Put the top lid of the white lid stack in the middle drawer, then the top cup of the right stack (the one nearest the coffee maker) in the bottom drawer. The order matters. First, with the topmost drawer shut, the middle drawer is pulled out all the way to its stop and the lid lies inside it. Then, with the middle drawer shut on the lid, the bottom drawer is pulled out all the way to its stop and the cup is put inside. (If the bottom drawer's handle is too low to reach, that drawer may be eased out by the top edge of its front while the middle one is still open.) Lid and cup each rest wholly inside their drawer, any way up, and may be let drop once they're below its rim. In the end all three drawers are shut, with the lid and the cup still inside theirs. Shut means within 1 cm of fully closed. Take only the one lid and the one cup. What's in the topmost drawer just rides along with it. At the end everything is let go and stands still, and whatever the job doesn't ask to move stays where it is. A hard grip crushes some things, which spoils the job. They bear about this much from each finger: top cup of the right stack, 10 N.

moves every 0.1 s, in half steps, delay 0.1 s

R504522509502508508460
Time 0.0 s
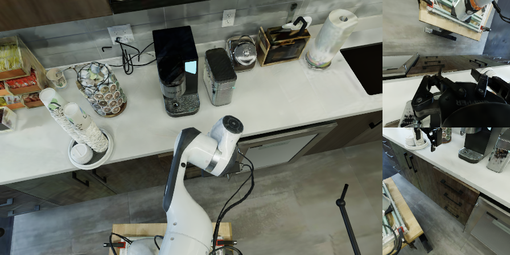C563 R503746332471596500406472479087e476670223

R507542516503514514460
R512566526507524523460
R513582532508528529460
R516588536509532531460
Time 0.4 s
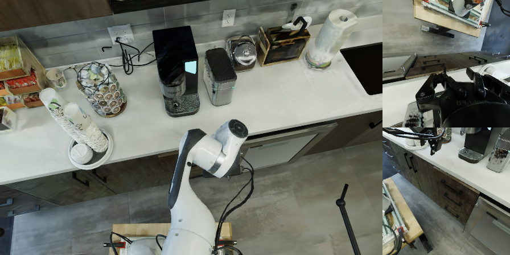C563 R504753335463593504408464487054e478669225

R515590537509532531460
R515590540511532532460
R515588540511532532466
R517588541511532532476
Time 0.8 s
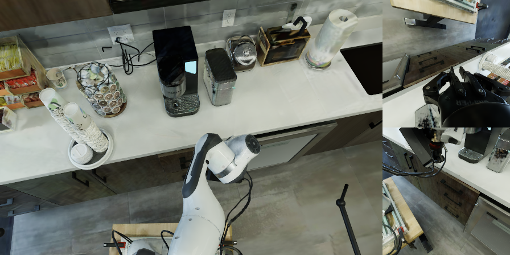C563 R506766339450585516414449501014e480668233

R517588541511532532486
R519590542509532531500
R520592543509532531500
R523594542507534530500
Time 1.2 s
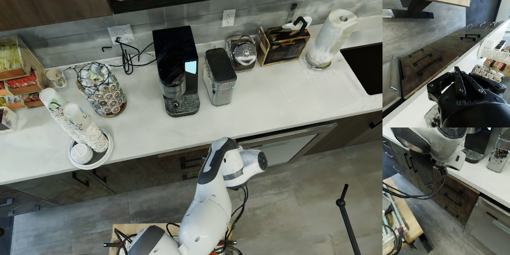C563 R507779344438573530427433512000e483667246

R526596542508534529500
R525596539508532529500
R524596538507530530500
R527594540507530530500
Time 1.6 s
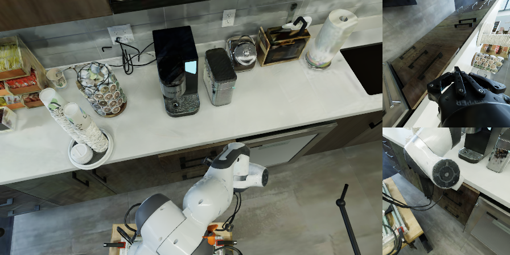C563 R509792350434560545443421521000e484670266

R533594542507530530500
R536596541507530530500
R536596541509530531500
R533596542509530531500
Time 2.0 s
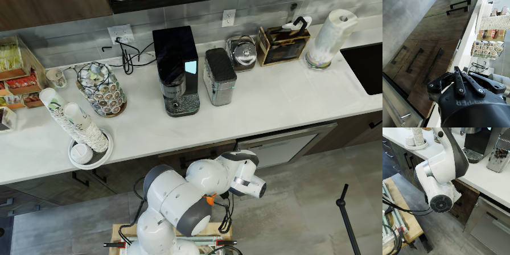C563 R511805355435548559461412527000e487678287

R531596540511530532500
R531594540511530532500
R531592540512530531500
R529586544511526528500
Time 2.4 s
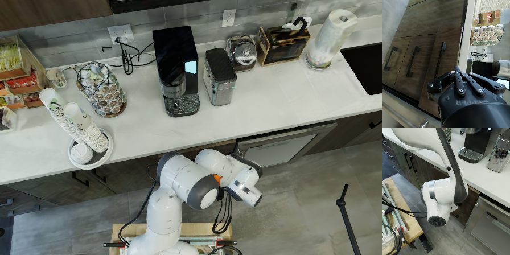C563 R514819360439535571480406529000e494692302

R526580549511524528500
R517554557509516520500
R510534565507510511500
R505512564505504508500
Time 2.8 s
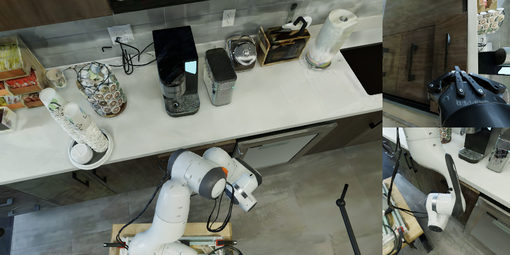C563 R515830366443527578492404527000e500703310

R503496560504504505500
R505492553
R505496545
R503500542
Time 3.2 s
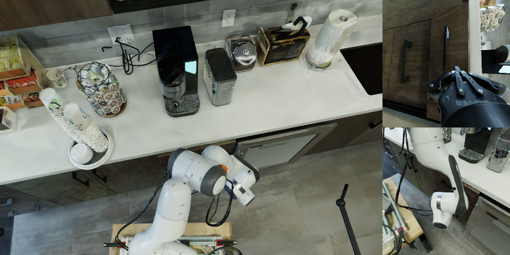C563 R515829374443524579493403524000e500706312

R502504543
R499506544
R499506544
R499506544
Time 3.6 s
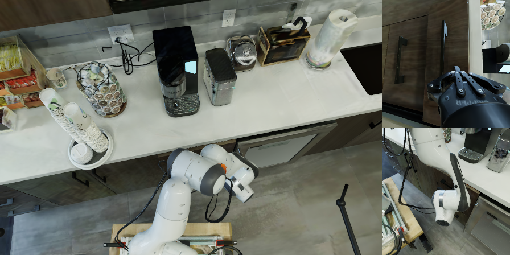C563 R514828378443523579494403524000e499706312

R498506546
R498506546
R499506539
R499506537
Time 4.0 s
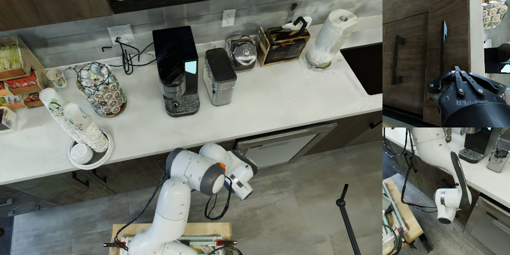C563 R514828381443524579494403524000e498706312

R500506535
R499506537
R500506535
R501506533
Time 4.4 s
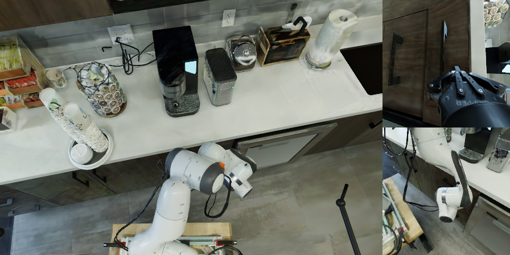C563 R513828383443524579494403524000e498707313

R502506527
R502506523
R502506520
R502506520
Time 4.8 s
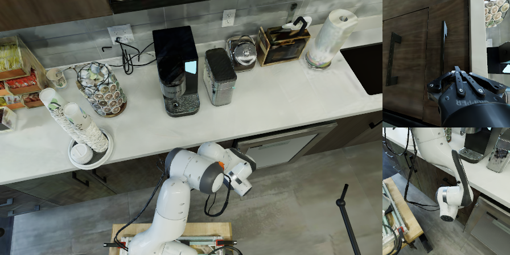C563 R513829385443524579494403525000e498707313

R503506518
R502504515
R502504508
R500502507
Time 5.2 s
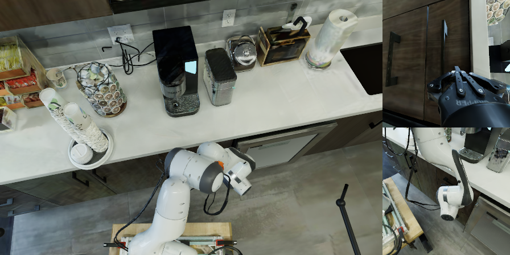C563 R513829386444524579495404526000e498707313

R500502507
R500500507
R500500507
R500500507
R500500507
R500500507
R500500507
R500500507
R500500507
R508498484
R514496462
R523492436
R531488411
R529494396
R525496391503496502500
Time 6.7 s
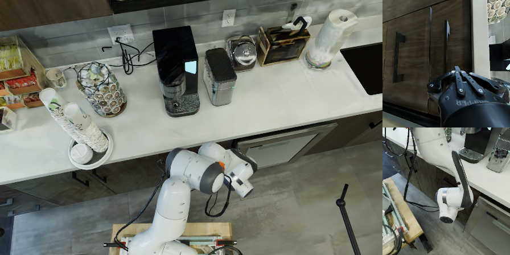C563 R518831380445527579494404529000e499708313

R513518414503494502530
R503542438503492502530
R494562461503490502527
R490576475502488504517
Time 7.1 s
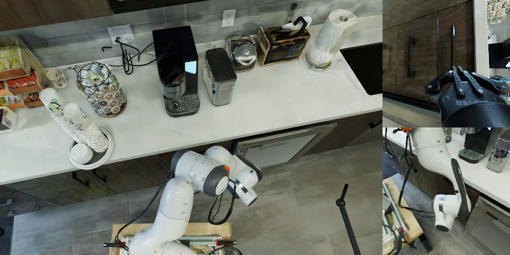C563 R521837373446529579495405531021e503711313

R492582483502488504508
R497584486503488502500
R503584488503490502500
R506584490503492502500
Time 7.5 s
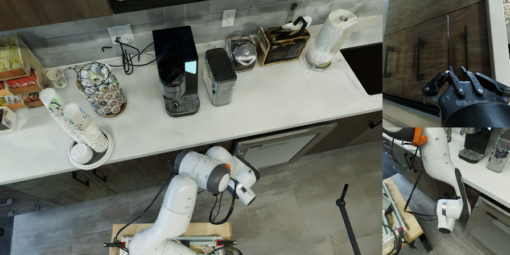C563 R519850373442530575494406534030e506722316

R508584491503492502500
R510586492503492502500
R512588491502494501500
R512590491502494501500
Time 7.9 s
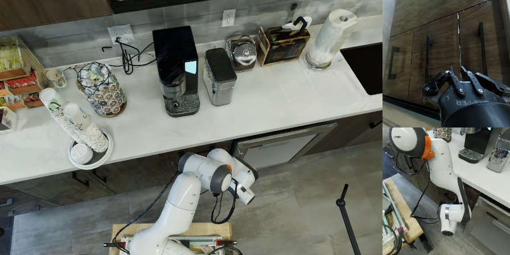C563 R519863374439531573494406534030e508734318

R511590493499494502500
R511588493
R512562491
R512556491501496503500
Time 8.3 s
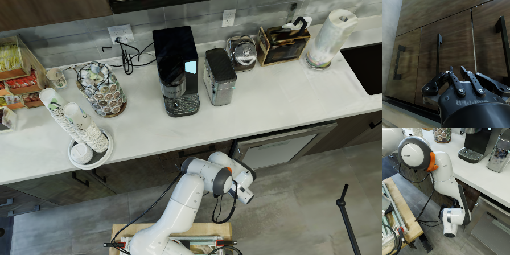C563 R519876375437532571492407536030e510746318

R515550491
R515546491499498502500
R515536488
R513530487
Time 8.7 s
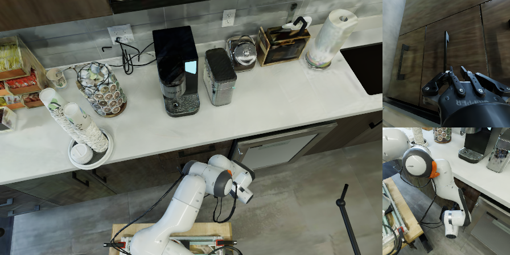C563 R519884376436533570492407536030e511753318

R513526487501498503500
R511522486
R512520484
R510518483
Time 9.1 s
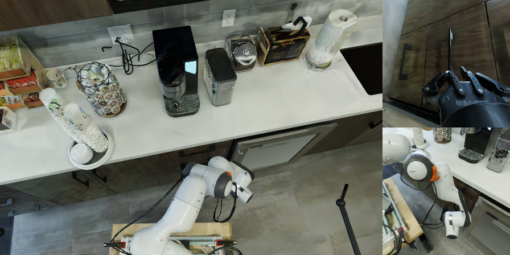C563 R519888377436533569492407537030e512757317

R510518483501498503500
R510518483e527516479
R512512481e529510480
R511506479
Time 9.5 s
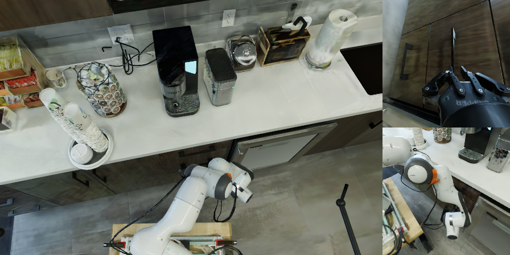C563 R520891378436533569492407537030e512760316

R509500475
R507496474
R504496474
R502496473
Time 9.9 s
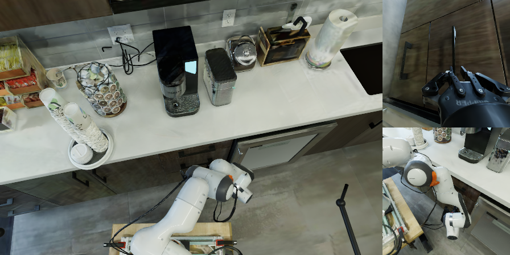C563 R520891377436533569492407537030e514761315

R505496477
R504494486
R500494493
R497492498
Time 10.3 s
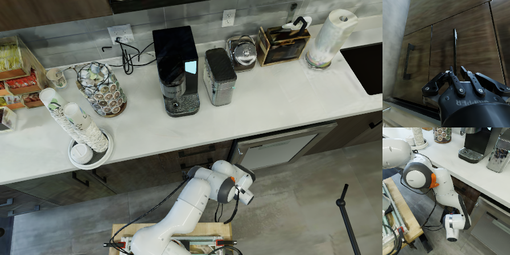C563 R521892374435533569493408537030e515761314

R494492501
R494492501
R497494501
R498496499
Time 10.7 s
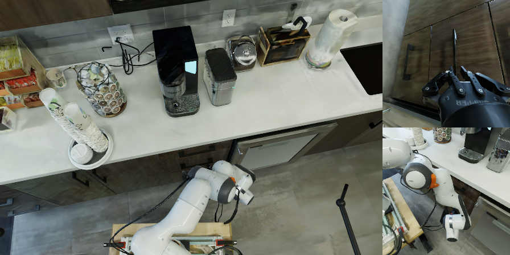C563 R521891375435532569493407537030e516761314

R498496499
hold
hold
hold
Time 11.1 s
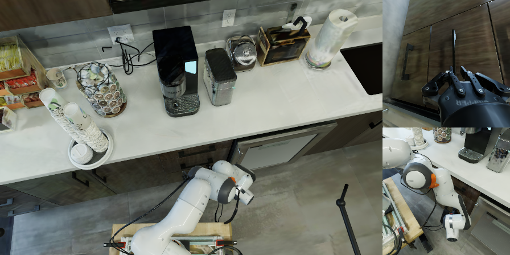C563 R521891375435532569493407536030e516761314

R498500496
R498500496
R498500496
hold
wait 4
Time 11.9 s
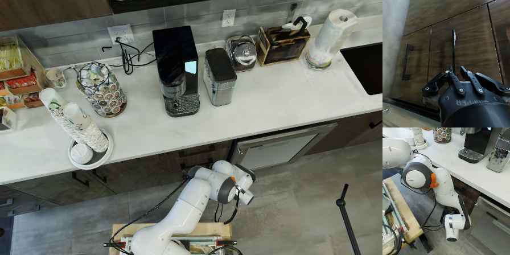C563 R521891375434532568493407536030e515761314

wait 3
R492506509
R483510520
R474516531
R470520538
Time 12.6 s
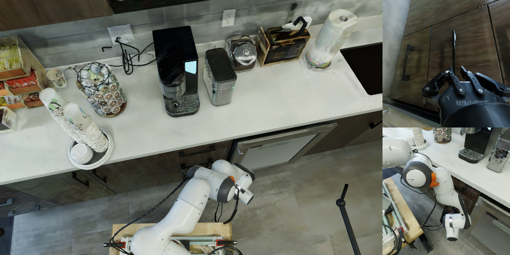C563 R518891375433532568492407536030e514761315

R471526543
R474532545
R487530537497506498500e499520497
R498528527497506498500e504518493
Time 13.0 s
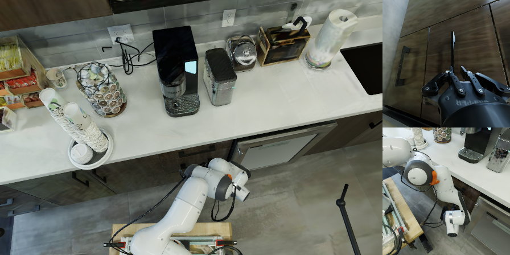C563 R513891380433531567492407536030e512761316

R507524519497506501500
R513520513
R516518512497506501473
R516518512497506501473
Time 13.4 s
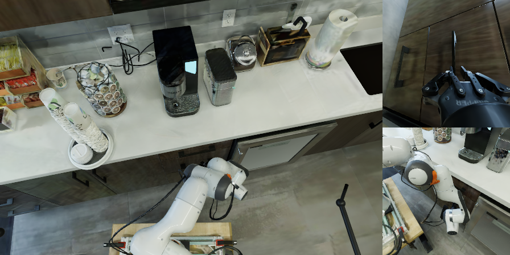C563 R512892381433532567491407536027e512761316

R513516510499504502476
R509508512501504503486
R509504512502502501491
R509504512500502500490
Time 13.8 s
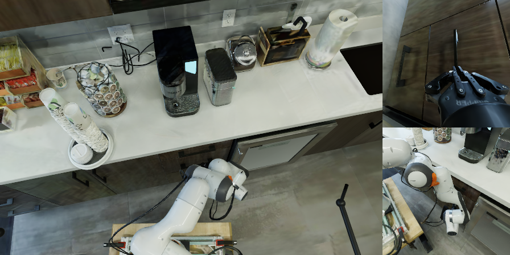C563 R513894380434532568492407537012e513762315

R509504512500502500490
R509504512
R509504512
R509504512
R509504512
R509504512
R509504512
R509504512
R509504512
R511504502
R513504490
R517504473499500502490
R517504457498496503490
R523504428494490506490
R526504401493482507490
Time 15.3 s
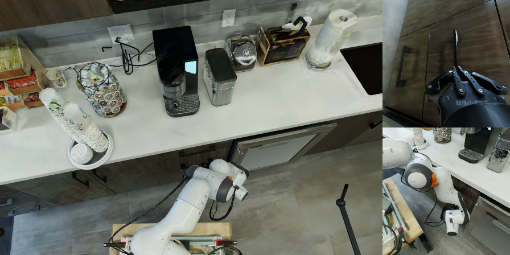C563 R513894379433532567493407537012e514763314

R529504380489478510490e540512469
R531504366488474512490e544514463
R532504365487474510490
R531504366487474510490
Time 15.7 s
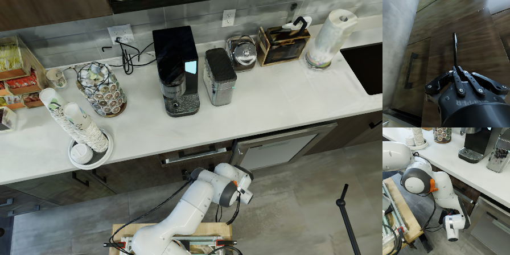C563 R515894366425530559493408538012e519764310

R528504371487474510490
R526504377487472510490
R526504382487472510490e530528462
R525504384487472510490e531530458
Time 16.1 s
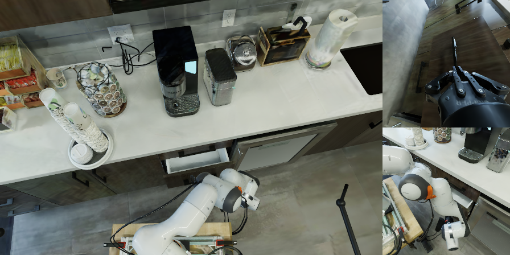C563 R518894350417528548493409541012e524767305

R523504383487472510490
R523504383487472510490
R522504380485472512490
R522504377485470512490e525540452
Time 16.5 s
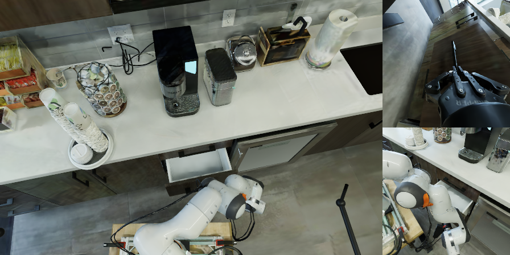C563 R521893336411525537493410543012e528771300

R522504377487470510490e524538449
R521504374487472510490
R518506382488478509490
R517506393490484505490
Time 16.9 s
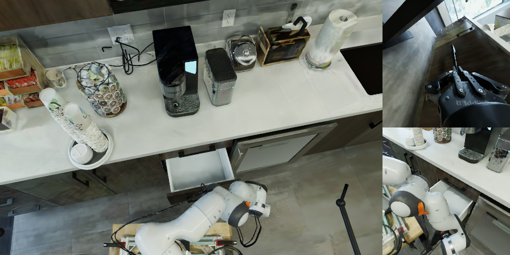C563 R524893321406522526492411546013e531774294

R512506411491488504490e518510467
R510506426494490501490e518502471
R509506435496492500490
R505506454496494500490
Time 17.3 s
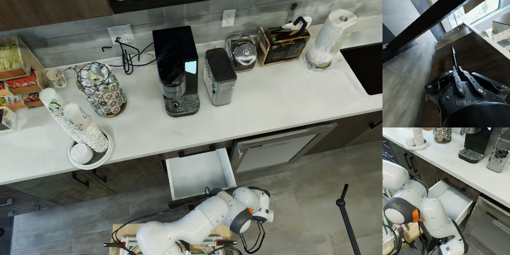C563 R526893312405520523493412547013e534776289

R505506458497494498490
R502506462497496498490e512492484
R504506460e513490482
R504506463
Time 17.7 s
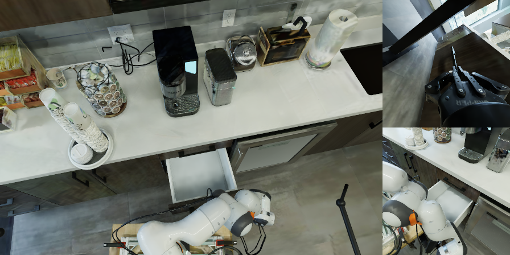C563 R526893309405520522493412547013e535776287

R504506460497496498490
R504506460495496497490
R504506460495496497490
R502506462495496497490e515486483
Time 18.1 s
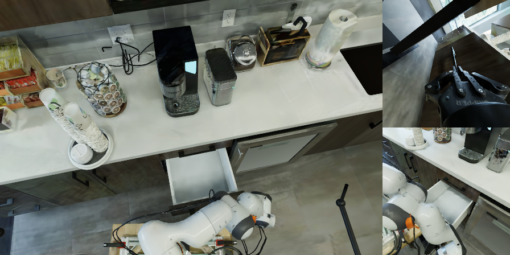C563 R527893307404519522493412547013e537776284

R503506464495496497490e514486485
R501506468495498497490
R501506472495498497490
R500506474495496497490
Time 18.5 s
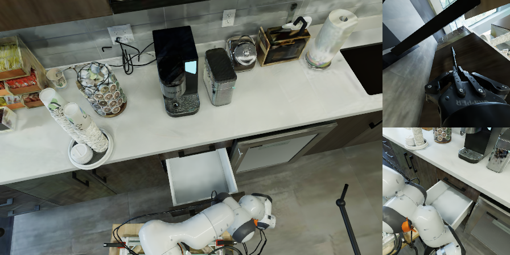C563 R527893305404519522493412546013e538775283

R501506472493496496490
R501506472493496496490
R500506474493496496490
R500506474493496496490
R500506474493496496490
R500506474493496496490
R500506474493496496490
R500506474493496496490
R500506474493496496490
R499504486493496496515
R499500497493496496515
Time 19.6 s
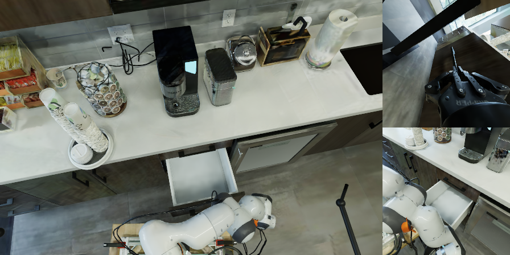C563 R527893305404519522493412546013e538775282

R499500497493496496515
R497494501497498498507
R508478484
R524470465
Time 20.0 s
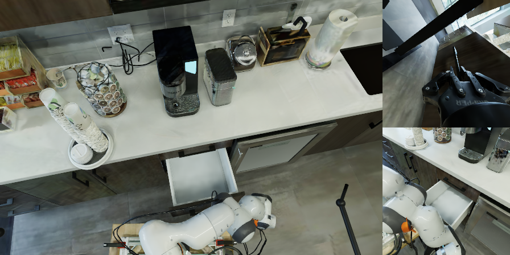C563 R528895305405522521491413548028e538775282

R537454452496500500500
R548438441e532444475
R544402463492506498500e534394495
R535368493488510497500
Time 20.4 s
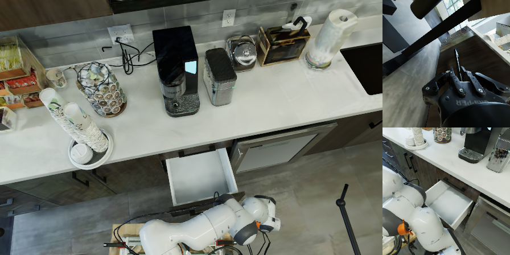C563 R535891297405525520488414550028e540769281

R527338521481514493500
R520318533476514490500
R499354528481508493500
R489352529480510490500
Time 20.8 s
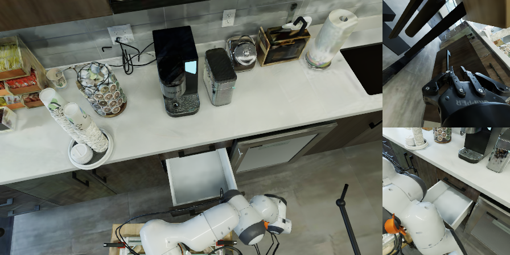C563 R545872299408532523486420558028e543751282

R487352529479512489500
R476346535475512487500
R470336545474512482500
R452350555475510480540
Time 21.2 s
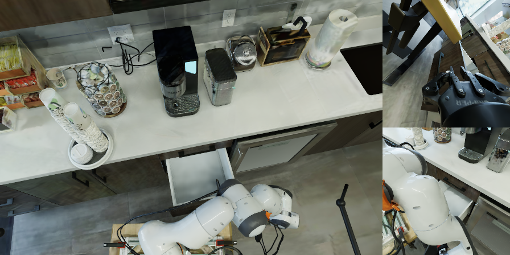C563 R547855302412542521483428568028e537730288

R434368558478508479540
R415392558479504480540
R404410553479502480540
R396424551480498483537
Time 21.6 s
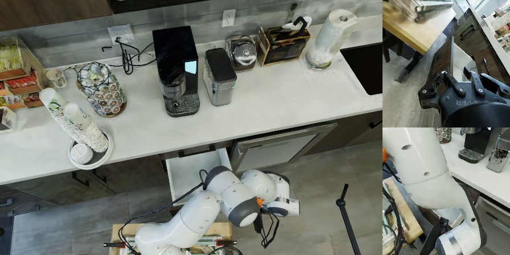C563 R542840311417554515474440576059e525709293

R392430549481496481528
R395432545481496481519
R395432541481494481509
R397432538479492480500
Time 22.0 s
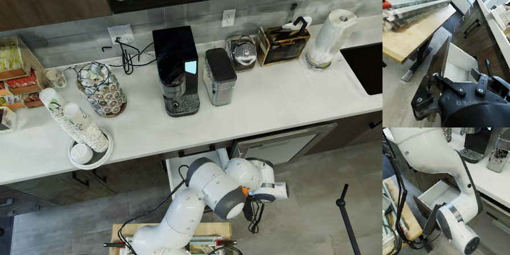C563 R531834319423564506466451580087e511696296

R398432536481492481500
R396434535481492481500
R396434532483494482500
R396438528484494483500
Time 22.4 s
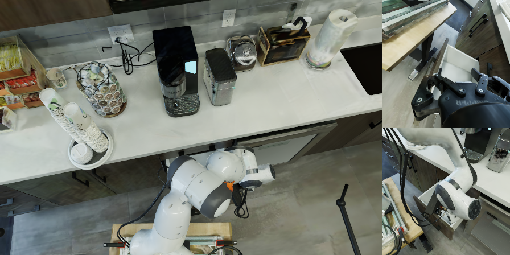C563 R520827327431572495457465583087e498687294

R394438524487494483500
R393440521489492484500
R391442520492492483500
R389444516493492484500
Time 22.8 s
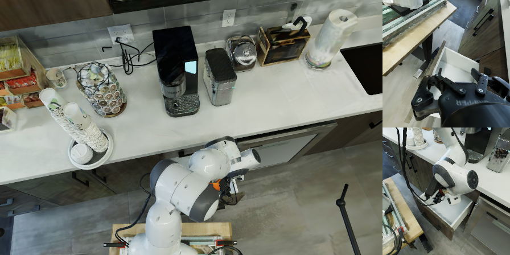C563 R509820334440579487450475583087e488679289

R387446515493492484500
R388446511495492485500
R388448506498492485500
R386450502499492486500
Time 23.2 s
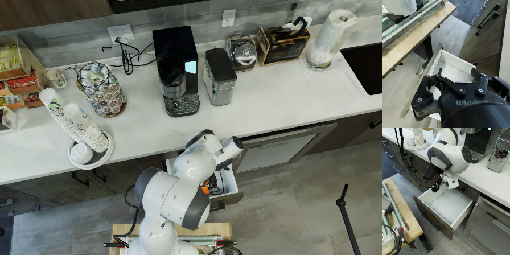C563 R496814340449584482443483581087e481674282

R388452499501492487500
R388454495504490486500
R388456492504490486500
R388456487506490487500
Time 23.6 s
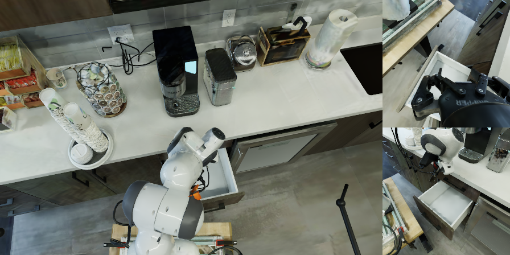C563 R483809344459589482438487578087e476670274

R387458485508490486500
R389460481508490486500
R392462478510488487500
R393464476510488487500
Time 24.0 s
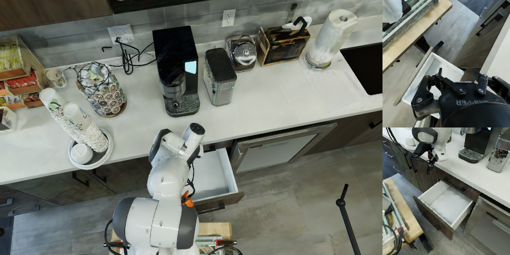C563 R468803347468593485433489573087e472667265

R394466474513488487500
R395468473513488487500
R396470471513488487500
R397470472513488487500
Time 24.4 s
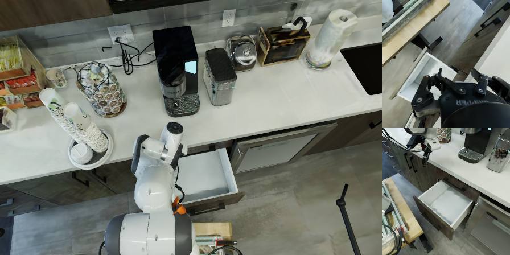C563 R454798349476597491428488568087e470666258

R402472472513488487500
R405472472511488486500
R405474472511488486500
R406474473511488486500
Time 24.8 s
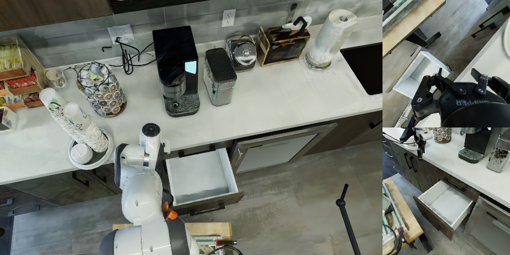C563 R439793350485599499423489563087e467666252

R408476474511488486500
R409476477512488484500
R412476479510488483500
R410474482509488485500
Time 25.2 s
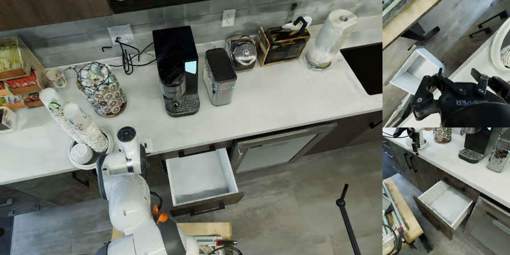C563 R425789351493599507418490557087e465666249

R411474485509488485500
R411474488509488485500
R410478489509490485500
R410482489508490484500
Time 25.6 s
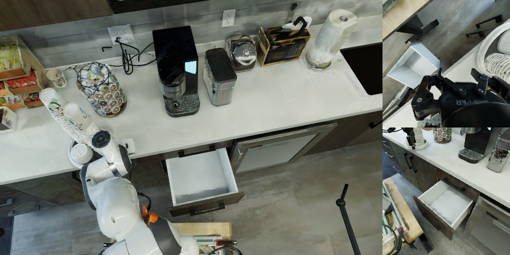C563 R411783352500599516414491551087e462666248

R412486490508490484500
R411488492505490484500
R413488493503492483500
R414488494501494484500
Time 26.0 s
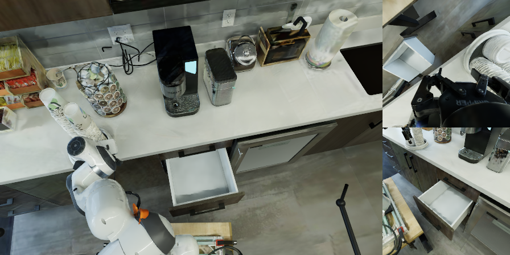C563 R397779353504597526411492545087e459666251

R416490495498496485500
R415492497498496485500
R417494498497496486500
R414496499496498488500
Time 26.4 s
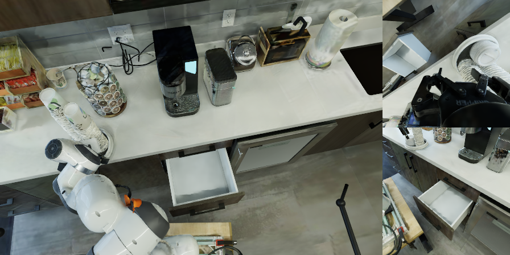C563 R383775355508595530409494542087e456667258

R413498500494498487500
R413500500493500489500
R413502500492500490500
R420504500492500490500
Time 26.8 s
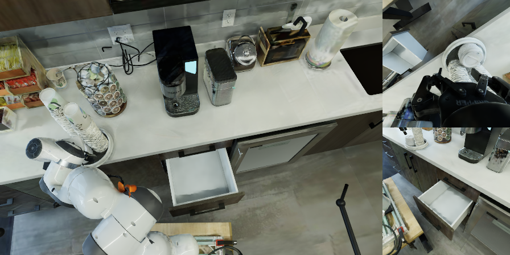C563 R369772357509594532409495541087e452670267

R431506498492502490500
R442508495492502490500
R460510489492502490500e465522535
R470512488492500490500e467520527
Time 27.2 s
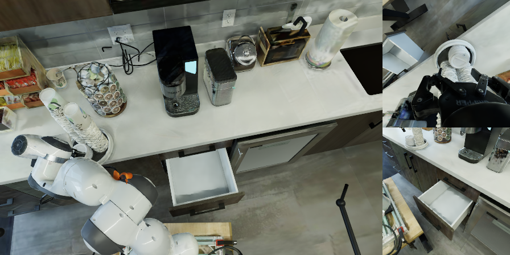C563 R359771359509594532409495541087e448673275

R478512486492500490500
R483510485493500489500
R488510485493502489500
R489510484493502489500
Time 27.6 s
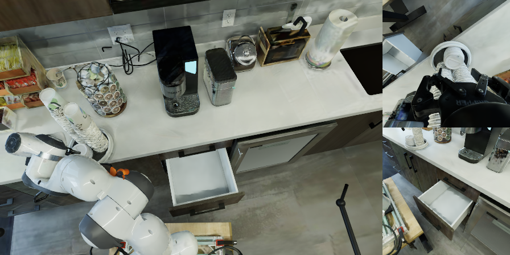C563 R354771360509595531409495541087e446675278

R489512484495500490500
R491512485495500490500
R494514482495500490500
R502514482493500489500
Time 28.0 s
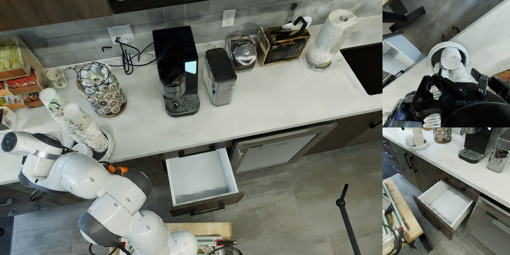C563 R351770361508595531409495541087e444676280

R507514481493500489500
R510514480495500490500
R511514479495500490500
R511514479496500488500
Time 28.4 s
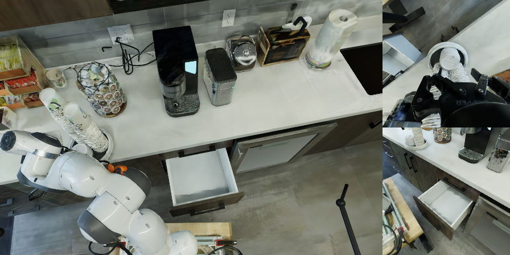C563 R351771361509595530409495541087e444677281

R508510479495500490500
R504506486497500493500
R503502495
hold
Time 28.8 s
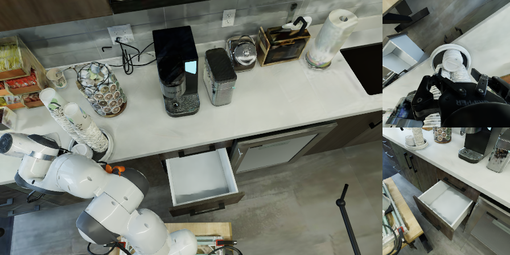C563 R351772358513595529409500541087e443677280

hold
hold
hold
hold
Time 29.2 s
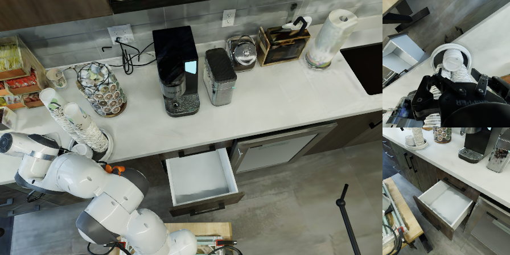C563 R352772359514595529409500542087e442678281

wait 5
R504518512501498503500
R508536529503498502500
R512556545505498503500
R513566555509496505500
R513558548509496505500
R511552535507496504500
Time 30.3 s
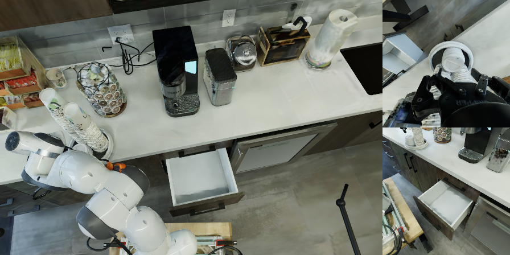C563 R353780364513595529409499541087e442679284

R510542525505498503500
R506528518506498501500
R505526510
R503526507503498502500
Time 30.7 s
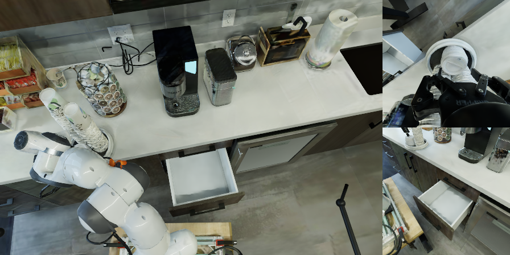C563 R354785367513595529409500541087e441681287

R504520505
R504520505
R505520503503500502500
R505520503
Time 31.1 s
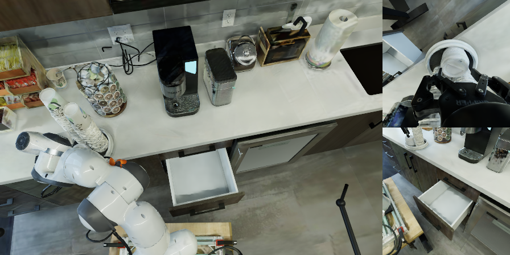C563 R355787366513595528409501540087e440682288

R505522503503500502500
R505524503502498501500
R505524503
R504518505
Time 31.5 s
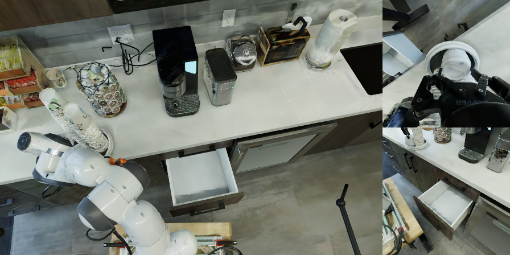C563 R355790366514595527409502541087e440683289

R504512505
R503508507505498503500
R503504507505498503500
R505504508506498501500
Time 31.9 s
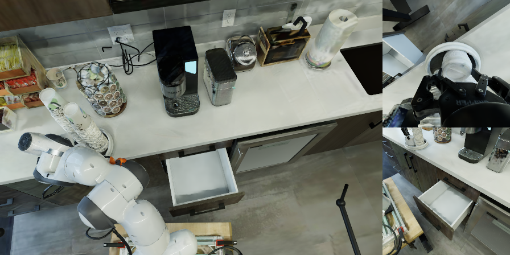C563 R355791365514596526409502541087e440683289

R505504508506498501500
R506504506
R505502503
R504500500
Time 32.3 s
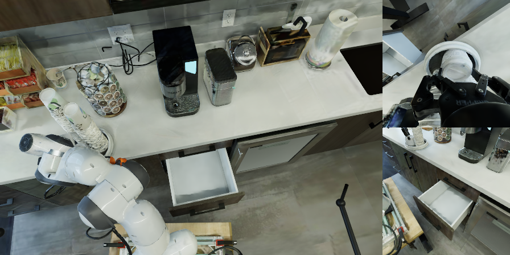C563 R355792366513595528408501540087e440683289

R503496499
R503494499
R501494498
R501494498
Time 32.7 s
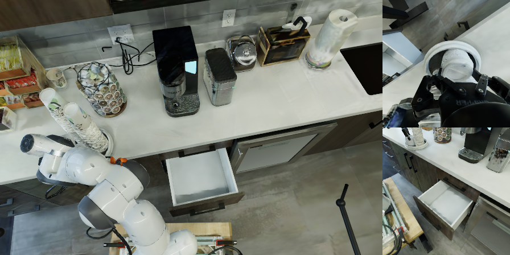C563 R355792367513595529408500540087e440683289

R501496498
hold
hold
hold
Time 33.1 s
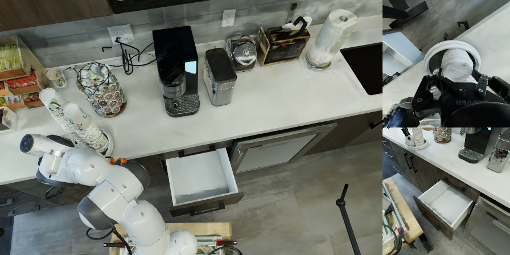C563 R355791366513595529408500540087e440683289

hold
R501500498500502500482
R501500498500502500482
R501500498500500500485
R501502498500500500490
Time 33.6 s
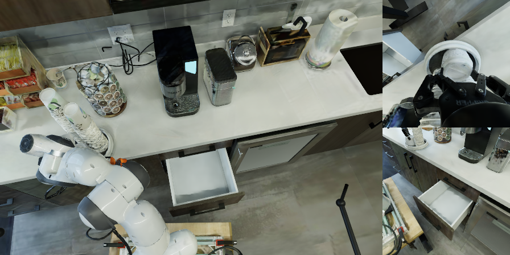C563 R355791366513595529408500540079e441682289

R500502500500500500490
R500502500500500500490
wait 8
R499482494
R496462491
R494442487
R494426482
R499440483
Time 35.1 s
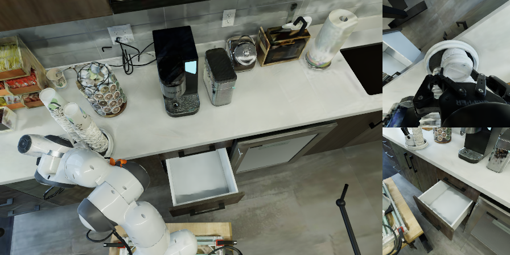C563 R354786366512594531408499540079e441681287

R501460487
R501480491494500499490
R501492494492500498490
R501496494491500499490
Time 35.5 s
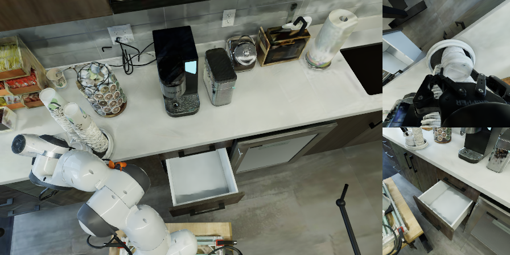C563 R354782365513594532409499541079e442680285

R501494494491498499490
R499494497494498499490
R497492501
R494494501
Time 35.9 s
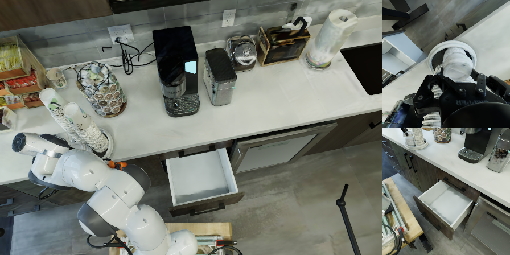C563 R355782364513595529409500541079e442680285

R494496501
R496500502
R497504501
R499506502
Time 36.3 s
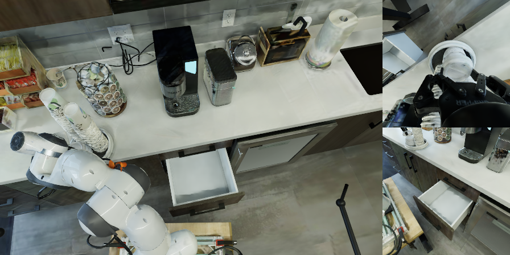C563 R355781364513595529408501540079e442680285

R497506501
R497504501
hold
hold
hold
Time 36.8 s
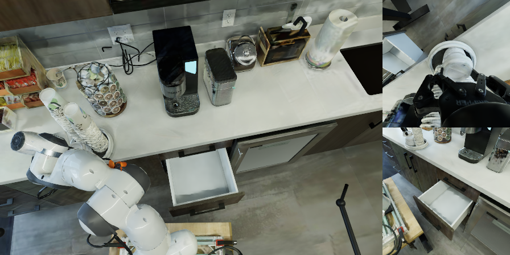C563 R354781364513595528408501540079e442679284

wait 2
R507498476
R513496452
R524494426
R538492408
R556490405503498499490
R571490407502496497490
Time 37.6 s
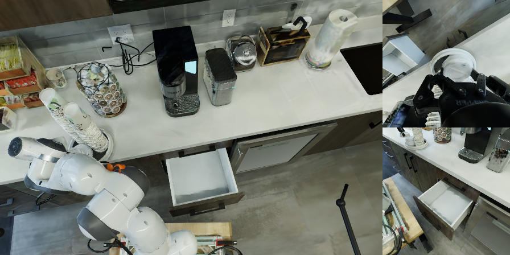C563 R355782353514596526408503538079e444677280

R590500426500490496490
R603506444498482492490
R613516466495476490490
R615520481494472487490
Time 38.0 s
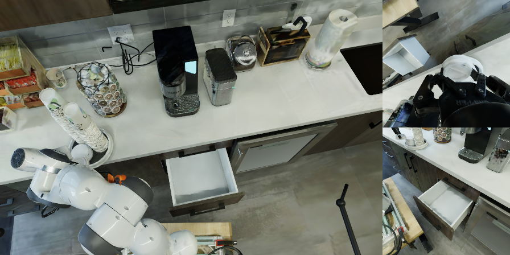C563 R366783344517596524405509531079e448672271

R612522489492470486490
R610524493492468486490
R609524494490468487490
R609522494490466487490
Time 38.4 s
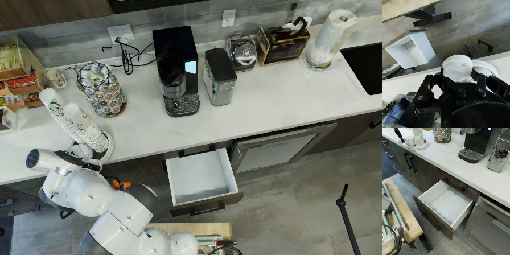C563 R380787343523595520403520515079e451670267

R609520494490466487490
R607520493492466486490
R606520492492466486490
R606520492492466486490
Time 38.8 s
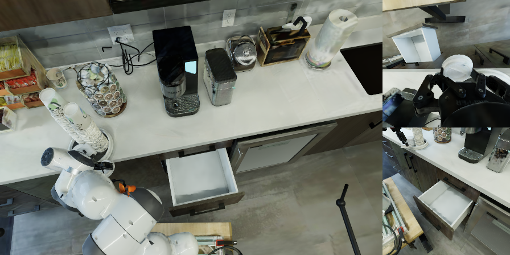C563 R394791342528594517404529497079e454669264

R606520495492464486490
R609520499493464484490
R609520502493464484490
R608520501493464484490
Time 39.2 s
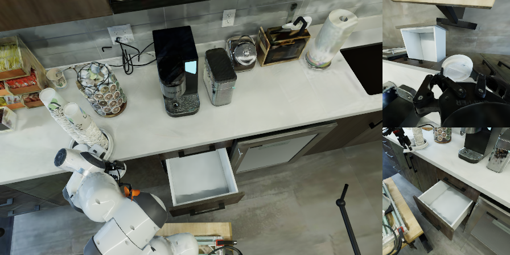C563 R408795341534593514409537478079e456668261

R608520501493464484490
R606520499493462484490
R606520499493462484490
R606522499493462484490
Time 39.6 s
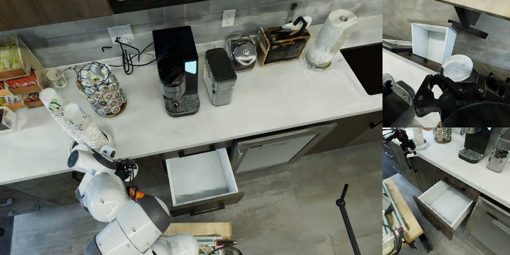C563 R423800341540590514419542460079e457667260

R603524500492464486490
R602526499494464487490
R599530500493464489490
R597534499492464490490
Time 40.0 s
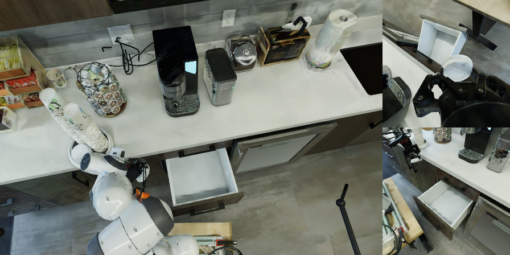C563 R437804342546588515431546445079e459667260

R594538497491464492490
R591542497489464491490
R586548497488464493490
R580556495487464494490
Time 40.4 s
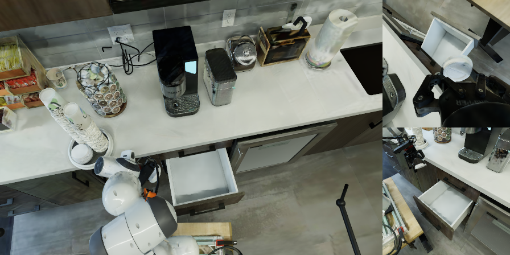C563 R451810342549585517444546431079e461667263

R576562495485464498490
R573568496484464499490
R570570494484466499490
R565574493483466501490
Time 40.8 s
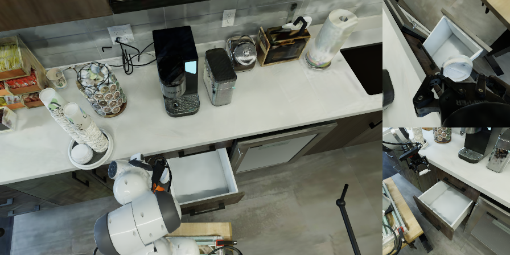C563 R463818343550584519460543419079e463669269

R561576493482466503490
R558580493480466502490
R555580494479466504490
R553582498479466504490
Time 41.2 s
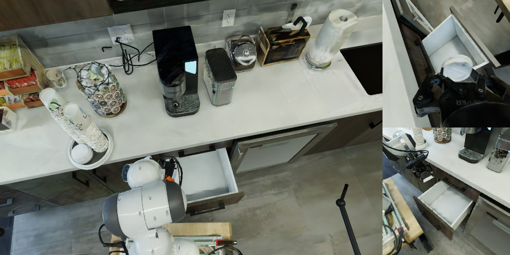C563 R474828343550585520475536410079e466672280

R552582499481466505490
R552584499481468505490
R550584498480468506490
R550584498478468505490
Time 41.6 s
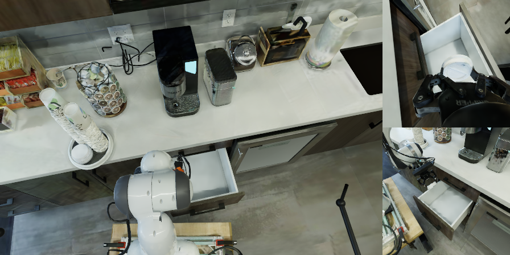C563 R484839343548585520491527404079e471678291

R548586499480470506490
R544590497481472507490
R540594496482474510490
R536596494484478511490e528572573
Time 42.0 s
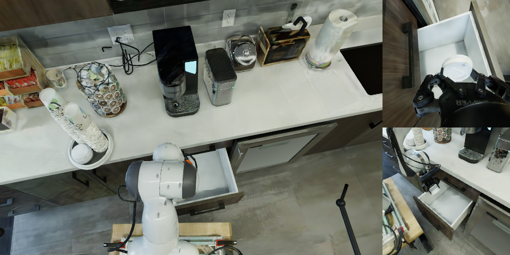C563 R493850345547586519505519402079e475686301

R531598496485482512490e529578572
R528600496487484513490
R521602496490488513490
R519604495491492515490
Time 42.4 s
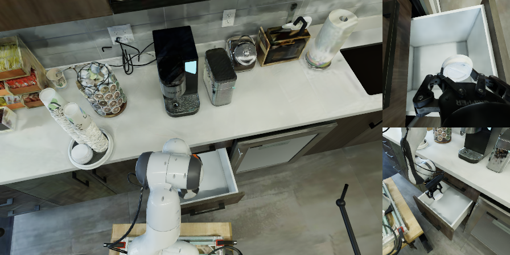C563 R499863346544588518515513402079e480697311

R516606493492496516490
R513606494494500517490
R510606495496500518490
R506606494496502518490
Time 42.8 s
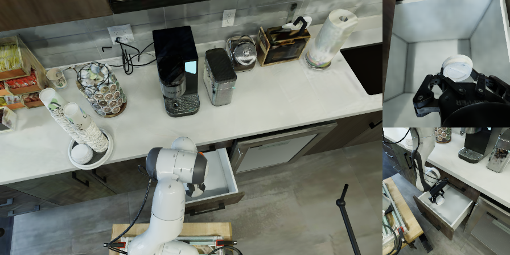C563 R504877347541589517517511402079e485709318

R503608495497502520490
R503606495497502520490
R495578492497502517490
R495570492497502517490
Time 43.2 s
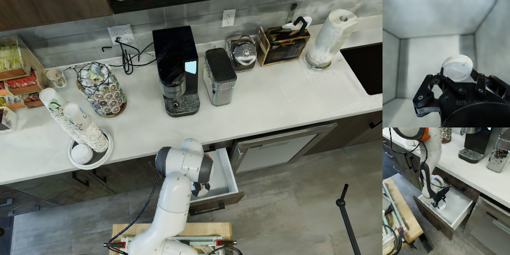C563 R507891348538591517517511402079e490722322

R493562493497502517490e537556504
R493556493497502517490
R493546489498502515490
R492540486496500514490
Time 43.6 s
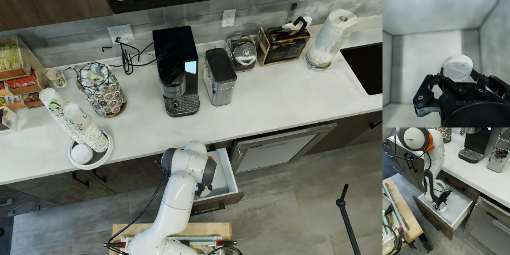C563 R508899349536592517516511402078e494730324

R491534485496500514490
R490528487496500514490
R490526487497498512490
R490524487497498512490
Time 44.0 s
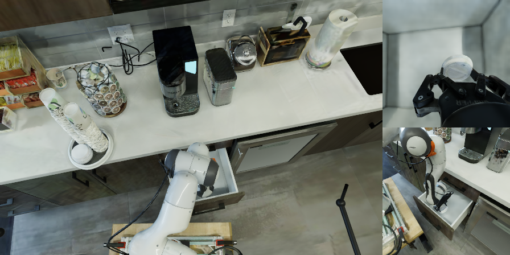C563 R509903350534593516516512402078e496735324

R489522484497500512490
R489522484497500512490
R487518483495500511490
R485512482495500511490
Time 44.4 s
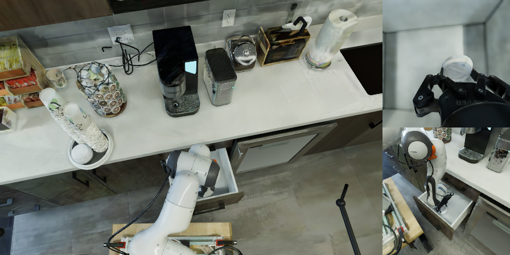C563 R510906350533593517516512402078e497737324

R485506482495500511490
R487502480495500511490
R487500480495500511490
R488500478496500510514
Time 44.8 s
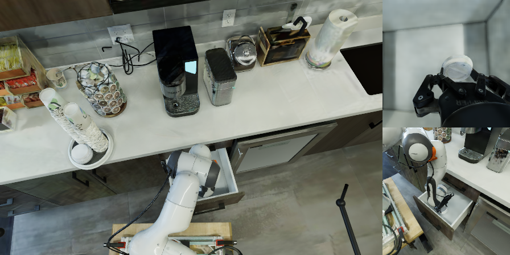C563 R509907350532593516515512402078e498738324

R493500481498500508509
R495498485497500505509
R495498490
R495498497
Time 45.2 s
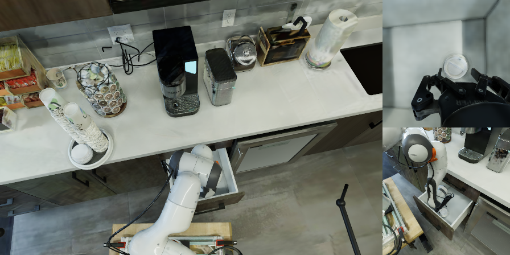C563 R508908348528595515515511402087e499739323

R497498498
hold
hold
hold
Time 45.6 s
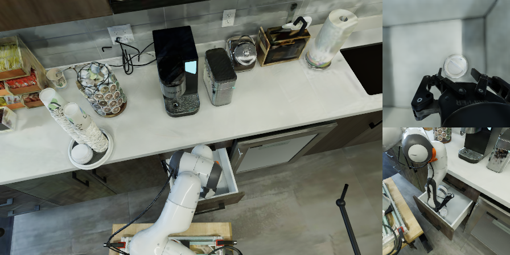C563 R508908348528595514515511402087e499739323

hold
R501496503
R501496503
R501496503
R503496502
R504496500
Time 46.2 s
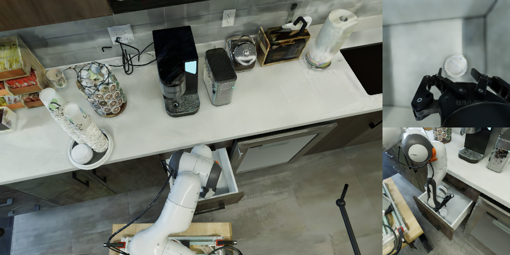C563 R507908348528595515516510402087e499739323

R504496500
R504496500
R504496500
hold
hold
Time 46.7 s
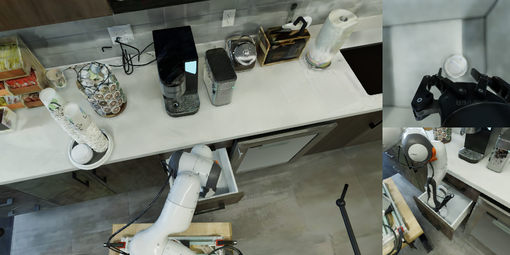C563 R508907348528595515516511402087e499738324

hold
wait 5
R492474498
R482446496
R468404492499500497500
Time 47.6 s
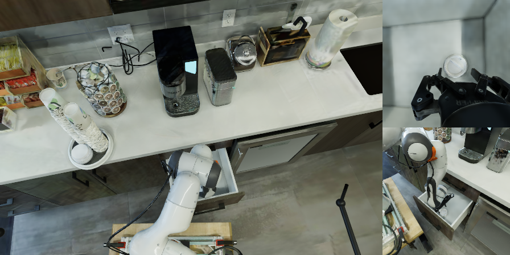C563 R507906347528595514515510402087e497735323

R458370488
R453344485499500494500
R450332481497498493500
R451326477496498495500
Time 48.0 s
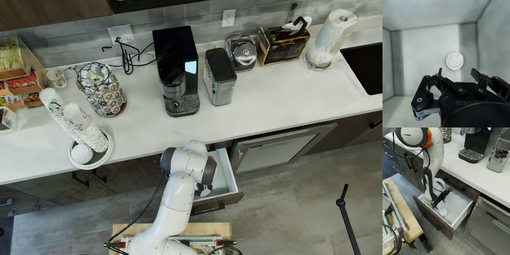C563 R501888347530594514513510401087e491719321

R449326476495496497500e438336425
R450336474497498498500e447348414
R453348473
R450372474499500497500
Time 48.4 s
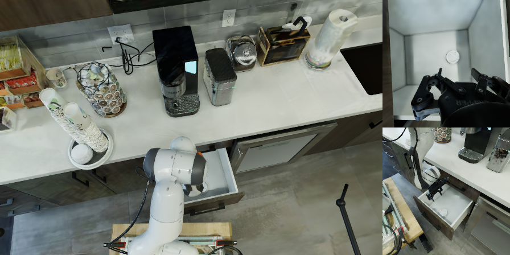C563 R492866344533594512512509401087e481699312

R445392478502504497500
R433418482506508494460
R428436487510512492460
R422456490513516490460
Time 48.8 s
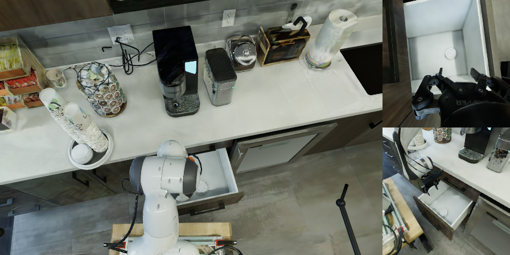C563 R482853341534593512506510401074e473687303

R417470494516520489460
R413480496519522488465
R411486499521524489475
R411490504522526488485
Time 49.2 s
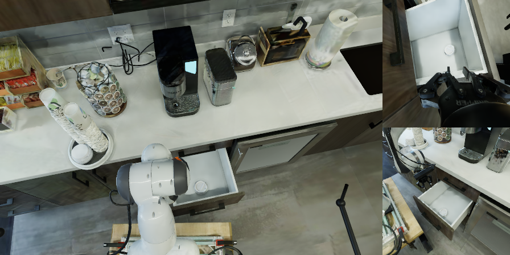C563 R469850337541590514494518402034e465684299

R410492506521526489495
R409500510524526491500
R407512518528526493500
R415536532533526497500
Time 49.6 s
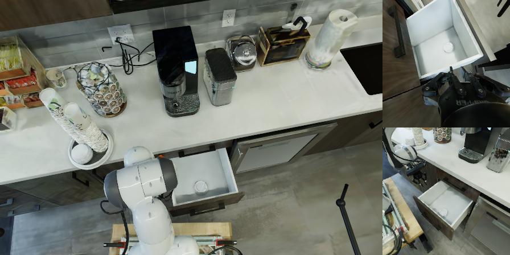C563 R456848335548586518482530406029e457685299

R419558540534524498500
R436582547537520501500
R447598556537514504500
R458610561536512506500
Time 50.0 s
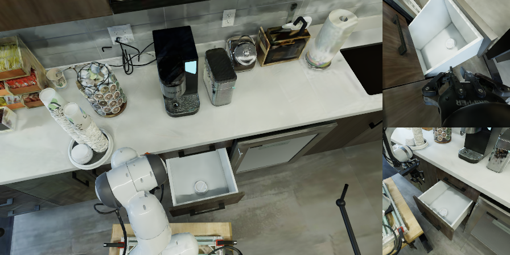C563 R447854338551581528472547416029e448691303

R466614563536510506500
R466616566538508507500
R465616565538508507500
R464616562538506507500
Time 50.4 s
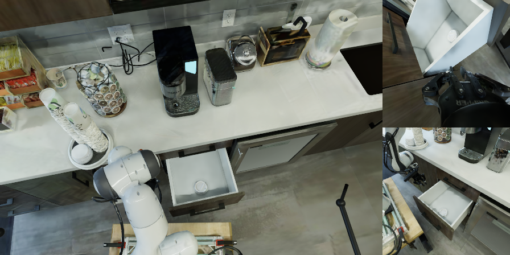C563 R444867344552576540466561428029e441704311

R464616562537506509500
R469616561534506507500
R475618560529504506500
R483620558523502505500
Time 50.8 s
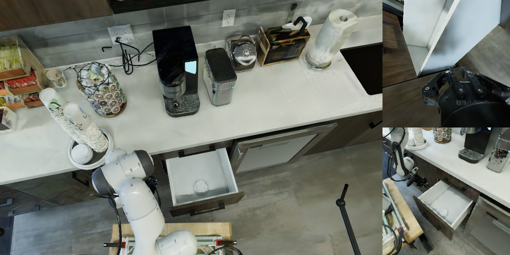C563 R442879350552569550461571441029e434719316

R490622555518502504500
R498622553513500506500
R504622551509500505500
R508620552505498503500
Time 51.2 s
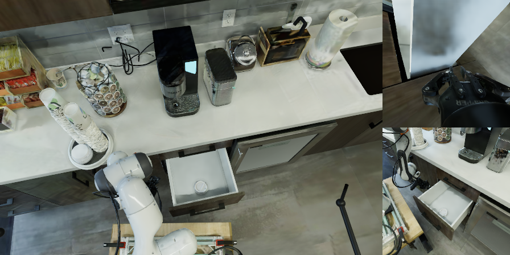C563 R442893356552566554459575448029e431733318

R508620547
R503596537
R503592530
R502586527
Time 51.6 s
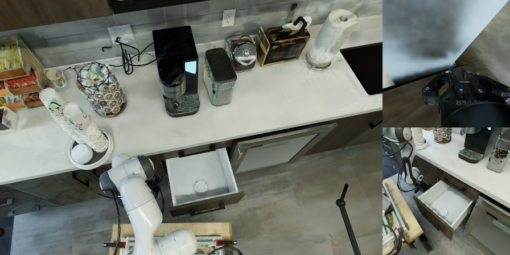C563 R445903361552564556460577449029e431745320

R502582527
R504574521497498505500
R503570518495498504500
R502564515494498506500
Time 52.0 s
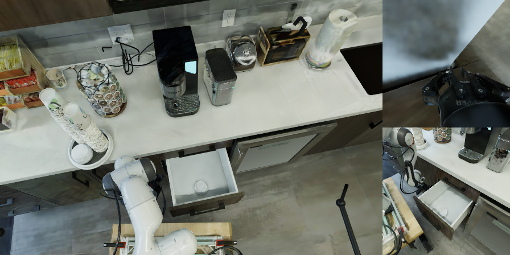C563 R446910364553563557460577451029e432752320

R502560513492498505500
R502556513492498505500e515548502
R501554510492496505500e515546502
R501554510493496503500
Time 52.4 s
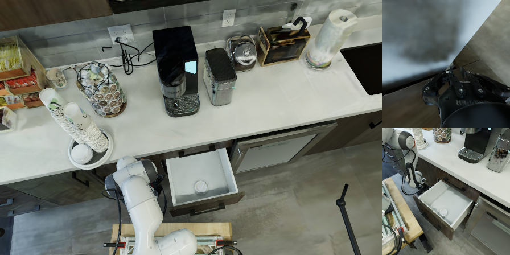C563 R447913366552564557459577451029e432756320

R499552509493496503500
R499550506492496502500
R498544503492496502500
R496538502492496502500
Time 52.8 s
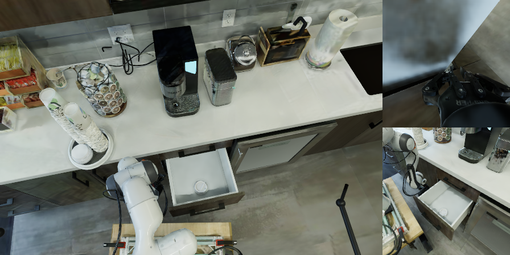C563 R447916367552564557459577451029e433758320

R497534501492496502500
R497532501492496502500
R498532499492496502500
R500528500493498503500
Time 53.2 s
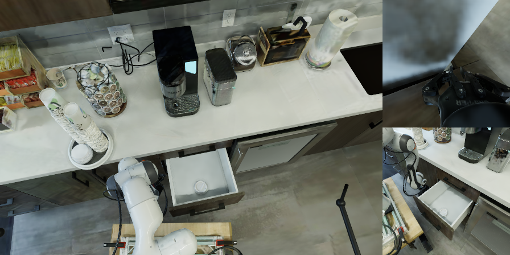C563 R447917367552565556459576450029e433760320

R500522500
R500512500
R497504501
R494498499
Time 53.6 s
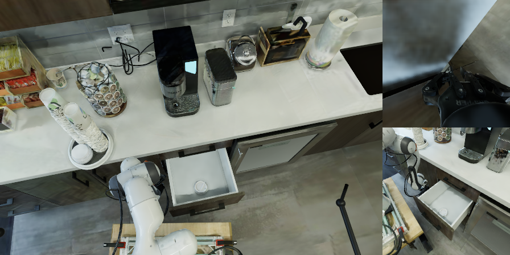C563 R447921367551566555459575448029e435762320

R494496499
R497496498
R501494498
R503494499
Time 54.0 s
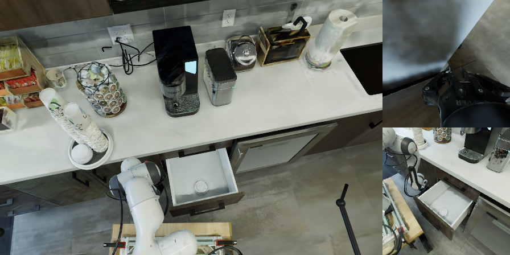C563 R446921367550567555458575448029e435762320

R503494499
R503494499
R503494499
R503494499
R509506508
R516520517
R522532525
R525544532
R519542526
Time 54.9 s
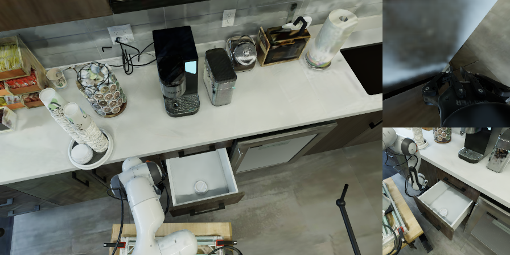C563 R449922369551566555459575448029e437764321

R514546523
R510546522
R505542522
R505540522
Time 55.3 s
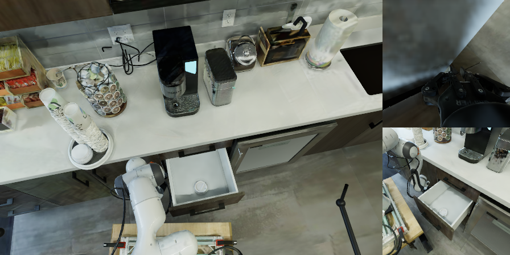C563 R452926372552566555459575449029e439768321

R504536521
R503532518
R502530515
R502528513
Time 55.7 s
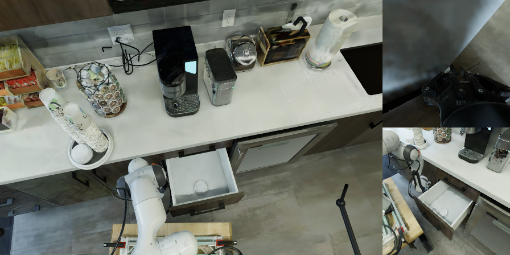C563 R453928374551566555459575449029e440771320

R499528509
R499528506
R497528505
R497528505
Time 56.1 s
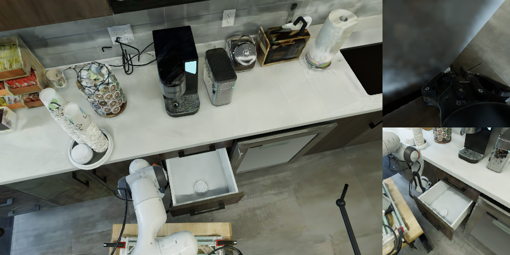C563 R453930375551566555459575449029e441773320

R495524504
R495522504
R495518504
R495516504
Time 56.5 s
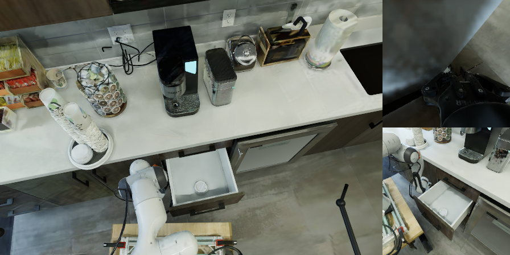C563 R453931375551566555459575449029e441774320

R495516504
R495516504
R497514505
R497510505
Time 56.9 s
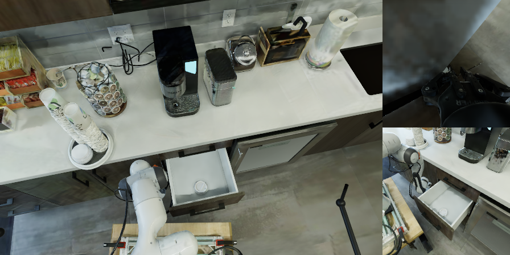C563 R453931375551566555459575448029e441775319

R497510505
R497510505
R497510505
R497510505
R497510505
R497510505
R497510505
R497510505
R497510505
R498516496
R501520487
R504524479
R504528470
R508528460
R509530451
R511530441
R511530432
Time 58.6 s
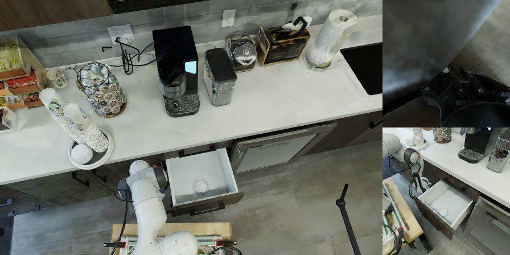C563 R453931375551565556460576448029e441775319

R515528418
R517528404
R522528384
R525528368495504504500
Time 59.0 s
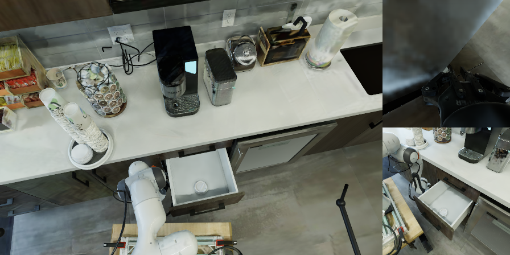C563 R454931372550564558461577449029e439775318

R526528354493504503500
R528528348492504505500
R528528348491506504500
R525526356490506505500
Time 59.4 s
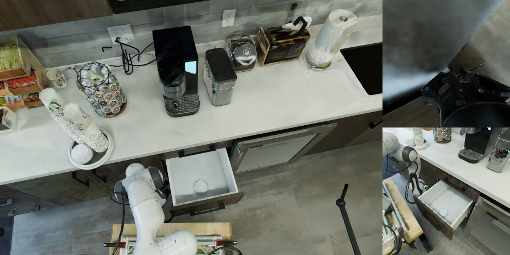C563 R456932361551562559462578450029e436774317

R522526377490506505500
R514512401491506506500
R508498423491506506500
R502484440493504507500
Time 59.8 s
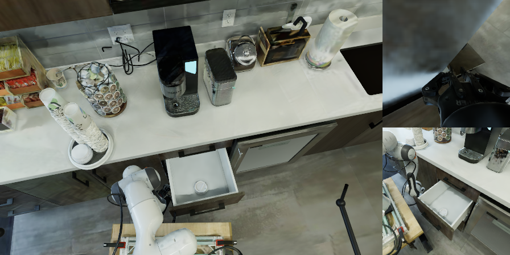C563 R458931351551563558462577449029e434772317

R497468456496504507500
R496468465496504507500
R495470474500504504500
R498470485
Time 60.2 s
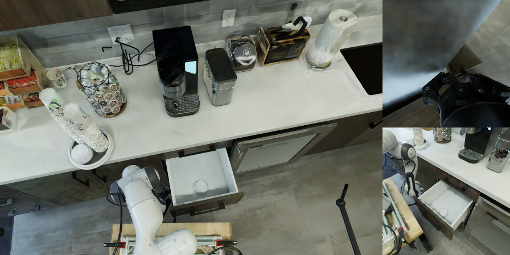C563 R457931347551566556461575447029e433771317

R500474488
R502476489
R502476489
R502478492
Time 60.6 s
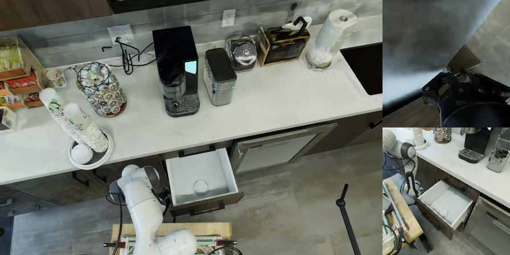C563 R457930346551566555460575447029e433769318

R500482496
R501488498
R500494500
hold
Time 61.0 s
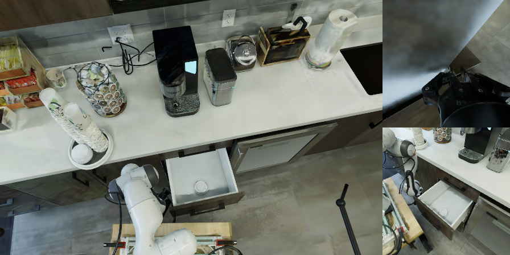C563 R457927346551566555458575448029e433767318

hold
R498504503
R498504503
R499504502
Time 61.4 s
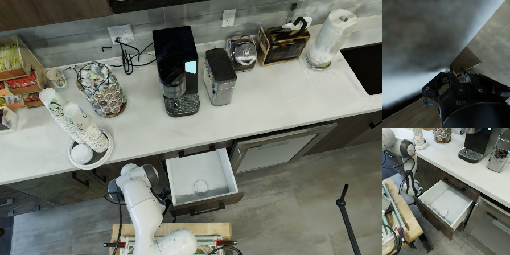C563 R457927346551566555459575448029e432766318

R502506501
R502506501
R502506501
R502506501
R487482502497502501500
R473456502494504501500
R457412502488508500500
R450370497484510499500
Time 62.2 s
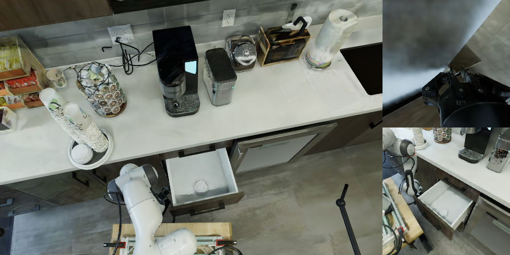C563 R454925346551566555458575449029e432762318

R460336492476510497471
R477318484472508497471
R498358480476506497474
R514356473474504496484
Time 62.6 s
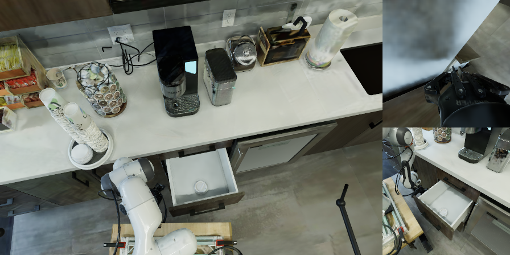C563 R447905348553569550457572446006e431744319

R520354468473504495494
R519338465468504494500
R514322469468504494500
R511360474473502498500
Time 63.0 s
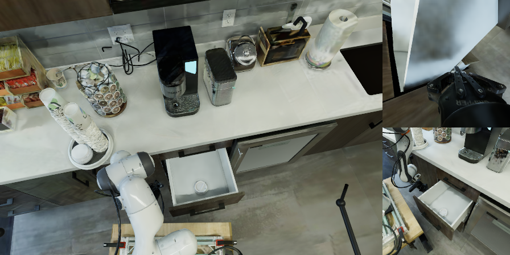C563 R449886346557571542460568439000e435725318

R512356472475502499500
R515354467472502499500
R525358459473504502500
R532360459474504505500
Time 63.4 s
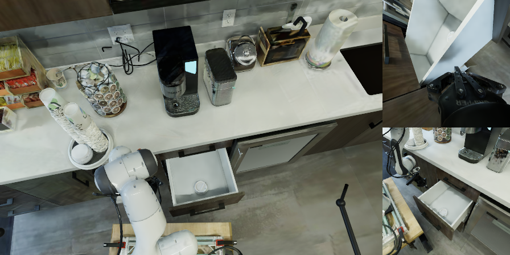C563 R450868344559573534460563433000e441707312

R550380453476506509500
R561400446478506512500
R570426440481508516500
R575444436484510518500
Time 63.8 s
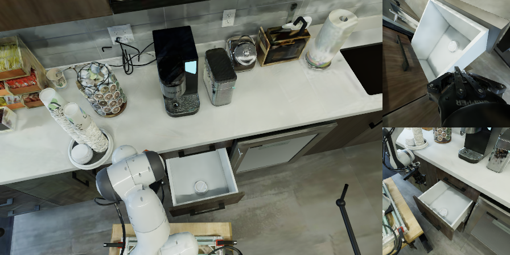C563 R458854338558577526457556429000e450693305

R579462436485510521500
R579472441486508522500
R578478442488508523500
R577480444491508523500
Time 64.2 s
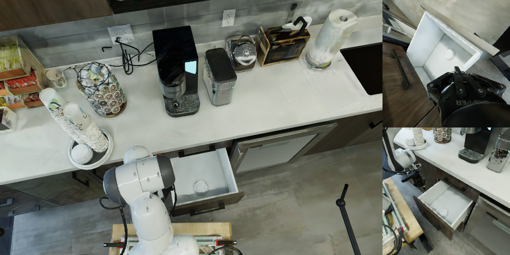C563 R471852329553583517448548429000e459686301

R575482447493508524500
R573482446493510524500
R570482447494512525500
R570482447495514523500
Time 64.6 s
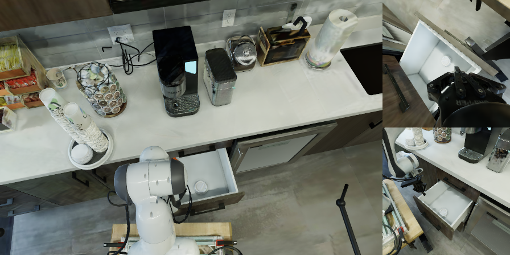C563 R484852321546588511442539429000e468684299

R569484449495514523500
R569484449495512523500
R568484450497512524500
R570484451497514524500
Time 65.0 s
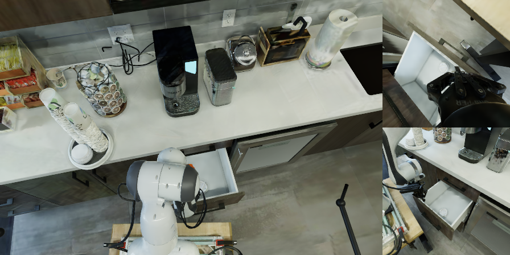C563 R496852313539592505435531431000e477683297

R570484451497514524500
R570484454495514523500
R563500466496512521500
R556516474497510520500
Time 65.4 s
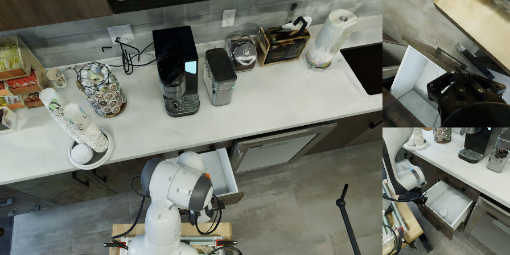C563 R507851304531595500428523435000e487683295

R535540489498506515500
R516560501500504512500
R497566517500502512500
R488568528499502509500
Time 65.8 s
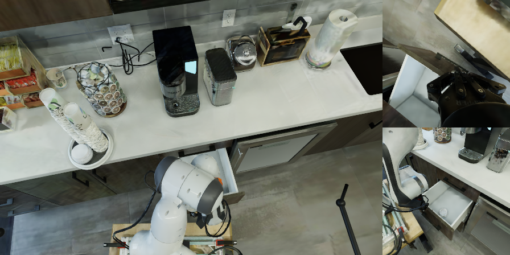C563 R513857302527596499426520436000e494687297

R489548538
R492530544
R492514547
R491502549503502502500
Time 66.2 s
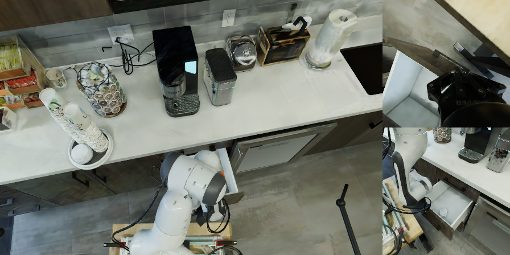C563 R512863306526597498425519436000e497693303

R487496560510502499500e494498501
R484494572517502496500
R480494598524504491500
R477492617532506489500
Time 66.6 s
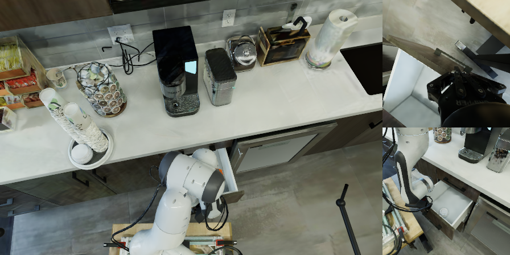C563 R511864311529596502425523438000e495694304

R475490632536506487500
R474488637539504486500
R473488639541504487500
R476490635541504490500
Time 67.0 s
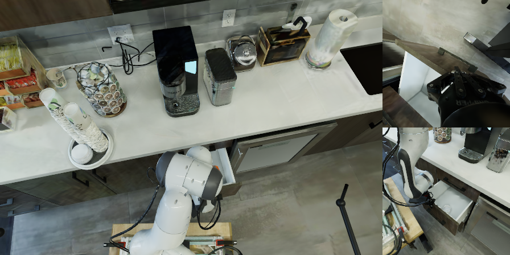C563 R508864325537592515426539446000e493694305

R477494634542504493500e502514513
R479498630543502496500
R480502628543504498500
R479504626544504501500
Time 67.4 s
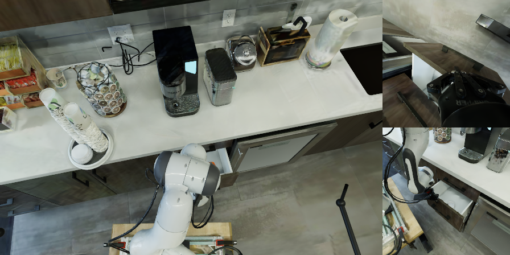C563 R505864341542585533427553456000e492697308

R480506624544504501500
R481510622543504503500
R482512621543504503500
R480514619543504503500
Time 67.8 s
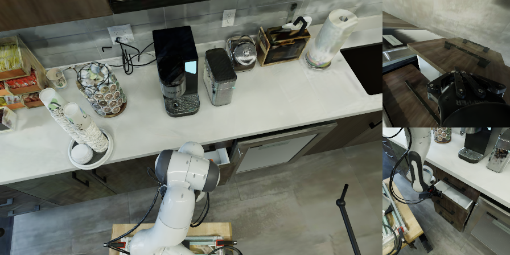C563 R502864356543575549427561471000e493702312

R483516616541504502500
R483516607537504501500
R487514586528502501500
R488512573521502501500
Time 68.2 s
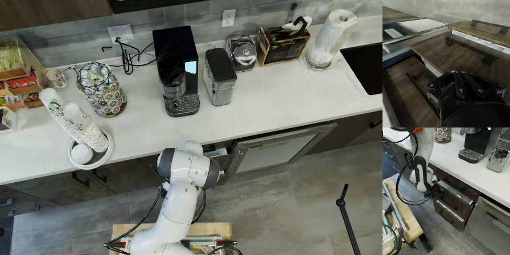C563 R500866370545565562426566485000e493708316

R490510562515500502500
R493506545509500501500
R494502541e483512513
R495500539e479508511
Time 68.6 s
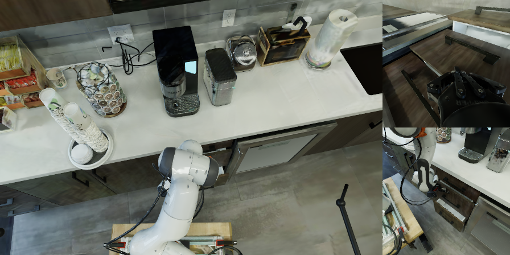C563 R499867376545561565426566489000e493712318

R495500539
R496500533
R496500533
R496500530
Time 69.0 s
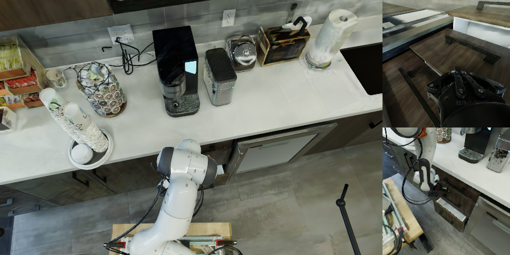C563 R498867379545560566426567490000e492713319

R494500532
R496500533
R497500528e478500505
R497500524e480498506
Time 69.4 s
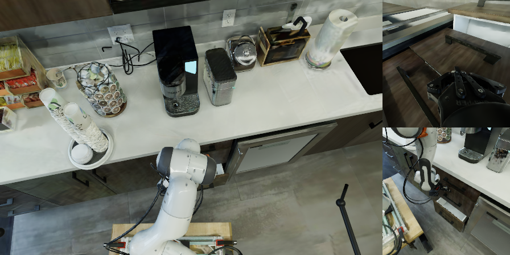C563 R498867381545560567426566490000e491714319

R497500520
R498500515
R500500512
R500500512
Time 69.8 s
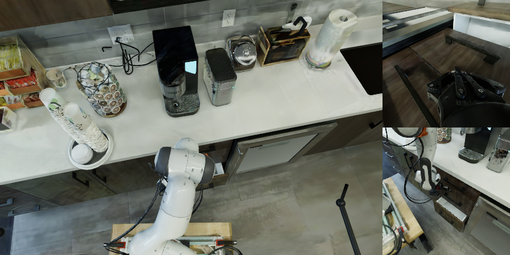C563 R497867382545560566426566490000e490714320

R501498510
R501496510
R501494510
R501494510
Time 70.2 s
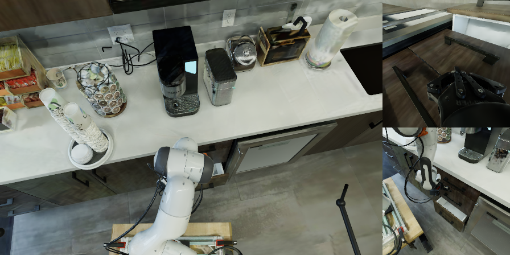C563 R497868382545561565425566490000e489714320

R499494509
R499492509
R499492509
R499492509
R497504486499498502500
R497514463497498505500
R493526435492498509500
R492538410490498513500
R491552396486500515500
R488562394485502517500
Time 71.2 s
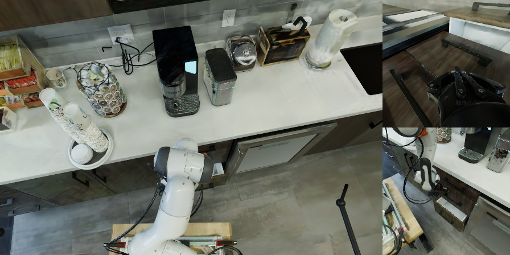C563 R495872376541565563423562486000e489715320

R482574411482504517500e515536509
R477584427481504519500e517548515
R470592446481504519500
R466598463481504519500
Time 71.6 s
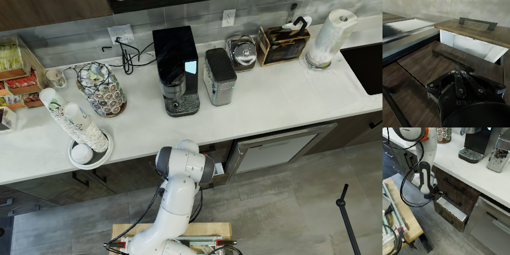C563 R492882366537574557418555481000e490720322

R463602472481506519500
R462606474482506517500
R466610479482506515500
R468612480483506513500
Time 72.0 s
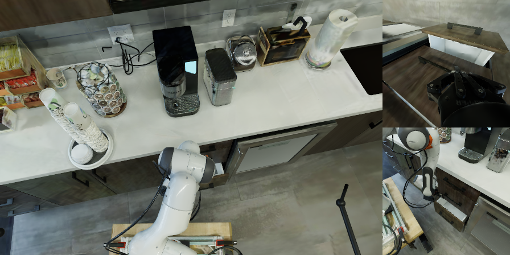C563 R486894365531581550414546479000e491730324

R473612490485504509500
R480614497489504507500
R488614504491502504500
R491614506493502500500
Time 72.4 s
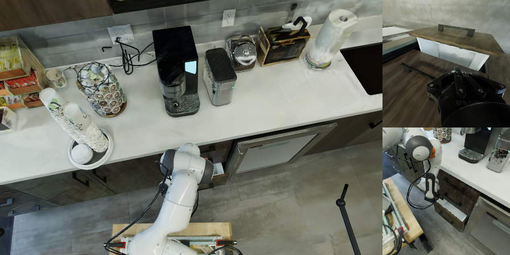C563 R483908368528584546412541478000e491743326

R494614501494502501500
R495614497
R498608487
R502600482
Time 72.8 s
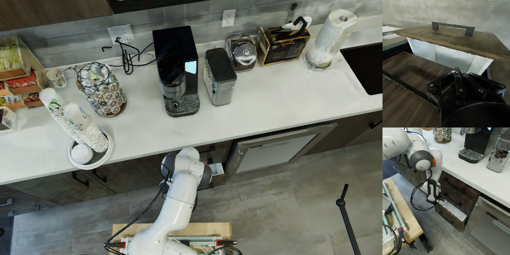C563 R482922371528584546411541479000e490756326

R503582472e486574489
R506566464e484556492
R507542455
R505524449
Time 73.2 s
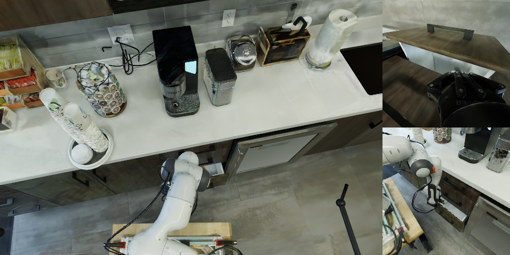C563 R482931369528585545412542477000e489765325

R507514443
R509506440
R511504429491496499500e490486505
R512502420485492498500e486482508
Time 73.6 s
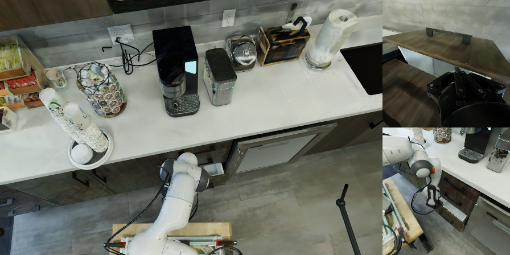C563 R483932366528585545412541476000e487766325

R516500397473482495500
R521502370462478493500
R528502348454474491500
R530502333451472488500
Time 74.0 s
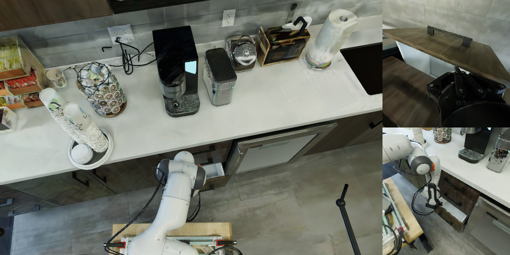C563 R483933360525589539417541462000e483764326

R528500355460480492500
R528500355460480489500
R530498356457478490500
R532496353453474488500e483490504
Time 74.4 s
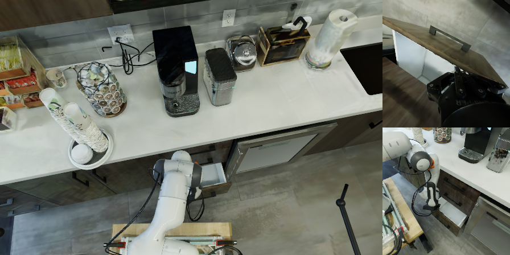C563 R486933346525593526425535444000e480763327

R532496348453472488500e479494504
R528494374464480490500
R529494377466482491500
R527494380466482491500
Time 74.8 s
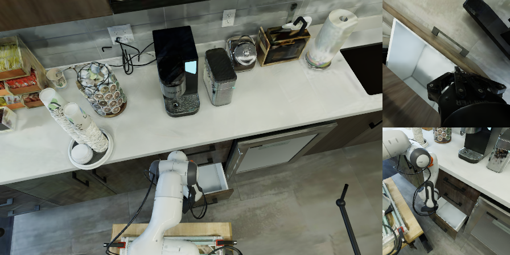C563 R488933334527595514435529430000e475763328

R523496397472486492500
R521498405478492494500e504500500
R520500411484496495500e520500498
R520500411488500497500
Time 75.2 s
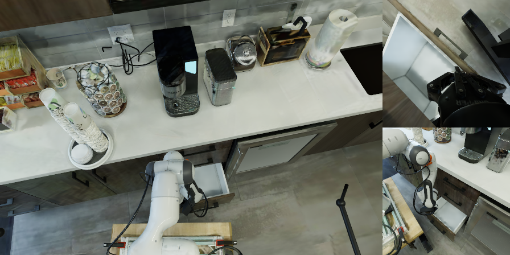C563 R489933328528596508441524423000e472763328

R522500408489502498500
R523500406491504499500
R522500408491504499500
R521500412492506498500
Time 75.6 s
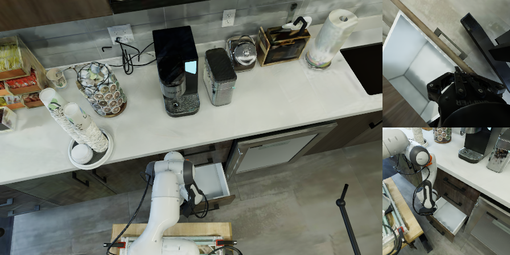C563 R490933325528596507442523422000e473763328

R519498415494506499500
R517498419494504499500e547496496
R516498421496504500500
R513498428496506500500
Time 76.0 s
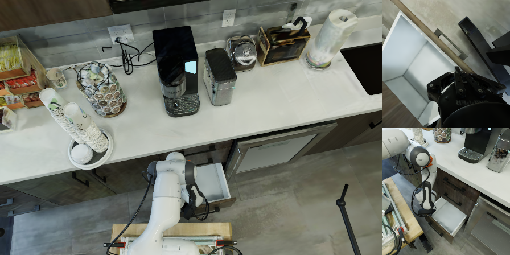C563 R491933321529596506442522422000e475763328

R513498433496506500500
R510496438496504500500
R510496442
R507496446
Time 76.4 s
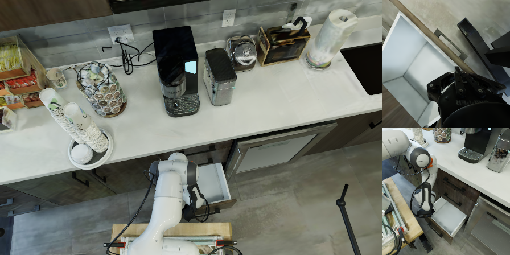C563 R491933319529596506442522422000e477763328

R507496446
R506496448496506500500
R506496452496504500500
R503496464
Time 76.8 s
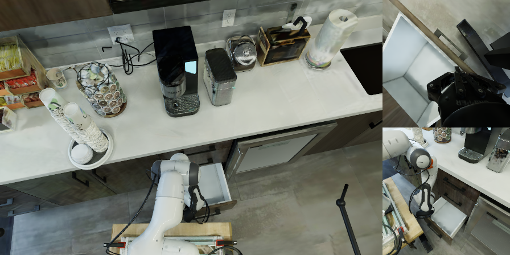C563 R492933316529595506441523423000e479763327

R503496472
R503496472
R503496472493502500500
R503496472493502500500
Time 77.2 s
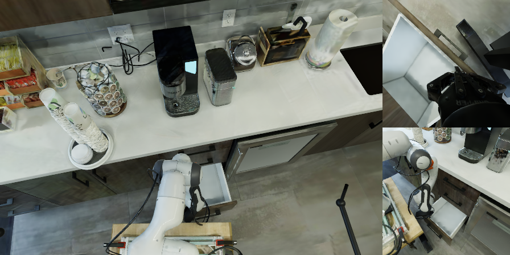C563 R492933316529595506441523423000e480762327

R503496472493502500500
R503496472493502500500
R503496472493502500500
R503496472493502500500
R503496472493502500500
R503496472493502500500
R499490494493502500500
R496484518493502500500
R494454525493502500500
R493426534
R487384544498498499500e475386513
R480352551e468352511
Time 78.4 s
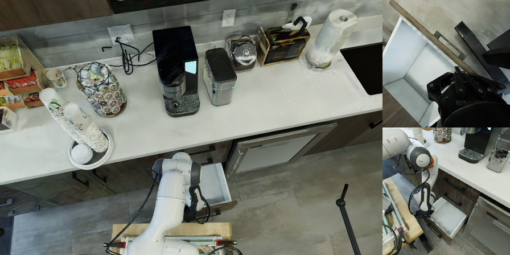C563 R492928316529596503439521424000e480756328

R463334560507498493540
R463368552507498493540
R451366552509498489540
R441366553513498487540
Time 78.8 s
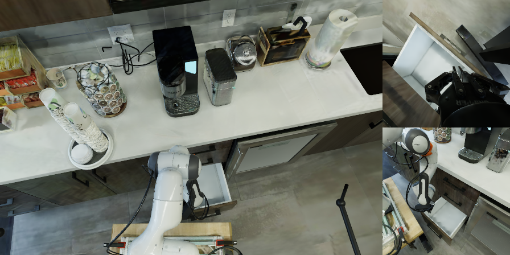C563 R488909321530595504438522425021e476738328

R437354557515500483540e411354469
R432340564518500483539e409342453
R448374557516498486529
R447370556516498486519
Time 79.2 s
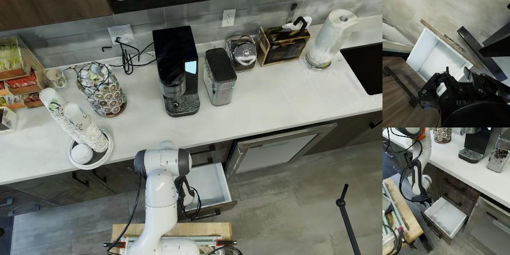C563 R480891325536593508439530427059e467721325

R444366557517500484510
R434352561518502483500
R444382557516498489500
R436372559516498489500
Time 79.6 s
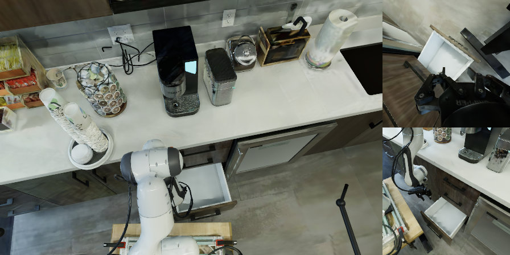C563 R474875328543590511440538430070e460706317

R434364558516500489500
R425348562517500487500
R435378556516498493500
R429370555518498494500
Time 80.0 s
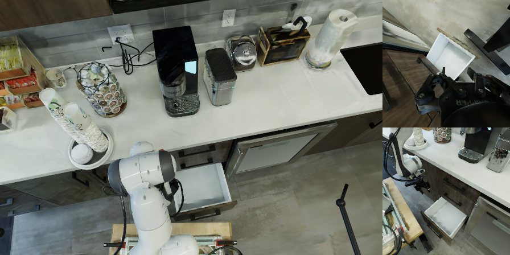C563 R468859333548586515441545433070e456692306

R428362552517498496500
R419346556515498498500
R429376550514496499500
R426368548514496504500
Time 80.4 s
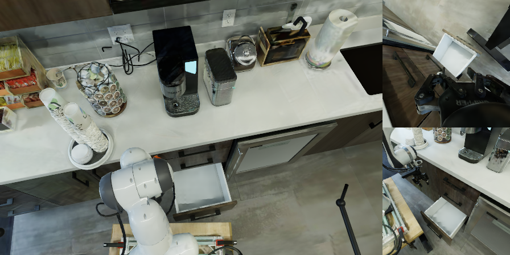C563 R461843337551584518442549435070e456681293

R423360544513496506500
R412344547511494509500
R422372543511494509500
R418364541512492512500
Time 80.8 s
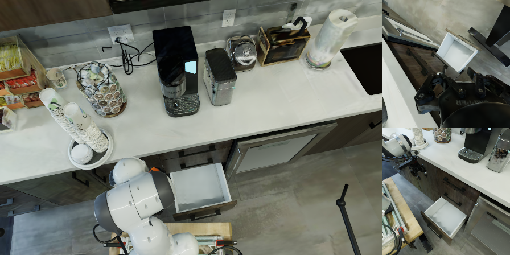C563 R455827340550584520441550436070e458673279

R417356536511492516500
R426384532508494514500
R420368535510492518500
R412356533508490521500
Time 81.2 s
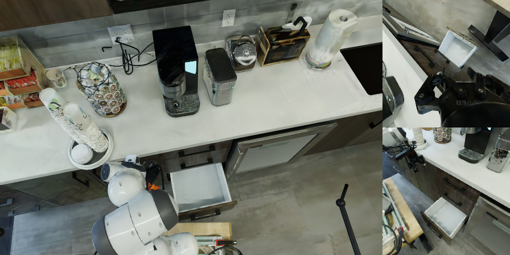C563 R450813342547586521440549437069e461668264

R421382529507490519500
R416366530507488523500
R409354529507488528500
R419378525506490525500
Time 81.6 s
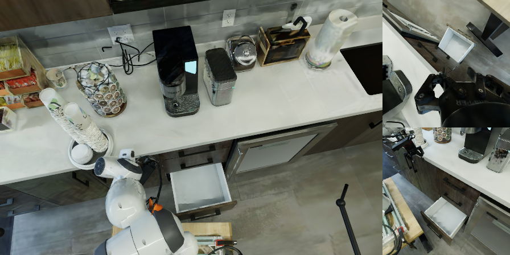C563 R444799344540589522438544435069e466666251

R414362529506488529500
R407348529505486534500
R415374528504488528500
R411358530506488529500
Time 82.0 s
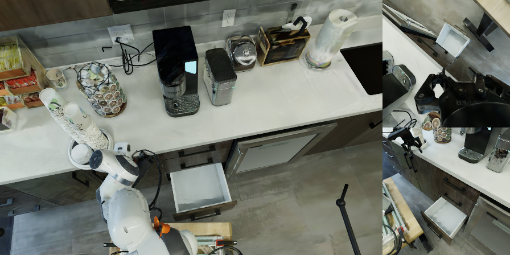C563 R439784345530593523435538433069e471666240

R405348528503486533500
R413374526504488528500
R411358527503486530500
R404346526502486534500
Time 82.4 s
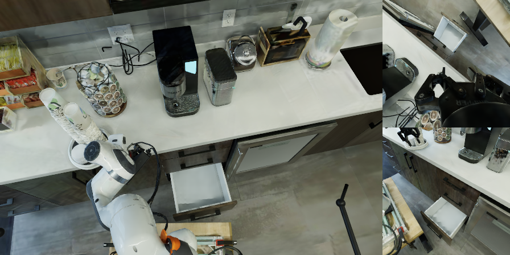C563 R433770347520595524434532432069e476667234

R414370522503488530500e522504488
R410354524502486532500e520504491
R405344524502486534500
R417368524502488527500
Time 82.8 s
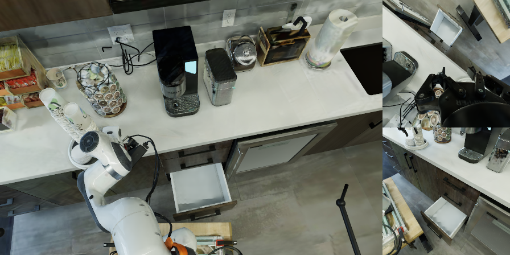C563 R426755348508597524433523429069e479668231

R413354524503486530500
R404350526503488533500
R414374522504488528500
R412364525504490531500
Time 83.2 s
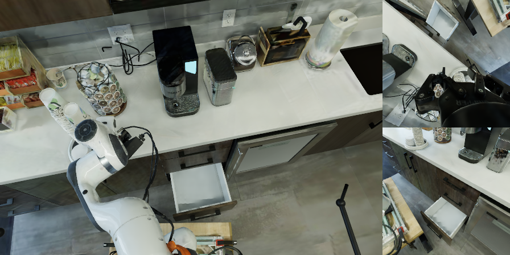C563 R420740351498597524433517428069e480668230

R411370527506492529500
R404368530506494532500
R400370537509496531500
R398376540509496531500
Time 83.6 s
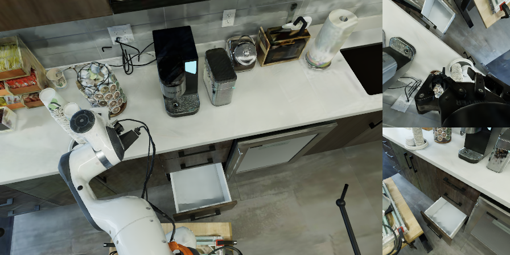C563 R414728353488596527431512428069e481668231

R396382544510500530500
R392384549512502531500
R388386553513506532500
R403406544512506526500
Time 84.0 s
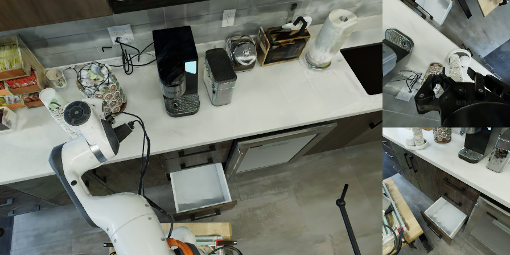C563 R406717357480593530429508430069e479667234

R399408546514506527500
R392404549515510528500
R385396554518512532500
R382396554518512532500
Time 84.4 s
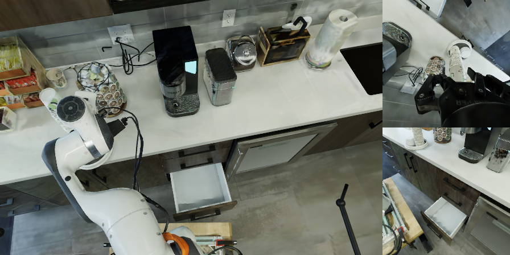C563 R399711363475590536425506434069e477667237

R383396553518512532500
R403414539515508526500
R422428527511504521500
R439438519508500517500
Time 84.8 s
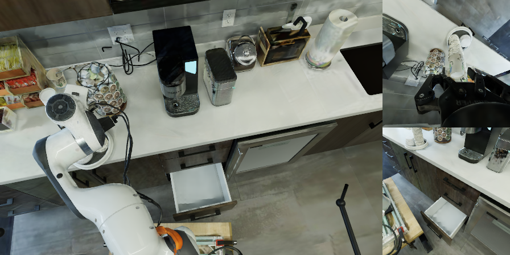C563 R391705368471586542421504439069e475666240

R447440514508498514500
R449442511508498514500
R449442511508498514500
R454452507506498513500
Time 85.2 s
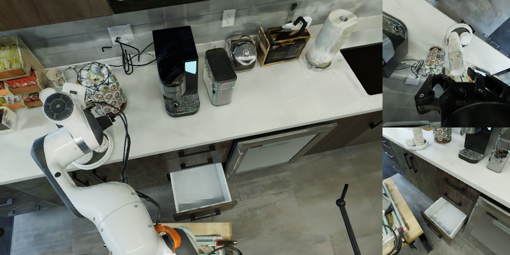C563 R389702369469584544420503439069e474666241

R466466505504498509500
R482482503
R493492503
hold
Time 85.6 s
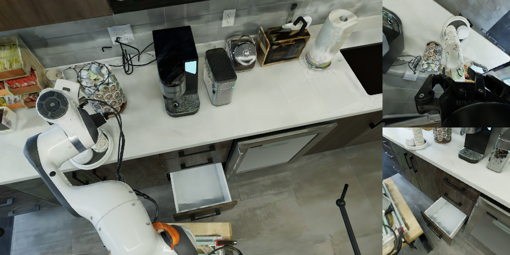C563 R384698369466582545421500439069e473666242

R504502500
R506502499
R504502498
R504502498
R502502497
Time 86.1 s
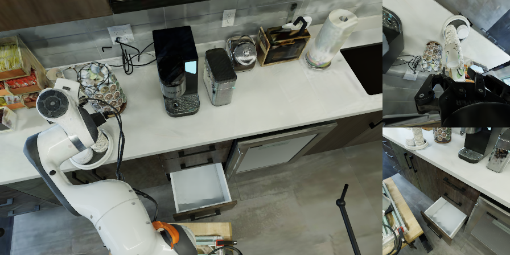C563 R384698370466582545421500439069e473666243

R502502497
R502502497
R502502497
R502502497
R492520509
R481538523
R470556538500498500500
R462568550
R459570552
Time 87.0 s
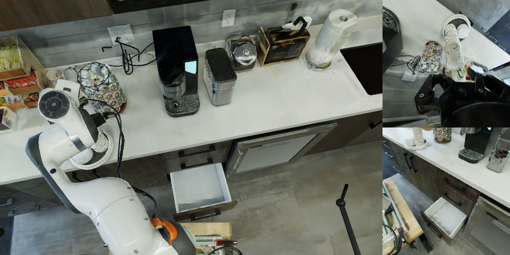C563 R381704373465582545421500439069e471666246

R459566552500496500500
R466550545
R469536539
R476526532
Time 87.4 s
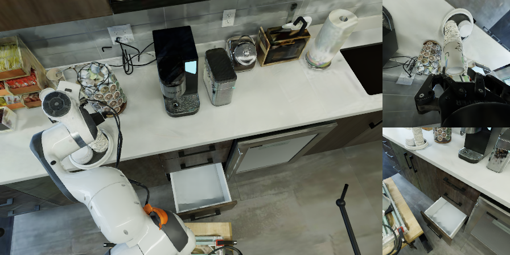C563 R376713379465583544421500439069e467666252

R478522529
R485522521
R490522517
R493522512
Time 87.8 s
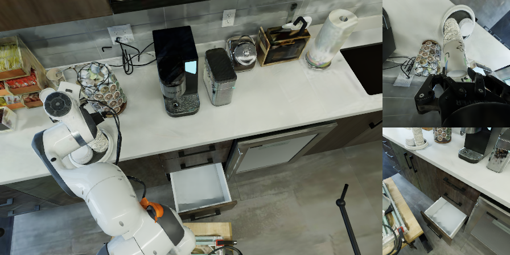C563 R374717382465582544421499439069e465666255

R495520509
R497522505
R498516503
R499518502
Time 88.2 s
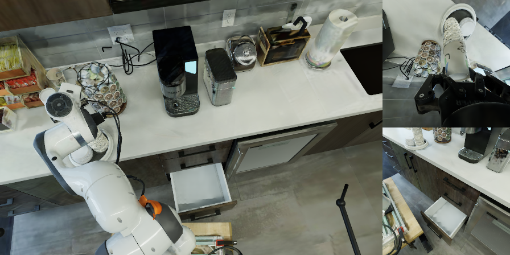C563 R374720382465582545421499439070e464666256

R499520502
R502520501
R502520501
R503520499
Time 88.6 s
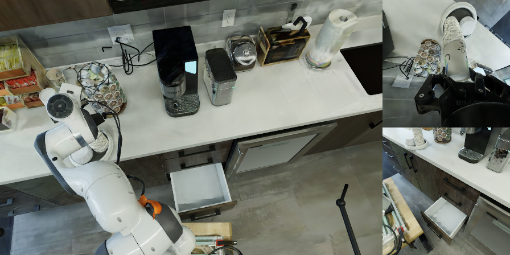C563 R373720383464582545421499439070e464666256

R503520499
R503518499
R503518499
R503518499
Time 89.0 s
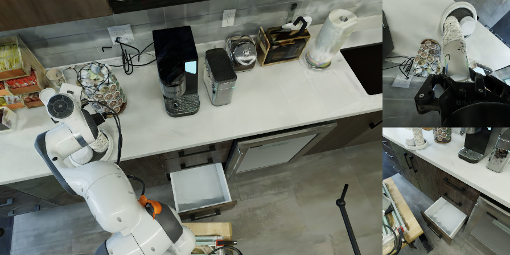C563 R373720383464582545421500438070e464666256

R503518499
R503516499
R503516499
R501516498
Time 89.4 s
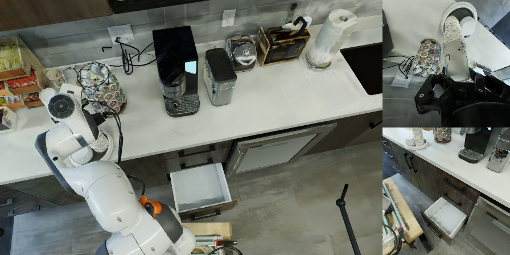C563 R373720383464582545422500437070e464666256

R501516498
R501514498
R501514498
R501514498
R501514498
R501514498
R501514498
R501514498
R501514498
R501514498
R501498498
R501484498
R501464498
R501444498
R504406498
R503370499
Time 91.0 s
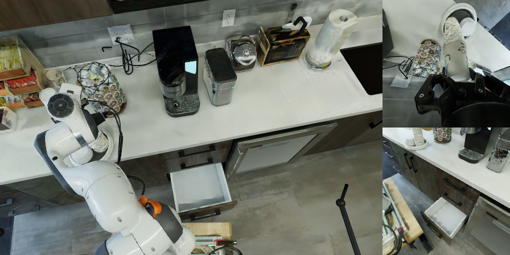C563 R373718383464582544422500437070e464666256

R506344499
R506332499
R507346497
R506362499
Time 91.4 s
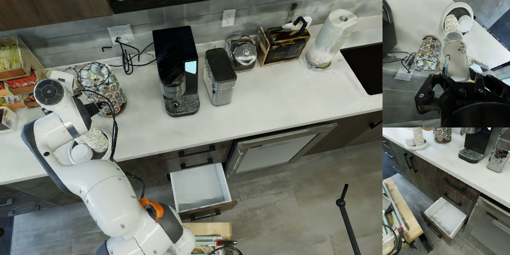C563 R374699382464582544423500437070e464666256

R505404503
R502440508
R501466510
R499476509
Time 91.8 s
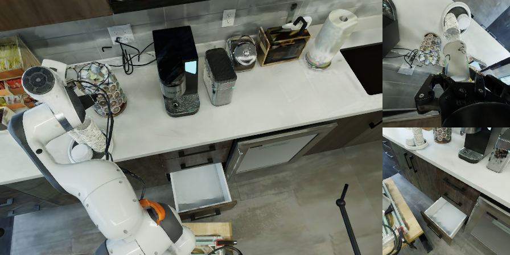C563 R374690381463582544423500436070e464666256

R500476507
R502472504
R502472504
R505478503
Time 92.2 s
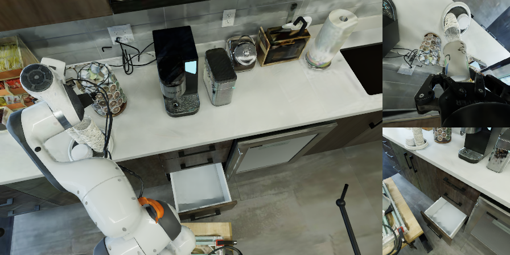C563 R374688382464582544423500436070e463666258

R505490503
R504498505
R502504504
R503504502
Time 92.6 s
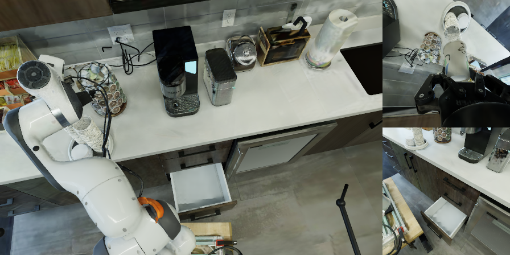C563 R374687382464582544422500437070e463666258

hold
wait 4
R520496475
R540492454
R554492439
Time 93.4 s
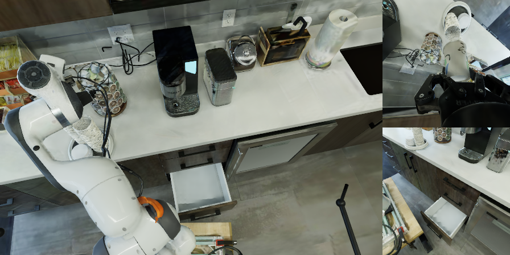C563 R375686382465582544422500438070e464666256

R566496423
R574500414
R578504412499498497500
R583518415499496494500
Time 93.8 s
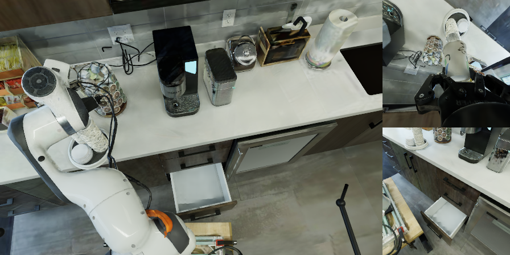C563 R384683373465582545421500439070e470666248

R585528419498496492500
R586536426499494490500
R584554436498494487500
R581566444496492483500
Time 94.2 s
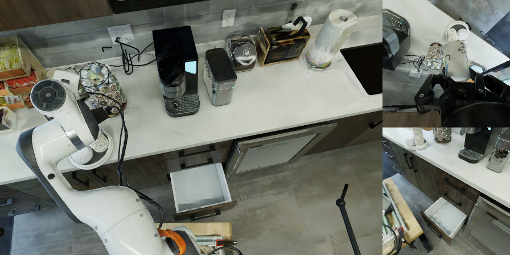C563 R395686363469584544421503439070e476666238

R579574452495492481500
R572582462496492479500
R568588469495492478500
R565590474495490478500
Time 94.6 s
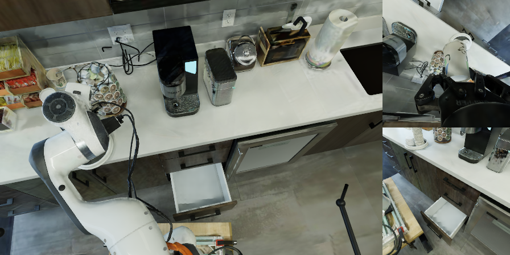C563 R405696358478588541422509438070e480668232

R563592478495490478500
R563590478494490475500
R560588478494490475500
R561586477494490475500
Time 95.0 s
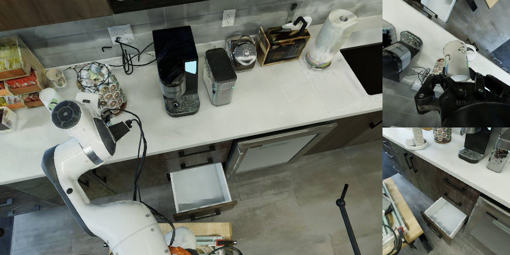C563 R413709356489592538425517436070e481668230

R561586477496490476500
R560586476495490478500
R560586476495490478500
R559586477494490475500
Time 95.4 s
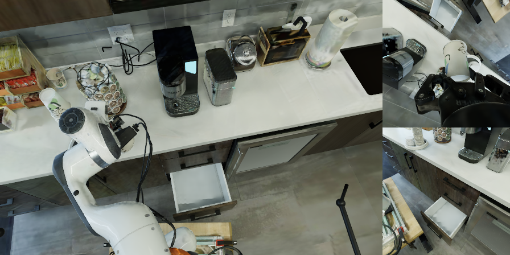C563 R422721355500594534428524435070e481669228

R556584478496490476500
R556584478496490476500
R556586478496488476500
R553584479495488478500
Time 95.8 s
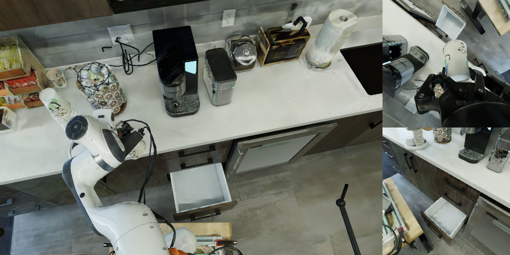C563 R430733353512594531433531433070e481669228

R552586480496488479500
R550586484495488481500
R546586486497486482500
R545588488497486482500
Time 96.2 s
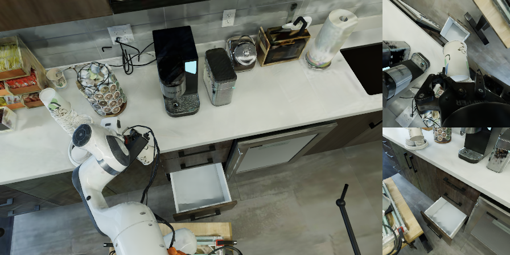C563 R439745350523593528438536430070e480669227

R544590490494484482500
R541592490494484482500
R540594489493484484500
R539594491493484484500
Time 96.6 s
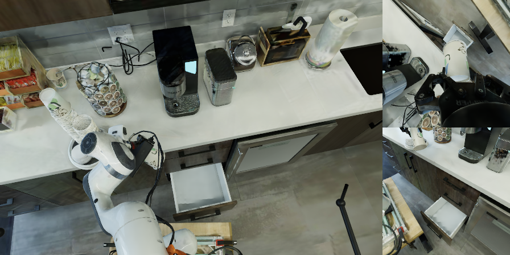C563 R446758349533591526445540427070e478668228

R537594490493484484500
R536594491492484486500
R534596490494484487500
R534596490493484489500
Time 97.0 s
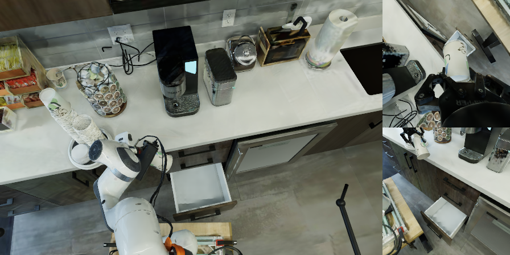C563 R453770348540588524454542422070e476667232

R532598489493484489500
R531598488493486489500
R528598489493486489500
R525600490492486490500
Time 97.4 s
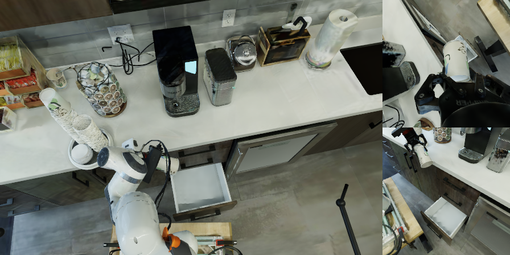C563 R460783347546585524463543418070e472666238

R525602490491484492500
R523602489491484492500
R523602489491486492500
R523604486490486494500
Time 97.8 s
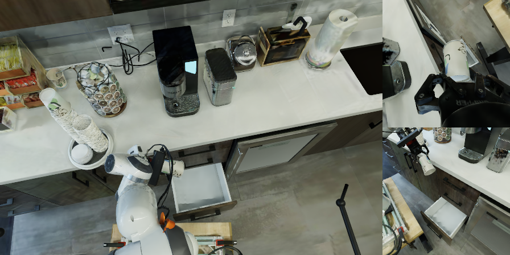C563 R465796346551583524472542414070e469666248

R520604487490486494500
R520604487490484494500
R521606485490484494500
R520604487489486495500
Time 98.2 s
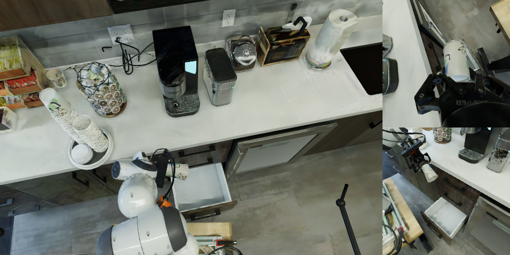C563 R470810345555580524482540410070e465667261

R520606487489488495500
R520606491489488495500
R520606494489488495500
R520610494488488497500
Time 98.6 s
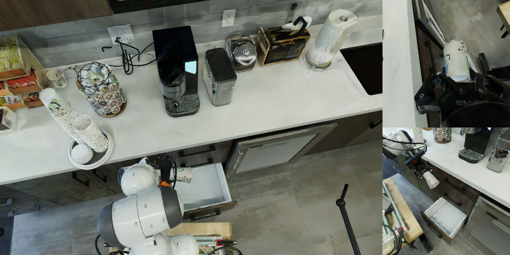C563 R475823343558577525491537407070e463671276

R520612491489490498500
R520612491488490500500
R518612490490492501500
R515614491489492503500
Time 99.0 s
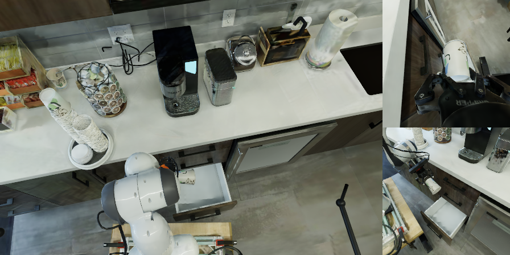C563 R479837343560576526498534406070e460679291

R515612491489492503500
R513614490489494503500
R515614488490496505500
R513612487491496506500e502586584
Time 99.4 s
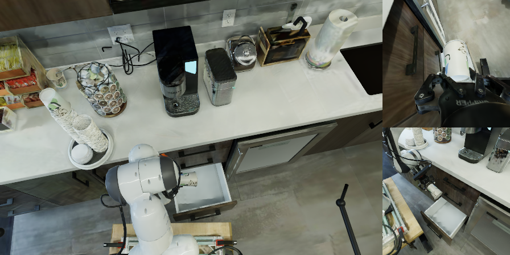C563 R482851343560576526503531405070e458689304

R512614488490496508500e508590578
R510614487490498508500
R507612488492498509500
R503614488493498512500
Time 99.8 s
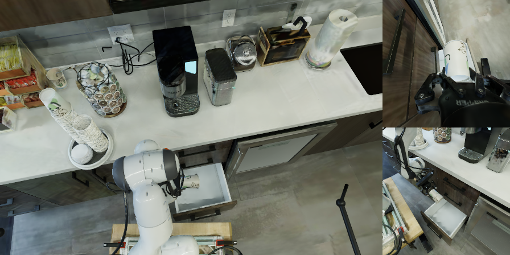C563 R485866343559577526505529404070e459701314

R499616486492498514500
R499614486492500514500
R501614487492500514500
R501614487492500514500
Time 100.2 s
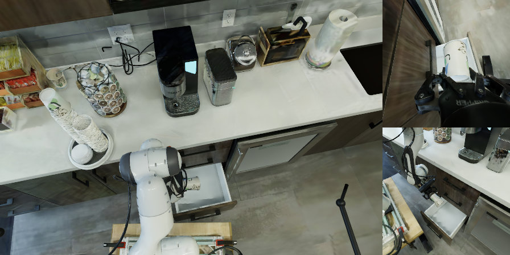C563 R486881343555579526506528404070e460714322

R499612486492500514500
R501612484492500514500
R501612484492500514500
R501612484492500514500
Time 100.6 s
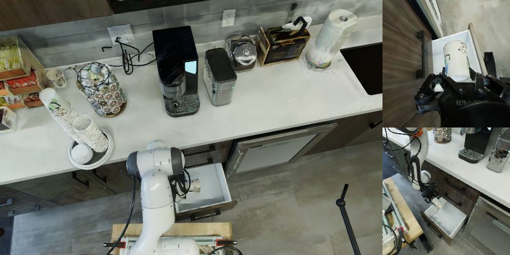C563 R487895344551582526506527404070e463728327

R501612484491500515500
R501612484491500515500
R501610484492500514500
R502612485492500514500
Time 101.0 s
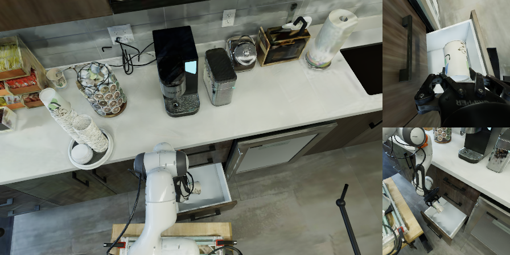C563 R488910344547585525505526404070e467741329

R501614484492500514500
R501612484492500514500
R501612484492500514500
R501614484491500515500e545606483
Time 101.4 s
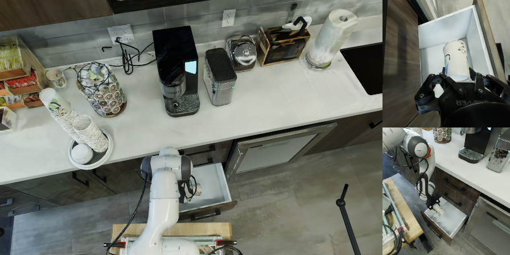C563 R489924344544587524504525403070e471755329

R499612486491498515500e546606479
R498584485491498511500
R499576483491496511500
R496568483491494511500
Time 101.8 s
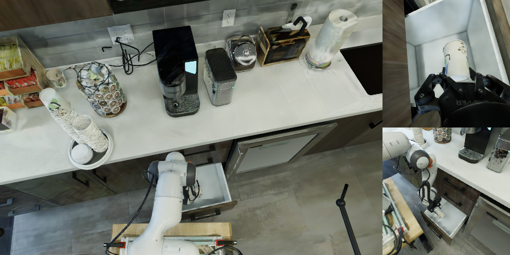C563 R490937344540589523502525403070e475767327

R495564485491494511500
R495552485490494508500
R496548483490494508500
R494542482491494506500
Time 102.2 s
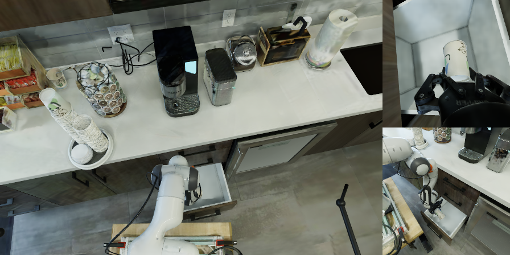C563 R490944344538590523502525403070e477774324

R494538482491494506500
R495534481490494505500
R494532480490494505500
R495530481490494505500
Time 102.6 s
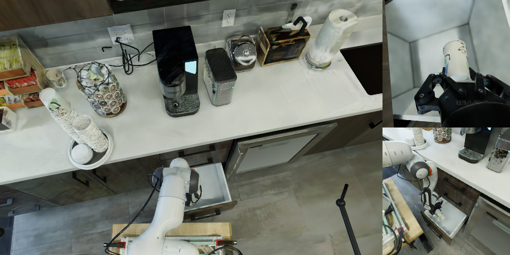C563 R490948345537590524502525403070e478779323

R496528479490494505500e521526485
R496524479490496505500e522522488
R496518476490496505500
R495514478490496505500
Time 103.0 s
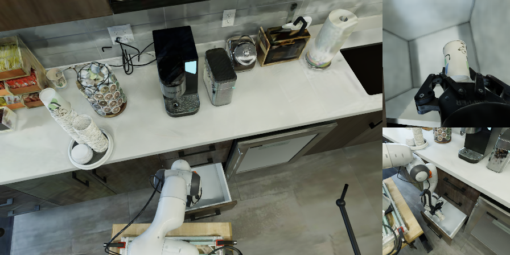C563 R490951345536590523502524403070e480781321

R493510477491496504500
R492508479492494505500
R490506478491494504500
R492506479491494504500
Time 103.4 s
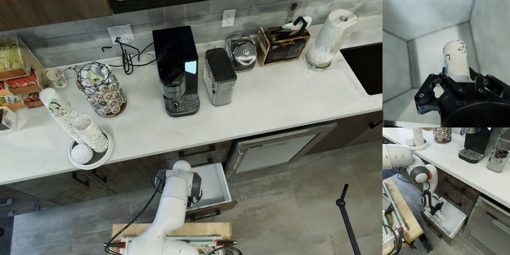C563 R490951345535591523502524403070e481782321

R495504481492496505500
R499502486494498501500
R502500492
R502500497
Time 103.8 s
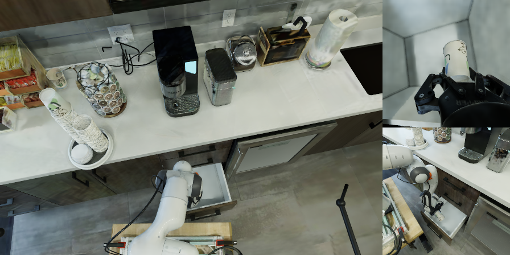C563 R489952342533592521504521402070e481782321

hold
hold
hold
R501498498500502500517
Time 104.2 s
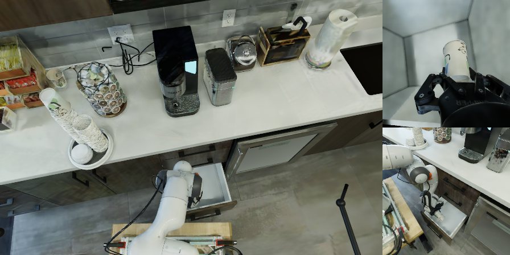C563 R489952342533592520504520402070e481782321

R500498500500500500517
R500498500500500500515
R500498500500500500505
hold
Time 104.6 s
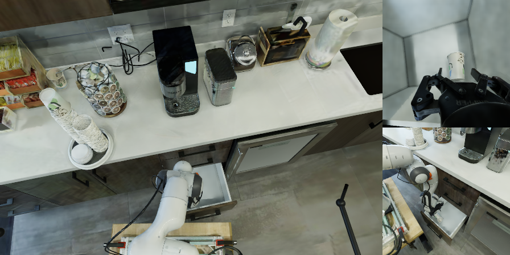C563 R489952342533592520504520402087e481782321

hold
hold
hold
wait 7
R499472497500500500460
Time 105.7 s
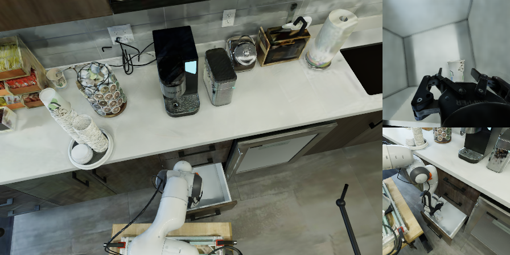C563 R489952342533592520504520402087e481781321

R500444496500500500460
R500402488500500500460
R501366484500500500460
R500358469499500502460
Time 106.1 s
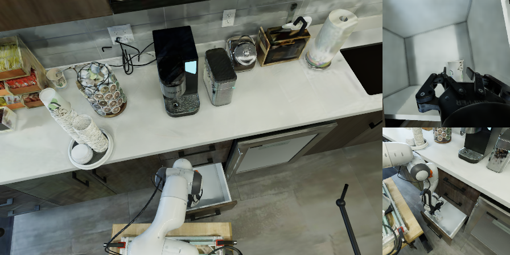C563 R489945341533593519504519402054e481774324

R504362455495500504460
R506388433490500505460
R509414416485500509466
R508442406481500512476e542438500
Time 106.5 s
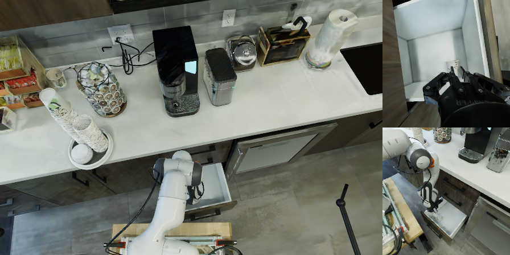C563 R490929334530594514504514401013e482759328

R510460403480500513486
R510474403479500515500
R511480406479498515500
R513484410482496515500
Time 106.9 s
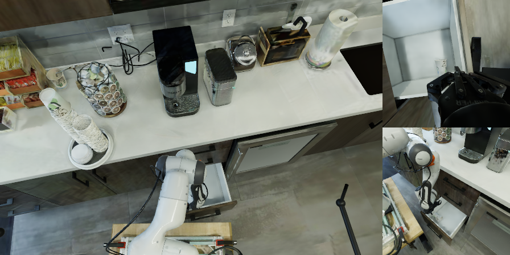C563 R491925319525597502502502400000e486754328

R511486413483496513500
R512492416485498512500
R512500416487498510500e570506477
R507522439491498511500e566528477
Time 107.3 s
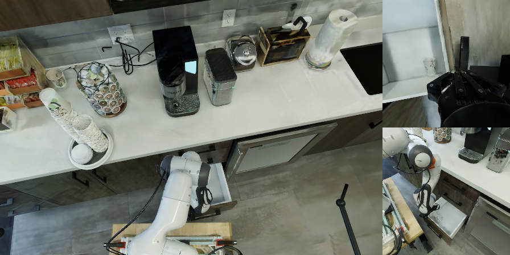C563 R494923306521598494501493400000e491754326

R505546458495498509500
R498566485498498508500
R490578505500496507500
R484570523501496506500
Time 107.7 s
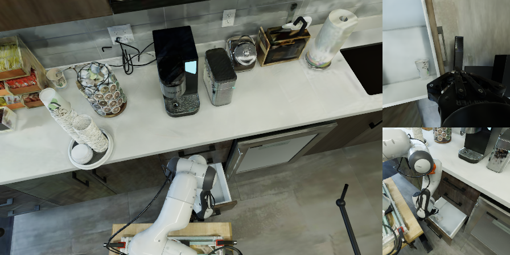C563 R496928300519598490501490401000e495758324

R482556533501496506500
R481538542e502536492
R482526545e498522496
R483518546503498502500
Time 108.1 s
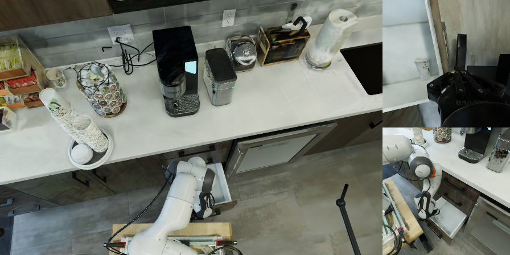C563 R494933304518598490501490401000e495763324

R483516546507500500500
R480516570518506494500
R476516593528512489500
R473514617538518481500
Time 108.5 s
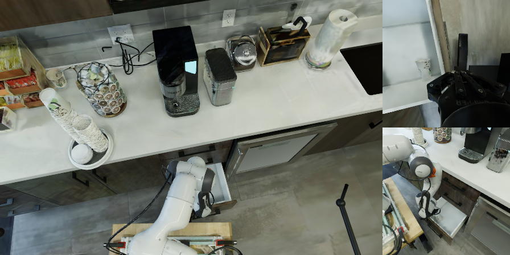C563 R494933307520598492498492400000e494763324

R469510634544522478500
R470506641546524479500e497498501
R471500639548526480500e493502503
R471498635546526486500
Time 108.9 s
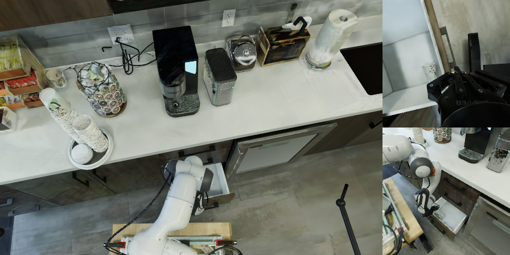C563 R491935321531595507488512401000e492763325

R471498630547524492500
R472502626548522499500
R472504626550518503500
R470508625551516508500
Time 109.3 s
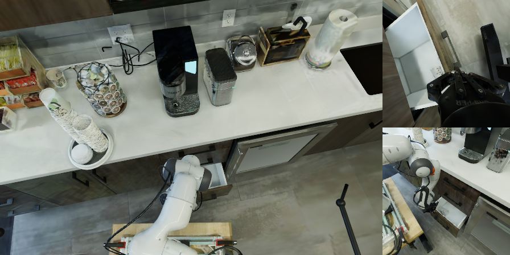C563 R487934336536591522478531408000e491764325

R467510626554516512500
R465510626555516513500e491536492
R462510627554516515500e479540496
R459510627554516515500
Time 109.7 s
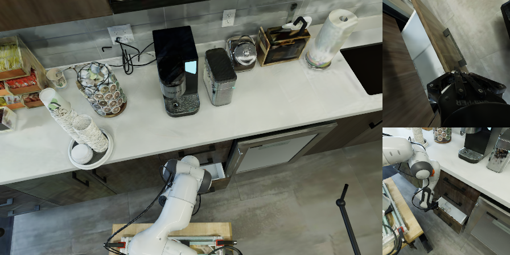C563 R484935349534586539469549419000e490767324

R457508631555514513500
R455508627554512512500e445548497
R455508618549510512500e436548498
R459506597540506511500
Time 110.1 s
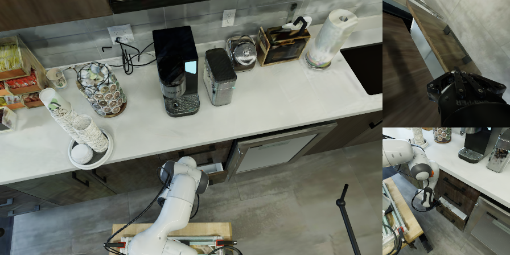C563 R481935362534577554460563434000e486771324

R465506584531502507500
R475504571525502506500e440526498
R487504563517502503500e442520499
R490504555512500503500
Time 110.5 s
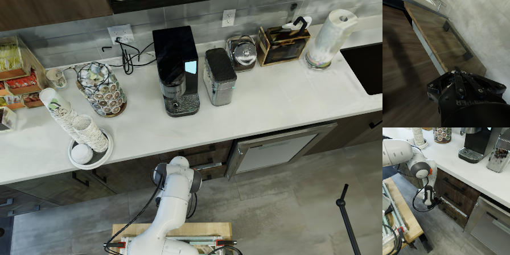C563 R477936370532573561457569441000e478773325

R490504550511500502500
R490504543508500502500e457514497
R492504540508502502500e460514496
R490504539506502501500
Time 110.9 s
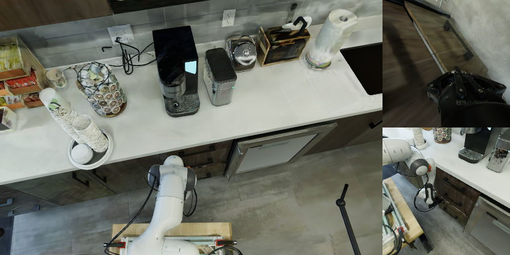C563 R477936374532572562457569442000e473774325

R489502540506500501500
R490502543505500503500
R490502539507500504500e477514495
R492502532508500502500e478514494
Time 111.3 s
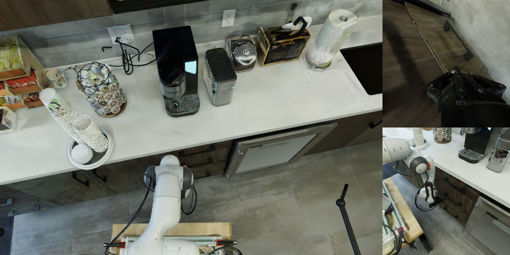C563 R476936376532572561457569442000e469774325

R492502528506500501500
R493504524506500501500
R494504522506500501500
R494504522506502501500
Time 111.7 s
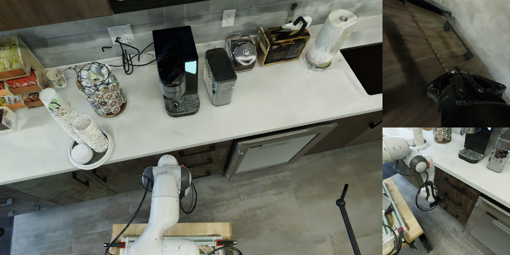C563 R476935377532572562457569442000e467774325

R495504520
R495504516
R496504510
R498500508
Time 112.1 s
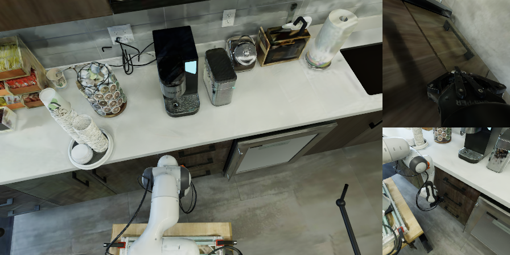C563 R476936378532571563456570443000e467775324

R498498508
R498496508
R499496509
R499496509
R498496508
R498496508
R499496509
R499496509
R502488489
R507480469
R510466450
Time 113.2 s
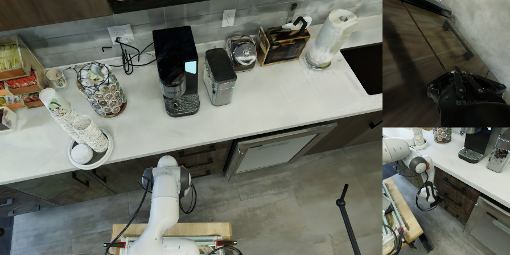C563 R476936378532571563456570444000e466775324

R514450431497498501500e479432520
R516424421492500502540e476400528
R516398421489502503540
R515372418486504503540
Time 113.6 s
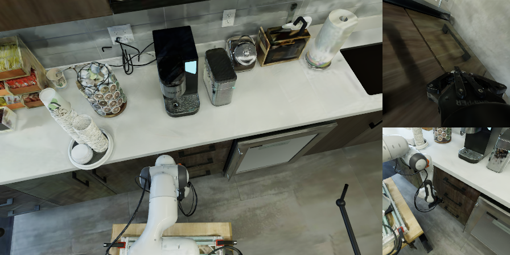C563 R476932372532571562455569444012e464769326

R517356412485506502540
R516384421486506501540
R518396422486506501540
R516408421485506502540
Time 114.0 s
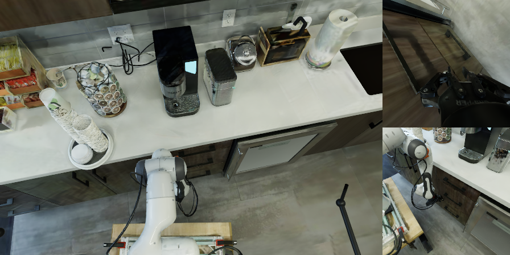C563 R477918367532574559453567442050e463754329

R515432430487506502537
R515448441490504501528
R513464452493504500518
R512476458493502500509
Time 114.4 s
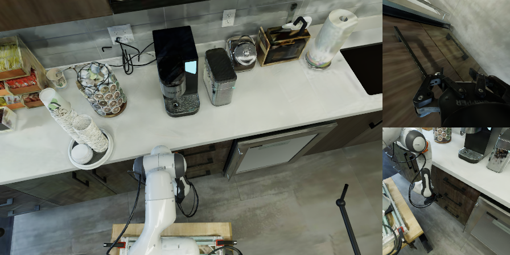C563 R477911363532576557452565441087e463747329

R511480460494502499500
R511482462494502499500
R510484469494502499500
R509486475
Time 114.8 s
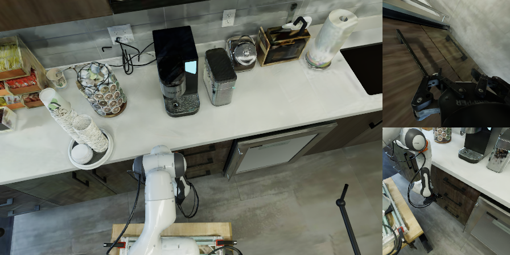C563 R478910361532577556452564440087e463745329

R506492483
R504498490
R502502497
R500504500
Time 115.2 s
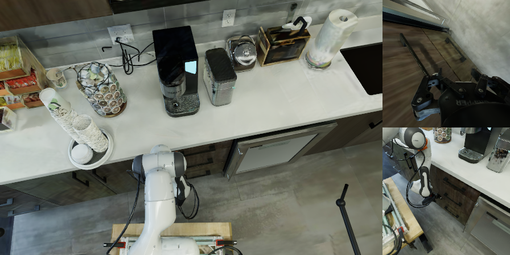C563 R479908358533577554452563440087e463742329

R499506502
R499506502
R496506502
R496506502
R496506502
R499506502
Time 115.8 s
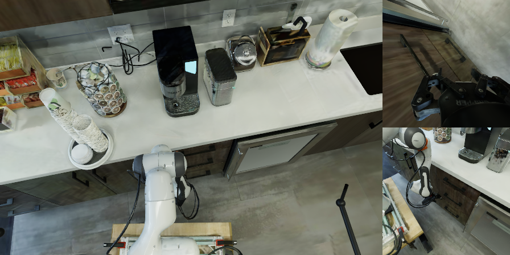C563 R479908358533577554451563440087e463742329

R501506503
R501504503
R500506500
R500506500
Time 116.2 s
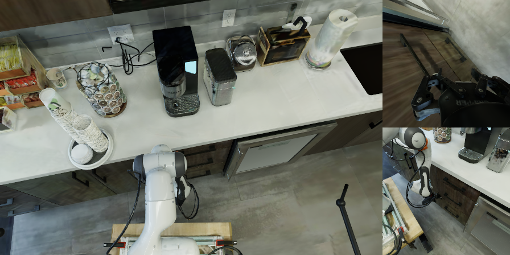C563 R479908359533577554452563440087e464743329

R498506499
R500504500
hold
hold
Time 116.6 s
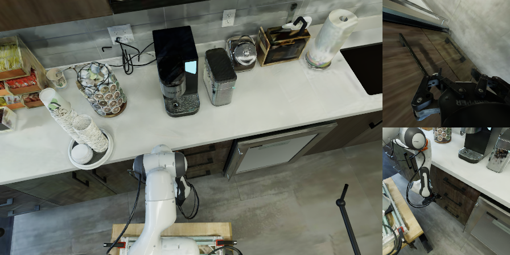C563 R479909359533577554452563439087e464743329

hold
hold
hold
hold
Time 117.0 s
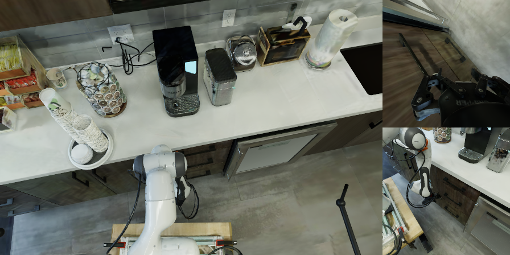C563 R479909359533577554452563439087e464743329

hold
hold
hold
hold
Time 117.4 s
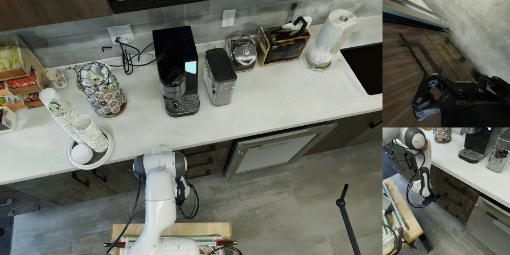C563 R479909359533577554452563439087e464743329

hold
hold
hold
hold
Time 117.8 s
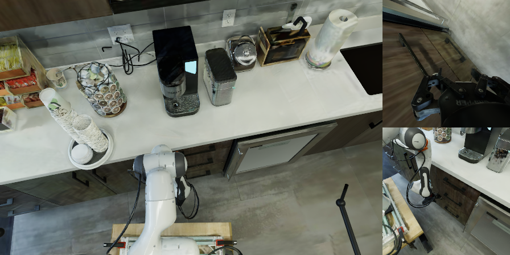C563 R479909359533577554452563439087e464743329

done
